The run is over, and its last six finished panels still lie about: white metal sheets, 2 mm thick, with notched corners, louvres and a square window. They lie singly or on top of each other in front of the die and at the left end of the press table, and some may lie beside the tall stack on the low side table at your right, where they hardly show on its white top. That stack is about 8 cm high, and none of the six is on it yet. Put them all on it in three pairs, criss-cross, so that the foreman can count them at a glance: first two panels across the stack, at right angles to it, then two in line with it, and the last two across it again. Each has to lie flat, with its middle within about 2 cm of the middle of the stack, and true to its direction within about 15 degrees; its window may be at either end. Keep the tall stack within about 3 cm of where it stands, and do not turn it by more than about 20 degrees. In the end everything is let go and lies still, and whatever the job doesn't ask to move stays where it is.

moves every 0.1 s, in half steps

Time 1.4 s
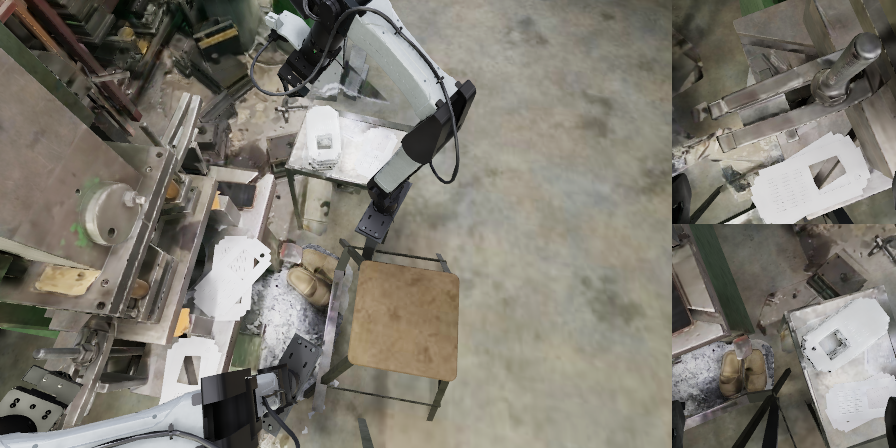C569 R476642388459587526551499586098 L385640229457587524547499588098

R506512506500504500500
R511524510499508498500
R522550519498518497500
R534562531499528498500
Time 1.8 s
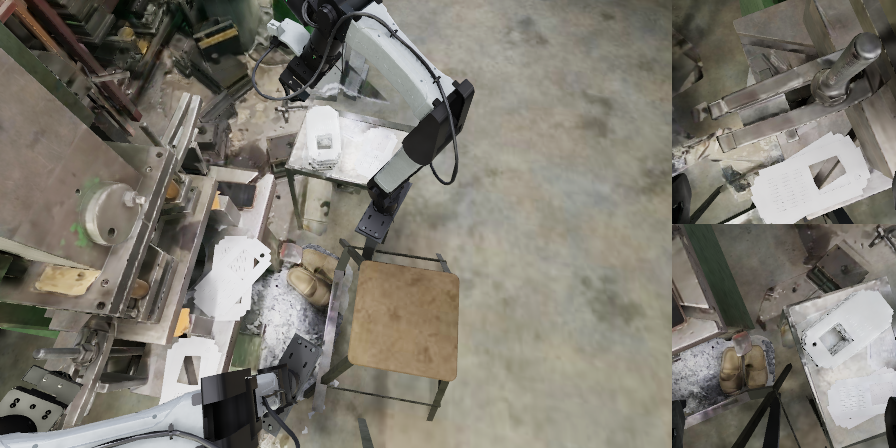C569 R476647390461589525553500585098 L385640229457587524547499588098

R550588542496540498500
R559604548495548496500
R568620551494552494487
R569626553494554494487
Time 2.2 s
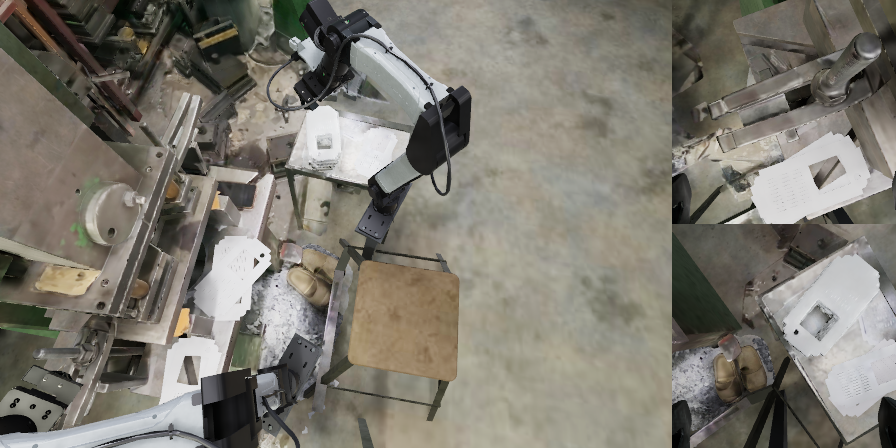C569 R485668399470590531573500569089 L385640229457587524547499588098

R571626552491556494484
R571626552490556495490
R569630553490558495485
R569638553487558494489
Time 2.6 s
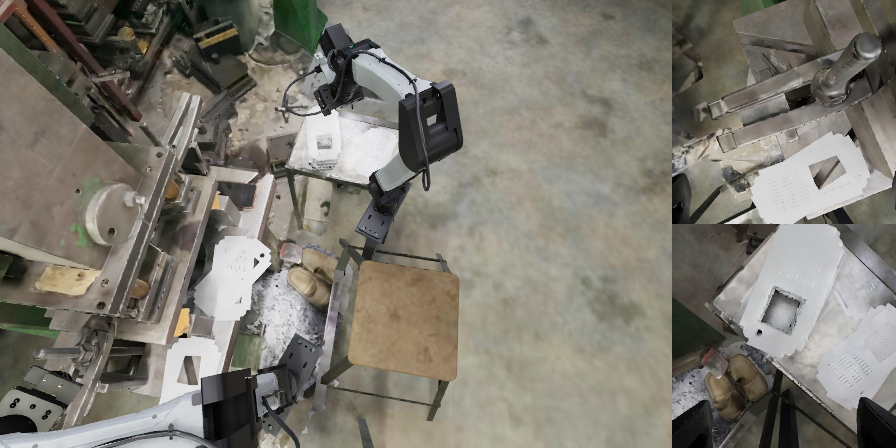C569 R495690409482592534589501545068 L385640229457587524547499588098

R570640550485558495485
R572638549485558495490
R571638545483558496486
R571638545485558498490
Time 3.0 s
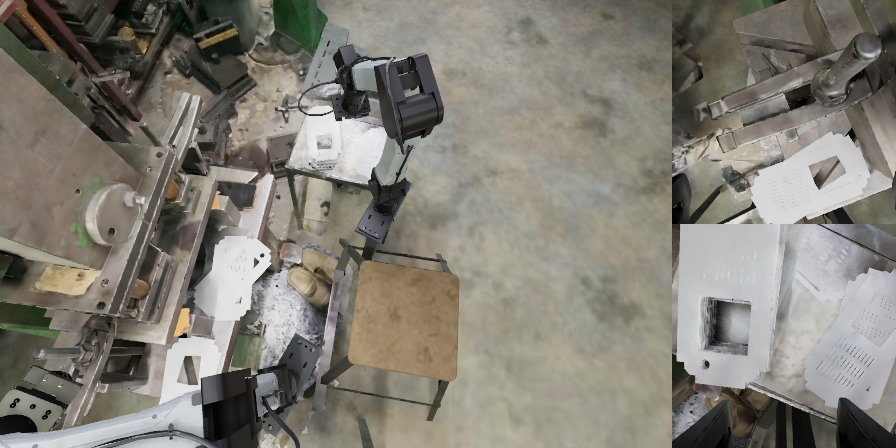C569 R505713419493595531599502517049 L385640229457587524547499588098

R568638544486558500490
R570638543486558500494
R565628539486554500500
R560616542489552502500
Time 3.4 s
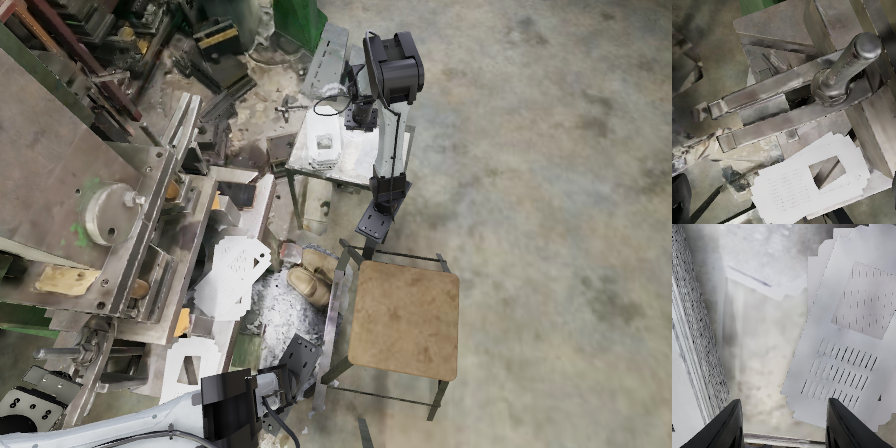C569 R516737425501597522599502488041 L385640229457587524547499588098

R550590556497546502500
R544578558499542503500
R536564549501536502500
R531556542501532502500
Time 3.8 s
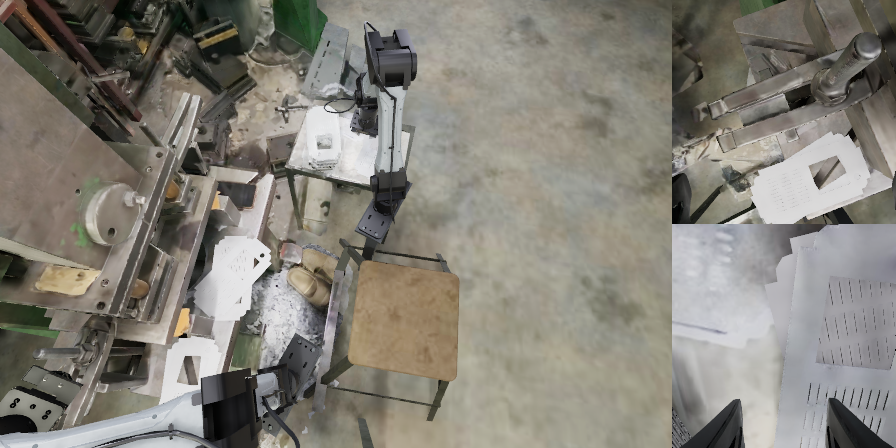C569 R522751432504598518595502468041 L385640229457587524547499588098

R526540533500524500500
R522530531502520499500
R515516524504514500500
R510508520504510500500
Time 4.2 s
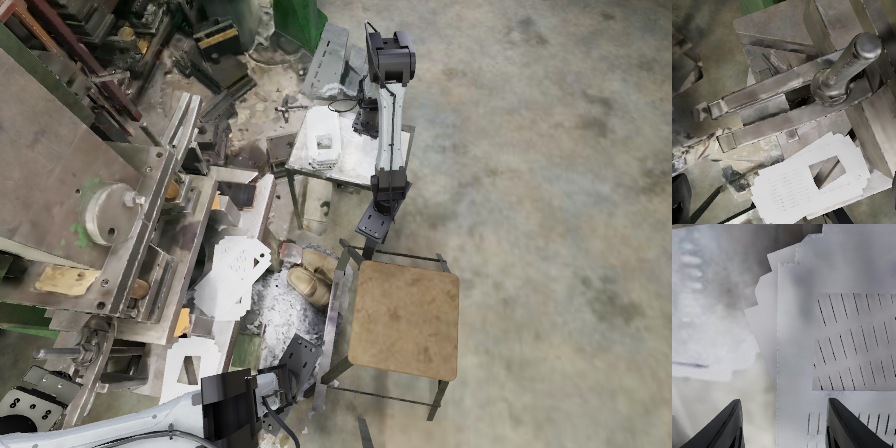C569 R524756434505598517592503461041 L385640229457587524547499588098

R508502516503506498500
R507502515503504498500
R509502514
R508502512
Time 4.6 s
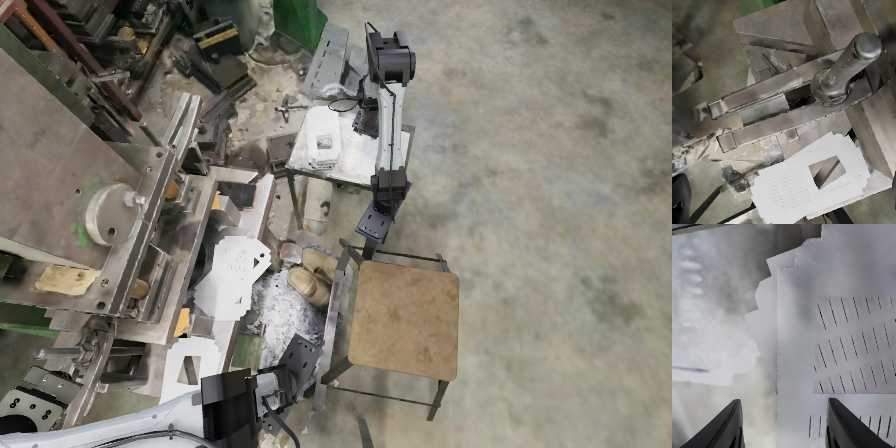C569 R524756435505598517591503460041 L385640229457587524547499588098

R508502512
R505500508
R503500505
hold
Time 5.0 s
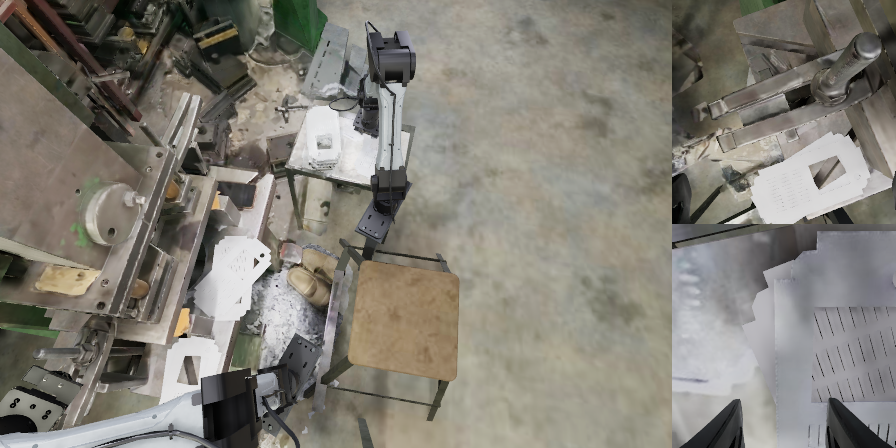C569 R525756436506598518591502459041 L385640229457587524547499588098

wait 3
R503514498
R505528497500502500500
R507540493
R506542491
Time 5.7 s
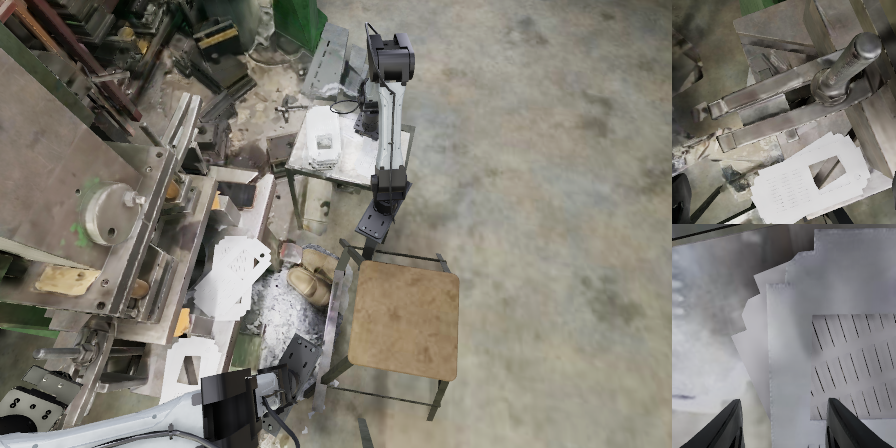C569 R526761436506598519591502458041 L385640229457587524547499588098

R504532495
R501522497500502500500
R499512498
R500504500
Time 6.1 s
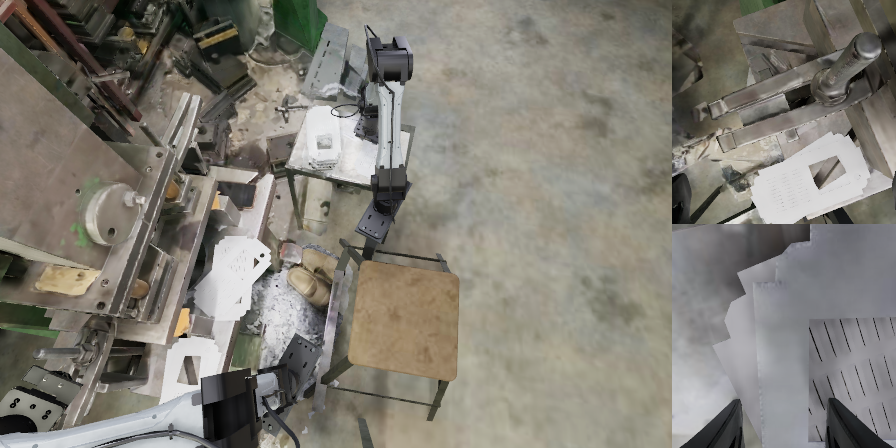C569 R526765436506598519590502457041 L385640229457587524547499588098

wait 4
R498502497
R498502497
R500504496
R498506497
R498506494
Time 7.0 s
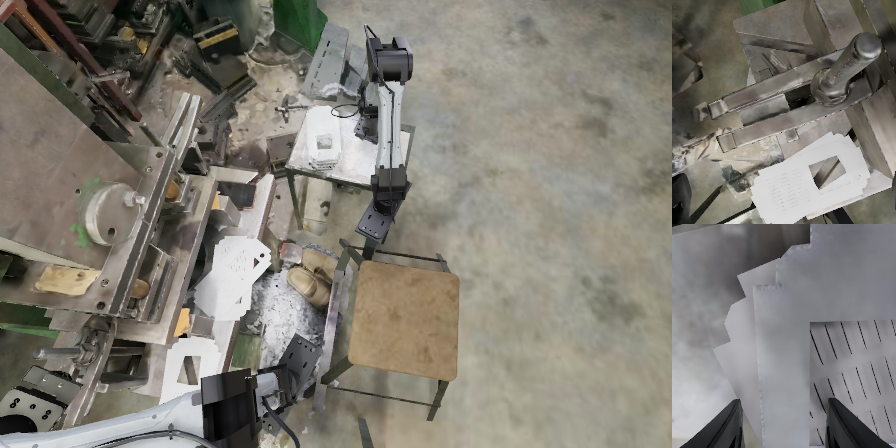C569 R526765436506598519590503457041 L385640229457587524547499588098

R500506496
R498504497
R498506497
R498506497
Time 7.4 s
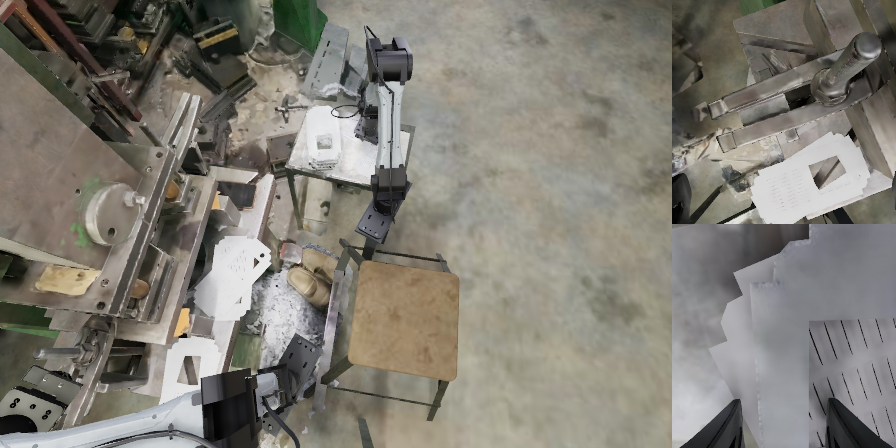C569 R526766436506598519590503456041 L385640229457587524547499588098

R498506497
R500500500
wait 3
R500500500500500500460
R500500500500500500460
R499502498500500500477
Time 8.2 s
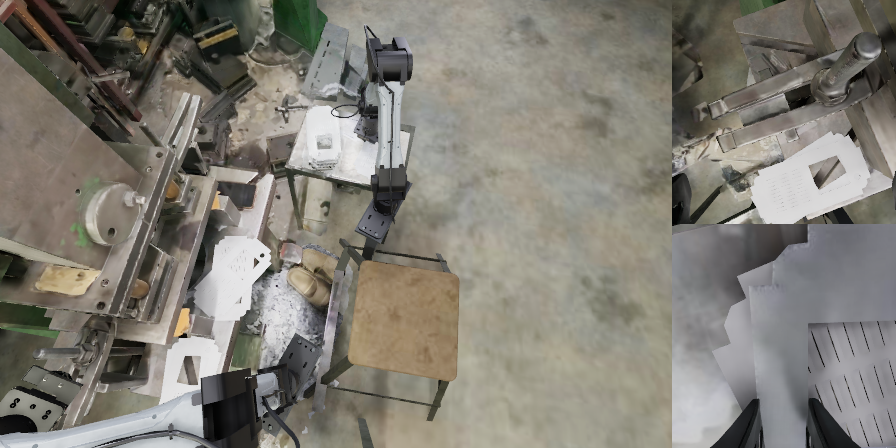C569 R527766436507598519590503456023 L385640229457587524547499588098

R499500498500500500478
R499500498500500500478
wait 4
R499490498
R499480498498502501490
R501456502497508502490
R501430509496514505490
R497394525497524507490
R493364552505532508490
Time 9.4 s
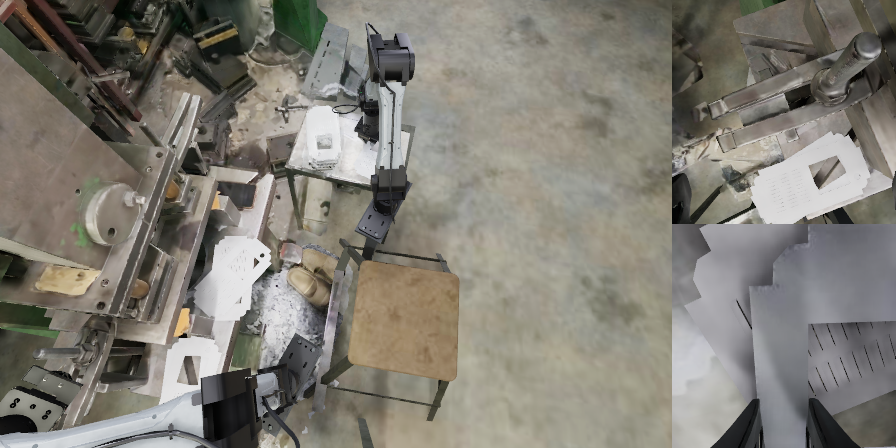C569 R527759431508599507587497450023 L385640229457587524547499588098

R464354570514550508490
R437362569518566505490
R408398553517576501490
R391428541518582495490
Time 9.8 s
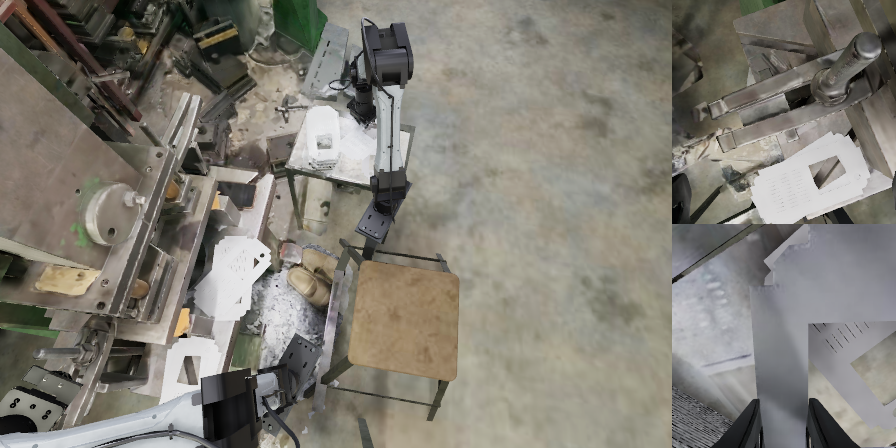C569 R517743438510599507569498428023 L385640229457587524547499588098

R393448533518584491490
R401460530517586489490
R415474526514580489490
R425488517510574489490
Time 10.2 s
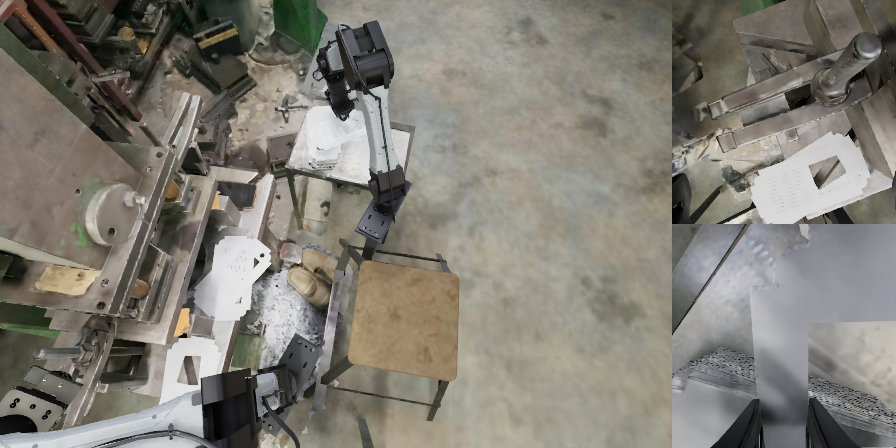C569 R500738442518598506539499408023 L385640229457587524547499588098

R441492511508564490490
R446490513507554493490
R458488512508542495490
R467490511507532496490
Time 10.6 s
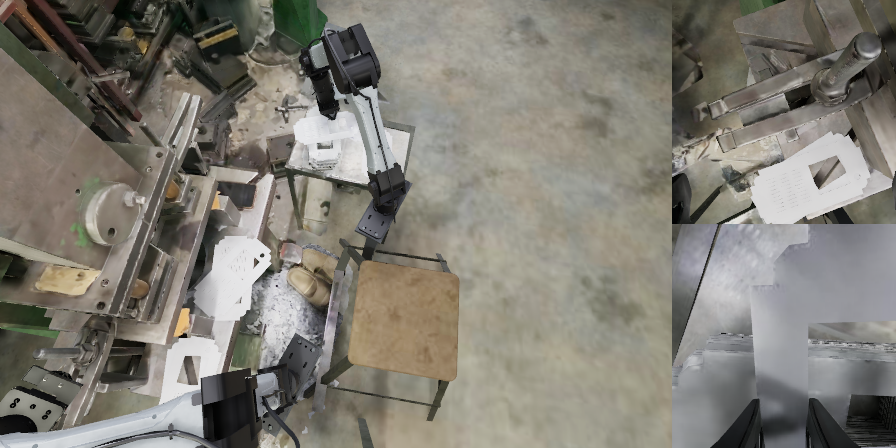C569 R492737443523597503515499401023 L385640229457587524547499588098

R481490507505520497490
R490492504503512498490
R494492502502506496490
R494492502
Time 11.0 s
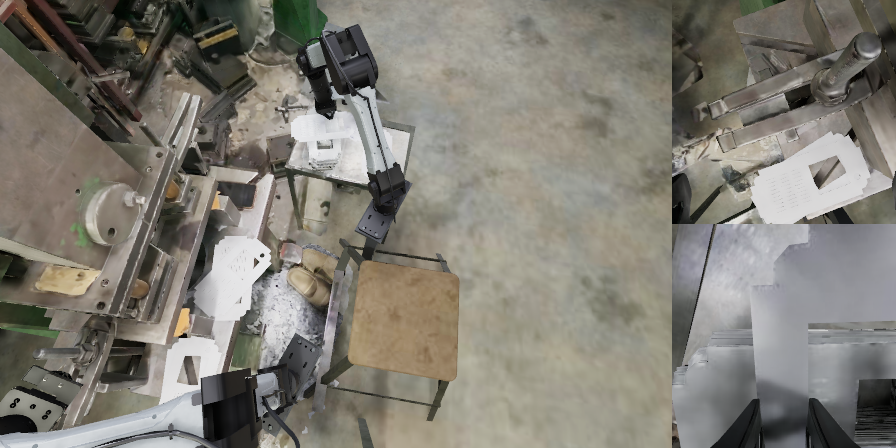C569 R491737444524597502507500400023 L385640229457587524547499588098

R494492502
R494492502
R494492502
R497494502
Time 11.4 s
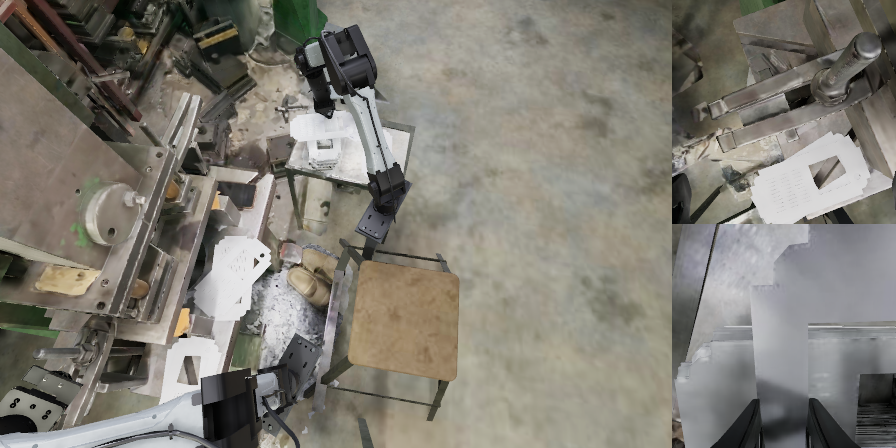C569 R491737444525597503507501400023 L385640229457587524547499588098

hold
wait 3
R501512502501498502490
R499526503
R503536501498496501490
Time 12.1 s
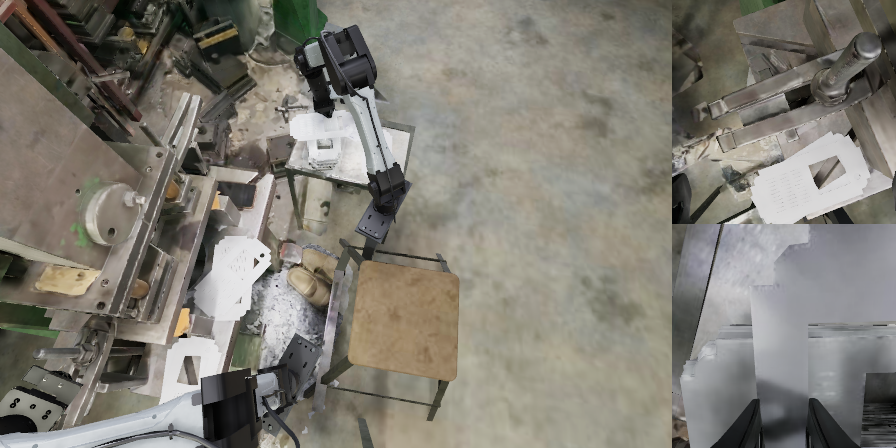C569 R490737445524597504508502400023 L385640229457587524547499588098

R505544497
R504536495
R505528497
R503516498
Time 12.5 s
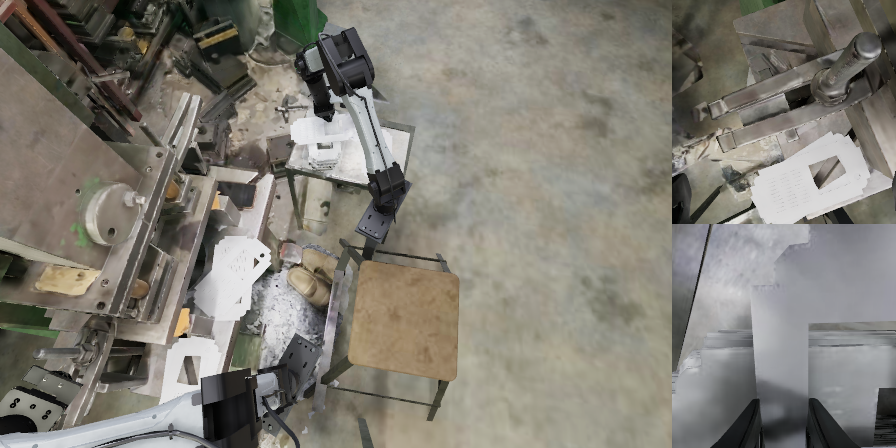C569 R490742445525597503508501400023 L385640229457587524547499588098

R505512497
R505510497
R505510497
R505510497
R505510497
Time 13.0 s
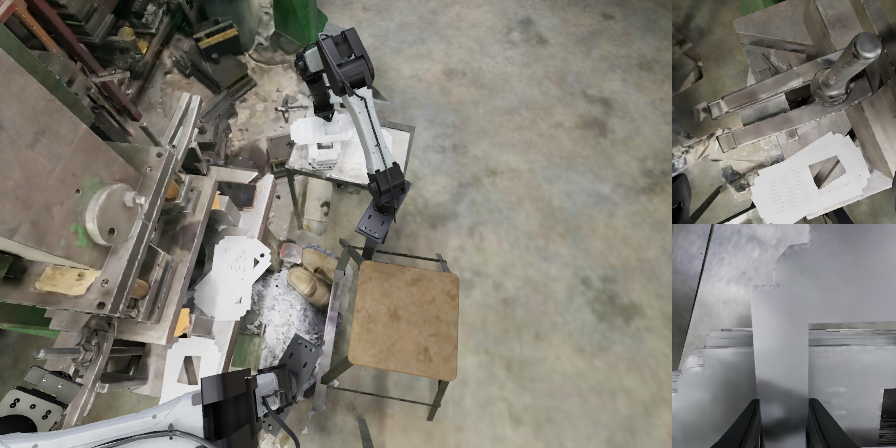C569 R490742445525597503508502400023 L385640229457587524547499588098

R506508494
R506508491
R505506492
R503504493
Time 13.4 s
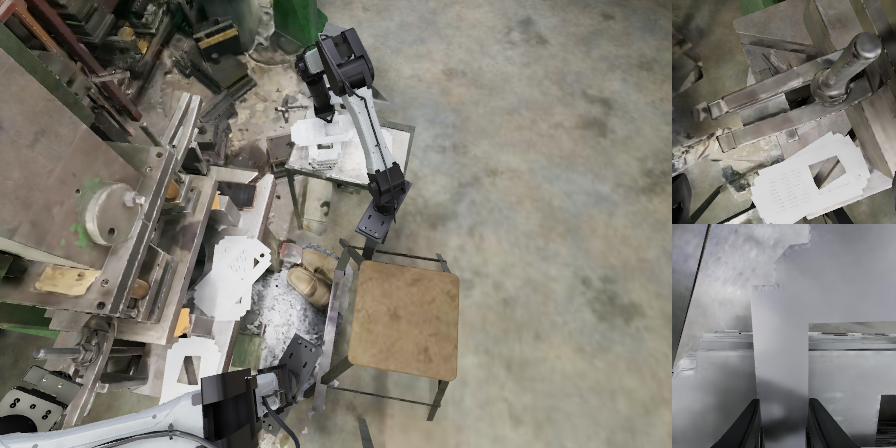C569 R490743444525597503510501400023 L385640229457587524547499588098

hold
hold
hold
hold
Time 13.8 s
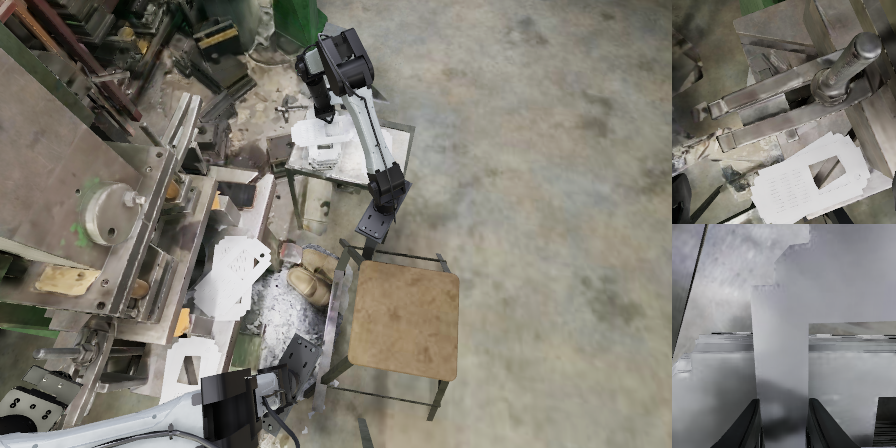C569 R491743444525597503510500400023 L385640229457587524547499588098

R498500501501500502519
R498500501501500502519
R499498498500500500515
hold
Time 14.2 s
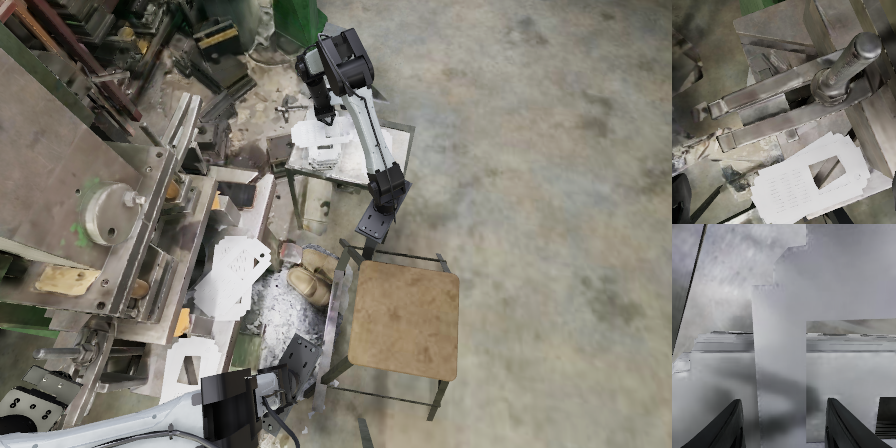C569 R490744444525597503510500400041 L385640229457587524547499588098

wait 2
R503486501500498500500
R506472498500496500500
R527456490501478502500
R549440483501464502500
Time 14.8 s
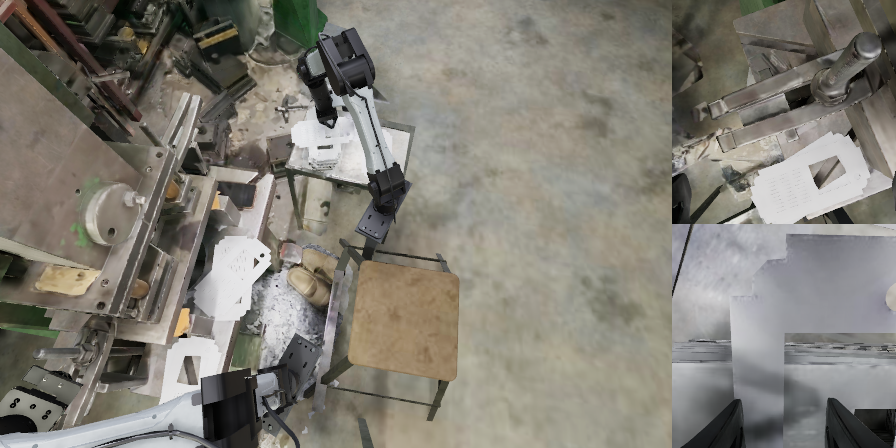C569 R493743440526597501515497401041 L385640229457587524547499588098

R579436483505446504500
R600446482508432505500
R616472467504422502500
R617492457500416500500
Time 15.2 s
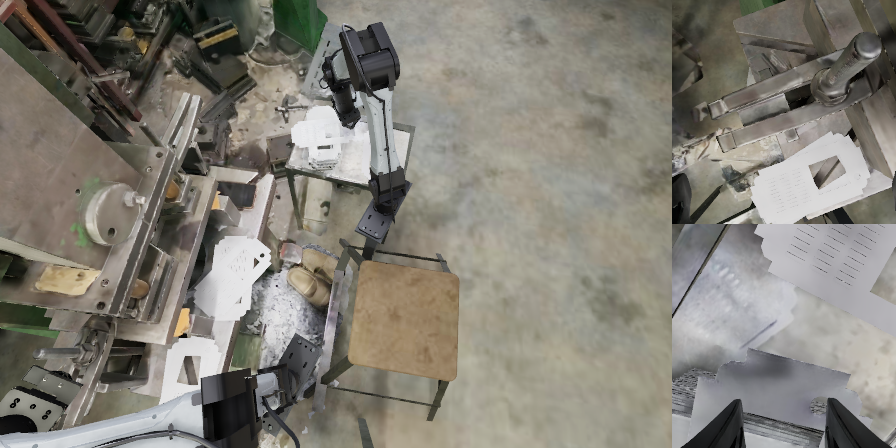C569 R510739435520597512542502409041 L385640229457587524547499588098

R608514453497410499500
R598526452497408499500
R584540454498408501500
R577550453498408501500
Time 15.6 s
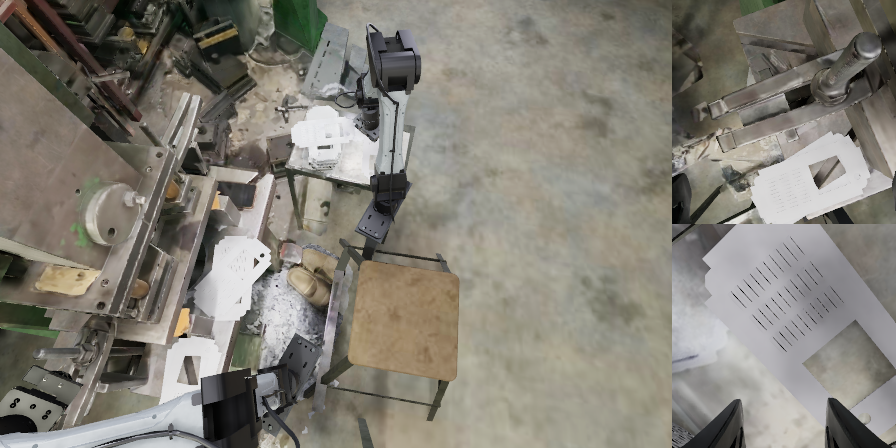C569 R528746426513597518573503432041 L385640229457587524547499588098

R566552458498412501500
R557560459496416500500
R544566458493424500500
R535562461494430502500
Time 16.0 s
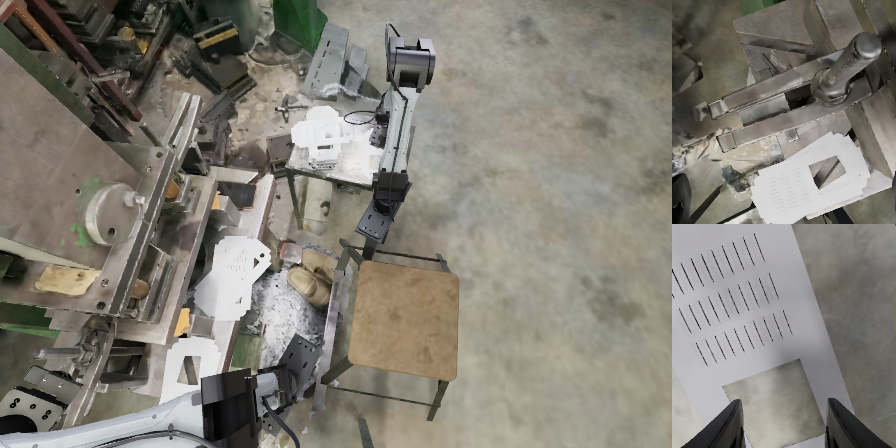C569 R539756419507597521592502461041 L385640229457587524547499588098

R525552472497440502500
R519544478498448504500
R512534485499460503500
R506526491499468503500
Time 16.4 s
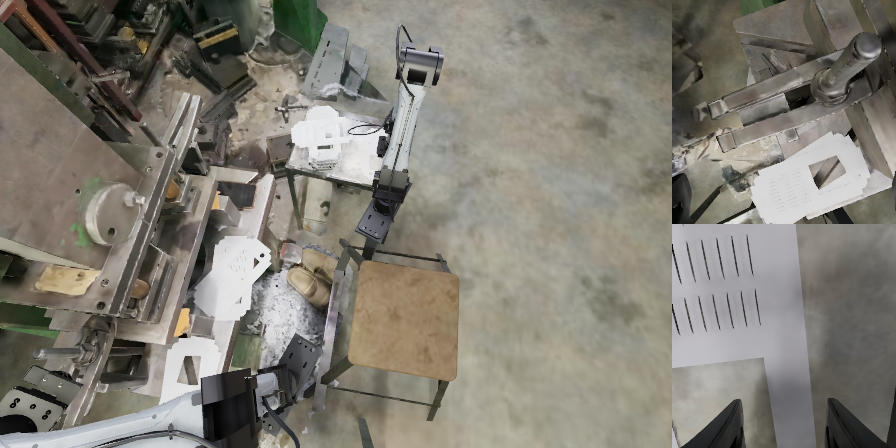C569 R544763415502598520598502483041 L385640229457587524547499588098

R499516498502480503500
R497508502502488503500
R497502507502494503500
R498502504
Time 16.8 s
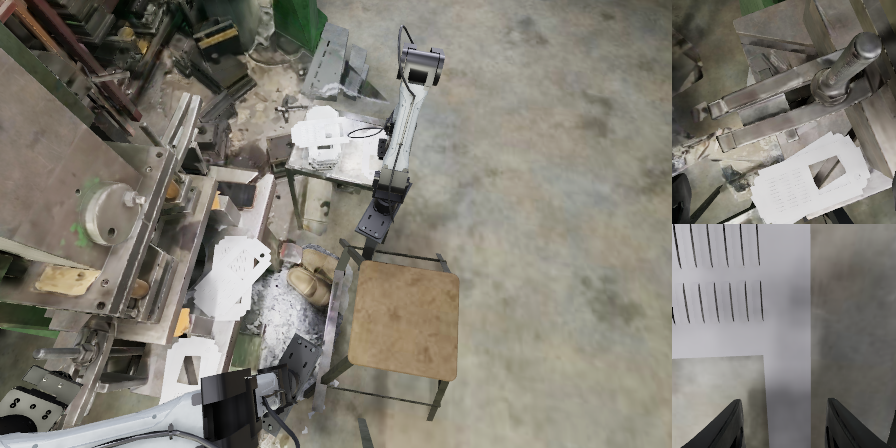C569 R544764414500598520599502489041 L385640229457587524547499588098

R499502506
R499502506
R500502504
R500502504
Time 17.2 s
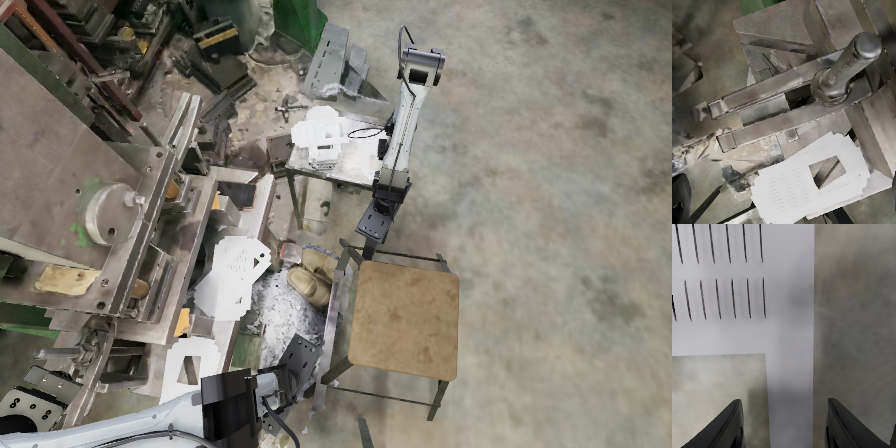C569 R544764414499598520599503490041 L385640229457587524547499588098

R502500506
R500500507
R502498506
R500500504
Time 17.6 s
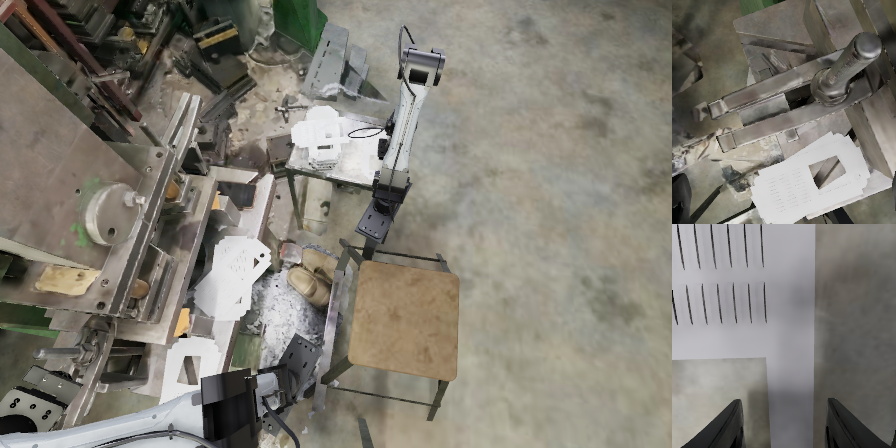C569 R544764415499598520599504490041 L385640229457587524547499588098

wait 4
R502502499
R503506498500498500500
R505510497
R505510497
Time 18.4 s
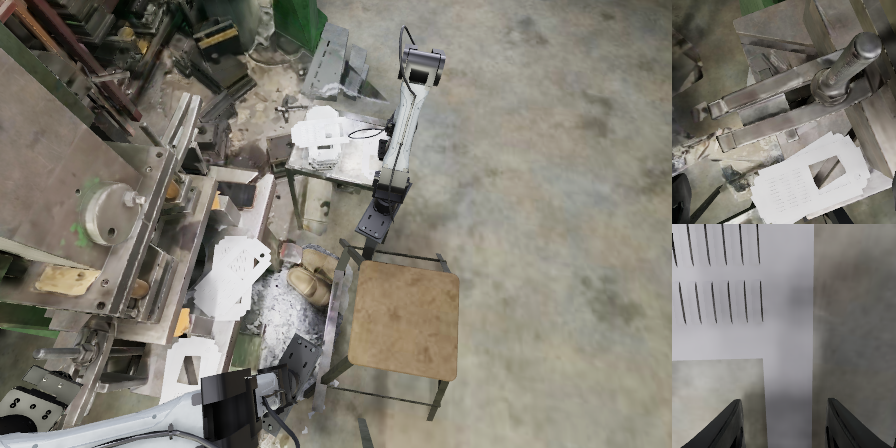C569 R544765414499598520599504490041 L385640229457587524547499588098

R503508498
R501504502
R501504502
R501502502
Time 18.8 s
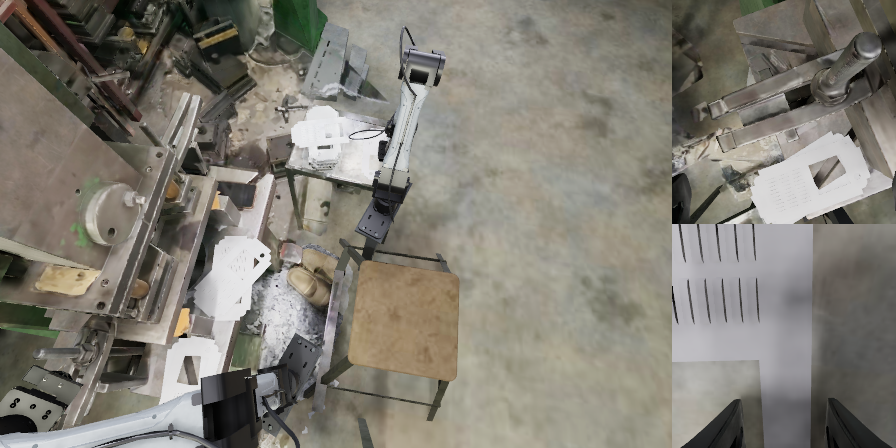C569 R544766414499598520599504490041 L385640229457587524547499588098

R501504502
hold
R501504502
hold
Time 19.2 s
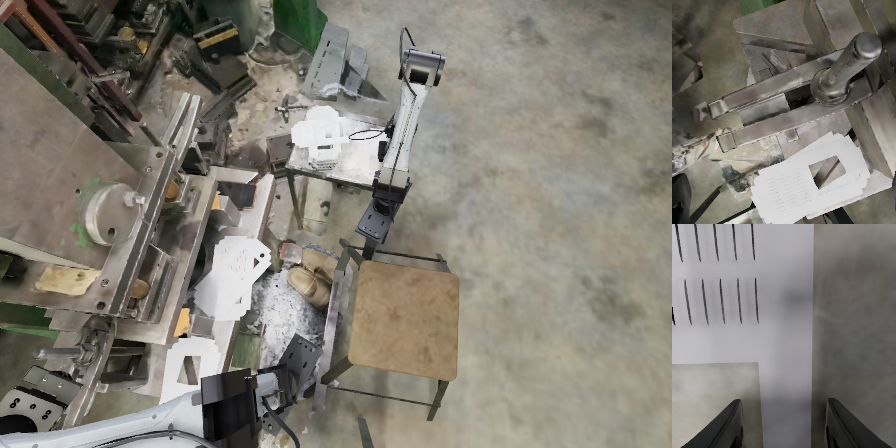C569 R544767414499598520599504490041 L385640229457587524547499588098

R501504502
hold
R500500500
hold
R500498500
R499496498
R499494498
R499492498
R499490498
R500490496
R500488496
R500486496
R500484496
R498484497
R500484500500500500460
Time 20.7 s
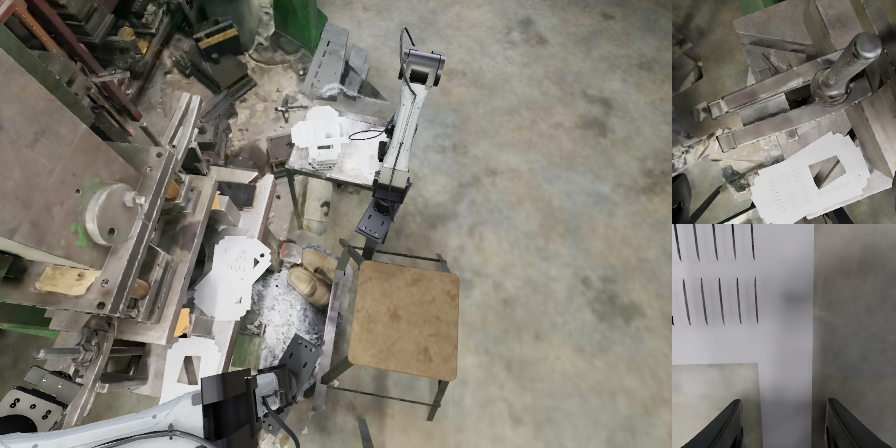C569 R544767414499598520599503490032 L385640229457587524547499588098

R500484500502500499460
R499484498502500499478
R499484498500500500478
R500484504502500499478
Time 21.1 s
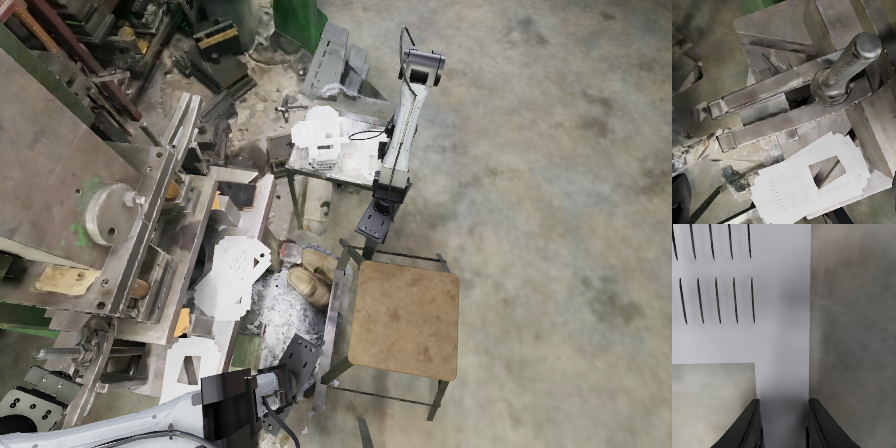C569 R544766413498598519599504490023 L385640229457587524547499588098

R502488506
R503492508
R500496504
hold
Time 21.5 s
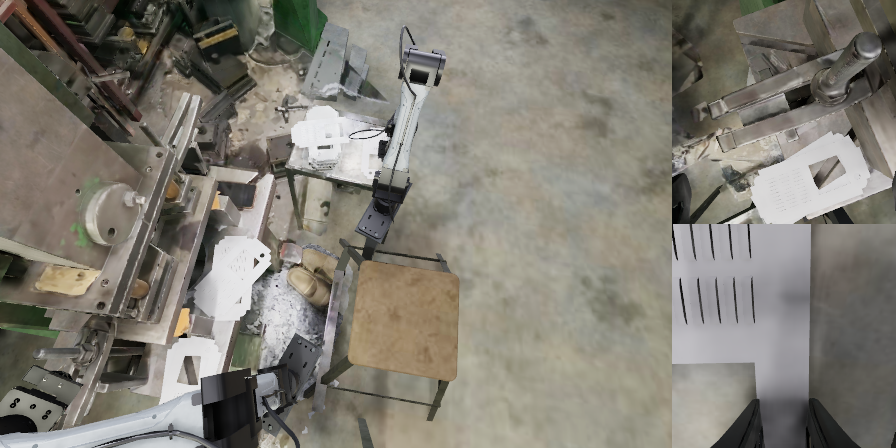C569 R544765413498598520599504490023 L385640229457587524547499588098

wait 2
R501490502503500501490
R503478505503498501490
R505456516507490503490
R507442529509480504490
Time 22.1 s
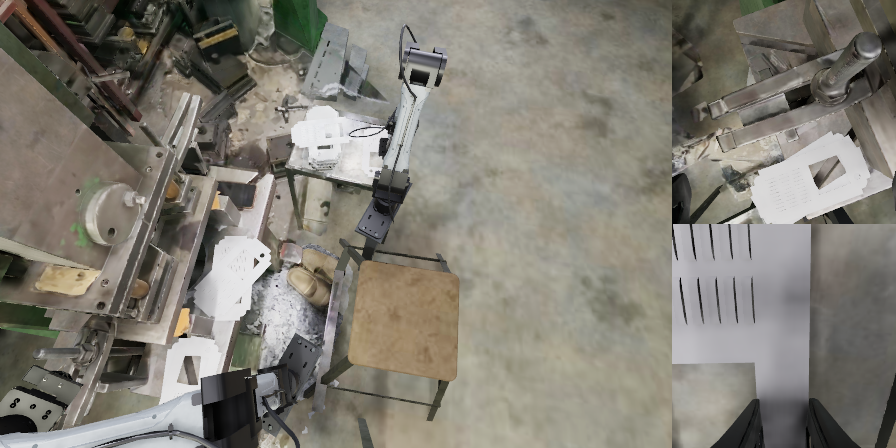C569 R544760414498598520600503492023 L385640229457587524547499588098

R503416546514468508490
R497400559518456510490
R470394580521434510490
R448396597521418508490
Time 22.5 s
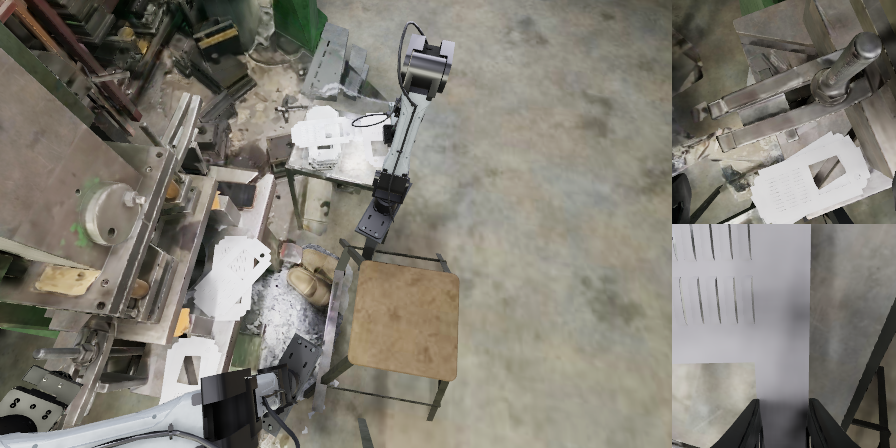C569 R544747418491597521599507508023 L385640229457587524547499588098

R415420590517406504490
R386444582512400500490
R374462570511398498490
R373474564508400497490
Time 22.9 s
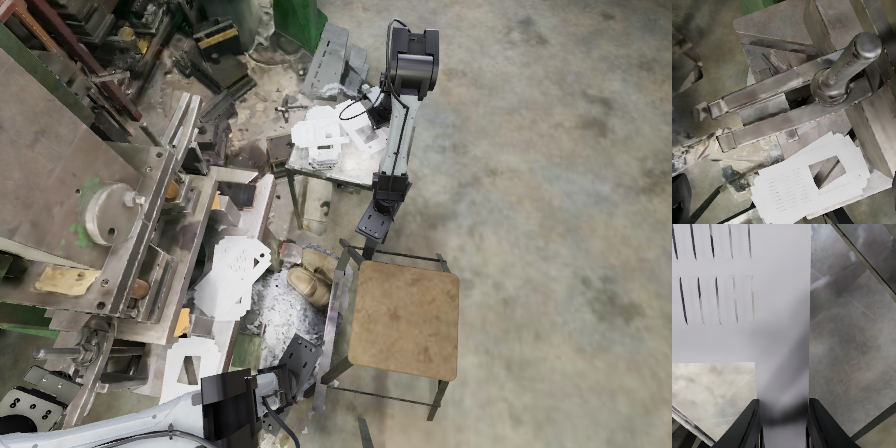C569 R528735430482597517581505559023 L385640229457587524547499588098

R376486558507402496490
R373500550504402495490
R379510541501404494490
R388514540503408493490
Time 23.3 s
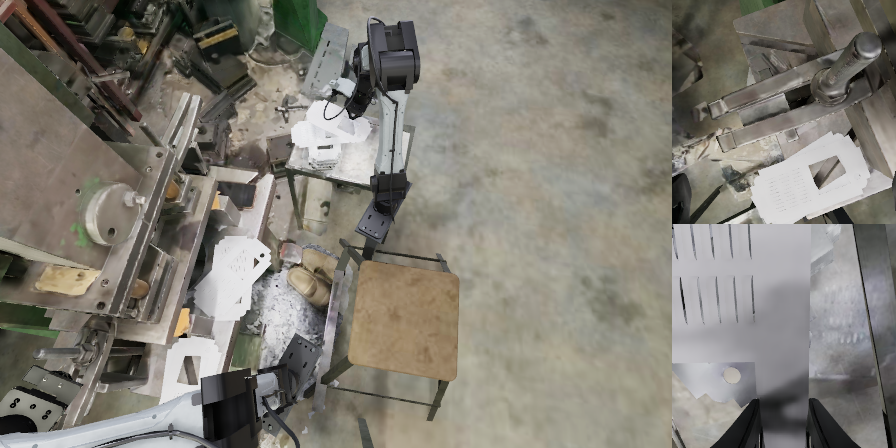C569 R508732438479597509543501590023 L385640229457587524547499588098

R407522536504418495490
R421528529504426495490
R441540519503438493490
R454546513502446492490
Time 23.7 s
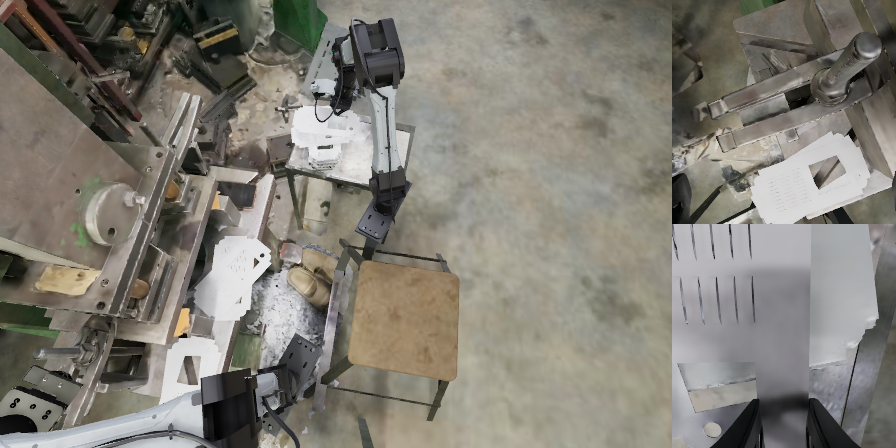C569 R497733442478598505511497599023 L385640229457587524547499588098

R468548506500458493490
R476544503500468496490
R485534502498478497490
R489528502498486497490
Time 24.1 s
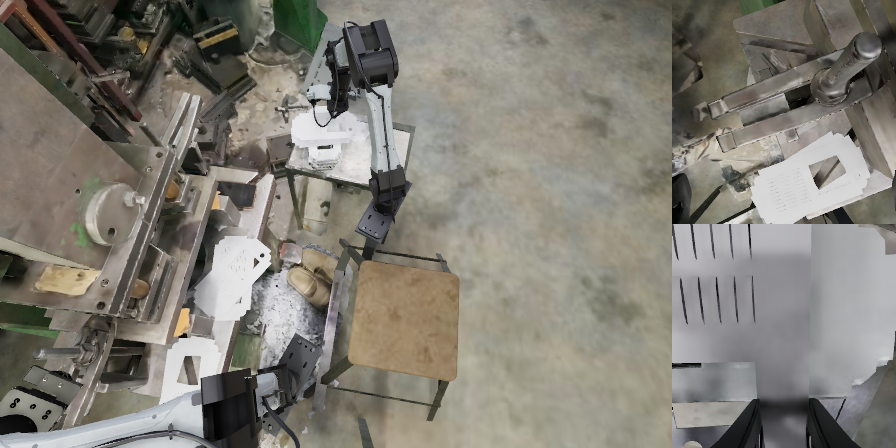C569 R494737443481598502494496600023 L385640229457587524547499588098

R490522504499492498490
R491522501497494499490
R490522499497494499490
R490522499497496499490
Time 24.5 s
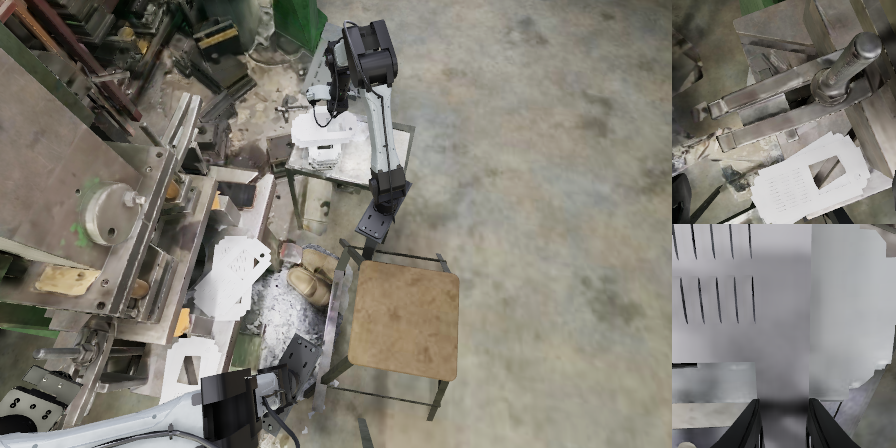C569 R494738443481598502492496600023 L385640229457587524547499588098

R492518498
R496510500
R498504504
R499500506
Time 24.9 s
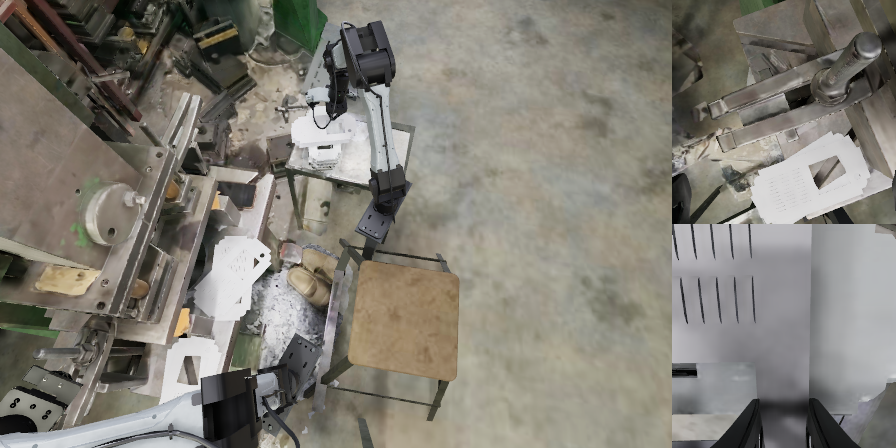C569 R493740442482598501491497600023 L385640229457587524547499588098

hold
hold
R500510500
R500518500498500501490
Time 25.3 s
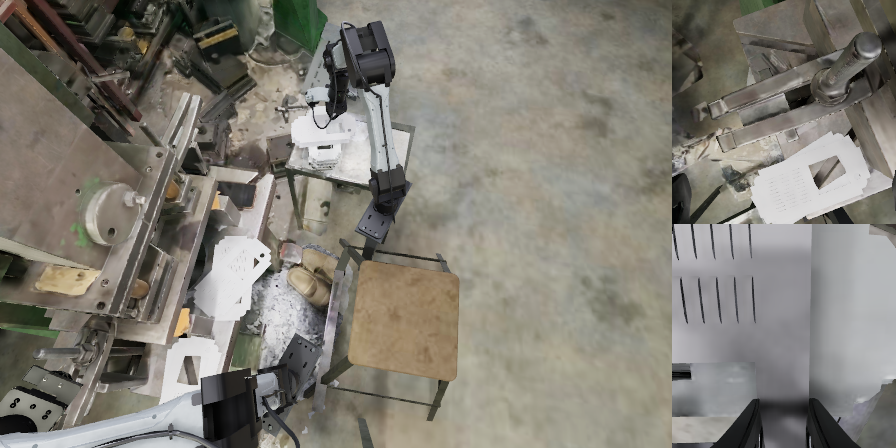C569 R493740443481598501491497600023 L385640229457587524547499588098

R501520497
R501518497
R500508500
hold
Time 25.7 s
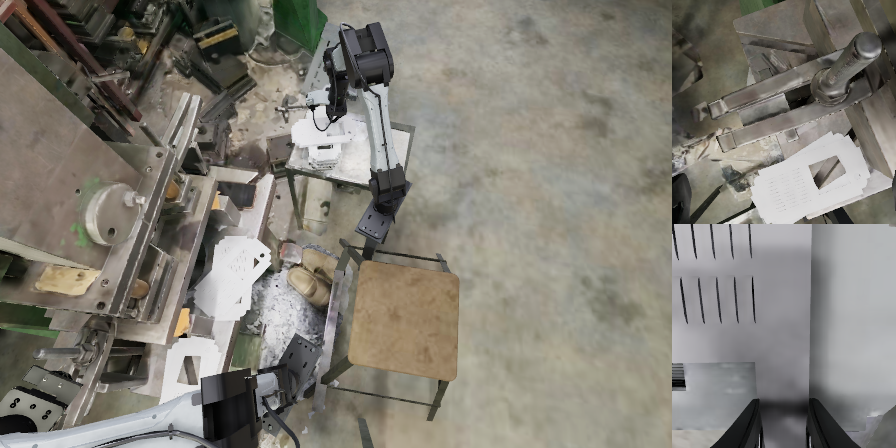C569 R493743442482598500491498600023 L385640229457587524547499588098

hold
hold
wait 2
R498500501499500503519
R498500501498500501519
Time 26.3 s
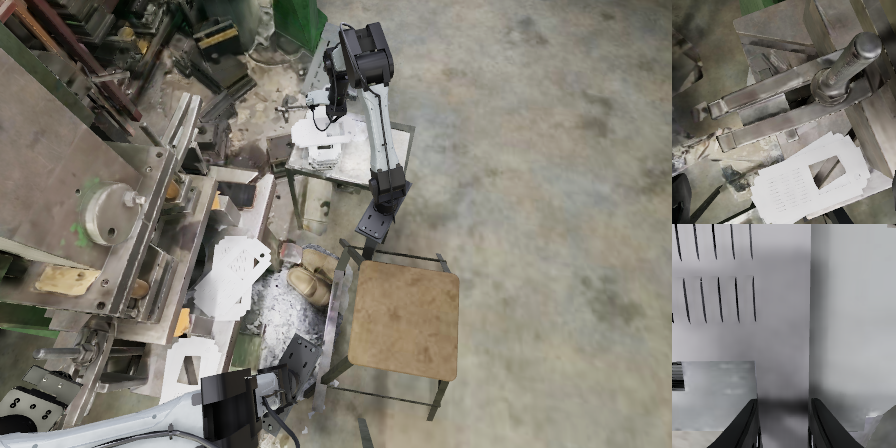C569 R493743443481598501491498600033 L385640229457587524547499588098

R500500500498500501515
R502502496
R505506492
R505506492
R501494487
R499480484499498498500
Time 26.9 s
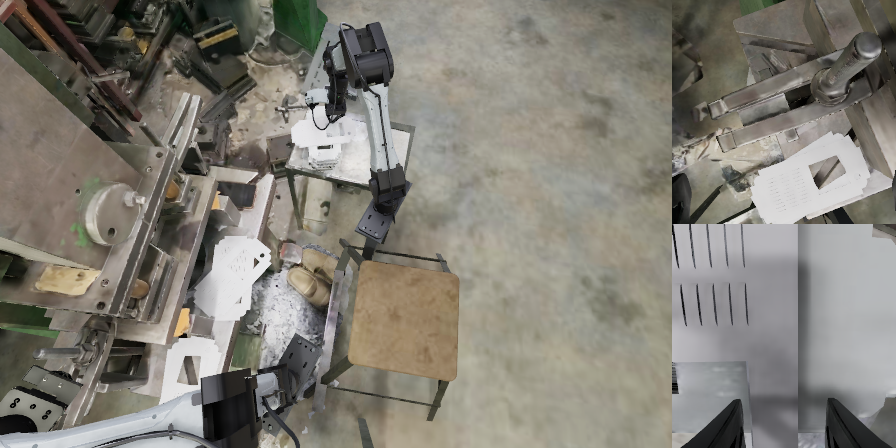C569 R492742443480598501490497600041 L385640229457587524547499588098

R492460458500494500500
R482442434500488500500
R464424402503482501500
R450412385507478503500
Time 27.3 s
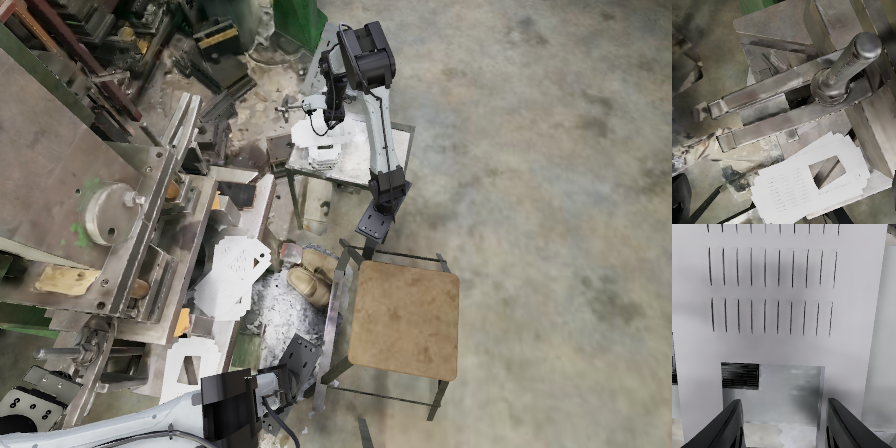C569 R491739434482598497486501599041 L385640229457587524547499588098

R448420365507476503500
R448432358505478504500
R449442357504480502500
R450448354502482503500
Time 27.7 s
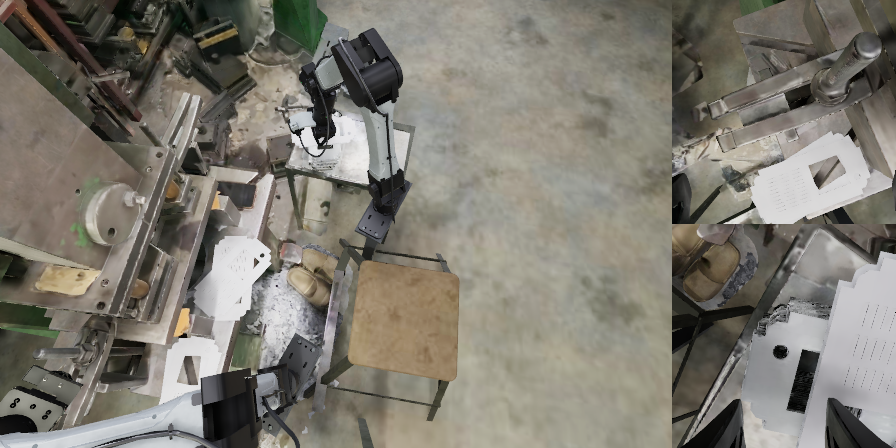C569 R481727406482598494467500594041 L385640229457587524547499588098

R452450353502484503500
R453454352502486503500
R455456351501488502500
R458460349500490500500
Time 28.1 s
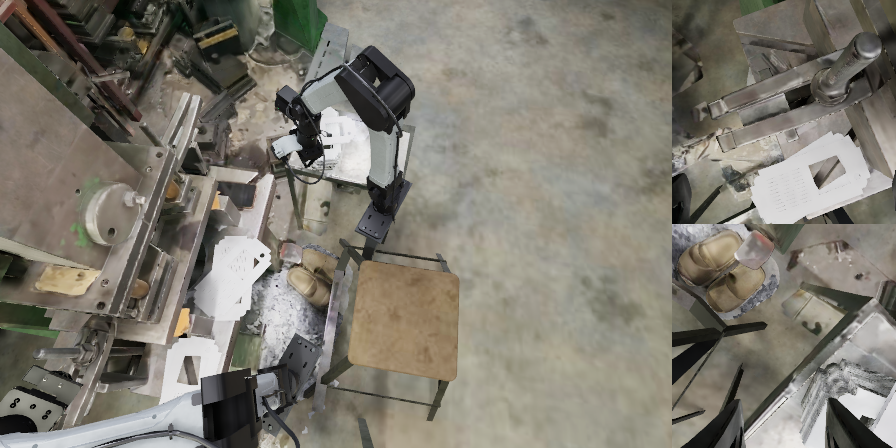C569 R472721385481598492453498588041 L385640229457587524547499588098

R464462350500492500500
R465464352500494500500
R467466355502494499500
R467468358501496497500
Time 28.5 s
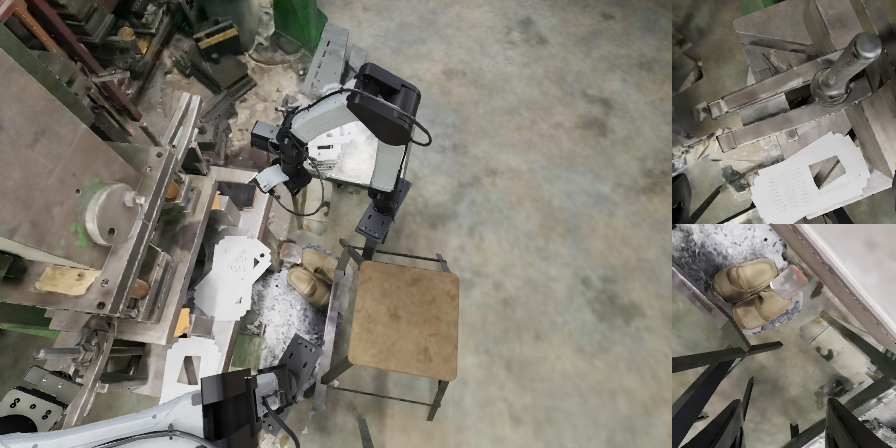C569 R464716354483598487439501579041 L385640229457587524547499588098

R463464363502496499500
R447456368505496504500
R443458366505496504500
R448468365504496502500
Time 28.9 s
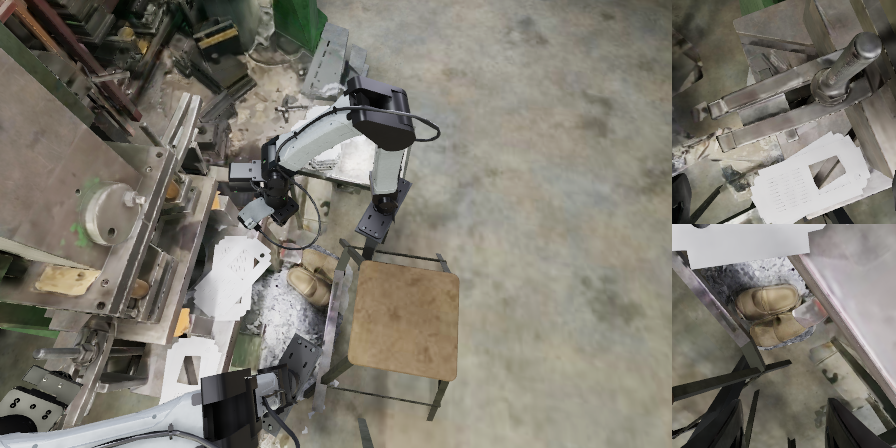C569 R456710329485597484430501571041 L385640229457587524547499588098

R453476374504496500500
R454476380504496502500
R457480395504498502500
R460482407505498504500
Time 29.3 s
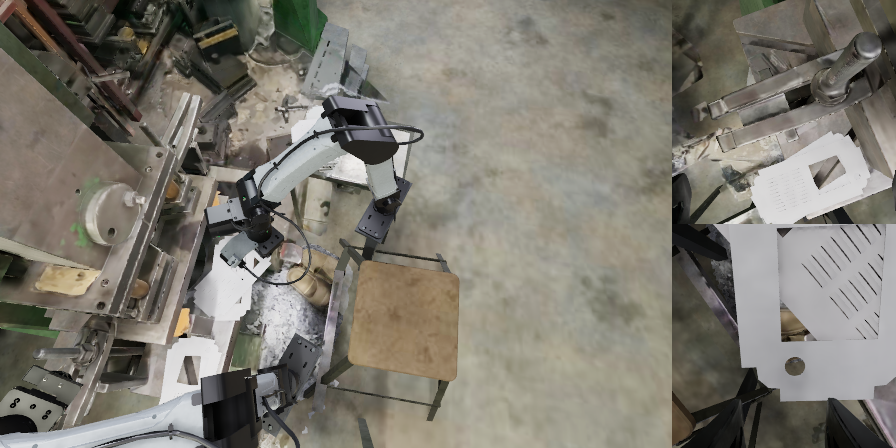C569 R449707307487597482424502565041 L385640229457587524547499588098

R466486427505500504500
R470486438505500504500
R478488457505502504500
R482490469505502504500
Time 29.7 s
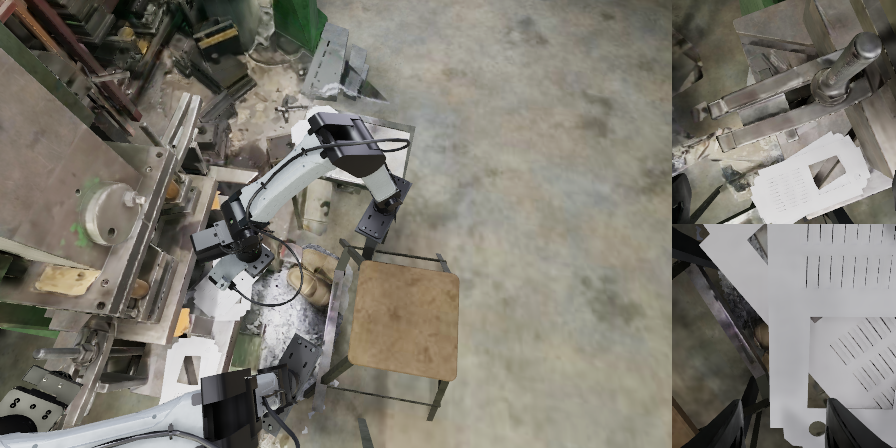C569 R445706296488597481421502562041 L385640229457587524547499588098

R489492486505504504500
R492494495507504503500
R494494502507504503500
R494494502505504504500
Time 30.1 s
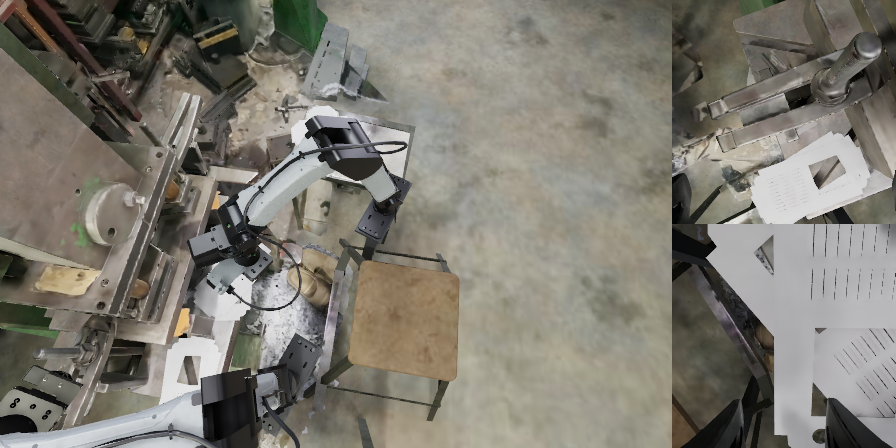C569 R445706295488598482421502562041 L385640229457587524547499588098

R495494503505504504500
R497496502505504504500
R497494502505504504500
R497494502
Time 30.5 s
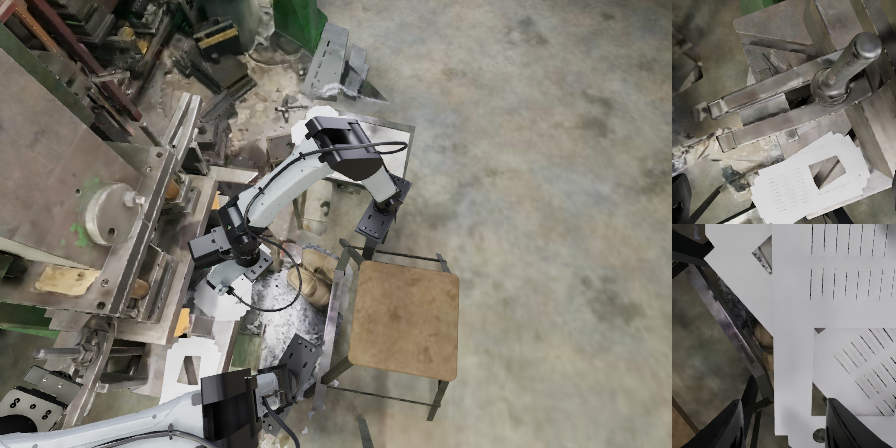C569 R444706295487598483422501563041 L385640229457587524547499588098

R497494502
R498496501
hold
hold
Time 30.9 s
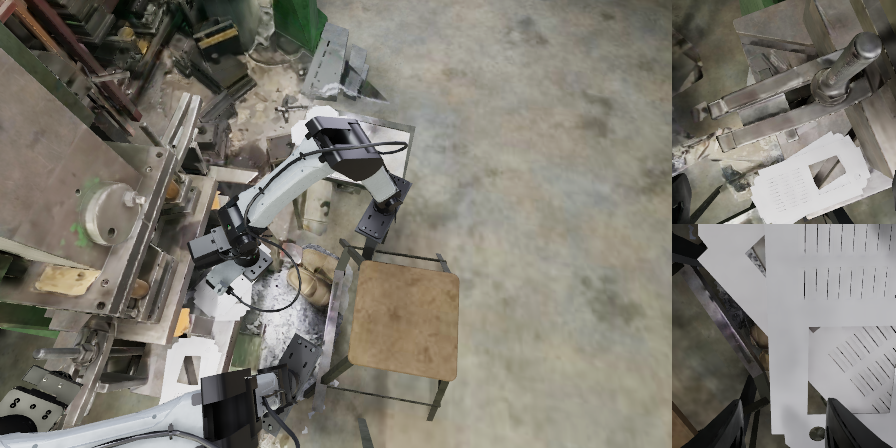C569 R444705295487598484423499563041 L385640229457587524547499588098

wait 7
R498512501
R497528502
R497544502
R504562507501502494500
R515566512504502491500
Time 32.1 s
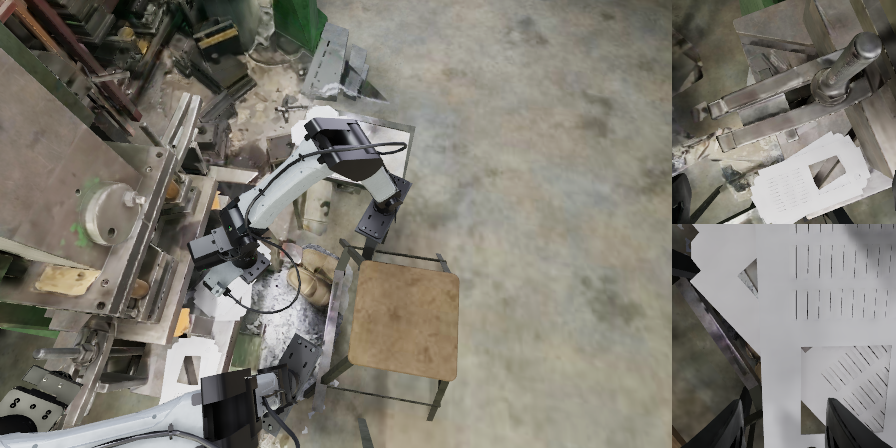C569 R442707294483597482423498563041 L385640229457587524547499588098

R516566514505502490500
R516552514504502491500
R513542513505502492500
R513536513505502492500
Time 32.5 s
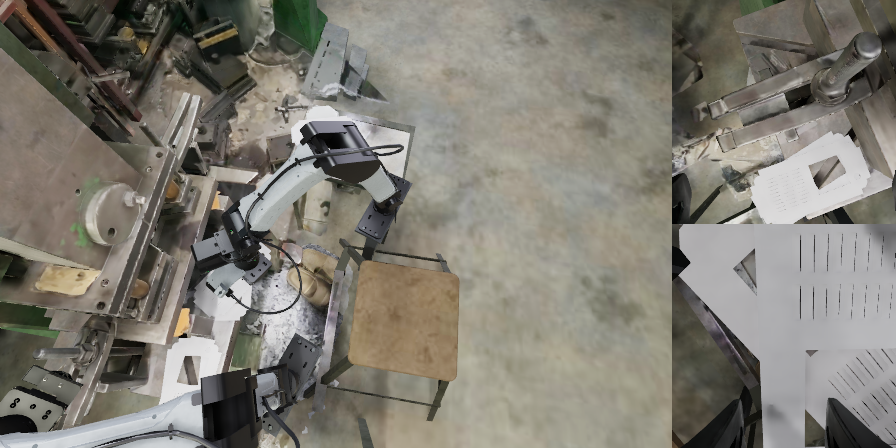C569 R442710294483597483423498563041 L385640229457587524547499588098

R512536511505502492500
R512536511505502492500
R512536511504502491500
R512530511503502493500
R507516507
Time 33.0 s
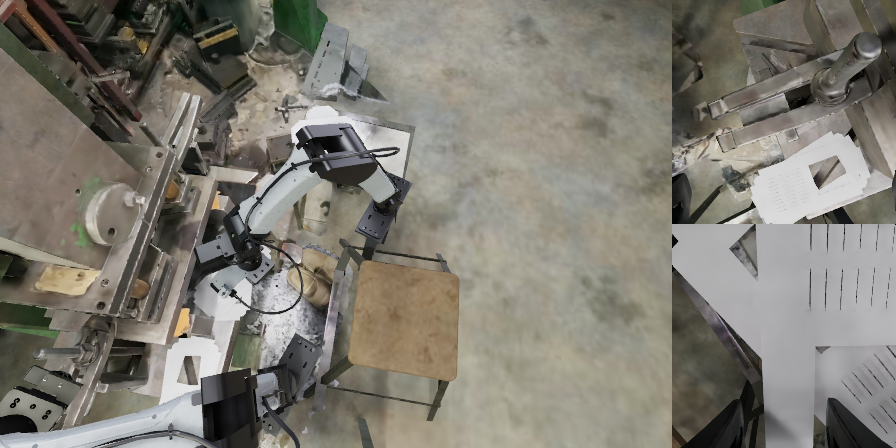C569 R444714295486598484423499564041 L385640229457587524547499588098

R502504503
hold
R498500501
hold
R498502501
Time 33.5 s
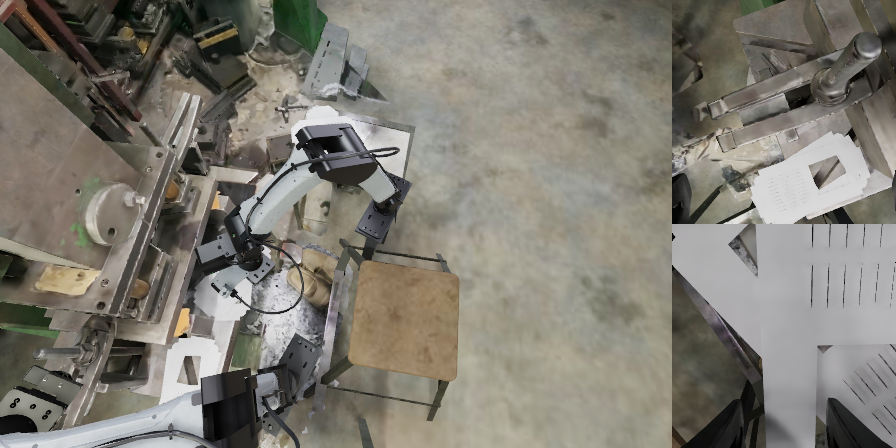C569 R444715295486598484423499564041 L385640229457587524547499588098

R500504500
R500504500
R501506502
R501506502
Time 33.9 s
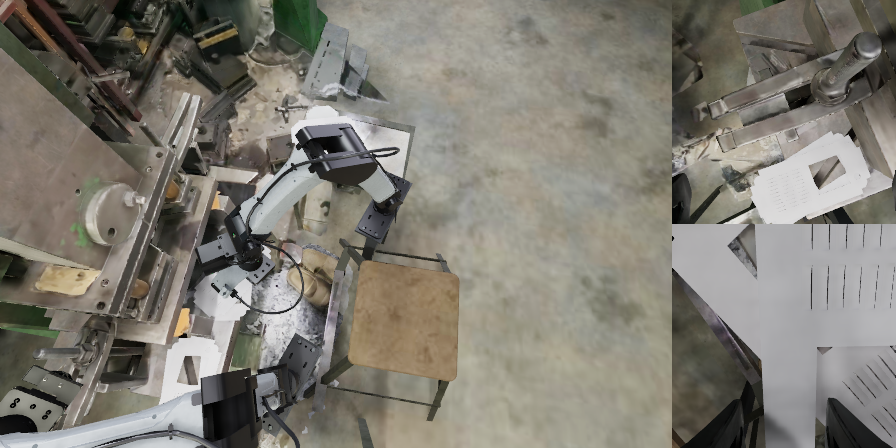C569 R444715295486598484423499564041 L385640229457587524547499588098

R501506502
R501506502
R501508502
R501508502
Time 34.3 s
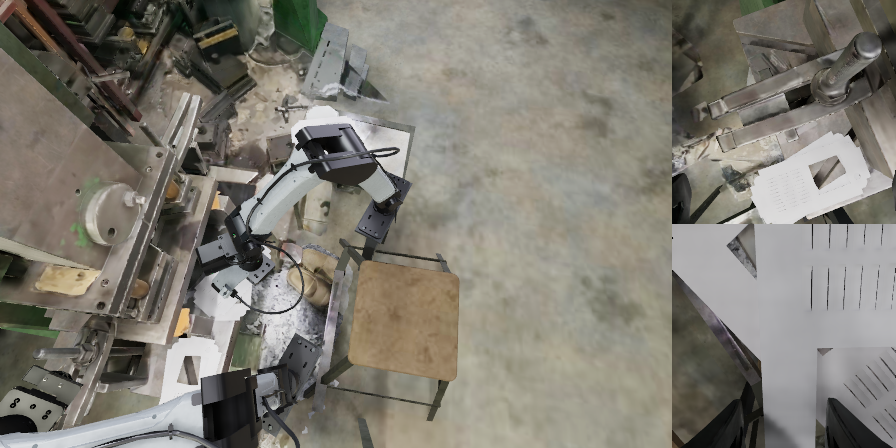C569 R444715295486598484423499564041 L385640229457587524547499588098

R501508502
R501508502
R501508502
R501506502
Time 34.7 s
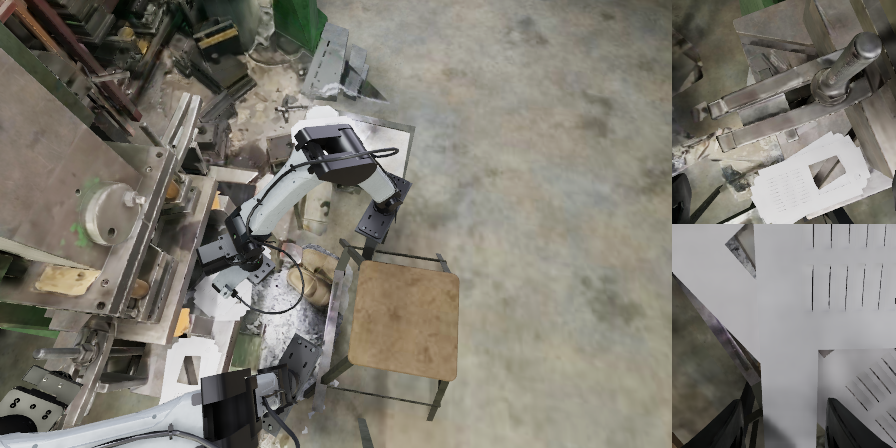C569 R444716295486598484423499564041 L385640229457587524547499588098

R501506502
R501504502
R501504502
hold
hold
hold
R500502500
R500504500
R501504502
R500500500
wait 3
R500500500500500500460
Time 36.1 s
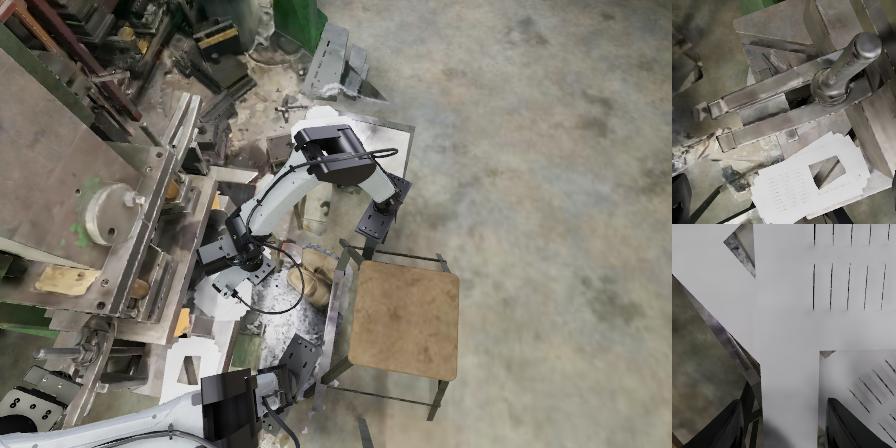C569 R444716295486598484423499564041 L385640229457587524547499588098

R500500500500500500460
R502500499499500498476
R502500499499500498475
R502500499500500500475
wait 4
R504490500
R506480501
R522464512499506503490
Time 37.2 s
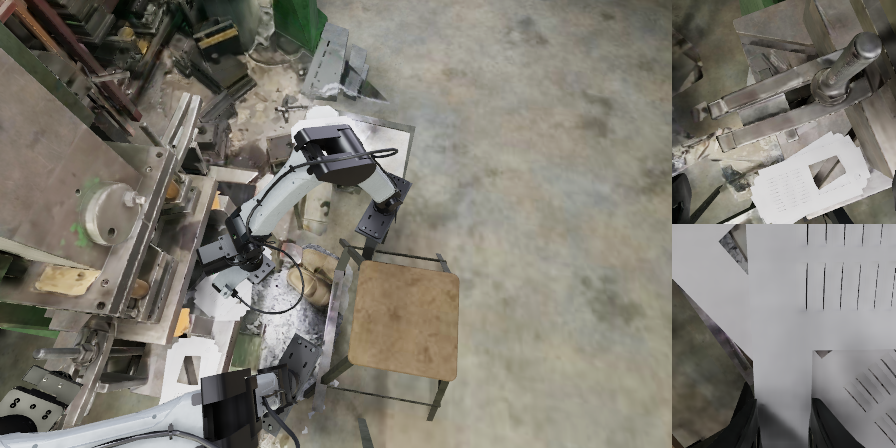C569 R444716295486598485423499564026 L385640229457587524547499588098

R534448521499512506490
R563438540500522507490
R572430549498532511490
R587434566495542515490
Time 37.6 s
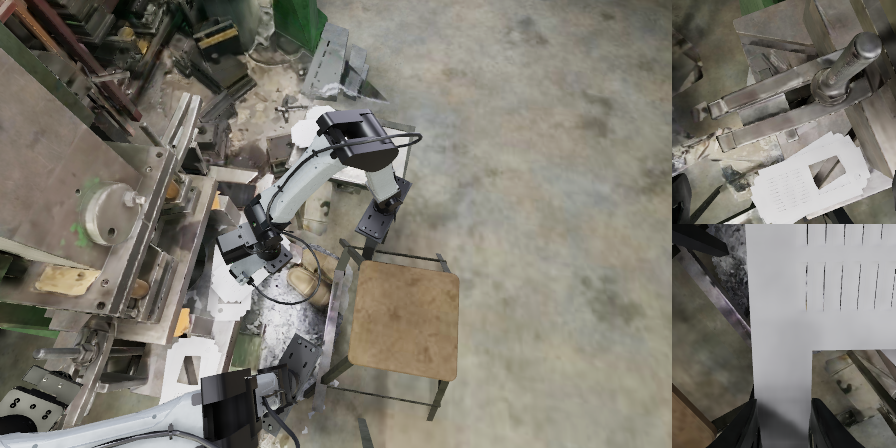C569 R457712303488598487431501572026 L385640229457587524547499588098

R594440578495552518490
R596456595496562517490
R586468606496570517490
R567480628496578517490
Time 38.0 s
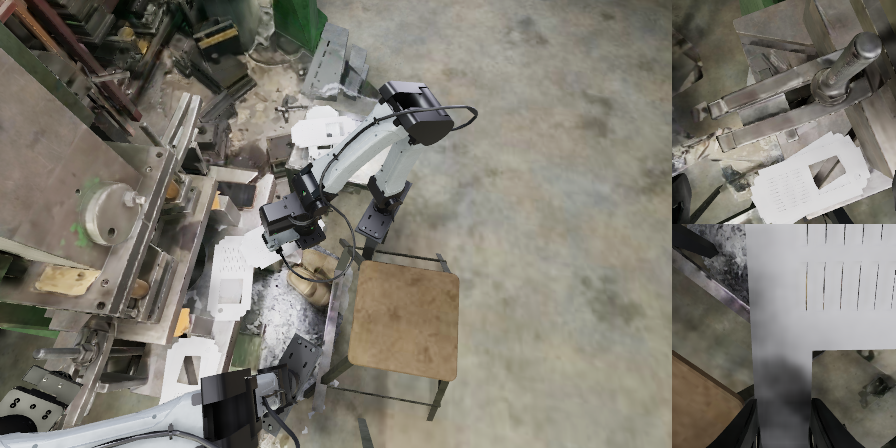C569 R474708315482598490450500587026 L385640229457587524547499588098

R553490644499586517490
R529496654501588516490
R517502657504588514490
R505508660506584513490
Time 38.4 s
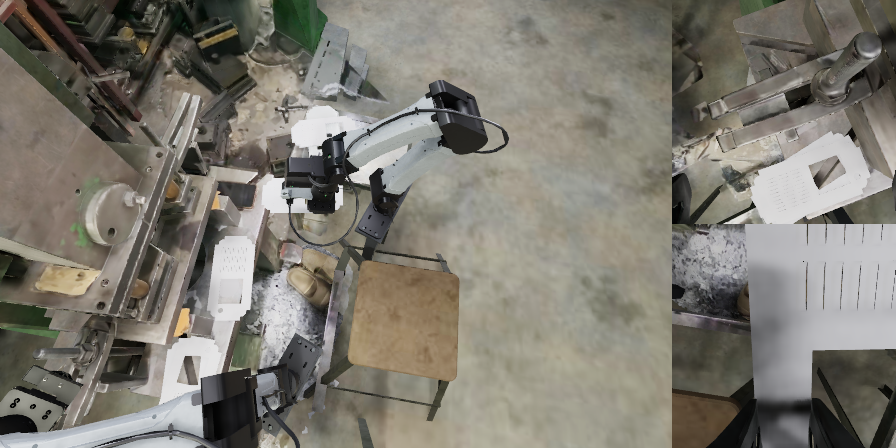C569 R483710343475597501505500600026 L385640229457587524547499588098

R500512661508580512490
R491518662509576511490
R492526659508572505490
R494538655506570498490
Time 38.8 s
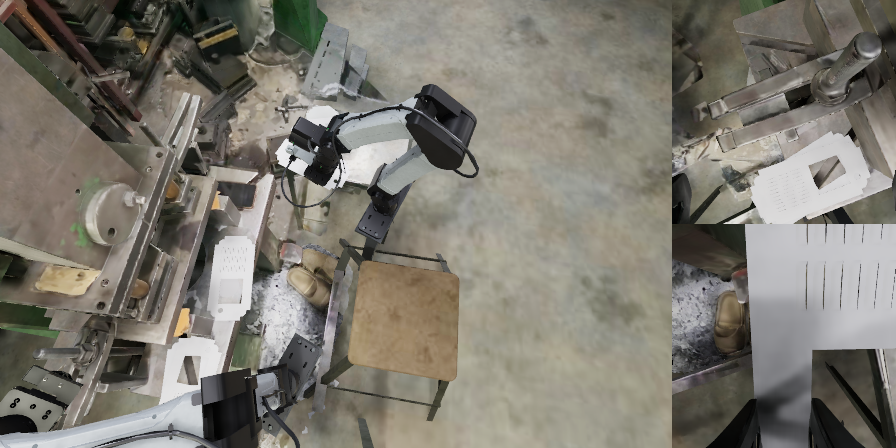C569 R483717369477597513551500586026 L385640229457587524547499588098

R488536657506570498490
R474528661508572502490
R467524668512574504490
R469526657514572503490
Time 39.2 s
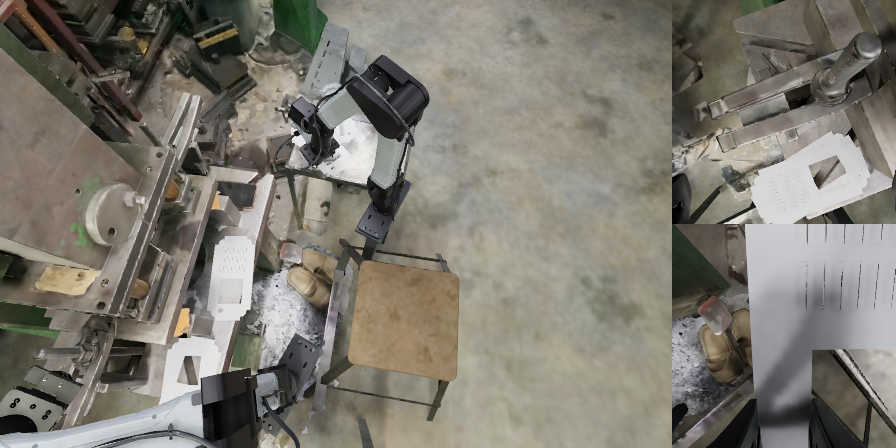C569 R481727391488598518580499560026 L385640229457587524547499588098

R474530649513570501490
R476528634510564501490
R476526627510560501490
R478524611513552501490
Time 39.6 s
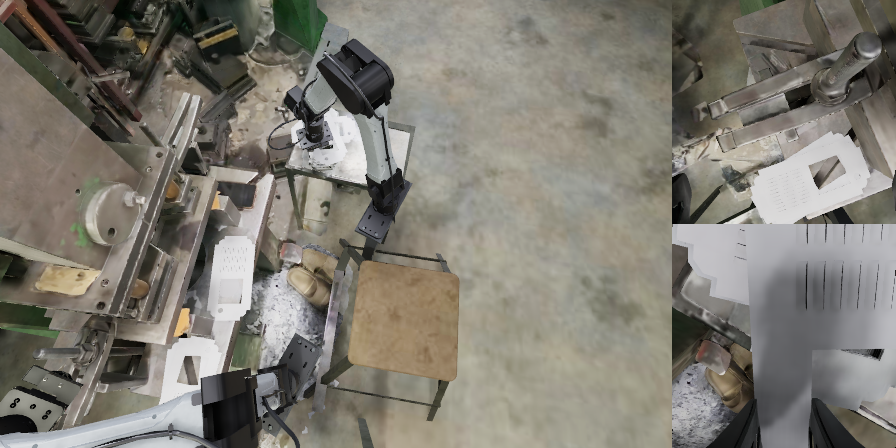C569 R478736407496598519594497535026 L385640229457587524547499588098

R481522597513546501490
R485518578512538500490
R486514571512532500490
R488506555513522501490
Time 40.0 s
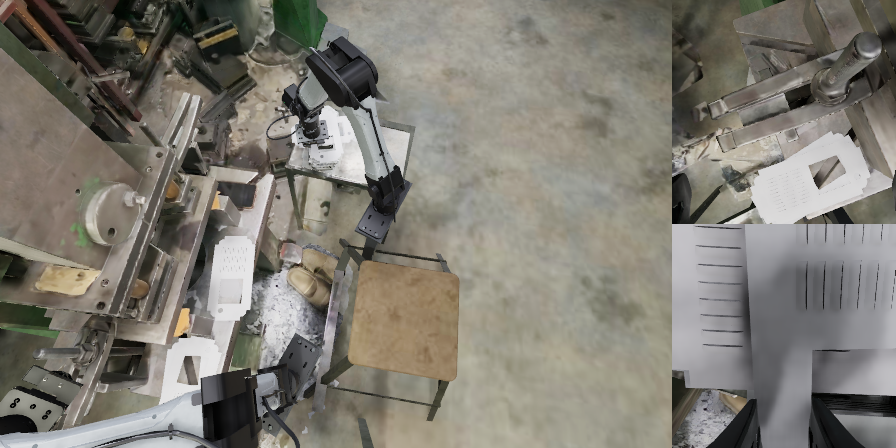C569 R476744416501598519599496515026 L385640229457587524547499588098

R491500546513514501490
R494496532510508501490
R496494527508506502490
R496492524508504502490
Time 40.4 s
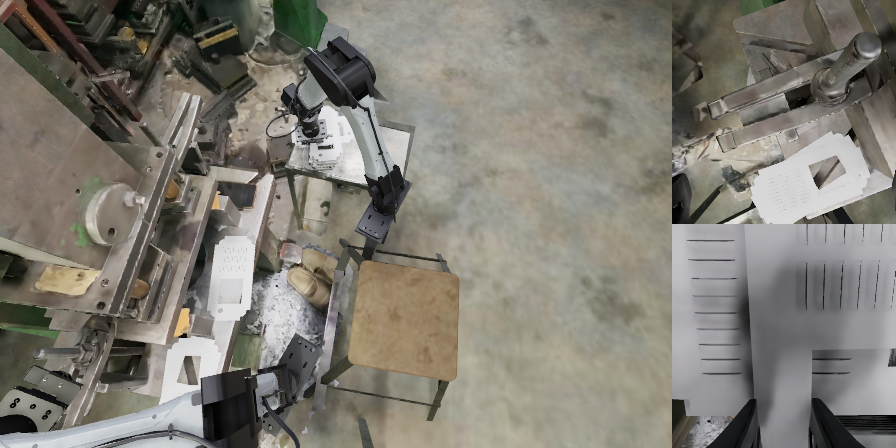C569 R475744418502598521599496512026 L385640229457587524547499588098

R496492524507504500490
R495492522506502501490
R495492522506502501490
R496490519506502501490
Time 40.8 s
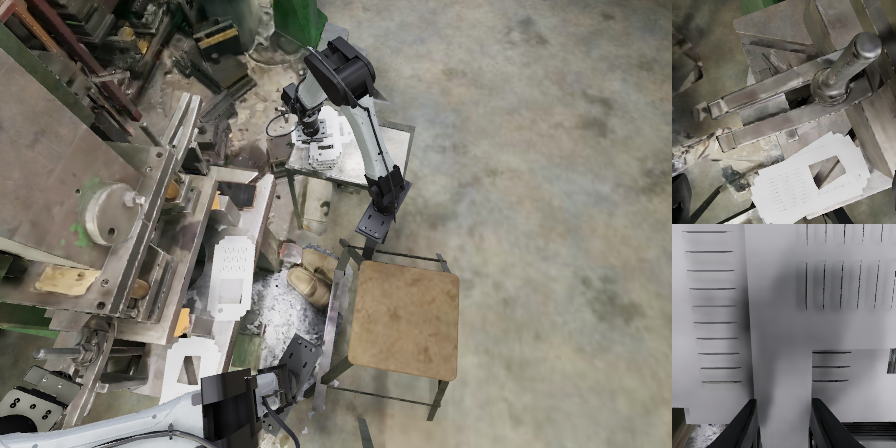C569 R475745420502598521599496511026 L385640229457587524547499588098

R495490515
R496490512
R495492510
R498494508
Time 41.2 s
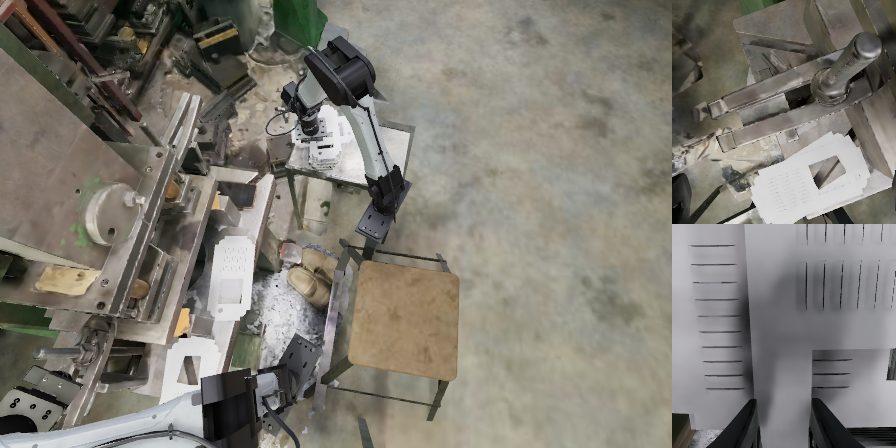C569 R475744421501598522599496510026 L385640229457587524547499588098

R500494507
R500496504
R500496504
R499496503
R499496503
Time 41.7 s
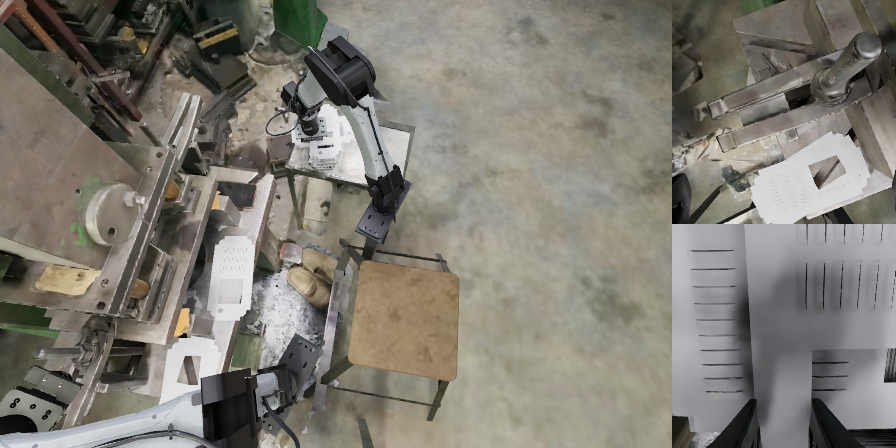C569 R475744421502597523599496510026 L385640229457587524547499588098

R499496503
R498496501
R497496502
R498496501
R498496501
hold
R498496501
R498496501
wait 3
R498498501501500502516 L505506497499492498500
R498498501501500502516 L508512495500486496500
R498484497500496500514 L520528487497470492500
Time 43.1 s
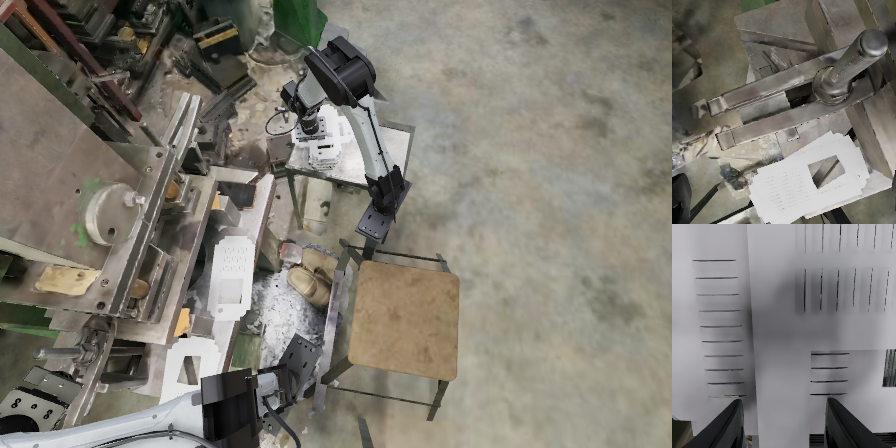C569 R475743422502597524599496510040 L385642228457588522544499590098

R499474487498492501500 L530538481496454490500
R493458459497474499500 L546550476498436485492
R492452432496456498500 L553560471498422482492
R489454386494432494500 L554572470499410477483
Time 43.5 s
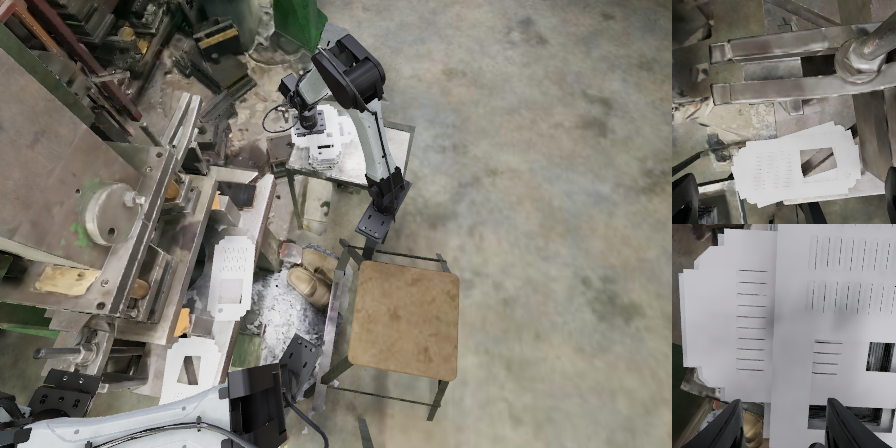C569 R473733420497596529598497520041 L392650226459591510517497598088

R484462356493414493500 L552580470501404476487
R480470338490404492500 L552588474501400476482
R478476331490400492500 L554594480501398476487
R479482326489398493500 L557598490504398476481
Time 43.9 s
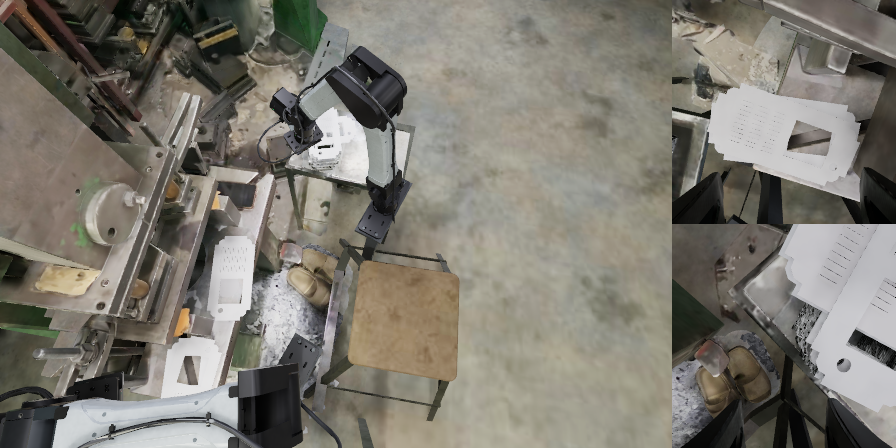C569 R469724398486595528578493562041 L400666224474596497472496596063

R481486325487398491500 L557602497505396478487
R484488325489398490500 L558604506508396479482
R485490327490398492500 L560606512509396480487
R488492328490400492500 L558602517509400485493
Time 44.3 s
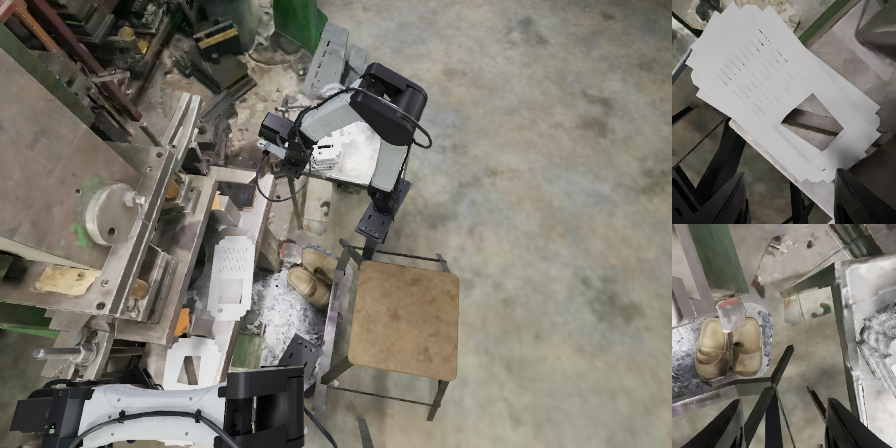C569 R463718376476595520542492590041 L409682226489599494435498576043

R491494328491400489500 L557598523510404486500
R492496330491400489500 L552586529511414491500
R488494332491402489500 L549580535512424492500
R476484335493402493500 L542566537511436495500
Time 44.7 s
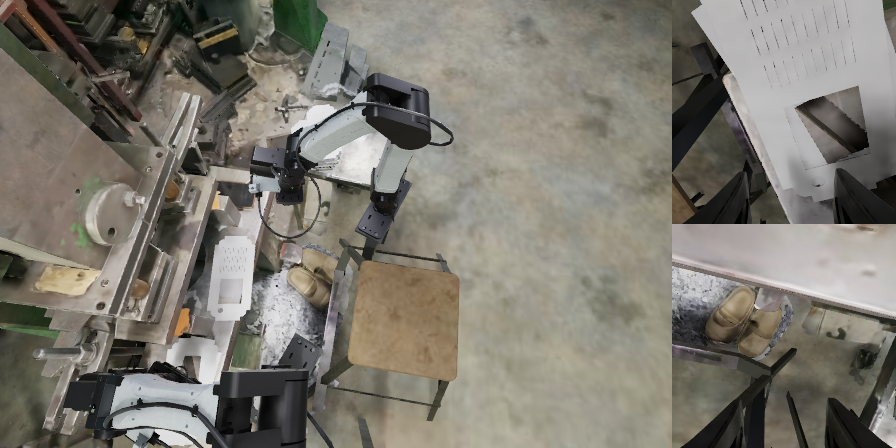C569 R460714347472596505485491598041 L418699231499600497408501540042

R467478336492402495500 L539556535510444496500
R467486336494402490500 L532540527508456497500
R471498338495400484500 L526532522505464497500
R469504340496400483500 L516518514503476498500
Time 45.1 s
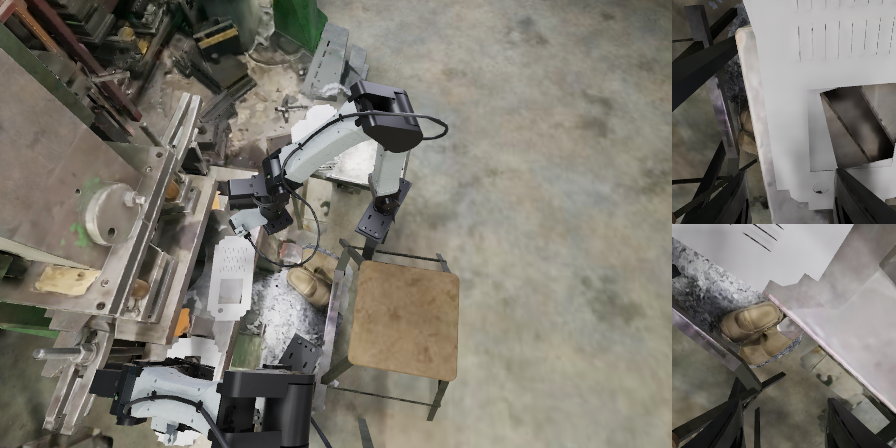C569 R451707323473596492440490579041 L422705235501600500402501521042

R467506341496398483500 L511512507501486497500
R470514348496402483500 L509506504499492498500
R473522356496404483500 L508506502
R483534376498414485500 L508506502
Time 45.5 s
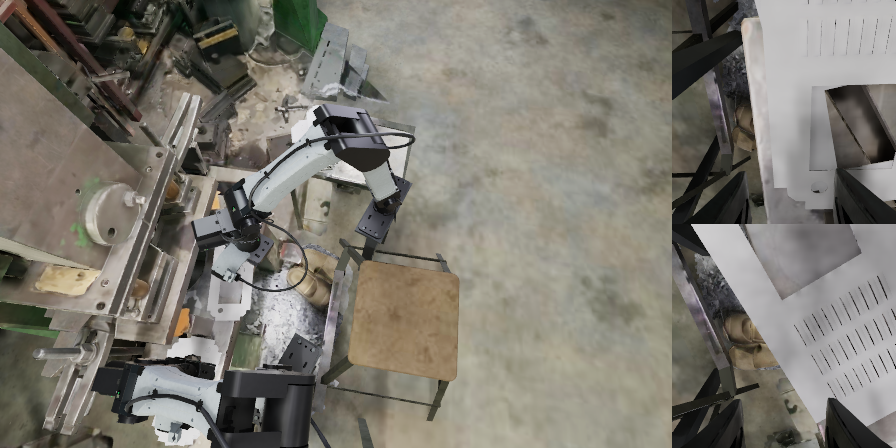C569 R443705304482597484412492548041 L422705235501600501401501517042

R487542390498420485500 L508506502
R499552413498432482500 L507504500
R503558427498440482500 L503502498
R512558445498452482500
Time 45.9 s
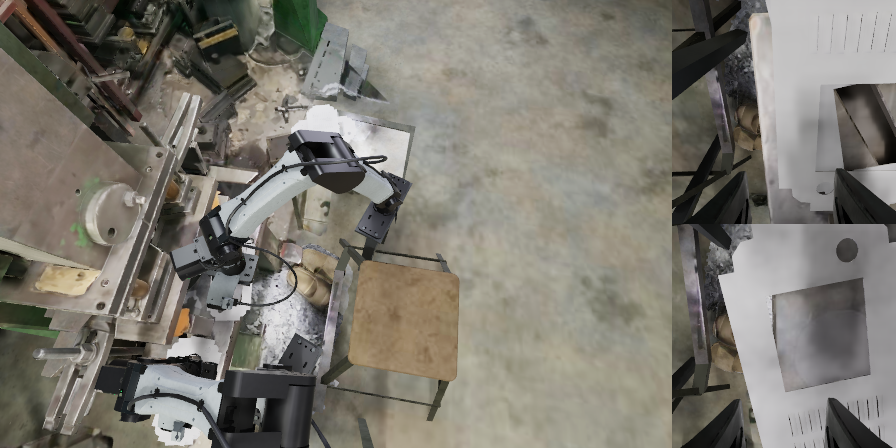C569 R436708290490598481401492513041 L423706236502600500401502516042

R517554456496462483500
R523546469496474483500
R527540476496482483500
R529536479496488483500
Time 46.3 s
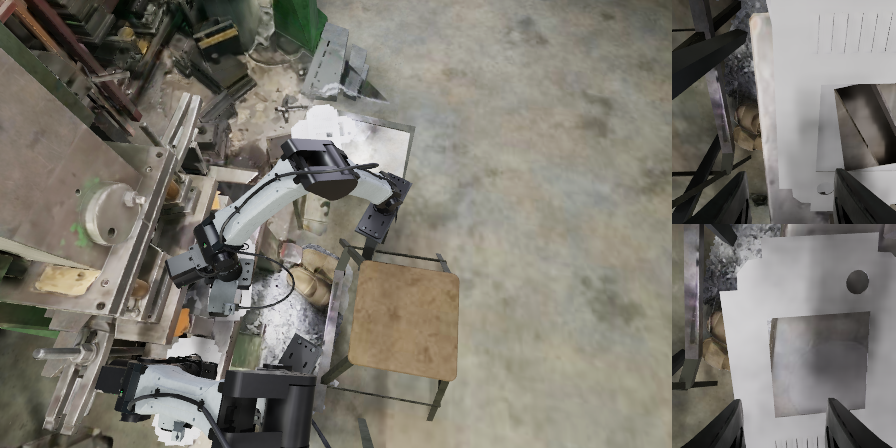C569 R435710287492598481400492503041 L423706236502600500401502516042

R529536479496490483500
R530538481496492483500
R525532484498494485500
R518518491498496489500
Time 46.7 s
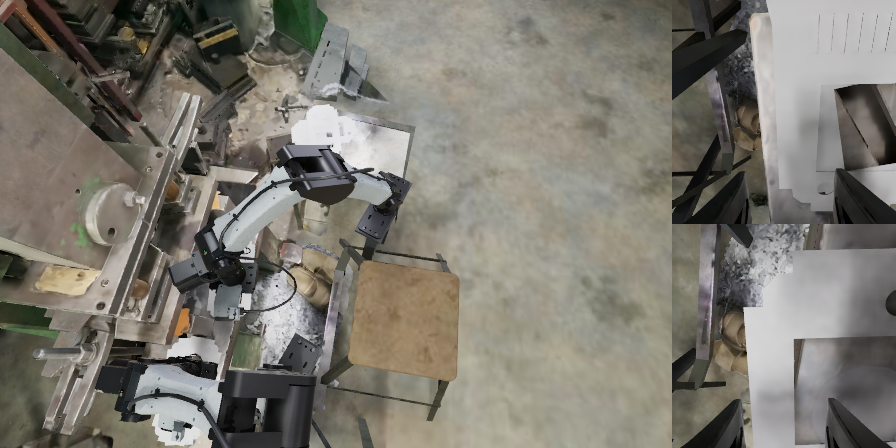C569 R438714285499598480400499500041 L423706236502600500401502516042

R507508496
hold
hold
hold
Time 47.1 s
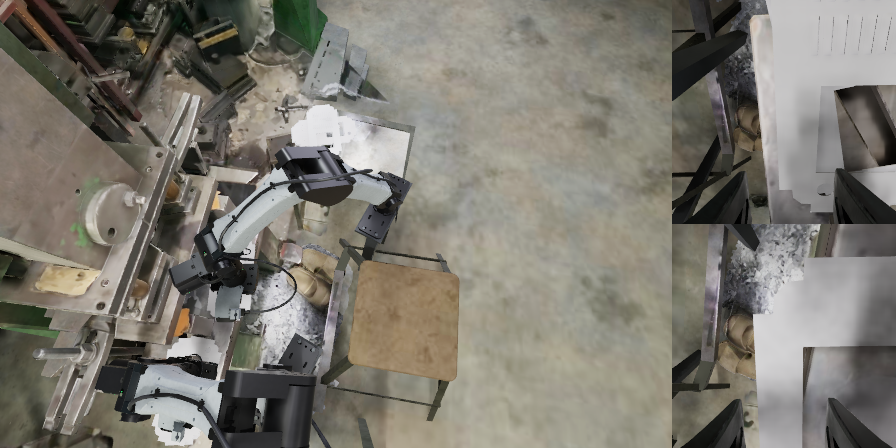C569 R439714285500598479400500499041 L423706235502600500401502516042

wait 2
R503504508 L497514499
R506508513 L494528499
R507512515 L499538498
R511516517 L503544498
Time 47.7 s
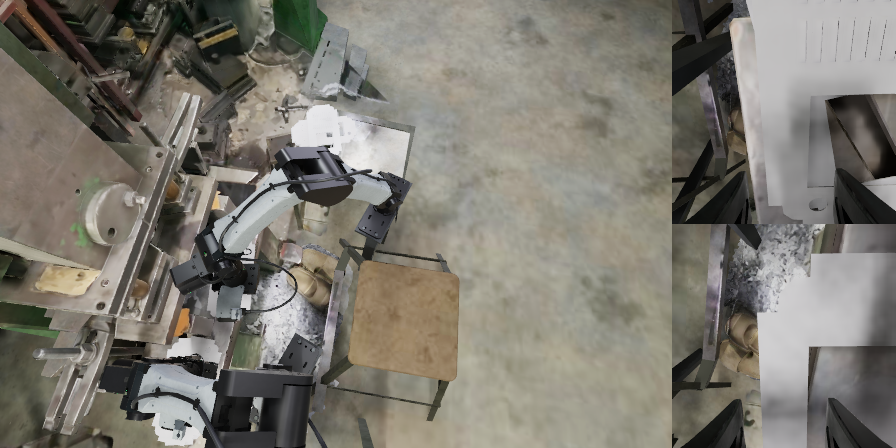C569 R439715285501598479400501498041 L421710236499600500401499516042

R507512515 L504536500
R506508513 L506528498
R505504511 L503516498
R505504511 L504510500
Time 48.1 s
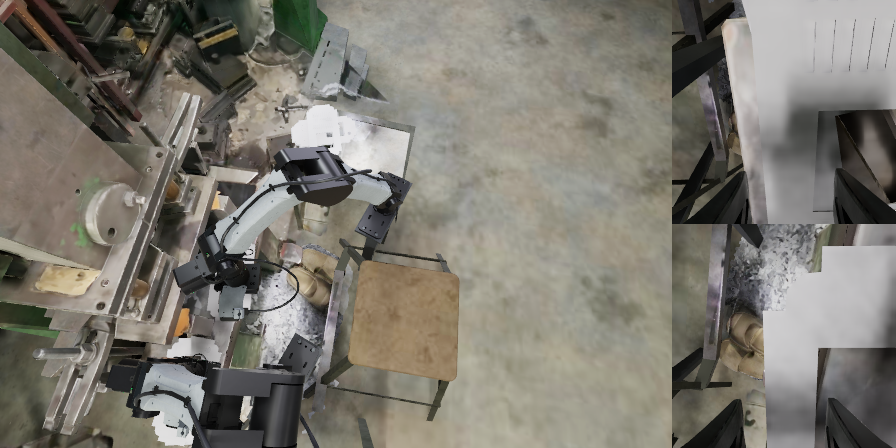C569 R440717285502598479400501498041 L421714235500600500401500516042

R503498508 L503506498
R502496506 L503504498
R502496506 L503504498
R502496506 L503504498
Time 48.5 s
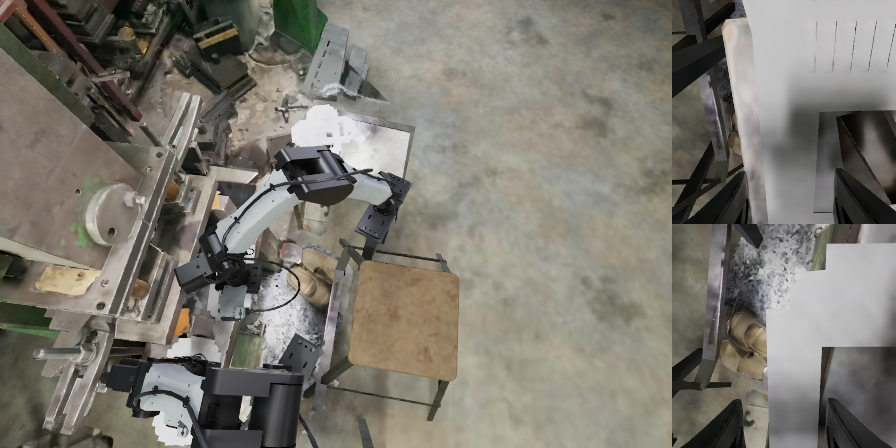C569 R440717286501598479400501498041 L422714235500600500401500516042

R499496506 L502504499
R499496506
R498496504
R498496504
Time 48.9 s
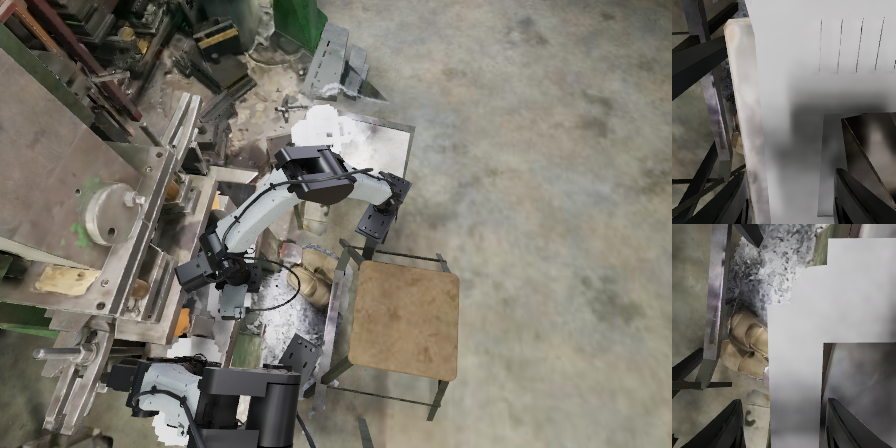C569 R441717286502598479400501498041 L422714235502600500401502517042

R498496501
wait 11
R499500498 L500500500501498502500
L500502500
R499502498
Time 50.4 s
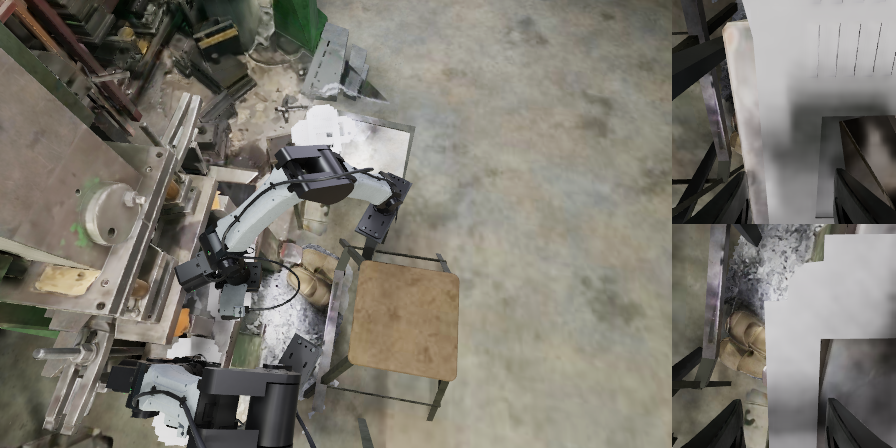C569 R440717286501598480400501498041 L422714235501600500401501516042

R501504497 L503504501
R501506497 L503506501
R502506499 L506506501
R502508499 L507508500
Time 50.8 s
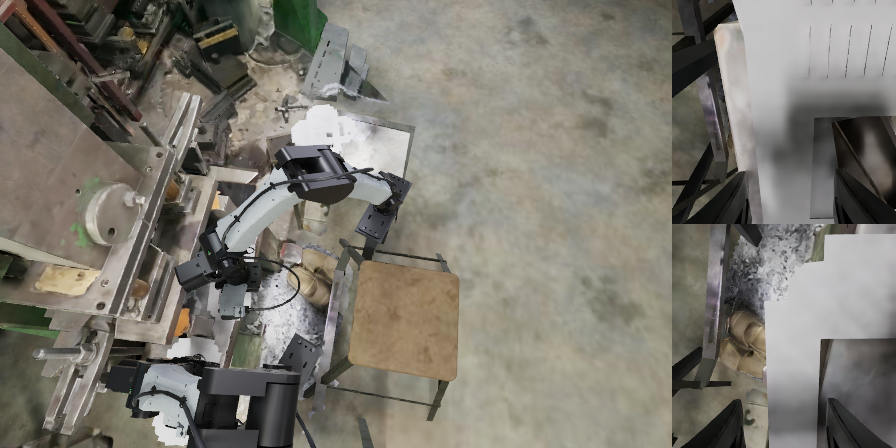C569 R440717286501598480400501498041 L421714235500600500401500516042

R502510499 L508508502
R502510499 L508508502
R502510499 L508510502
R502510499 L508510502
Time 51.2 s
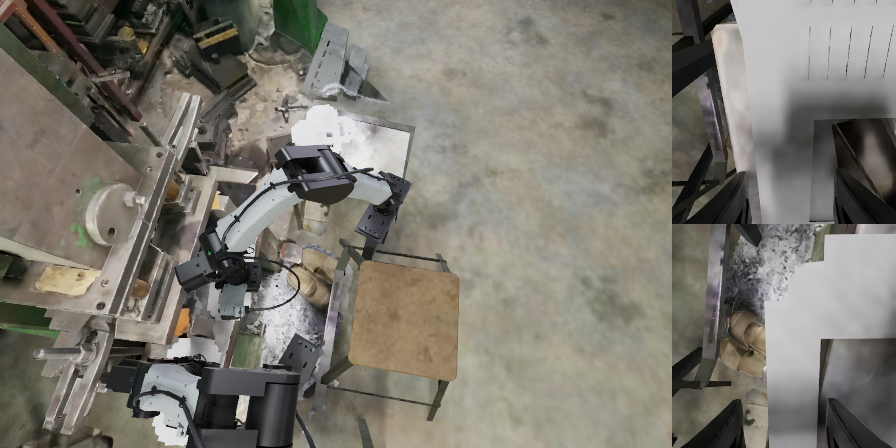C569 R440717286501598480400501498041 L421715235500600500401500516042

R502510499 L510510501
R502508499 L508508502
R500500500 L500500500500500500500
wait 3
R502502499 L504502500
L507502500501498497500
R502504499 L508504502
R502504499 L507506500
R502506499 L507506500
R502508499 L508506502
R502508499 L508506502
R502508499 L508506502
R502508499 L508506502
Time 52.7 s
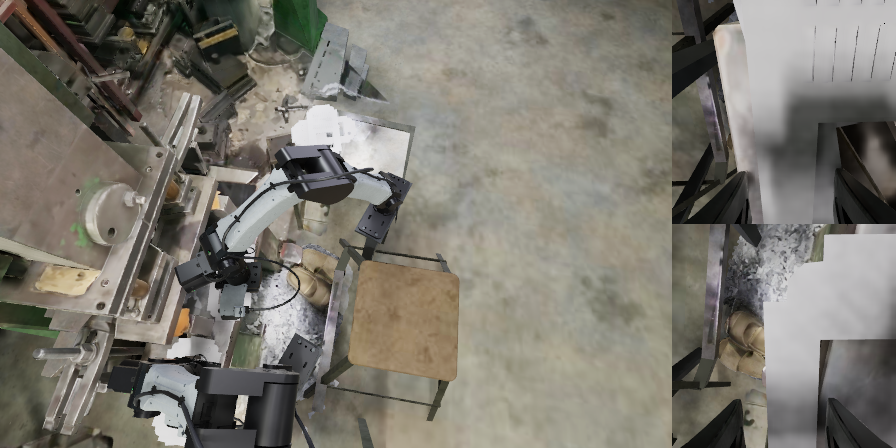C569 R440717286501598479400500498041 L421716235500600500401500516042

R502508499 L506504501
R502508499 L504502502
R502508499
R503508501
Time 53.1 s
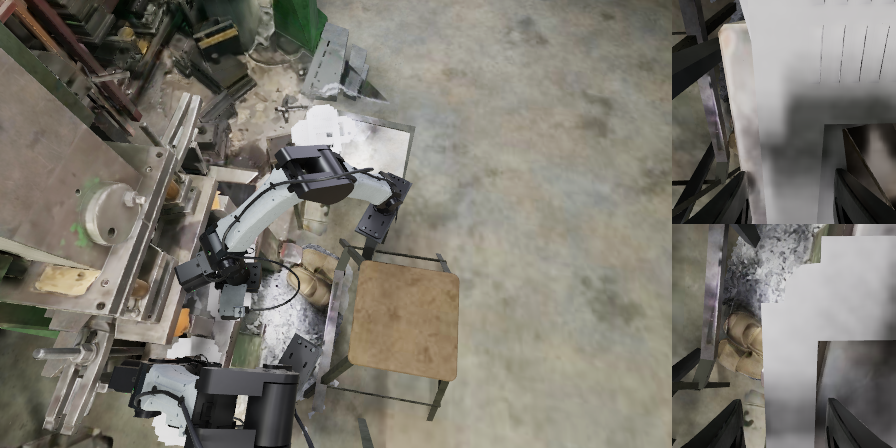C569 R440717286500598479400500498041 L422716235501600500401501516042

R500500500 L500500500
R500500500500500500500
hold
hold
R500500500500500500460 L500500500500500500460
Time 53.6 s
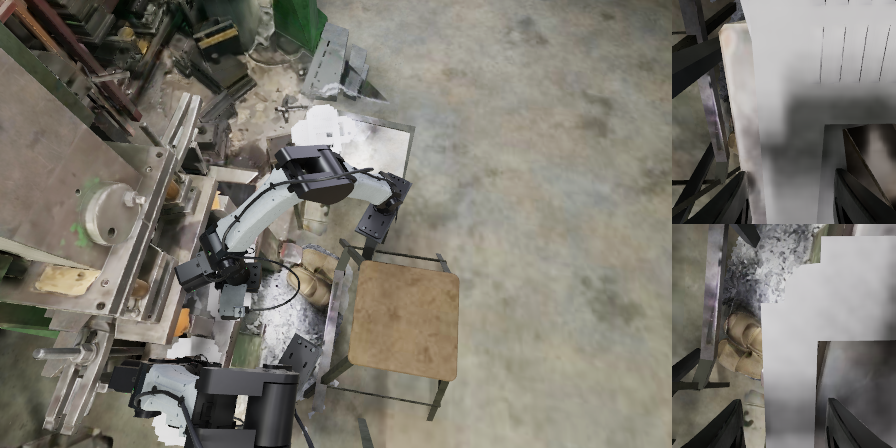C569 R440717286500598479400500498032 L421716235501600500401501515034

R500500500500500500460 L500500500500500500460
R500500500500500500478 L502500499500500500475
R500500500500500500478 L503500501500500500475
R500500500500500500478 L503500501500500500475
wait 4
R503490498500502500490
R506480498503504501490
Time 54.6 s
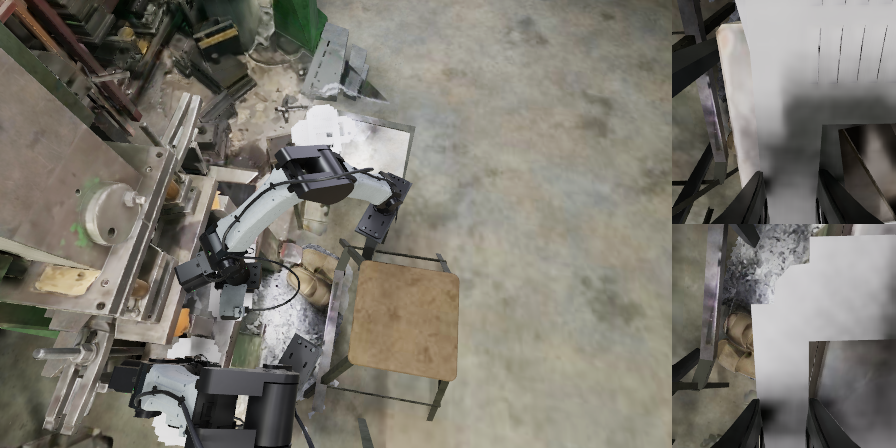C569 R440717286500598479400500498023 L421716235500600500401500515026

R518466498504518502490
R528450496506530506490
R547442510508548505490
R554438522505560508490
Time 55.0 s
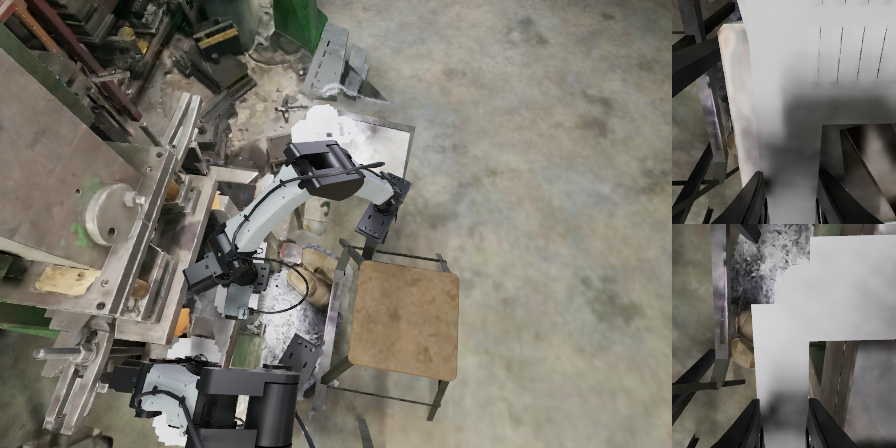C569 R447714287499599483401501512023 L422716235500600500401500515026

R556444559504578510490 L501490497
R554452584502588511490 L502478496
R549462614501596509490 L512458485499504498490
R541470635498600508490 L513440473497506499490
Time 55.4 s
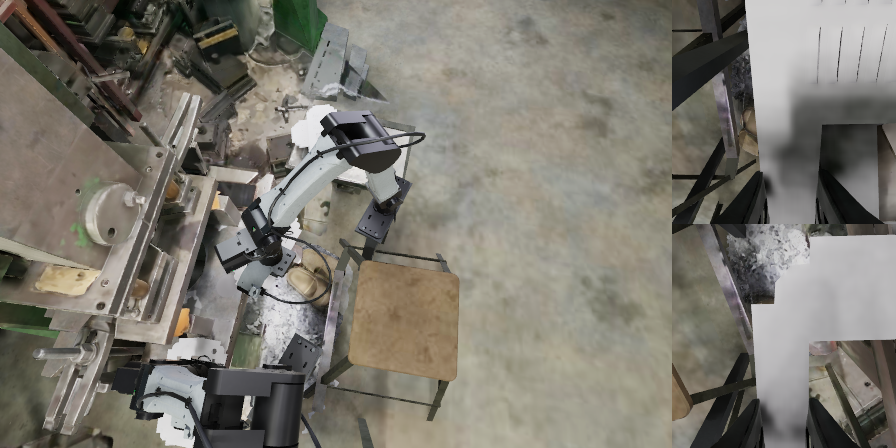C569 R459709300491599486414499551023 L427714234507600500401507514026

R531480653498602511490 L523422462494512494490
R529484657498600511490 L526408455491518489490
R524490658499596510490 L542414492488530477490
R520494658499592510490 L553424531486540466490
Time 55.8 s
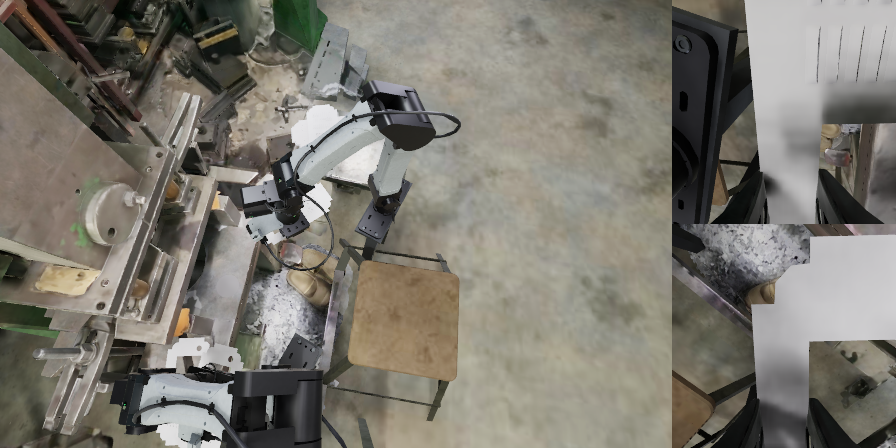C569 R465708326483598492451499587023 L441702231526596495406527523026

R514498660502588511490 L546444584492544472490
R515500661502584511490 L537460618499538484490
R513504662504580510490 L547474641511528495490
R513506662503578508490 L568480649519520497490
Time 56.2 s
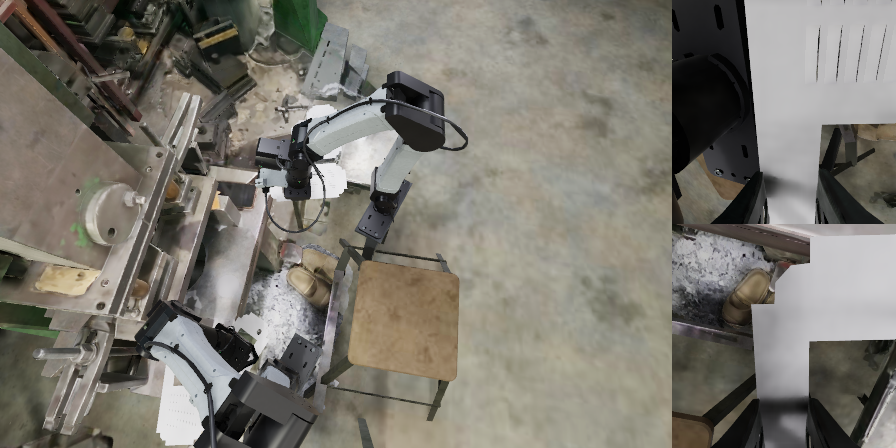C569 R468710353478598501498498600023 L451698247535592482423539550026

R513514662504576507490 L585484649533522500490
R514520660505576504490 L594488651544528503490
R519534656503574498490 L568492656546532509490
R517538657502574496490 L540496657542534514490
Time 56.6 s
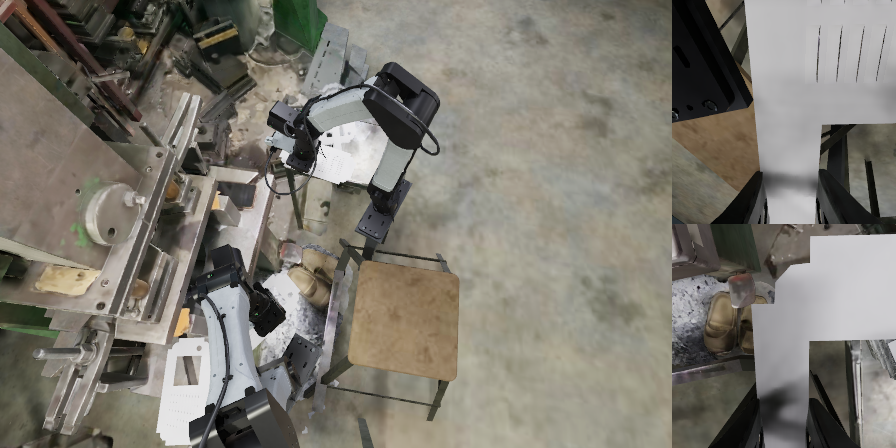C569 R471716378480597510540498592023 L463700270527596493437523574026

R505532665504574500490 L487506648529524524490
R497526670507576503490 L451512635519516530490
R498530669507576503490 L423520606510504534490
R501534665507578500490 L410524586505498537490
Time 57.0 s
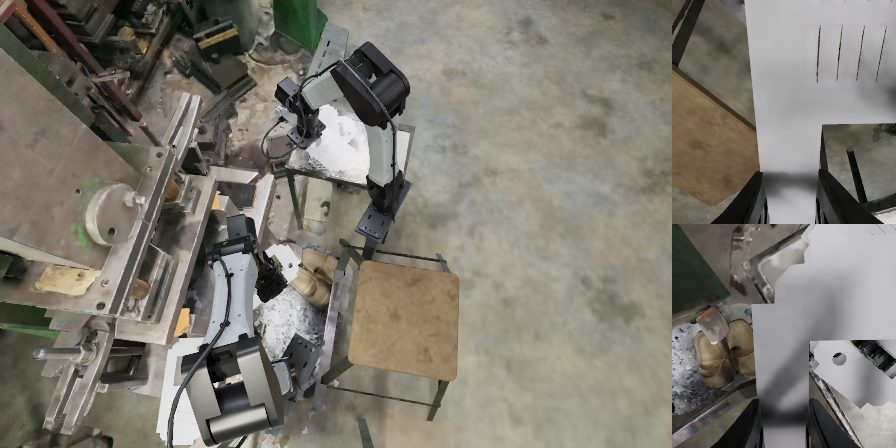C569 R472724403487598516573498569023 L459706288515599499441510580026

R503536654507574500490 L412526563502494532490
R502536645507570500490 L415528552501490528490
R503536631508566502490 L429526541501490521490
R505536620507562500490 L442522535504490517490
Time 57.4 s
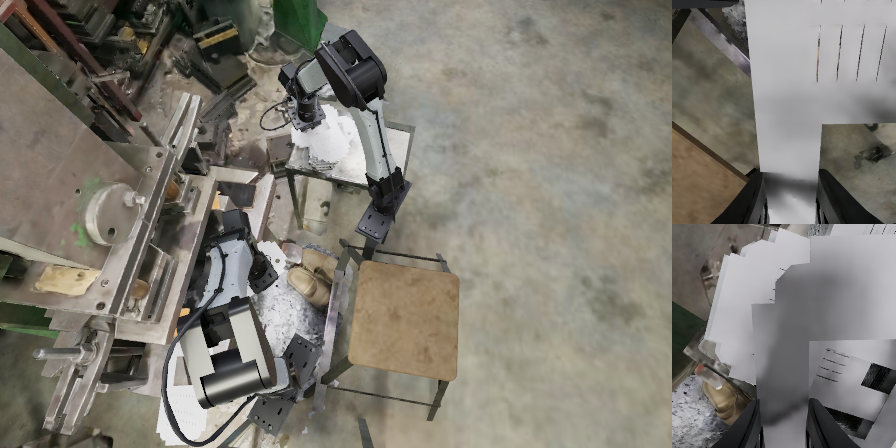C569 R472731422493598519590498543023 L450713292506600496437507577026

R507536600507554500490 L457514532505494511490
R506536588506548498490 L469508527504496510490
R508534568506540498490 L479502523503498505490
R508530557506534498490 L484500520
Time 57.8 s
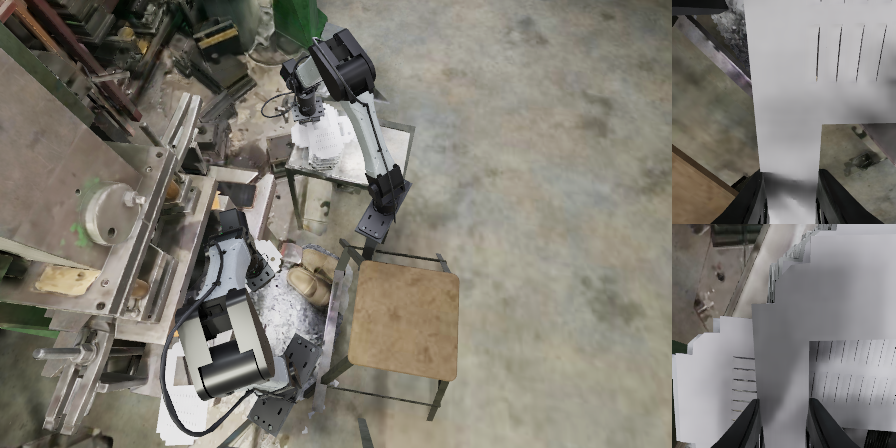C569 R472739435498598521598498520023 L447716294502600497435503576026

R507522538506524498490 L486498519
R503516531508516497490 L486498519
R501506528508510497490 L487498517
R501500528508506497490 L487498517
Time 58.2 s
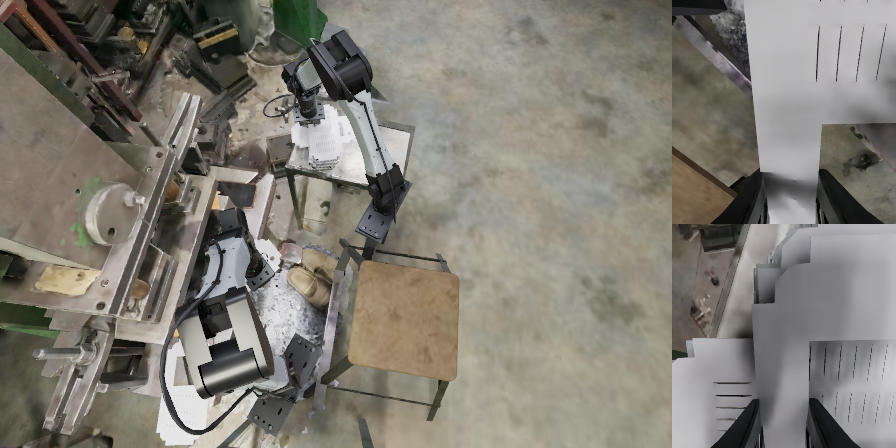C569 R473743436501598520599497512023 L446716295502600498435503576026

R498496527508504497490 L488498515
R498494527509504499490 L492498510
R498494527506504498490 L494498506
R499496524506504498490 L498496504
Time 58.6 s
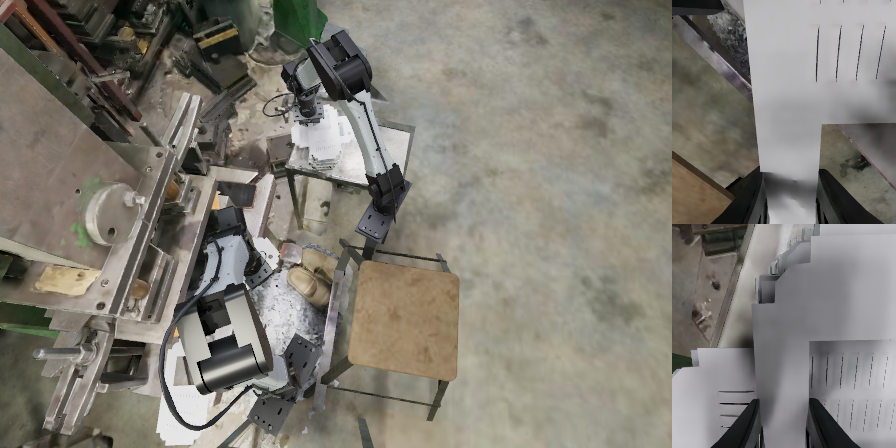C569 R472743438500598522599497511023 L445716296501600498435503576026

R502496518506502498490 L498496504
R505498508 L499496503
R503500505 L499496503
L499498503
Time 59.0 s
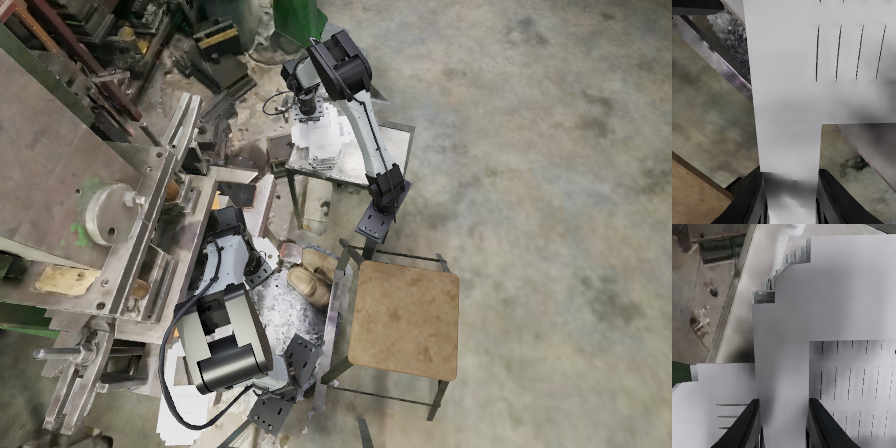C569 R473742439502597524599496511023 L445716296501600498434503576026

L499498503
L499496503
L499498503
L499498503
L499498503
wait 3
R500500500500500500519 L501498502501500502516
R500500500500500500519 L501498502501500502516
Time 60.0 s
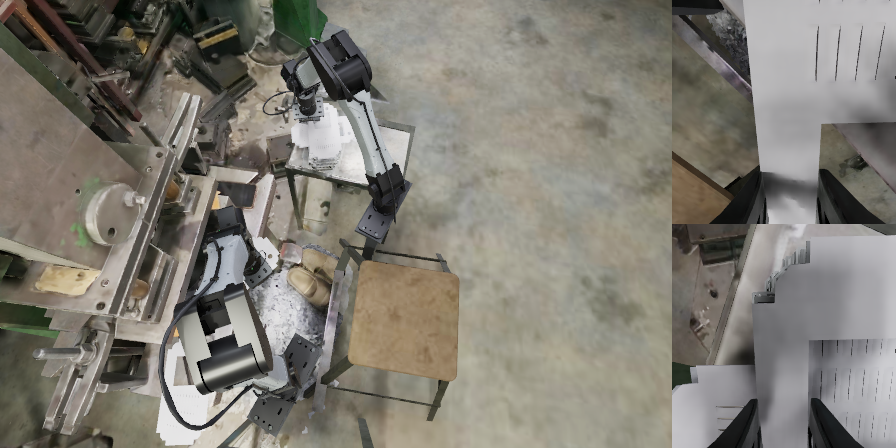C569 R473742439502597524599496510033 L445716296501600498434502576033

R500500500500500500515 L500498500501500502514
hold
hold
hold
R500488496500498500500 L502486496
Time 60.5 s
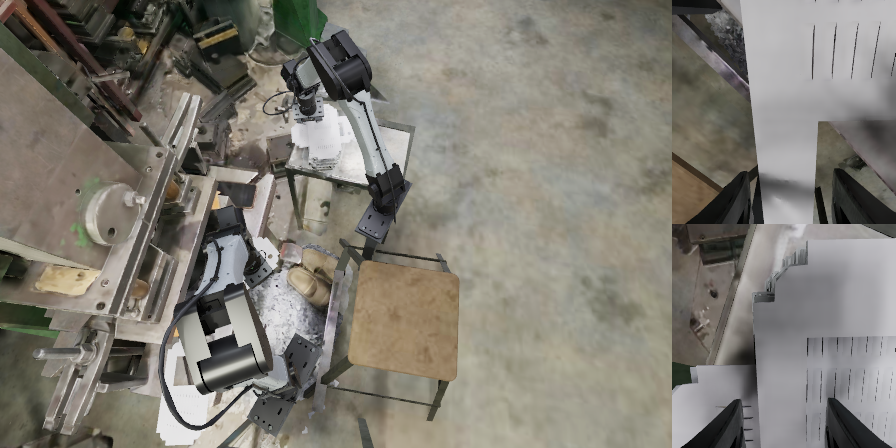C569 R473742439502597524599496510041 L445716296501600499434502576040

R498474489500494500500 L504472491
R491456460500480500500 L512448471502502503500
R487436430500466500500 L518430453502502506500
R480420390501446502500 L516418417503496508500
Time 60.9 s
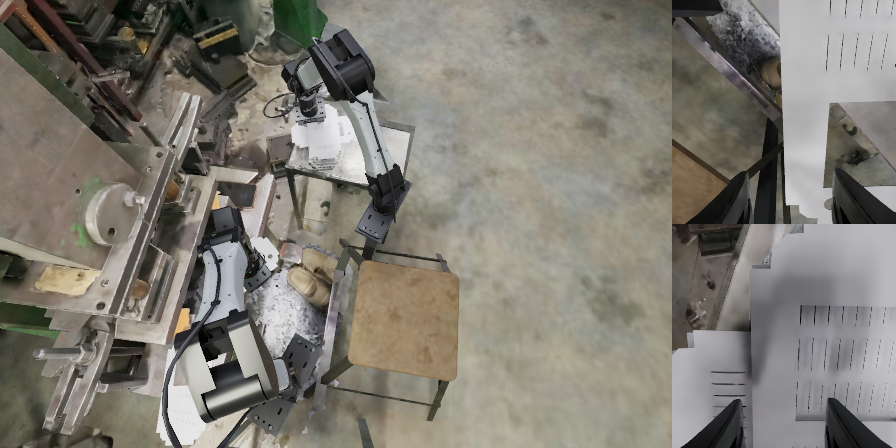C569 R474740436502597523599495514041 L446708293500600500435500576040

R466414361502432503500 L517424385502490506500
R463424341500422504500 L497452353501470502500
R465436333499420506500 L473476342502454499500
R467444329499420506500 L460500343501444494500
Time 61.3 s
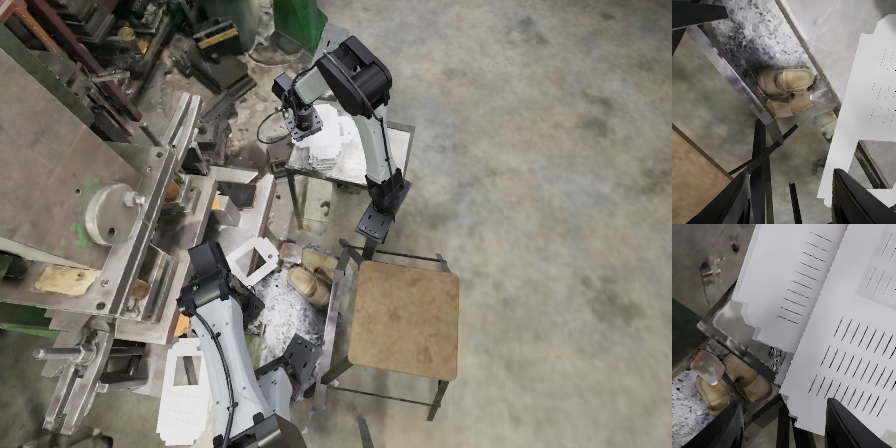C569 R470727410493597524585494552041 L443694269494600506421492561040

R471450327498422504500 L459512353504448491500
R474452325496422505500 L464524369504454488500
R479456321495424503500 L471530383506462487500
R483460321495424503500 L467542400508464486500
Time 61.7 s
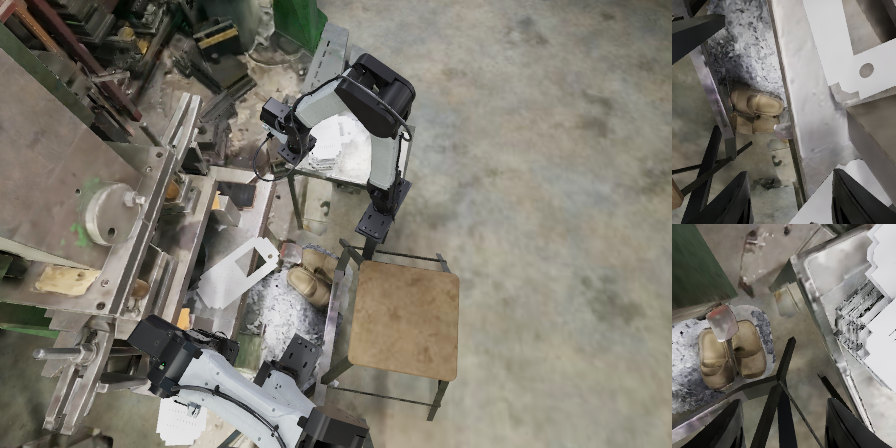C569 R464719383482596520558494581041 L432694246490599507404488526040

R485462320495426503500 L461556409506464484500
R488466321494426502500 L457572440503468482500
R492468323494428502500 L460584466500470478500
R493472325494430499500 L473582496498474478500
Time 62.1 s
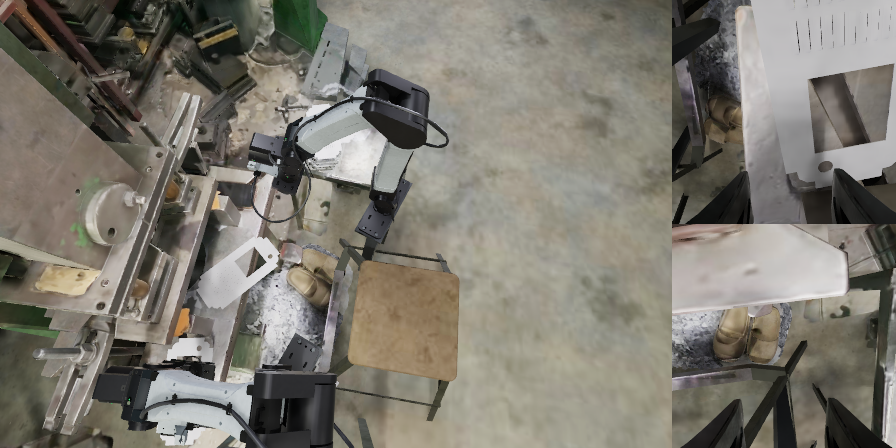C569 R460713355475596511521494598041 L420703236492600505401492507040

R491470326494430499500 L486576509496474479500
R477466330493430500500 L500560512494478483500
R465464333492430503500 L508550512492482484500
R466480339493430497500 L518534505493486485500
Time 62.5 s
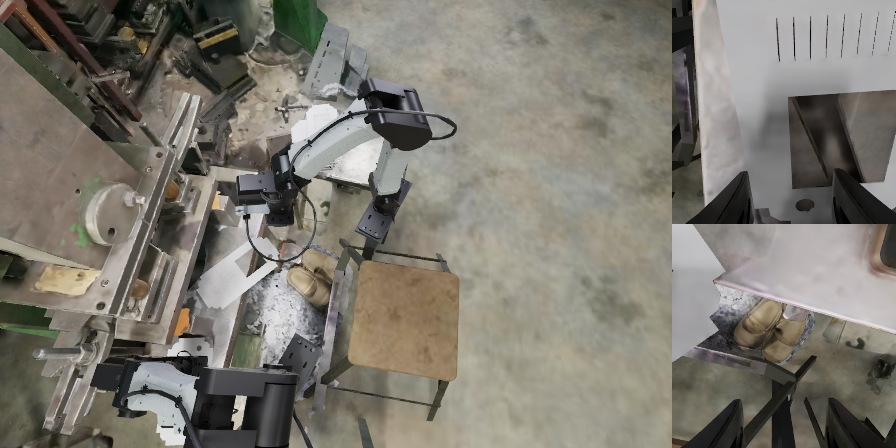C569 R456708332472596502488495599041 L416710238496600503400496498040

R472494345495430492500 L522524500495490489500
R475504364495436489500 L521518499496494490500
R477510377495440489500 L521516499497496492500
R486518403496446490500 L519516500497498492500
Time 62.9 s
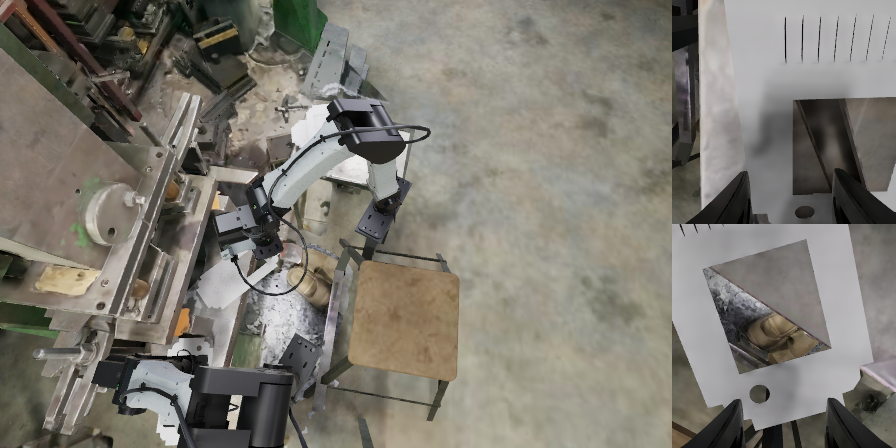C569 R448709308477597493454496589041 L416711238498600502400498495040

R491526418496450490500 L519516500497498492500
R499524439496460490500 L519516500497498492500
R505522452497466492500 L516512499498500494500
R511510465496476493500 L509506499
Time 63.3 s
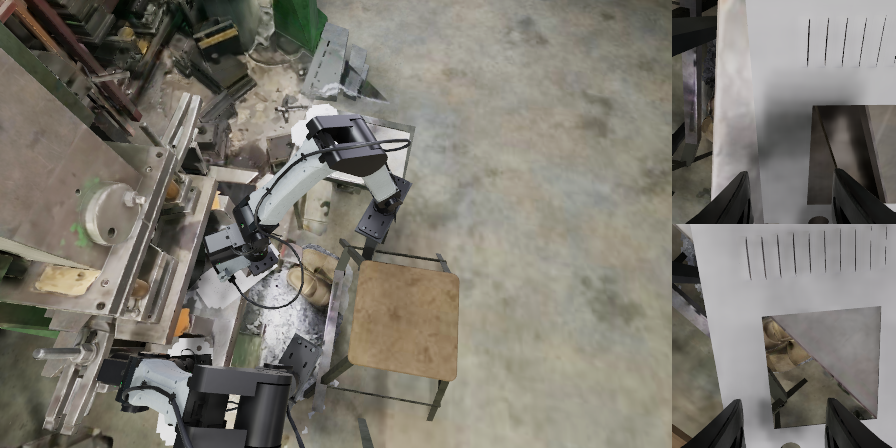C569 R445714301481598491440496580041 L418713238501600501400501494040

R514504474495484496500 L504502500
R512498478495488496500
R513498480495490496500
R513498480495490496500
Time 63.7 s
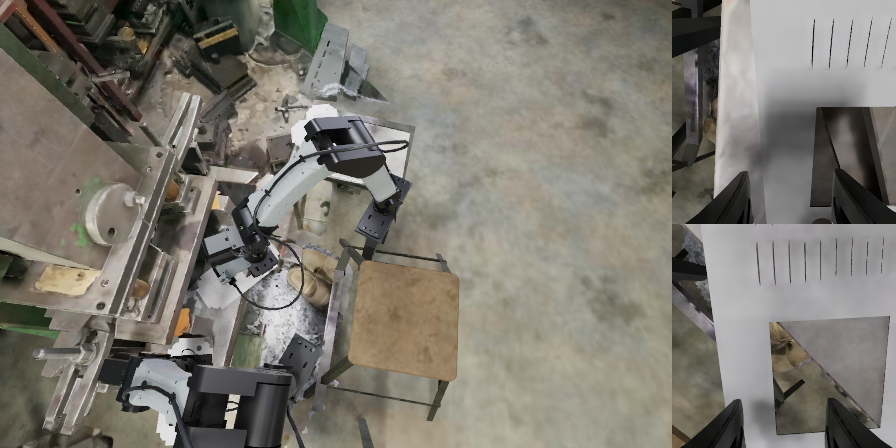C569 R445714301482598490438496578041 L418713238501600500400501494040

R516500480495492496500
R514500484495494496500
R511500491497496495500
R507500496
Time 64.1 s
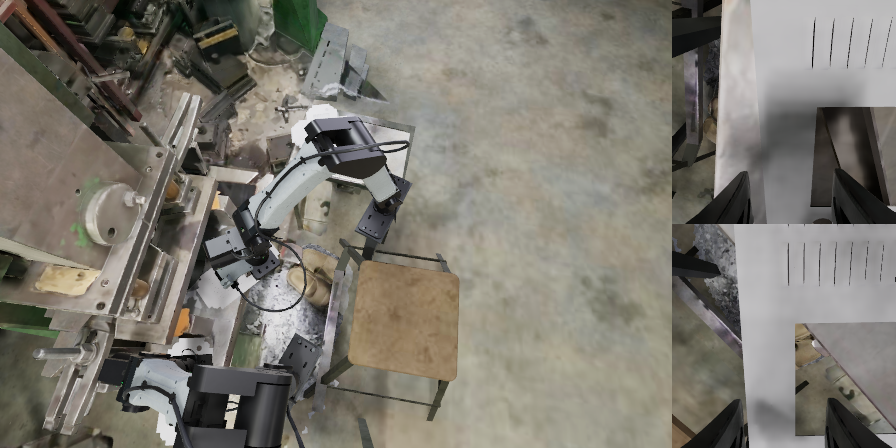C569 R447714299484598488435499576041 L418713238501600500400501494040

hold
hold
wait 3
R501504497 L500506500
R503508493 L502510499
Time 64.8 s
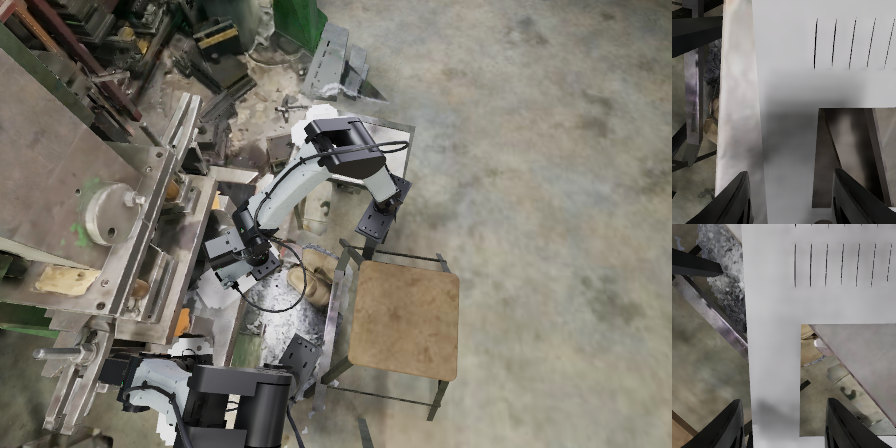C569 R447714298485598487435500576041 L419714238501600500400501494040

R505512492 L502514499
R503516493501504502500 L502514499
R501514497 L502512499
R502514503 L500508500
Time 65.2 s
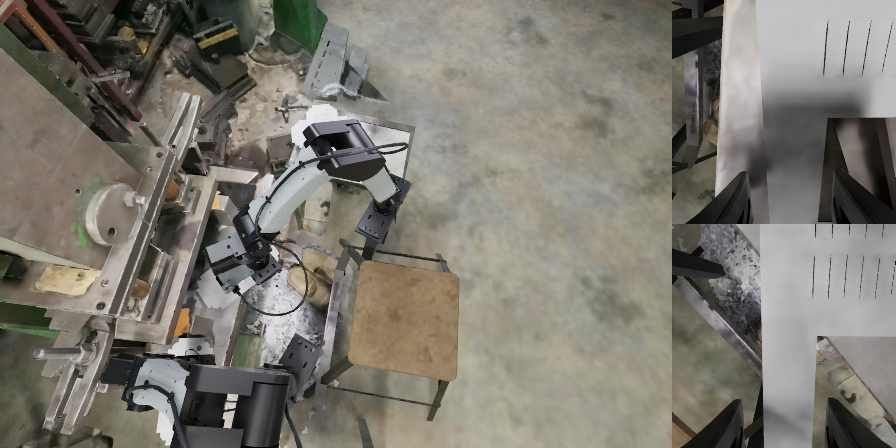C569 R447715296484598486434500575041 L419716238501600500400501494040

R504514507 L497504499
R503514508 L497504499
R504516510 L497504499
R505516508 L497506499
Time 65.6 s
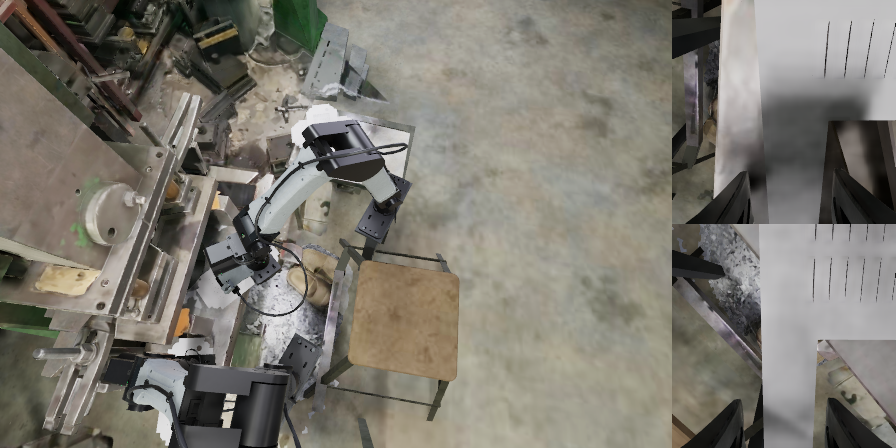C569 R447715296484598486434500575041 L419716238501600500400501494040

R505516508 L497506499
R500500500500500500500 L500500500
hold
L500498500
L500496500
L500494500
L498492501
L498492501
R502502503500502500500 L498492501
R505506508502506499500 L498492501
R506506510 L498492501
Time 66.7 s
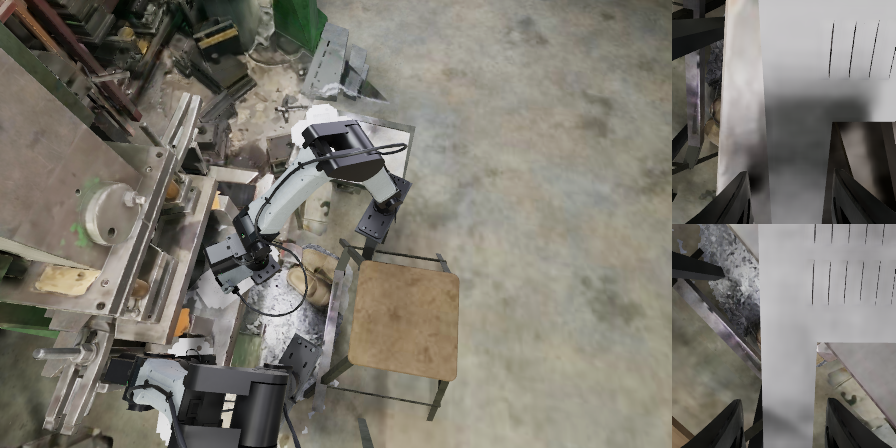C569 R447715296484598486434500575041 L419716238502600500400502494040

R506508510 L494494502
R506508510 L494494502
R506510510 L494496502
R506510510 L494496502
R506512510 L494496502
R506514510 L496496500
R506514510 L496496500
R506516510 L493496500
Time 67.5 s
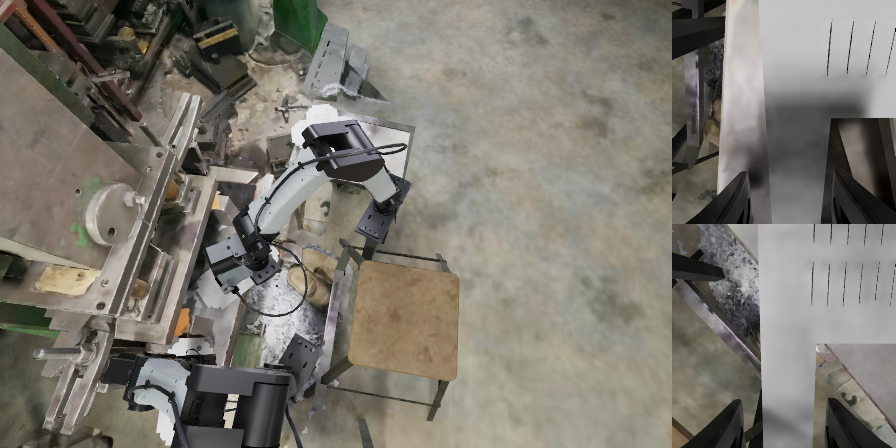C569 R447715296484598486434500575041 L419716238501600500400501494040

R508516509 L496498500
R509518511 L496498500
R509518511 L496498500
R509518511 L496498500
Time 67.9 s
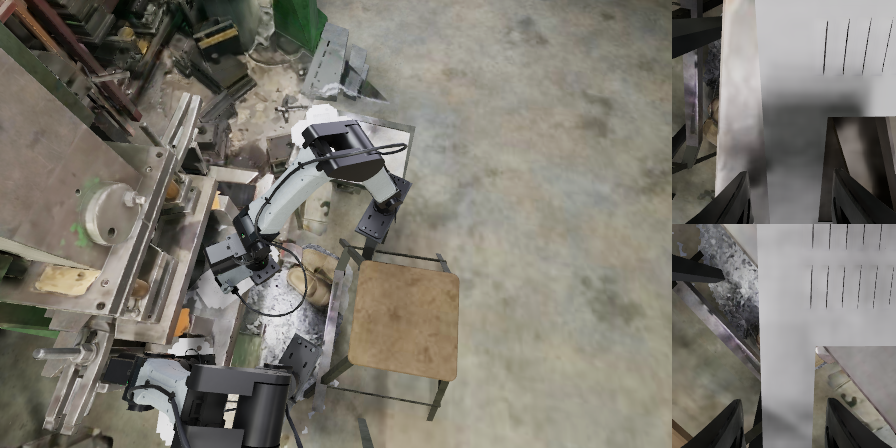C569 R446715295483598486434500575041 L419716238501600500400501494040

R509518511
R509518511
R509514511
R503508508
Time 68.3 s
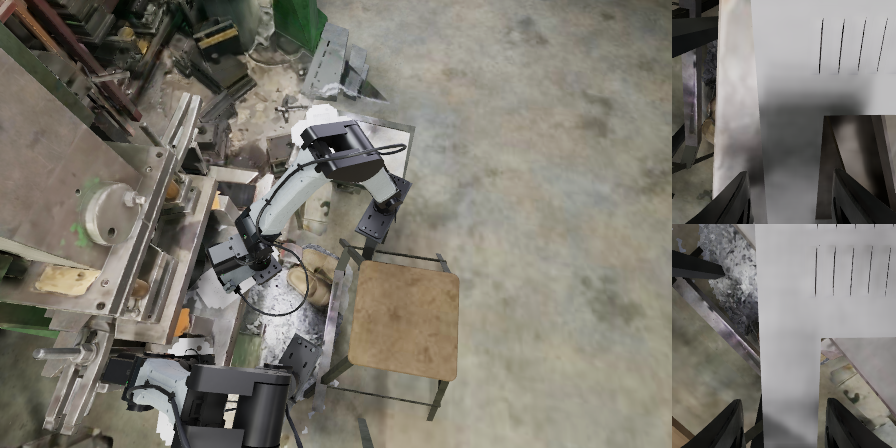C569 R448717296484598487435500576041 L419715238500600500400500494040

R499504506
R498500504
hold
hold
R499500503500500500460 L500500500500500500460
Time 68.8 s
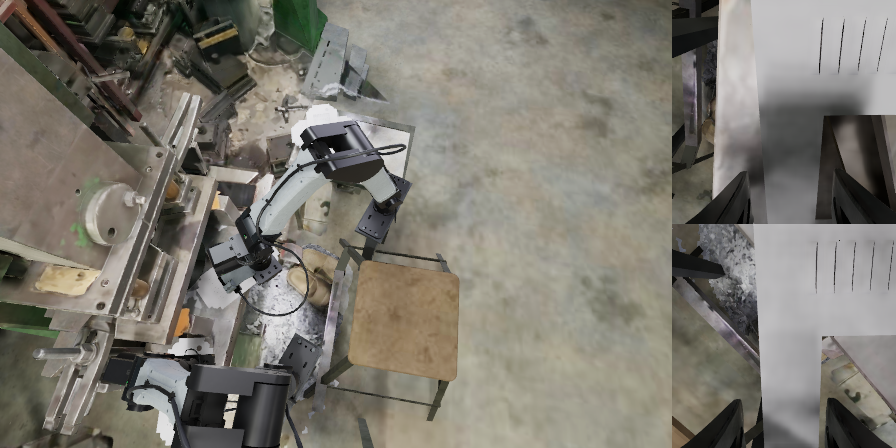C569 R448718296484598487436500577033 L419715238500600500400500494029

R498500501501500502460 L500500500500500500460
R500500500500500500476 L500500500500500500484
R500498500500500500475
R500498500500500500475
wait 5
L500494500
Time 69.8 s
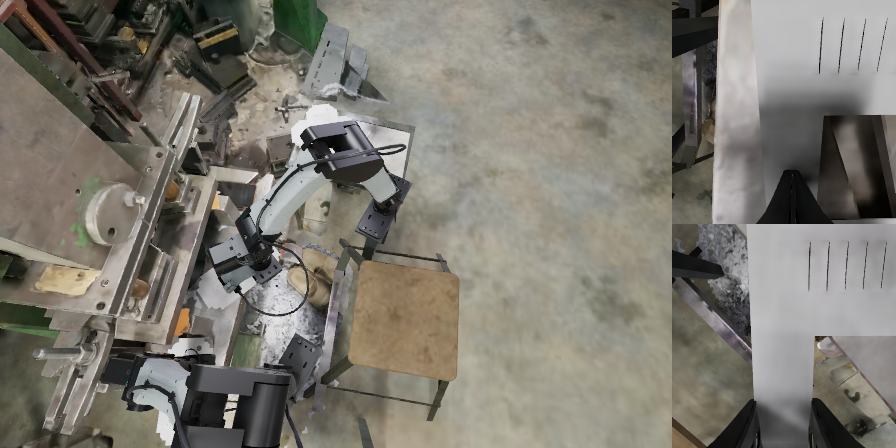C569 R448718296484598487436500577026 L419715238500600500400500494000

L500488500
L500486500500500500540
L497484499501500502540
L497482499499500503524
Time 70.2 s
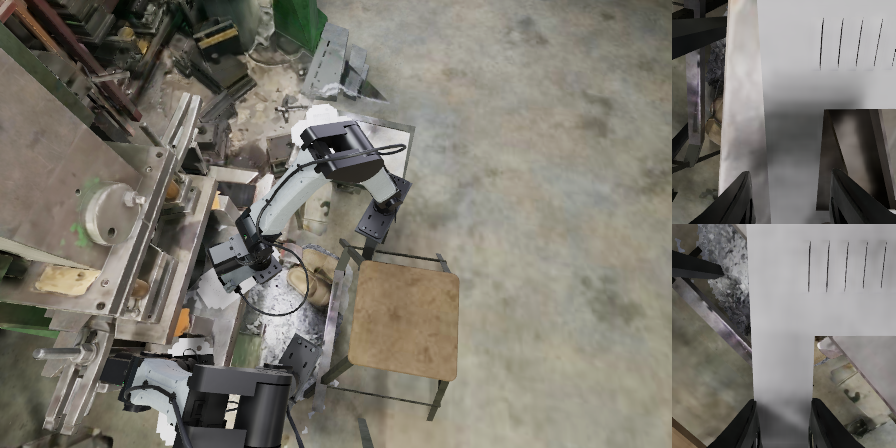C569 R448718296484598487436500577026 L419713238502600500400502494039

L497478499
L497482499
L497490499
L498496501
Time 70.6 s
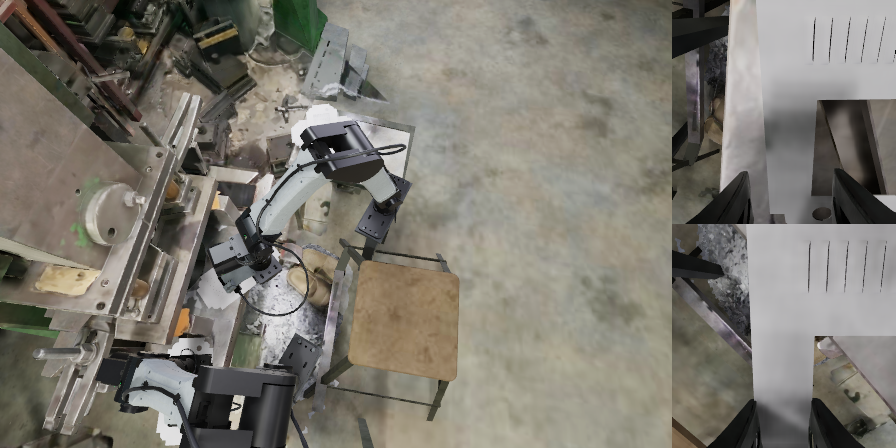C569 R448718296484598487436500577026 L419711238501600500400501494040

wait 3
L501508497
L501518497
L503524498
L511530495
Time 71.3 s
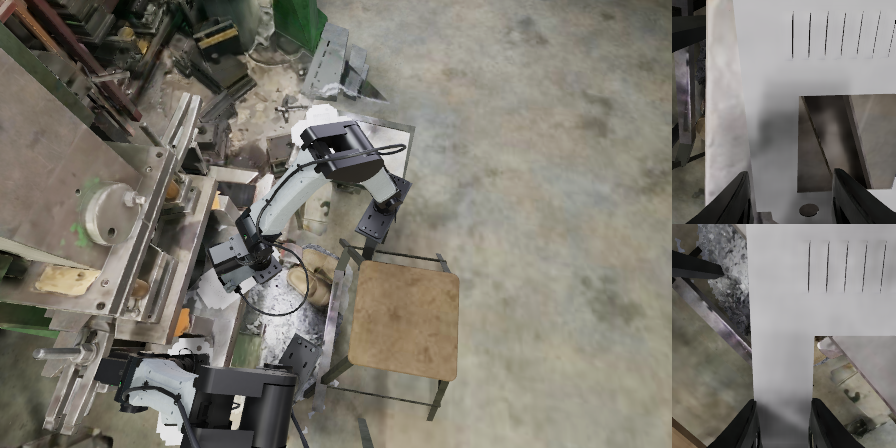C569 R448718296484598487436500577026 L416711238497600501400497494040

L520530494499500491500
L525528494498500489500
L525524494498500489500
L525524494499500491500
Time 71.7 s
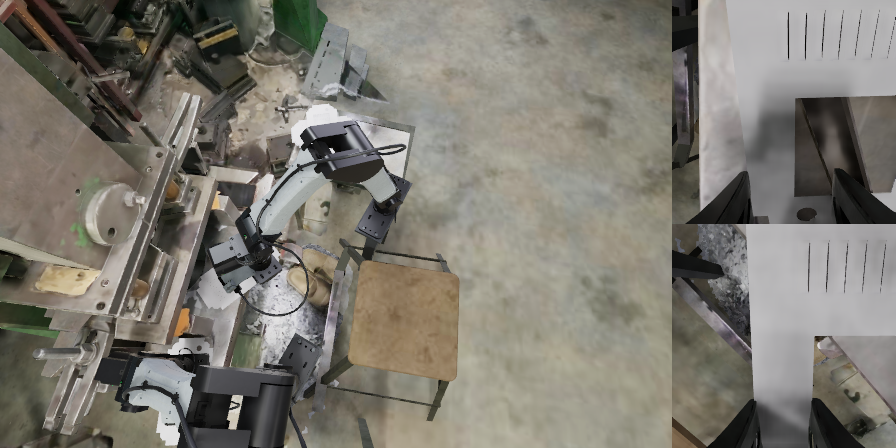C569 R448718296484598487436500577026 L416712238497600501400497494040

L523522495499500491500
L525522494499500491500
L518518495500500493500
L511510498
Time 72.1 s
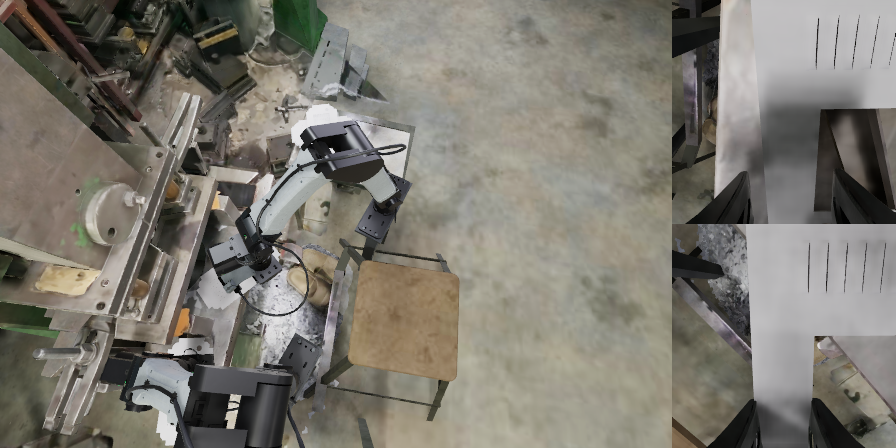C569 R448718296484598487436500577026 L419714238500600500400500495040

L504506500
L502502499
hold
L502502499
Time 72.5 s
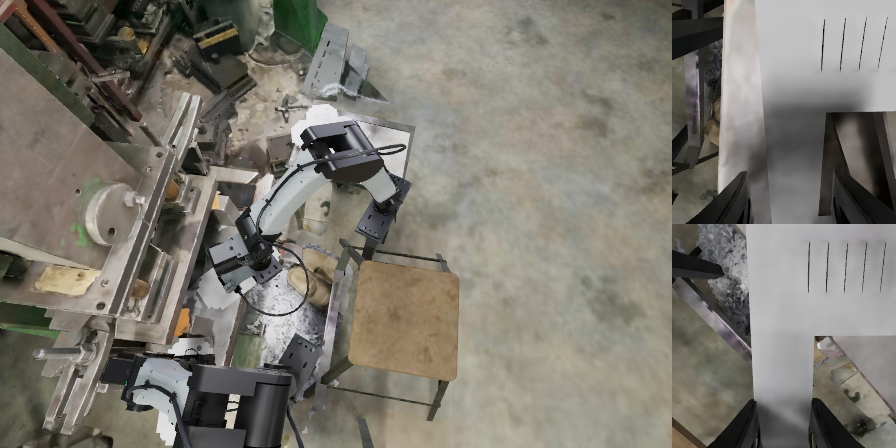C569 R448718296484598487436500577026 L419715238501600500400501495040

L502504499
hold
L500504500
hold
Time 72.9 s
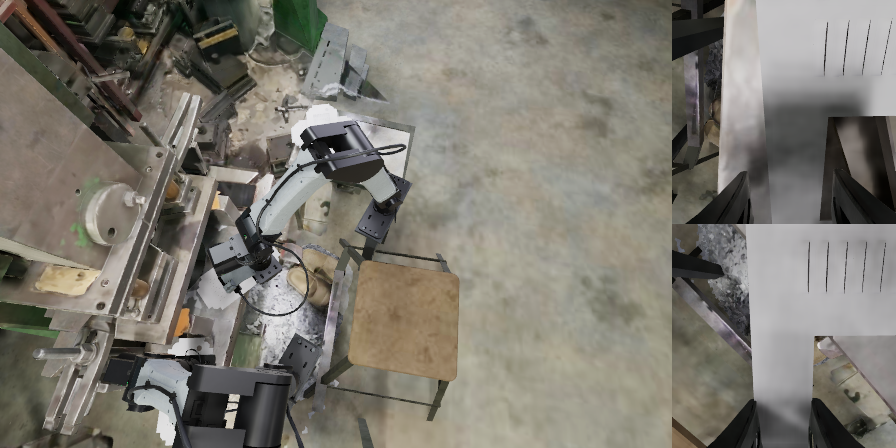C569 R448718296484598487436500577026 L419715237501600500400501495040

L500504500
hold
L501504502
hold
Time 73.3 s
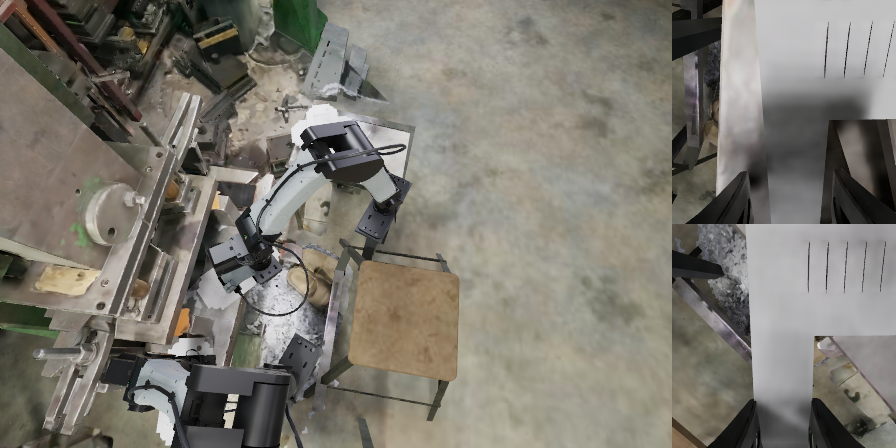C569 R448718296484598487436500577026 L419716237501600500400501495040

L501504502
hold
L500504500
L498504501
L500500500
hold
L500498500
L500496500
L501494502
L501492502
L498490501
L498492501
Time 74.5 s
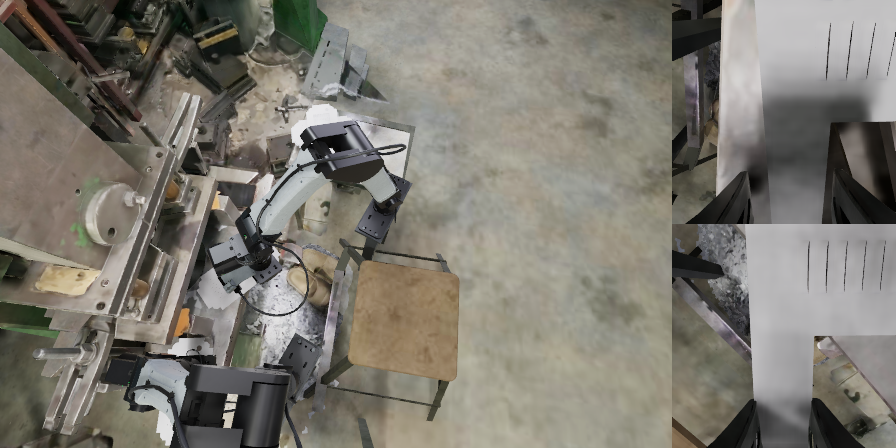C569 R448718296484598487436500577026 L419716237501600500400501495040

L498492501501500502460
L498490501501500502460
L498490501501500502475
L497492502499500503475
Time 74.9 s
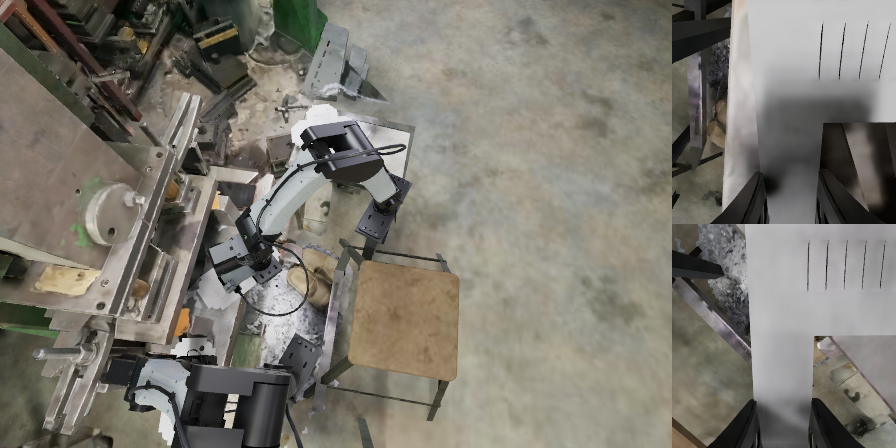C569 R448718296484598487436500577026 L420716237502600500400502495026

L494492502500500504475
L492494503
L494494502
L496496500
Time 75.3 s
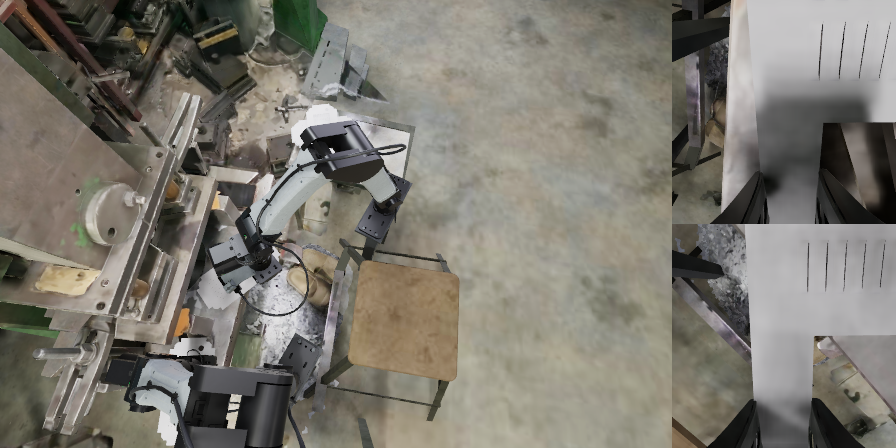C569 R448718296484598487436500577026 L420716237501600500400501495026

L496498500
L496498500
L496498500
L496498500
L497498502
L497498502
L497498502
L496498500
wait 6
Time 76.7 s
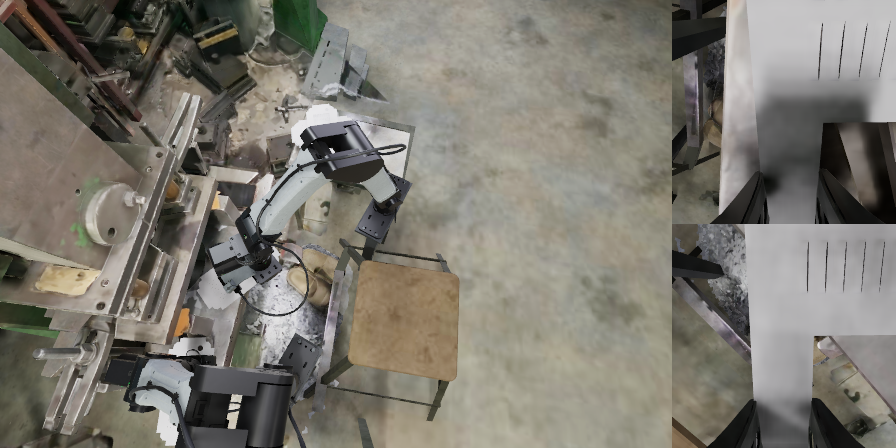C569 R448718296484598487436500577026 L419715237500600500400500495026

hold
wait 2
R502492503 L503492498
R505482504 L505482497
R517466515500498504490 L515464486501502497490
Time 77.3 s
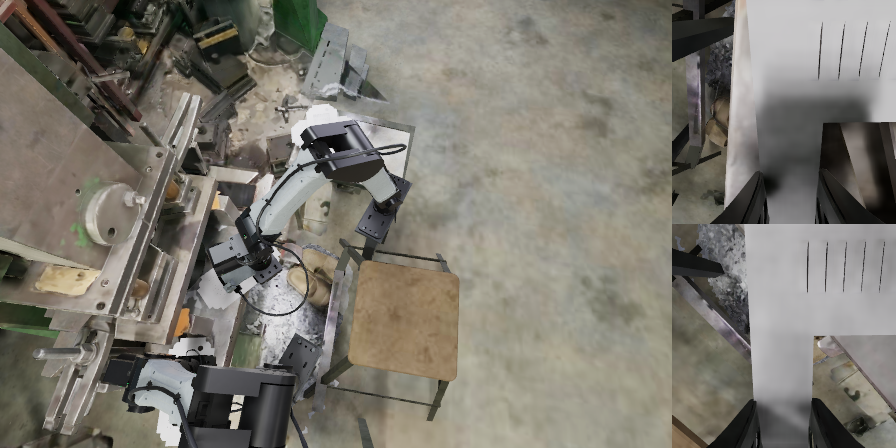C569 R449717297485598487436500577026 L420713237501600500400501495026

R529452527498498508490 L522452474501504497490
R550446549498496511490 L538442459500510493490
R571454571501496509490 L553436452498516489490
R591474599 L574428467498532475490
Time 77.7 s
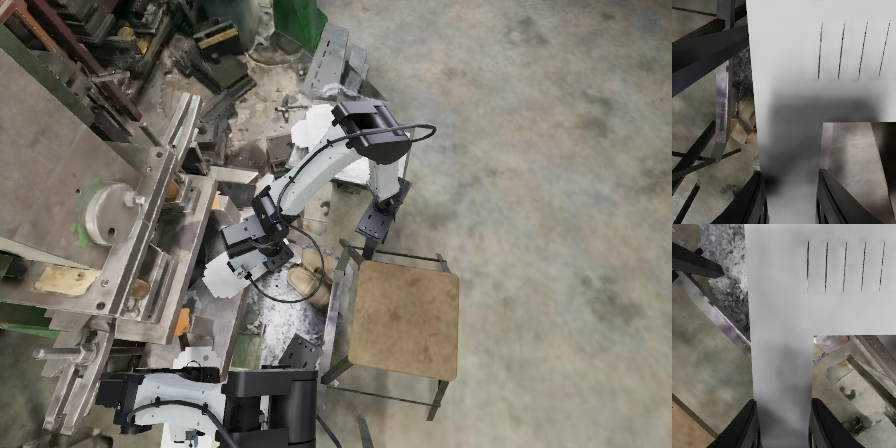C569 R455708302480597485435498576026 L427705232508600500400508496026

R601486611502498503490 L587422485495548463490
R607500624501500502490 L578436533496558464490
R604508626499500503490 L564452575498562471490
R597518630498504501490 L561472611503556479490
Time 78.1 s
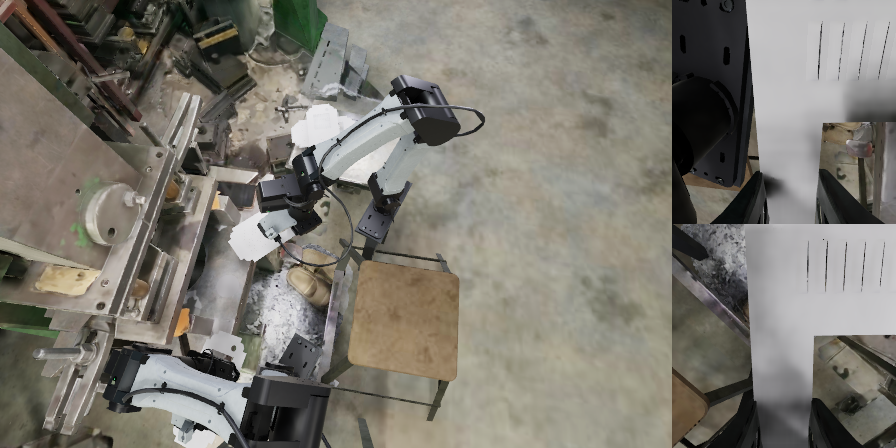C569 R472705326476596488441495581026 L442692238528596492410529532026

R591524629497506499490 L568484625507542481490
R581528628497506499490 L589498628513532483490
R572528625497506502490 L607506624515526483490
R564532620497504502490 L605520625523528488490
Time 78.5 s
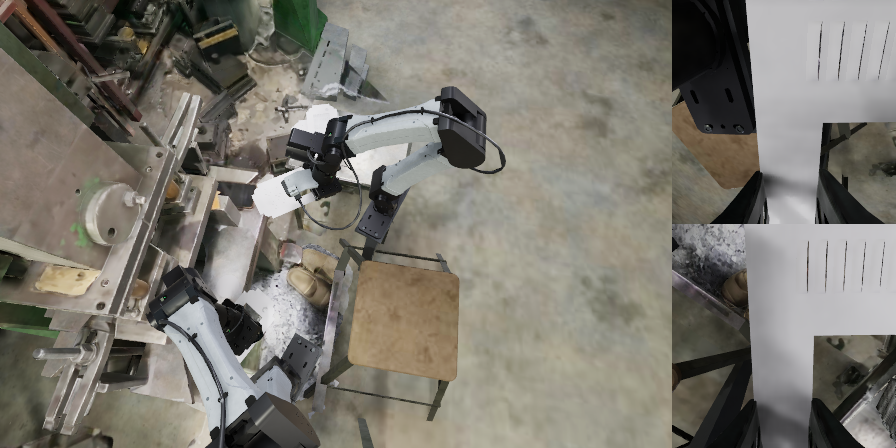C569 R484707352473596493456494590026 L454691260528596491426527562026

R558534614495502503490 L603532624525532491490
R554538615495500503490 L567544624522532500490
R550544615493500504490 L531554623516530511490
R537548621496502505490 L480554603507516522490
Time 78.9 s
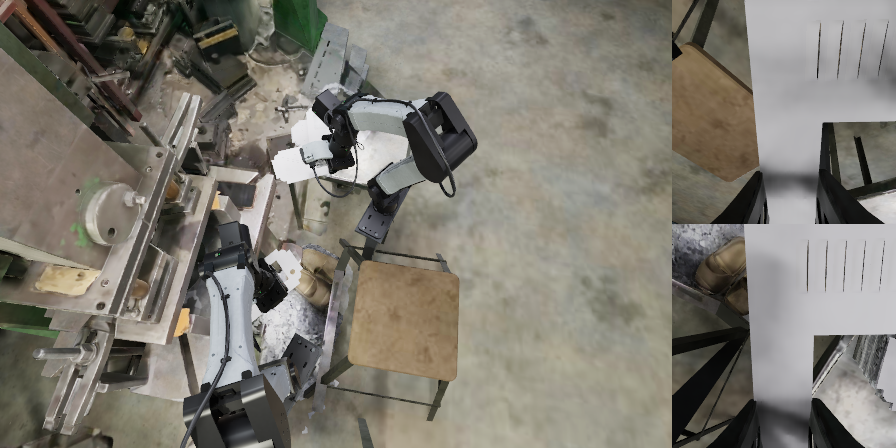C569 R493712372473596496469495595026 L463697281524597501441514579026

R524546627497504507490 L441548590504506533490
R510548631500506504490 L419546559496494535490
R508554628499508503490 L411548540493488533490
R504560614499510498490 L422550519488486526490
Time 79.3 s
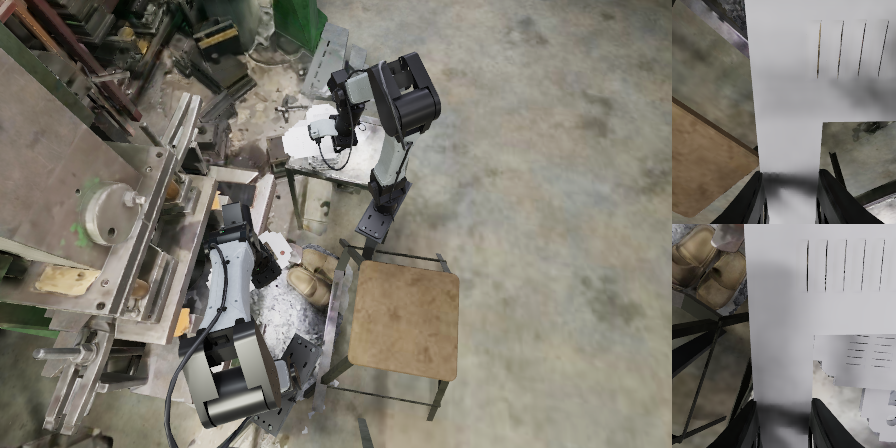C569 R496721398474597499479495598026 L453706296509600504440502580026

R504564607498512497490 L430550509490484521490
R504564592498512494490 L451542501490486514490
R508564583498512494490 L462536496490488511490
R509562566497510492490 L475524494493490507490
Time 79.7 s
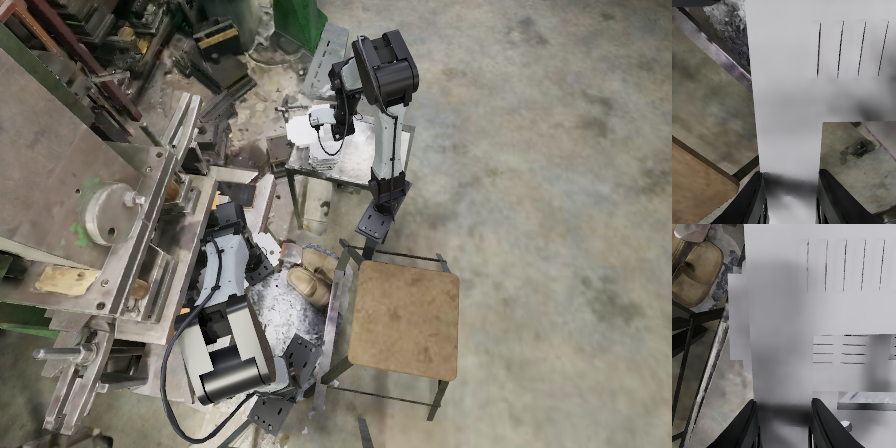C569 R496729413476597501485496599026 L447711297503600501437501578026

R507560555497510492490 L482516495494492506490
R506554539496508493490 L486510492495494503490
R507550529497508495490 L487510494495494503490
R505542516496506498490 L489510493495494503490
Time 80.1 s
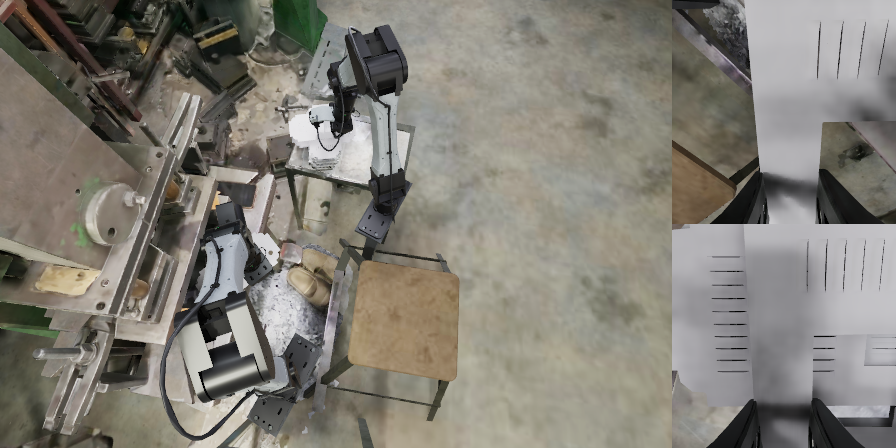C569 R497737422481598501488496599026 L446712297502600500436501577026

R506536506497506499490 L489508493495496503490
R506526498 L490506495497496502490
R505520497 L493504497
R505516492 L496502498
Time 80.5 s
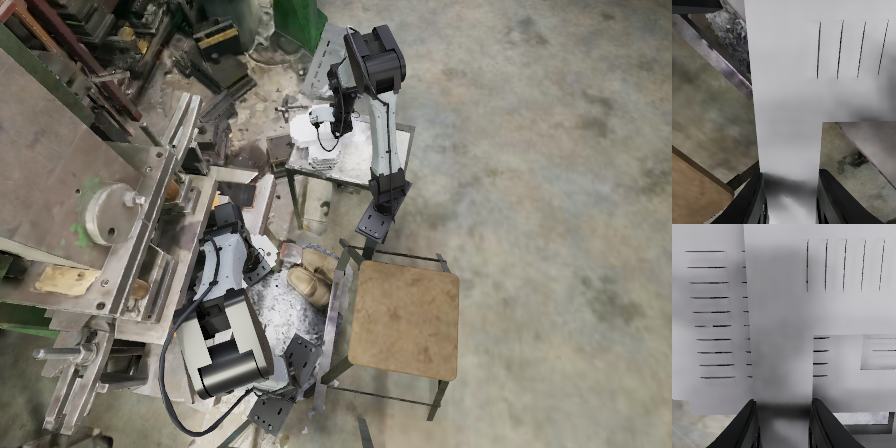C569 R497739423481598502489496599026 L445713296501600499434502576026

R505516492
R505516492
R505516492
R504514491
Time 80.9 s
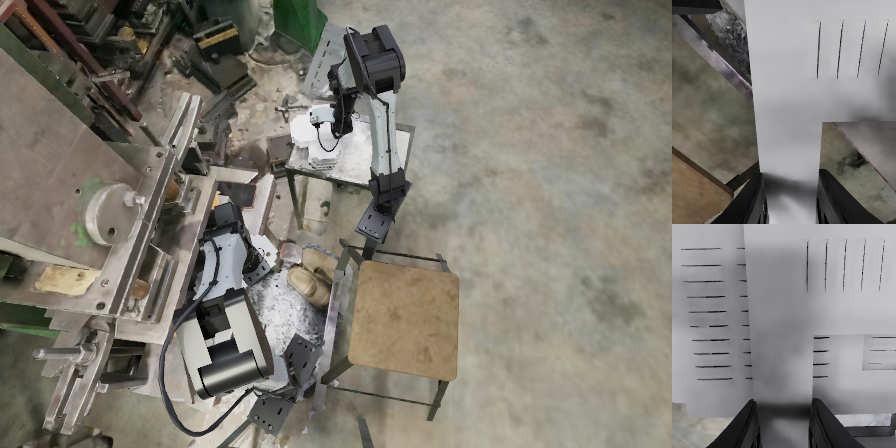C569 R497740423481598502490496599026 L445713296501600498434502575026

R502510492
R500506493
R500504493
R500504493
R500504493
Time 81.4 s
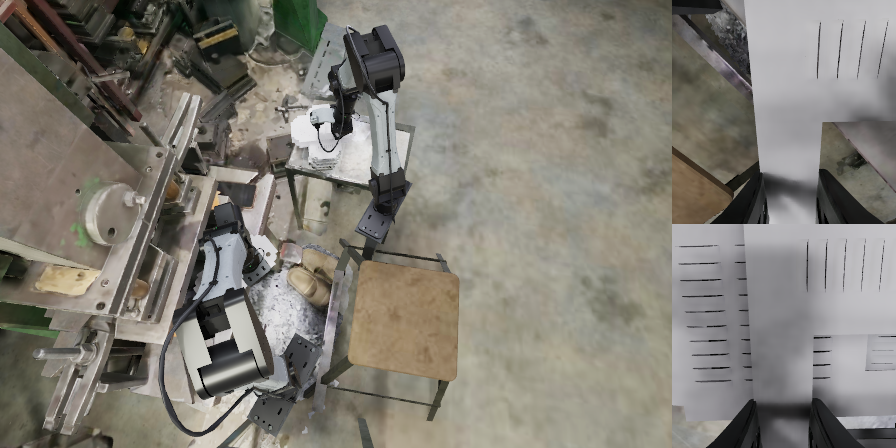C569 R497741423481598502490497599026 L445713296501600498434502575026

R500504493
R500502493
R500500496
hold
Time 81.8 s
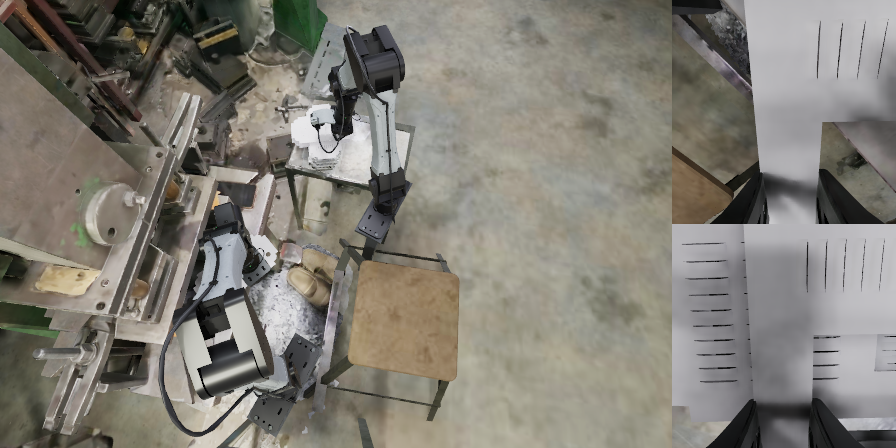C569 R497741422481598501490497599026 L445713296501600498434502575026

L503508501
L506516501
L507520496
L510522489
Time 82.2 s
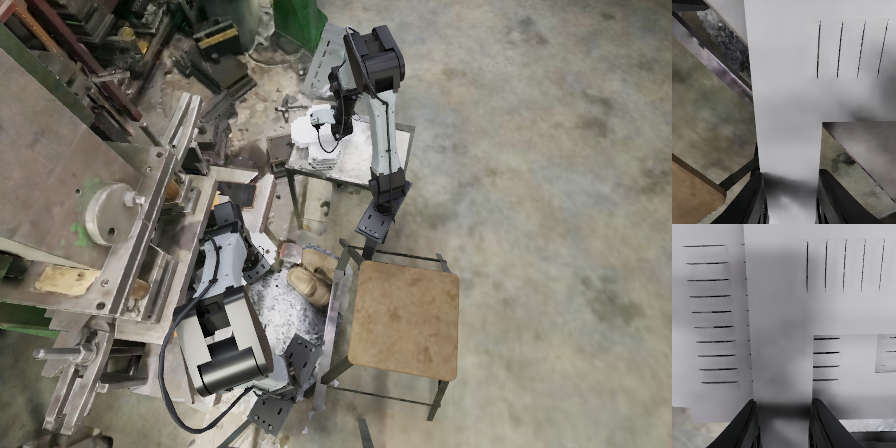C569 R497741422481598501490498600026 L444714299500600501434499575026

L511520484
L512518481493502500490
L512516478492502498490
L512516478492502498490
L512516478492502498490
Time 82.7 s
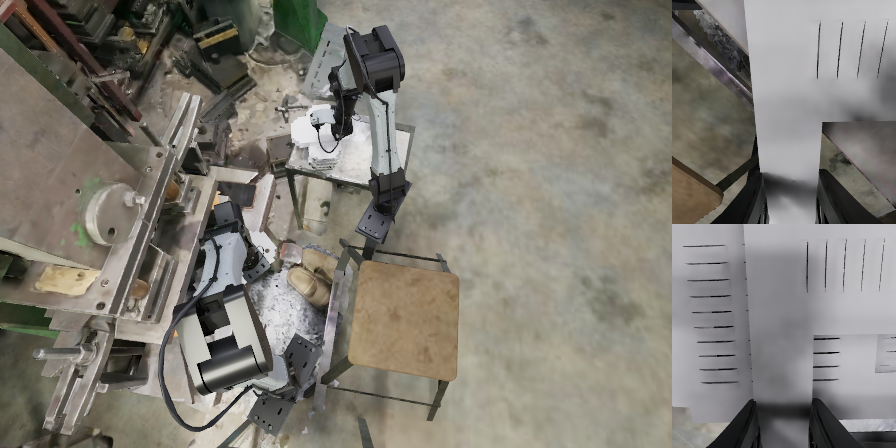C569 R497741422481598501490498600026 L444714299500600502434499575026

L512514478492502498490
L512512481494502499490
L508508486
L506504494
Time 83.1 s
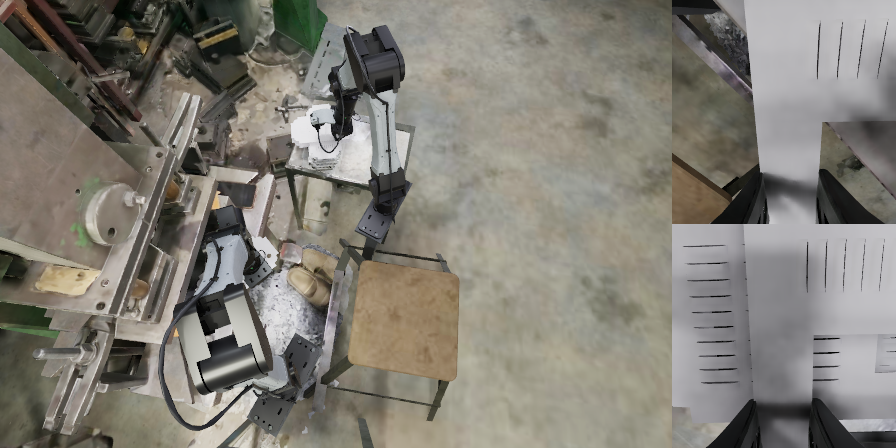C569 R497741422481598501490498600026 L445716296501600498434502575026

hold
hold
hold
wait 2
R500500500500500500516 L500498500500500500516
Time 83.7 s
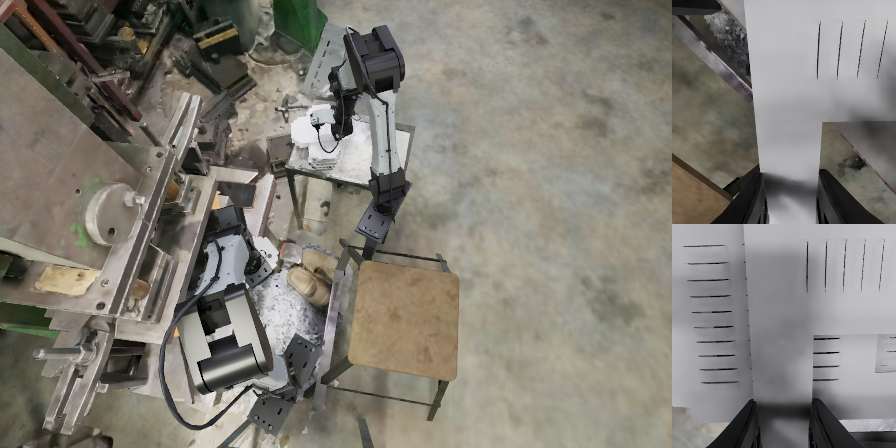C569 R497741422481598501490498600026 L445716296501600499435502576026

R500500500500500500516 L500498500500500500516
R500500500500500500514 L500498500500500500513
hold
hold
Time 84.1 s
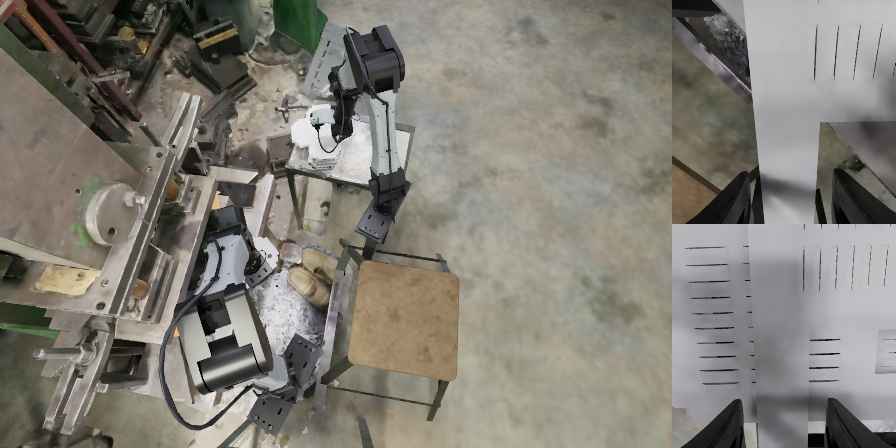C569 R497741422480598500490498600041 L445716296500600498435501576040

hold
R500488496 L503484498
R497476492500498500500 L506470494
R488456470502494499500 L512446471504500502500
R474438452506490501500 L516426454505500504500
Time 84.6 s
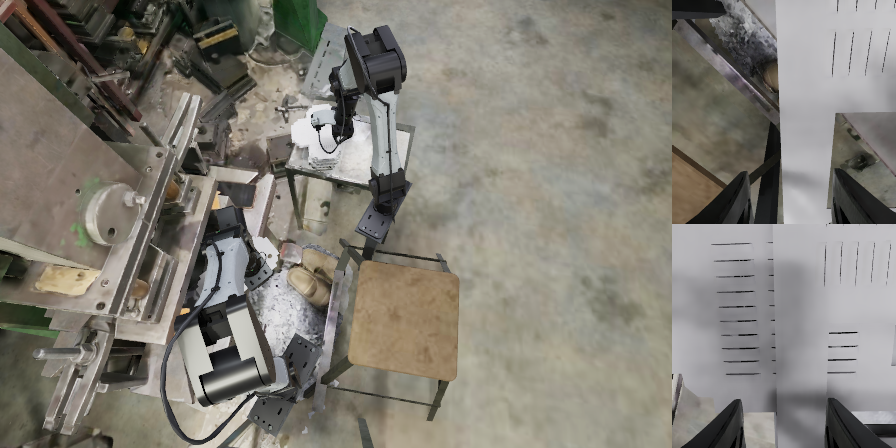C569 R498739419481598499490499599041 L446710293500600498435501576040

R457428421506486501500 L517416415504498507500
R445430395506482501500 L515420386500496507500
R441438374503482501500 L492432365498496504500
R441444369503484501500 L469440361
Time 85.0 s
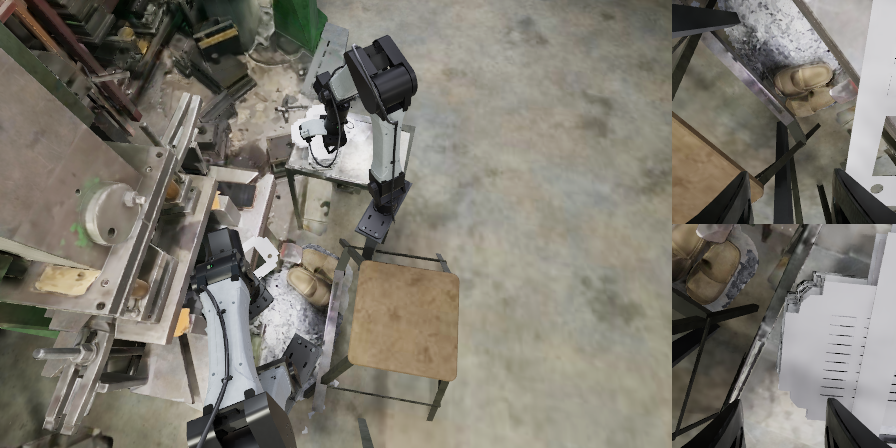C569 R489728400480598498477498597041 L448695274498600500432499573040

R441452367500488500500 L448454358499500498500
R443456366500490500500 L441462362498510497500
R445460364500492500500 L447472375498518494500
R446460363502492499500 L454478390498528494500
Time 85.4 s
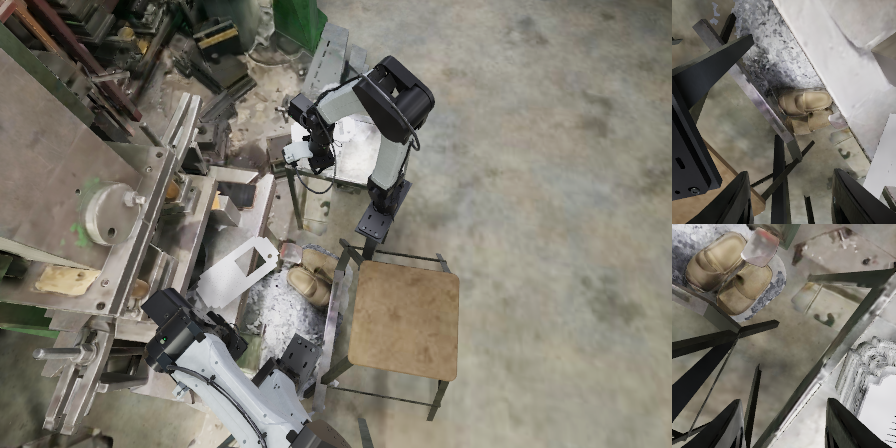C569 R479721376480598493464499593041 L439689249498600499424499565040

R448462365502494499500 L461478409502532496500
R449464367502496499500 L462478422505532497500
R448466370503498498500 L466476439507530500500
R444462370504500500500 L468478449507528500500
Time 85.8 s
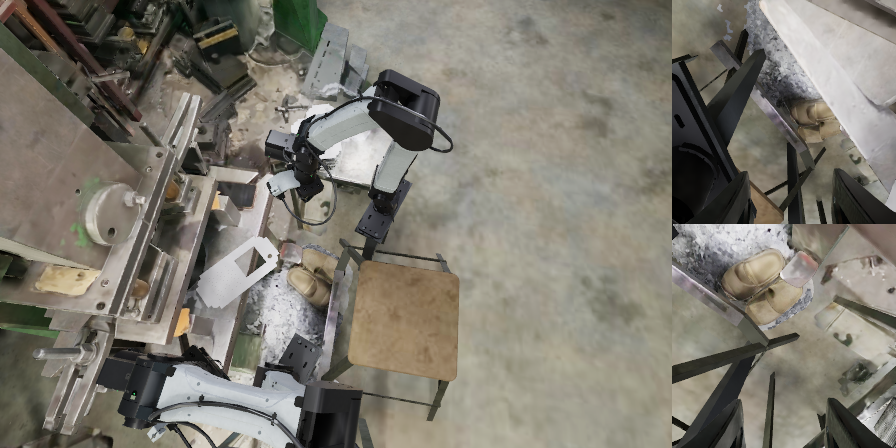C569 R472716351483598489452501588041 L434687235499600498428501569040

R430454374505500504500 L475482464506524498500
R424454373504500507500 L478484473506520501500
R426464369504498502500 L484486486506516501500
R430470367504496502500 L486486497506512501500
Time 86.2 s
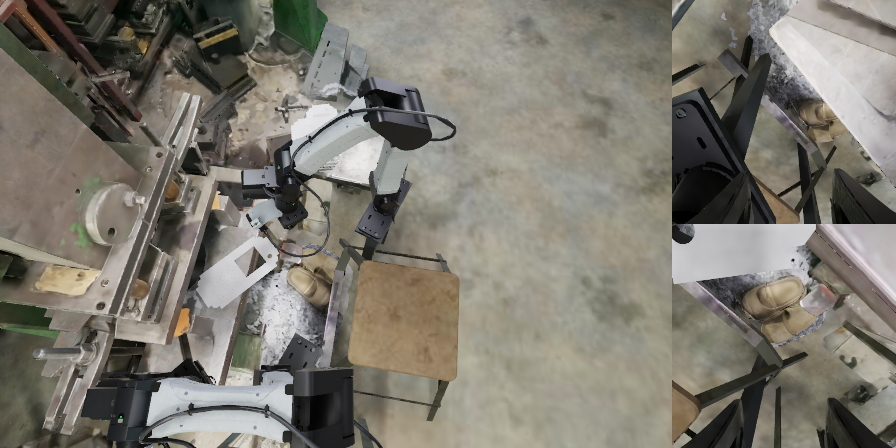C569 R462710327484598487444501583041 L432686230500600498433501574040

R431478373504496502500 L487488501506508501500
R434482381503496505500 L488488503506504501500
R441494395505496504500 L489488502506502501500
R447502406505494504500 L489488502507502503500
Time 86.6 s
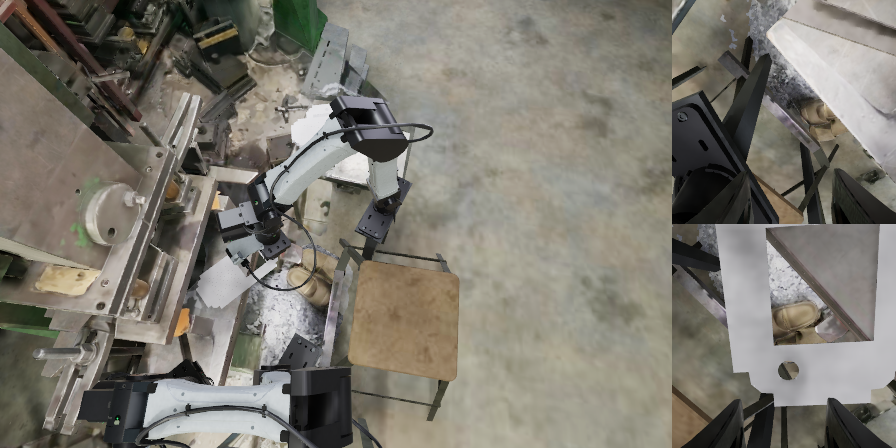C569 R453709307485598485439502579041 L431685230500600499434501575040

R455514425505494504500 L492492503
R461520439505494504500 L496496505
R469520458505496504500 L498498504
R470516467504496507500
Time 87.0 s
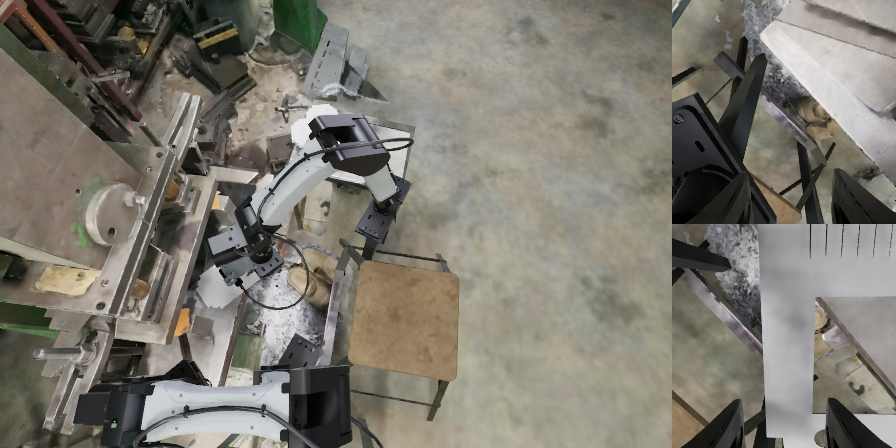C569 R450713299488598485436503577041 L430685230499600501435499576040

R473506477504498510500
R477498482504498510500
R480494487503500508500
R480494487503500508500
R481496488503500508500
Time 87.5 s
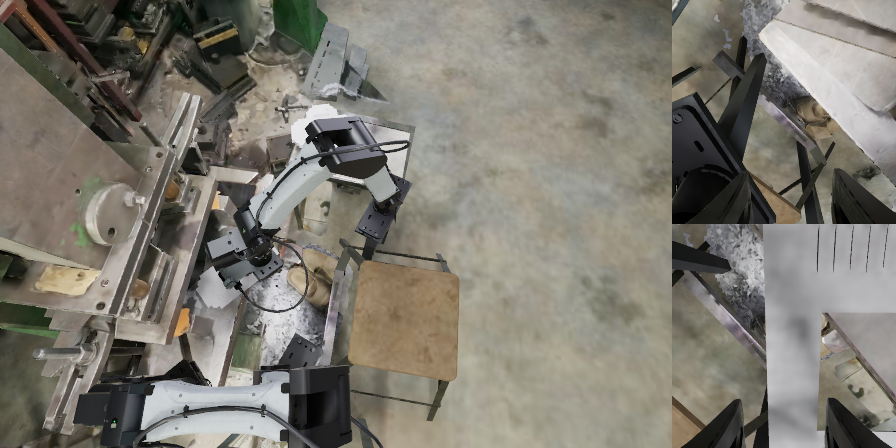C569 R449714298487598485435503576041 L430685230499600501435499576040

R481496488503500508500
R485496491503500505500
R491498496
R494500499
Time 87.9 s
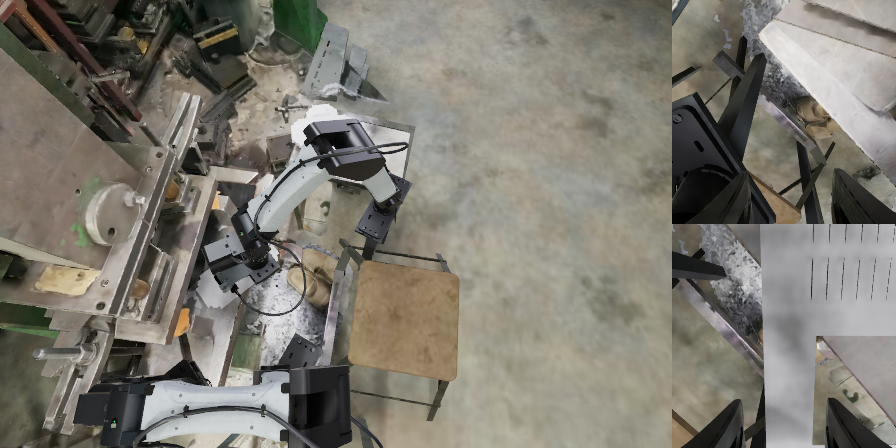C569 R447714296484598486435500576041 L430685230499600501435499576040

hold
hold
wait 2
R501508502
R502518503500502500500
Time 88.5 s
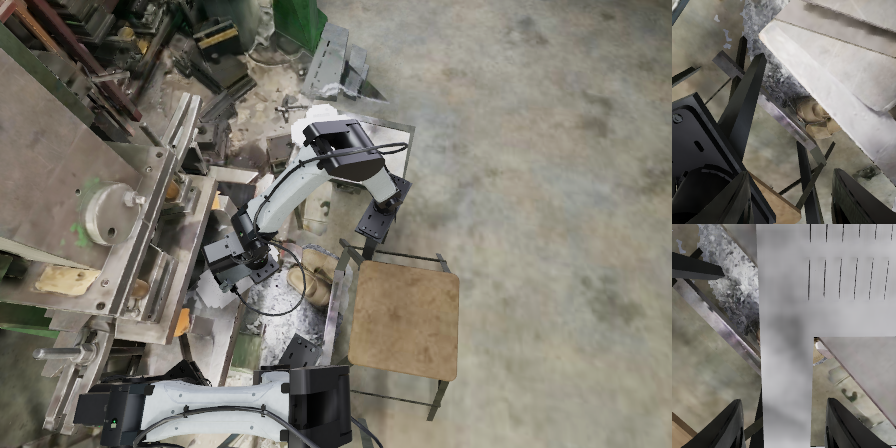C569 R446714296484598487435500576041 L430685230499600501435499576040

R502524503
R507526507
R515526512
R517522513503502493500
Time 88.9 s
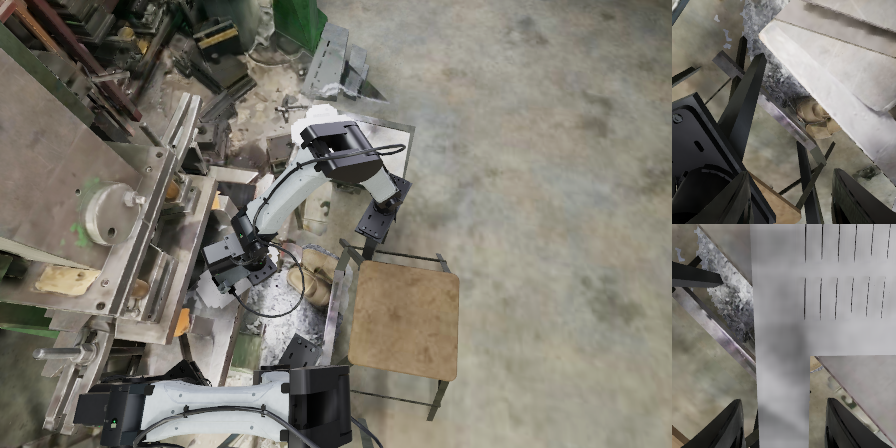C569 R445715295482597486436499577041 L430685230499600501435499576040

R517518513503502493500
R516518511
R516516511
R515516512
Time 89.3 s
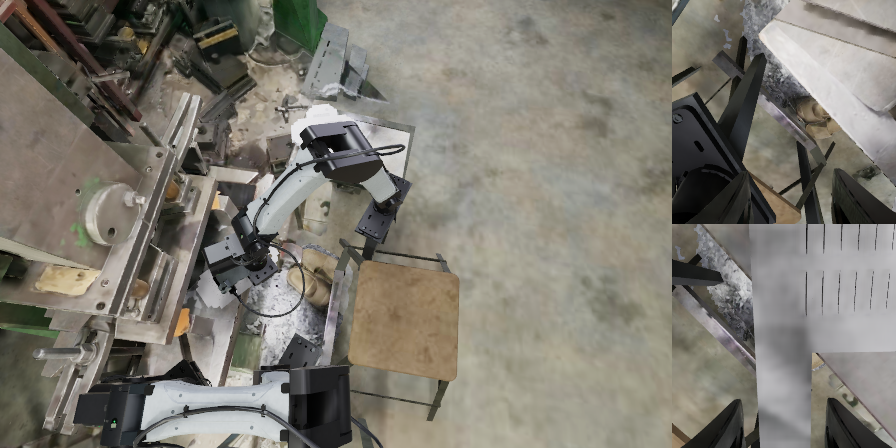C569 R446716296483598486436500577041 L430685230499600501435499576040

R513514509
R507508507
R503504505
hold
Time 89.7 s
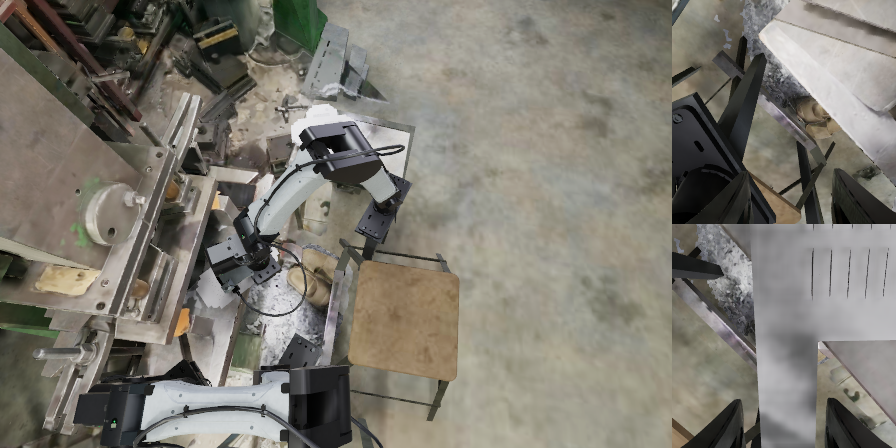C569 R447717296485598487436500577041 L430685230499600501435499576040

hold
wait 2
R500500500498500501460
R499500498498500501460
R502498499500500500475
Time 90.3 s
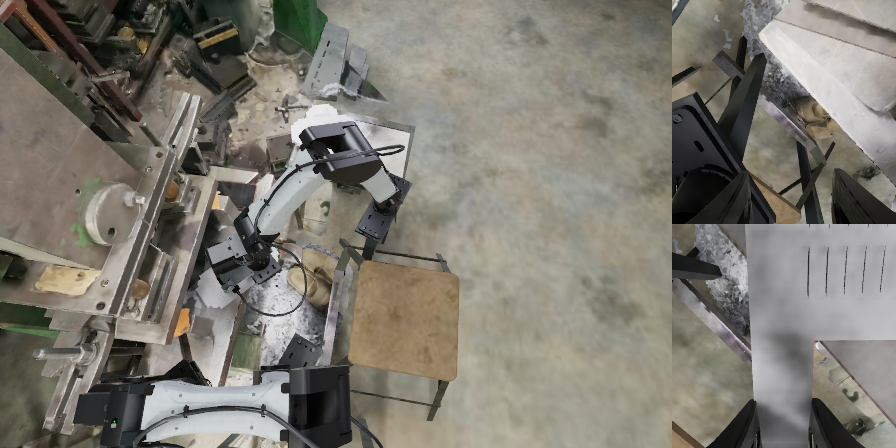C569 R447717297484598488436499577026 L430685230499600501435499576040

R502498499500500500475
R500498500500500500475
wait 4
R503490501
R505480504
R518464517500498504490
R530448528500498507490
R550438549499496510490
R555430560495496515490
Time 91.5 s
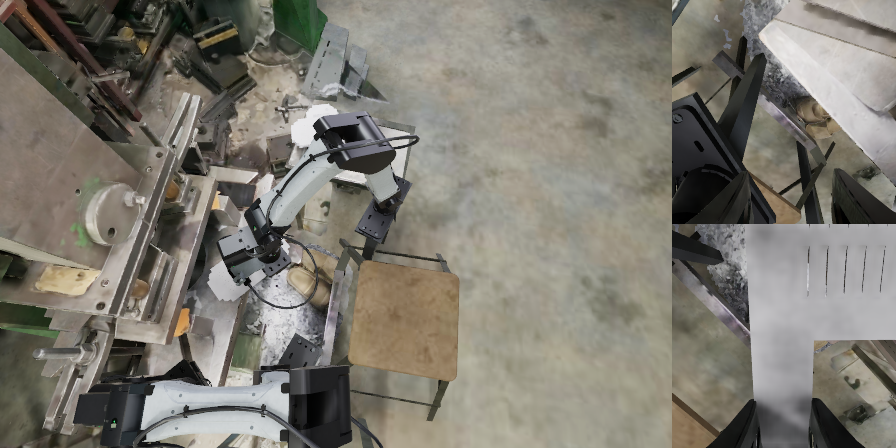C569 R454715301486598489436500577026 L430685230499600501435499576040

R566436581494494516490
R577448595495494515490
R586466609496496512490
R586478613495496510490
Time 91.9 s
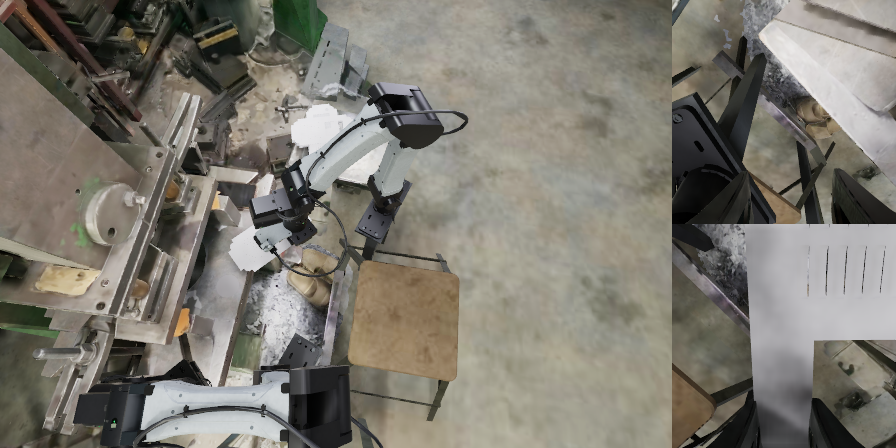C569 R471709321482598489439497579026 L430685230499600501435499576040

R578486619493500511490
R569492620494502513490
R557496620494502513490
R551500622496502512490
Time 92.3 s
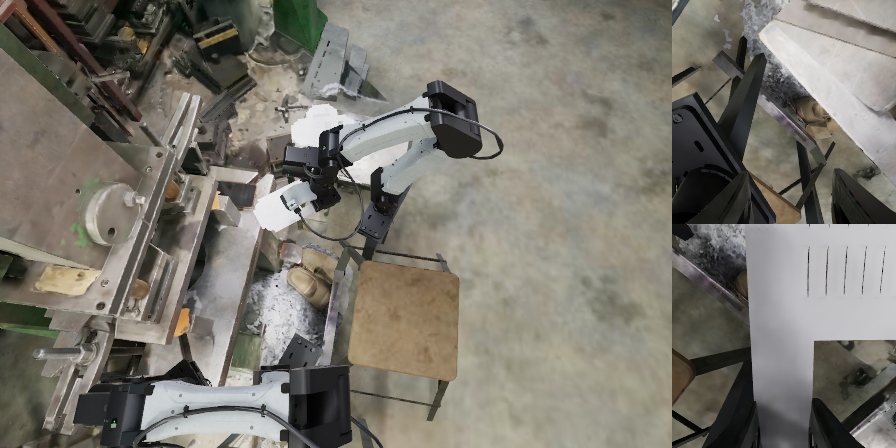C569 R484710344478597490451498587026 L430685230499600501435499576040

R543504620497500514490
R539506617498498515490
R532510622500498514490
R528514627500498514490
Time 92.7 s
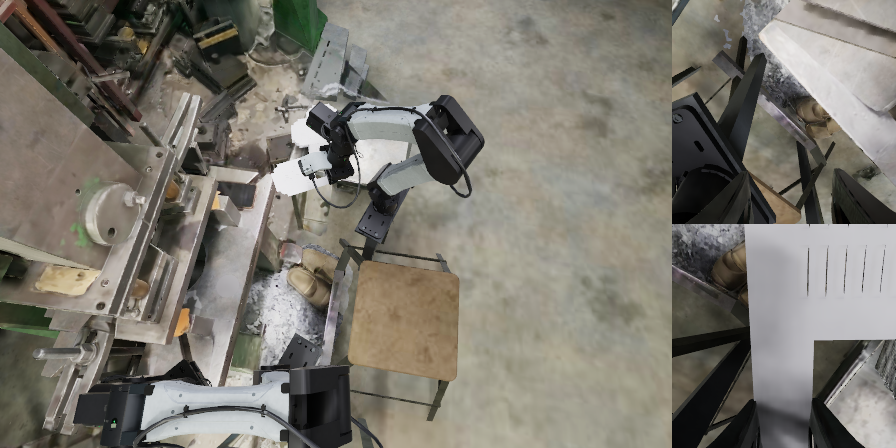C569 R492713364476597493464498593026 L430685230499600501435499576040

R517522636501500513490
R505520646507502515490
R490522653510504512490
R489530651510508508490
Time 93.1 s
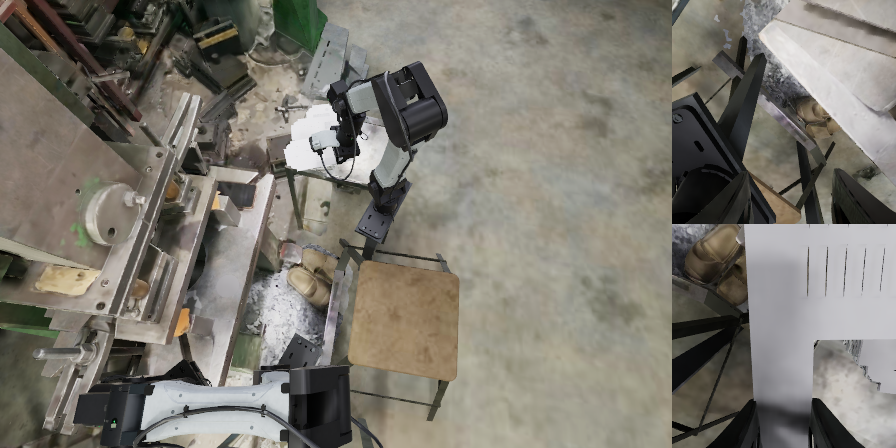C569 R498722389476597494476500597026 L430685230499600501435499576040

R487536641509510504490
R490538634508512502490
R492536621509512499490
R494536613508512497490
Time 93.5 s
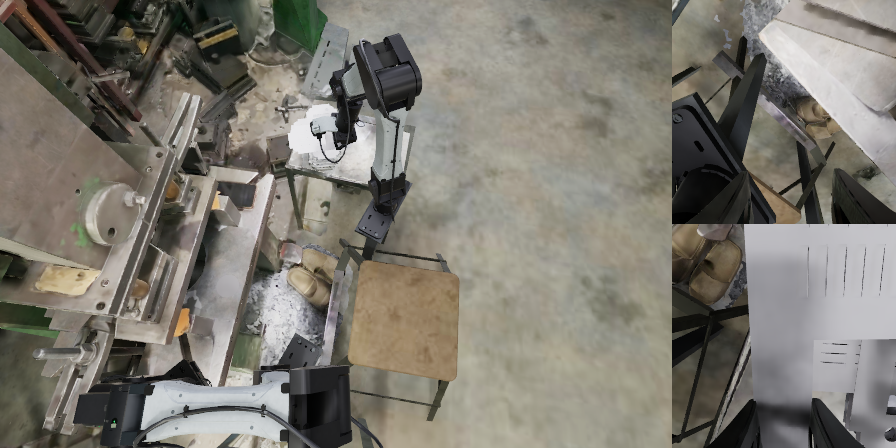C569 R498731407478597496483500599026 L430685230499600501435499576040

R493534597508512497490
R492532588508512497490
R492526574506510498490
R493522564506508498490
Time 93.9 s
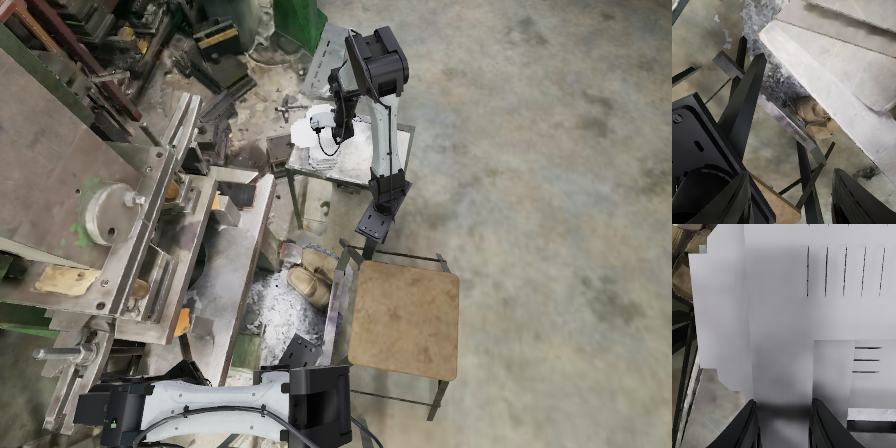C569 R498738416481598497487501599026 L430685230499600501435499576040

R492516548506506501490
R493510538507504503490
R493500530508502505490
R490494530508502505490
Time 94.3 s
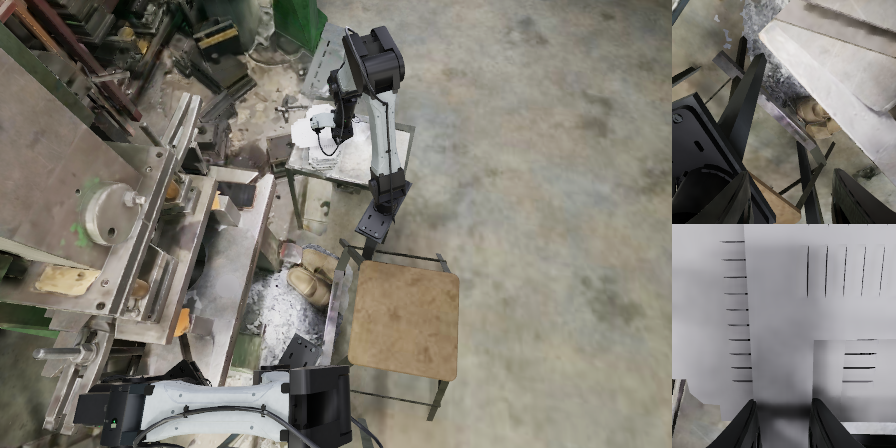C569 R498742418483598498489501599026 L430685230499600501435499576040

R491492527506502506490
R493492526505502504490
R491490527506502506490
R491490527506502506490
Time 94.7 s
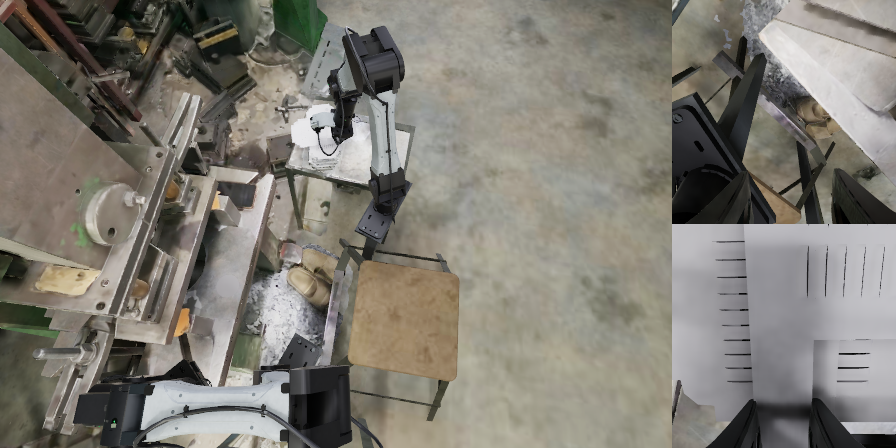C569 R498742420483598498489500599026 L430685230499600501435499576040

R492490521505500504490
R492494514
R494496506
R497498502
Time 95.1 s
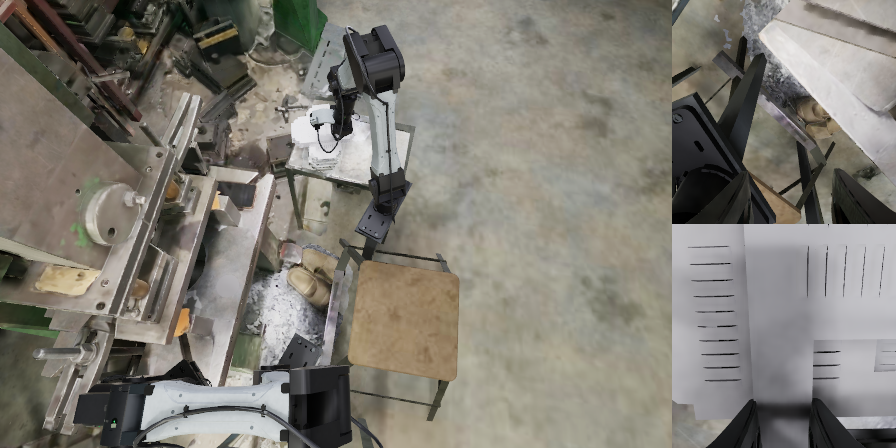C569 R497741422482598501490498599026 L430685230499600501435499576040

hold
hold
hold
hold
hold
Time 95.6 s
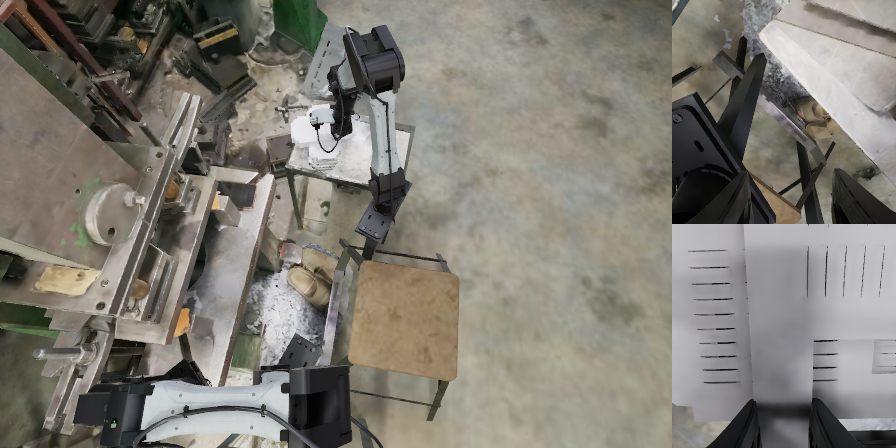C569 R497741422481598500490498599026 L430685230499600501435499576040

hold
R499502498500500500516
R499500498500500500516
R501500497500500500514
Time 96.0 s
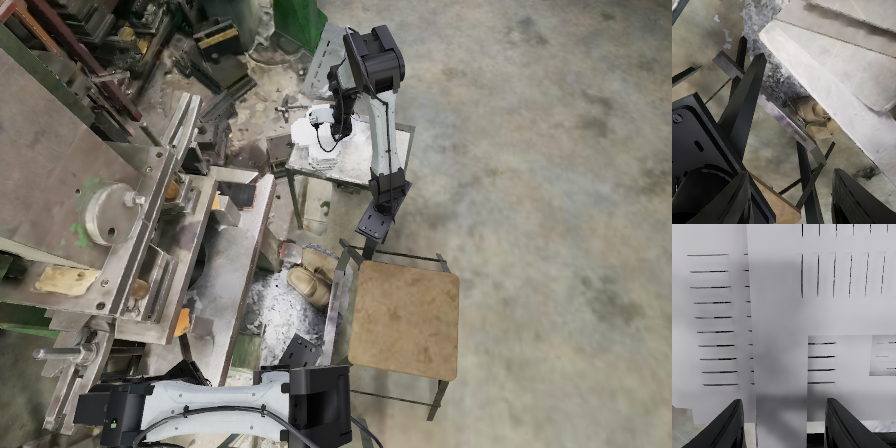C569 R496741422480598500490498599040 L430685230499600501435499576040

R502502496
R503502498
R503502498
R505486497
R508470497498500501500
R514432500499500510500
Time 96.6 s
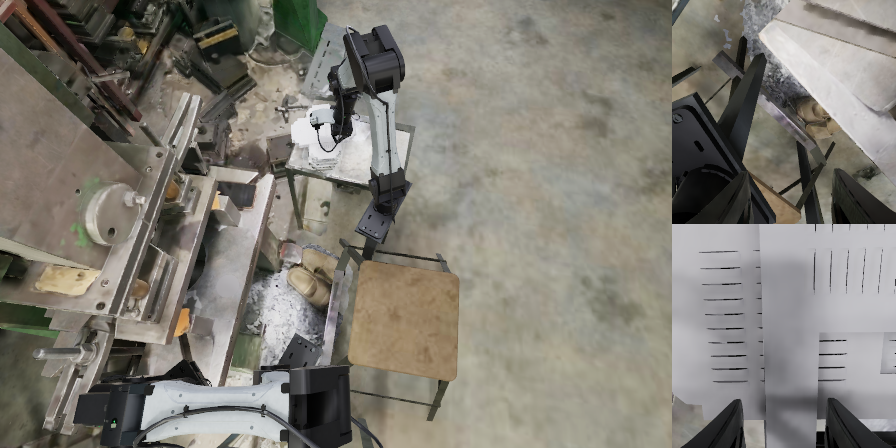C569 R497740421481598498490500600041 L430685230499600501435499576040

R519392512500500519500
R518364524505498527500
R513360527509496532500
R507380519508494531500
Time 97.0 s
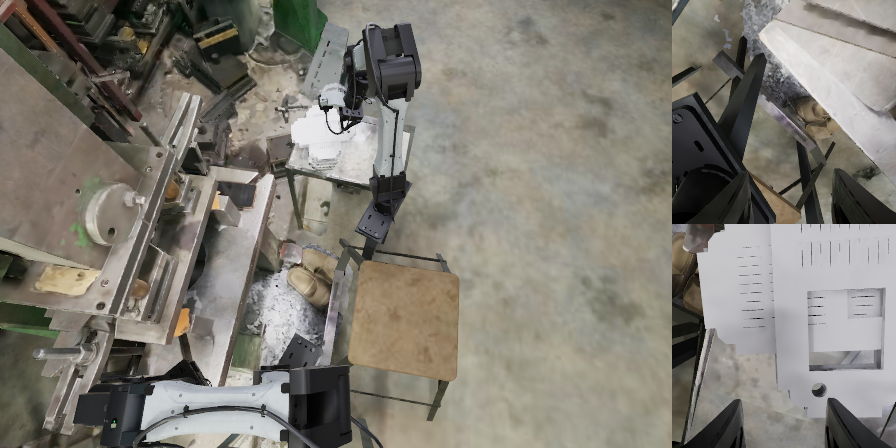C569 R502724421472596495493504600041 L430685230499600501435499576040

R504396514505492527500
R499420510506492520500
R499436510508492516500
R495454508508494512500
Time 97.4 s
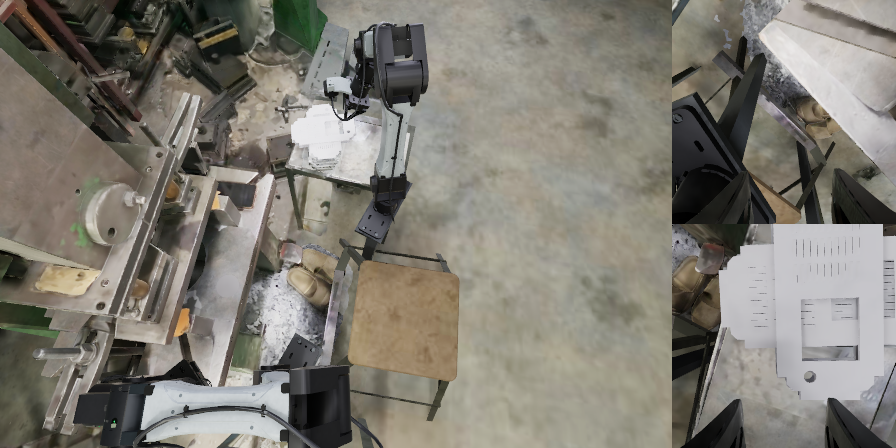C569 R504712422463592493492504600041 L430685230499600501435499576040

R494468506507496507500
R495474503506496506500
R497476502507498503500
R498476504507498503500
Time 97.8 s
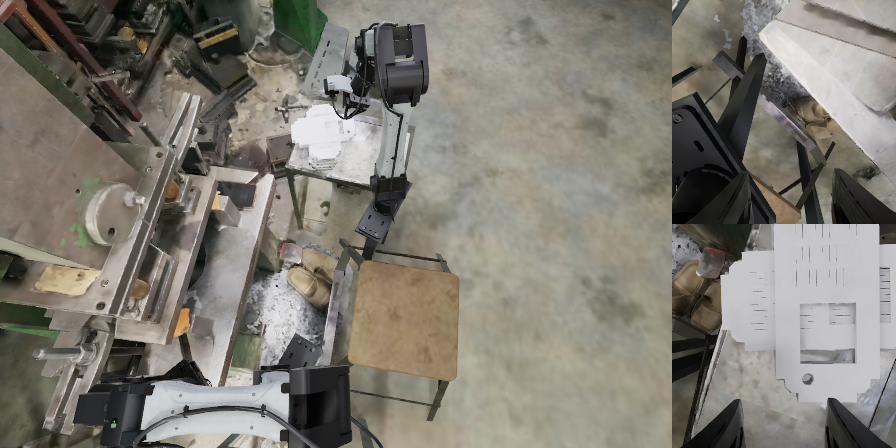C569 R504711423460592493490503600041 L430685230499600501435499576040

R498478504507498503500
R498482504
R499490503
R500496500
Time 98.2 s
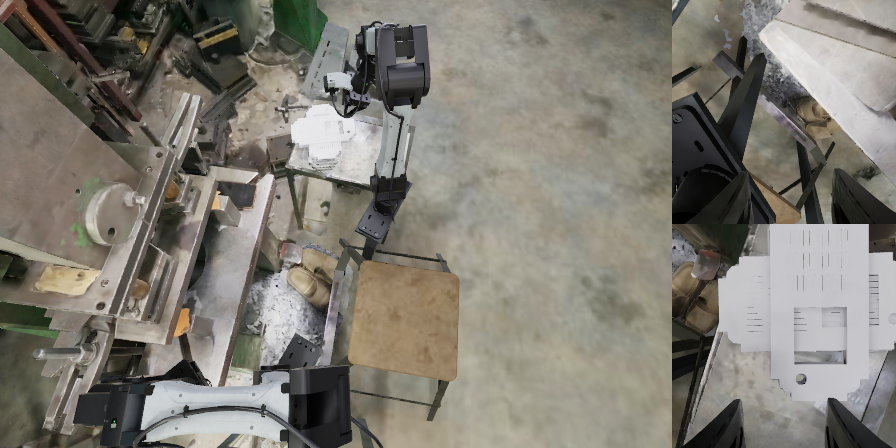C569 R503709423459591495490500599041 L430685230499600501435499576040

R500498500
hold
hold
hold
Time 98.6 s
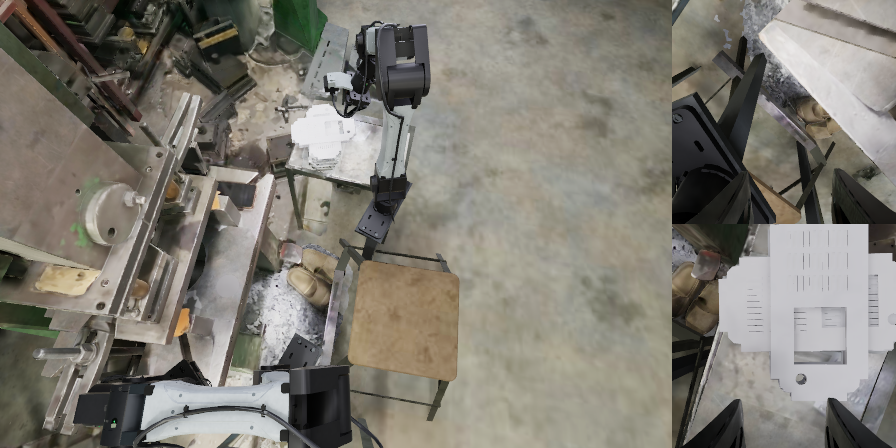C569 R503708423459591495490500599041 L430685230499600501435499576040

hold
hold
hold
hold
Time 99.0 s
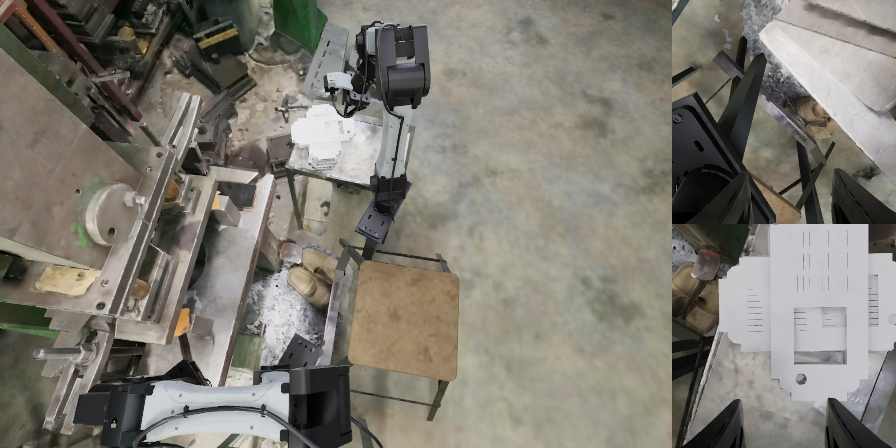C569 R503708423459591495490500599041 L430685230499600501435499576040

hold
hold
hold
hold
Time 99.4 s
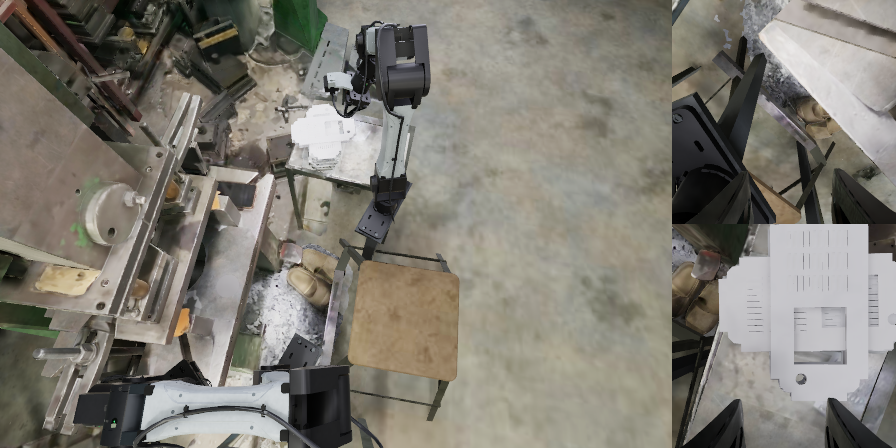C569 R503708423459591495490500599041 L430685230499600501435499576040

done
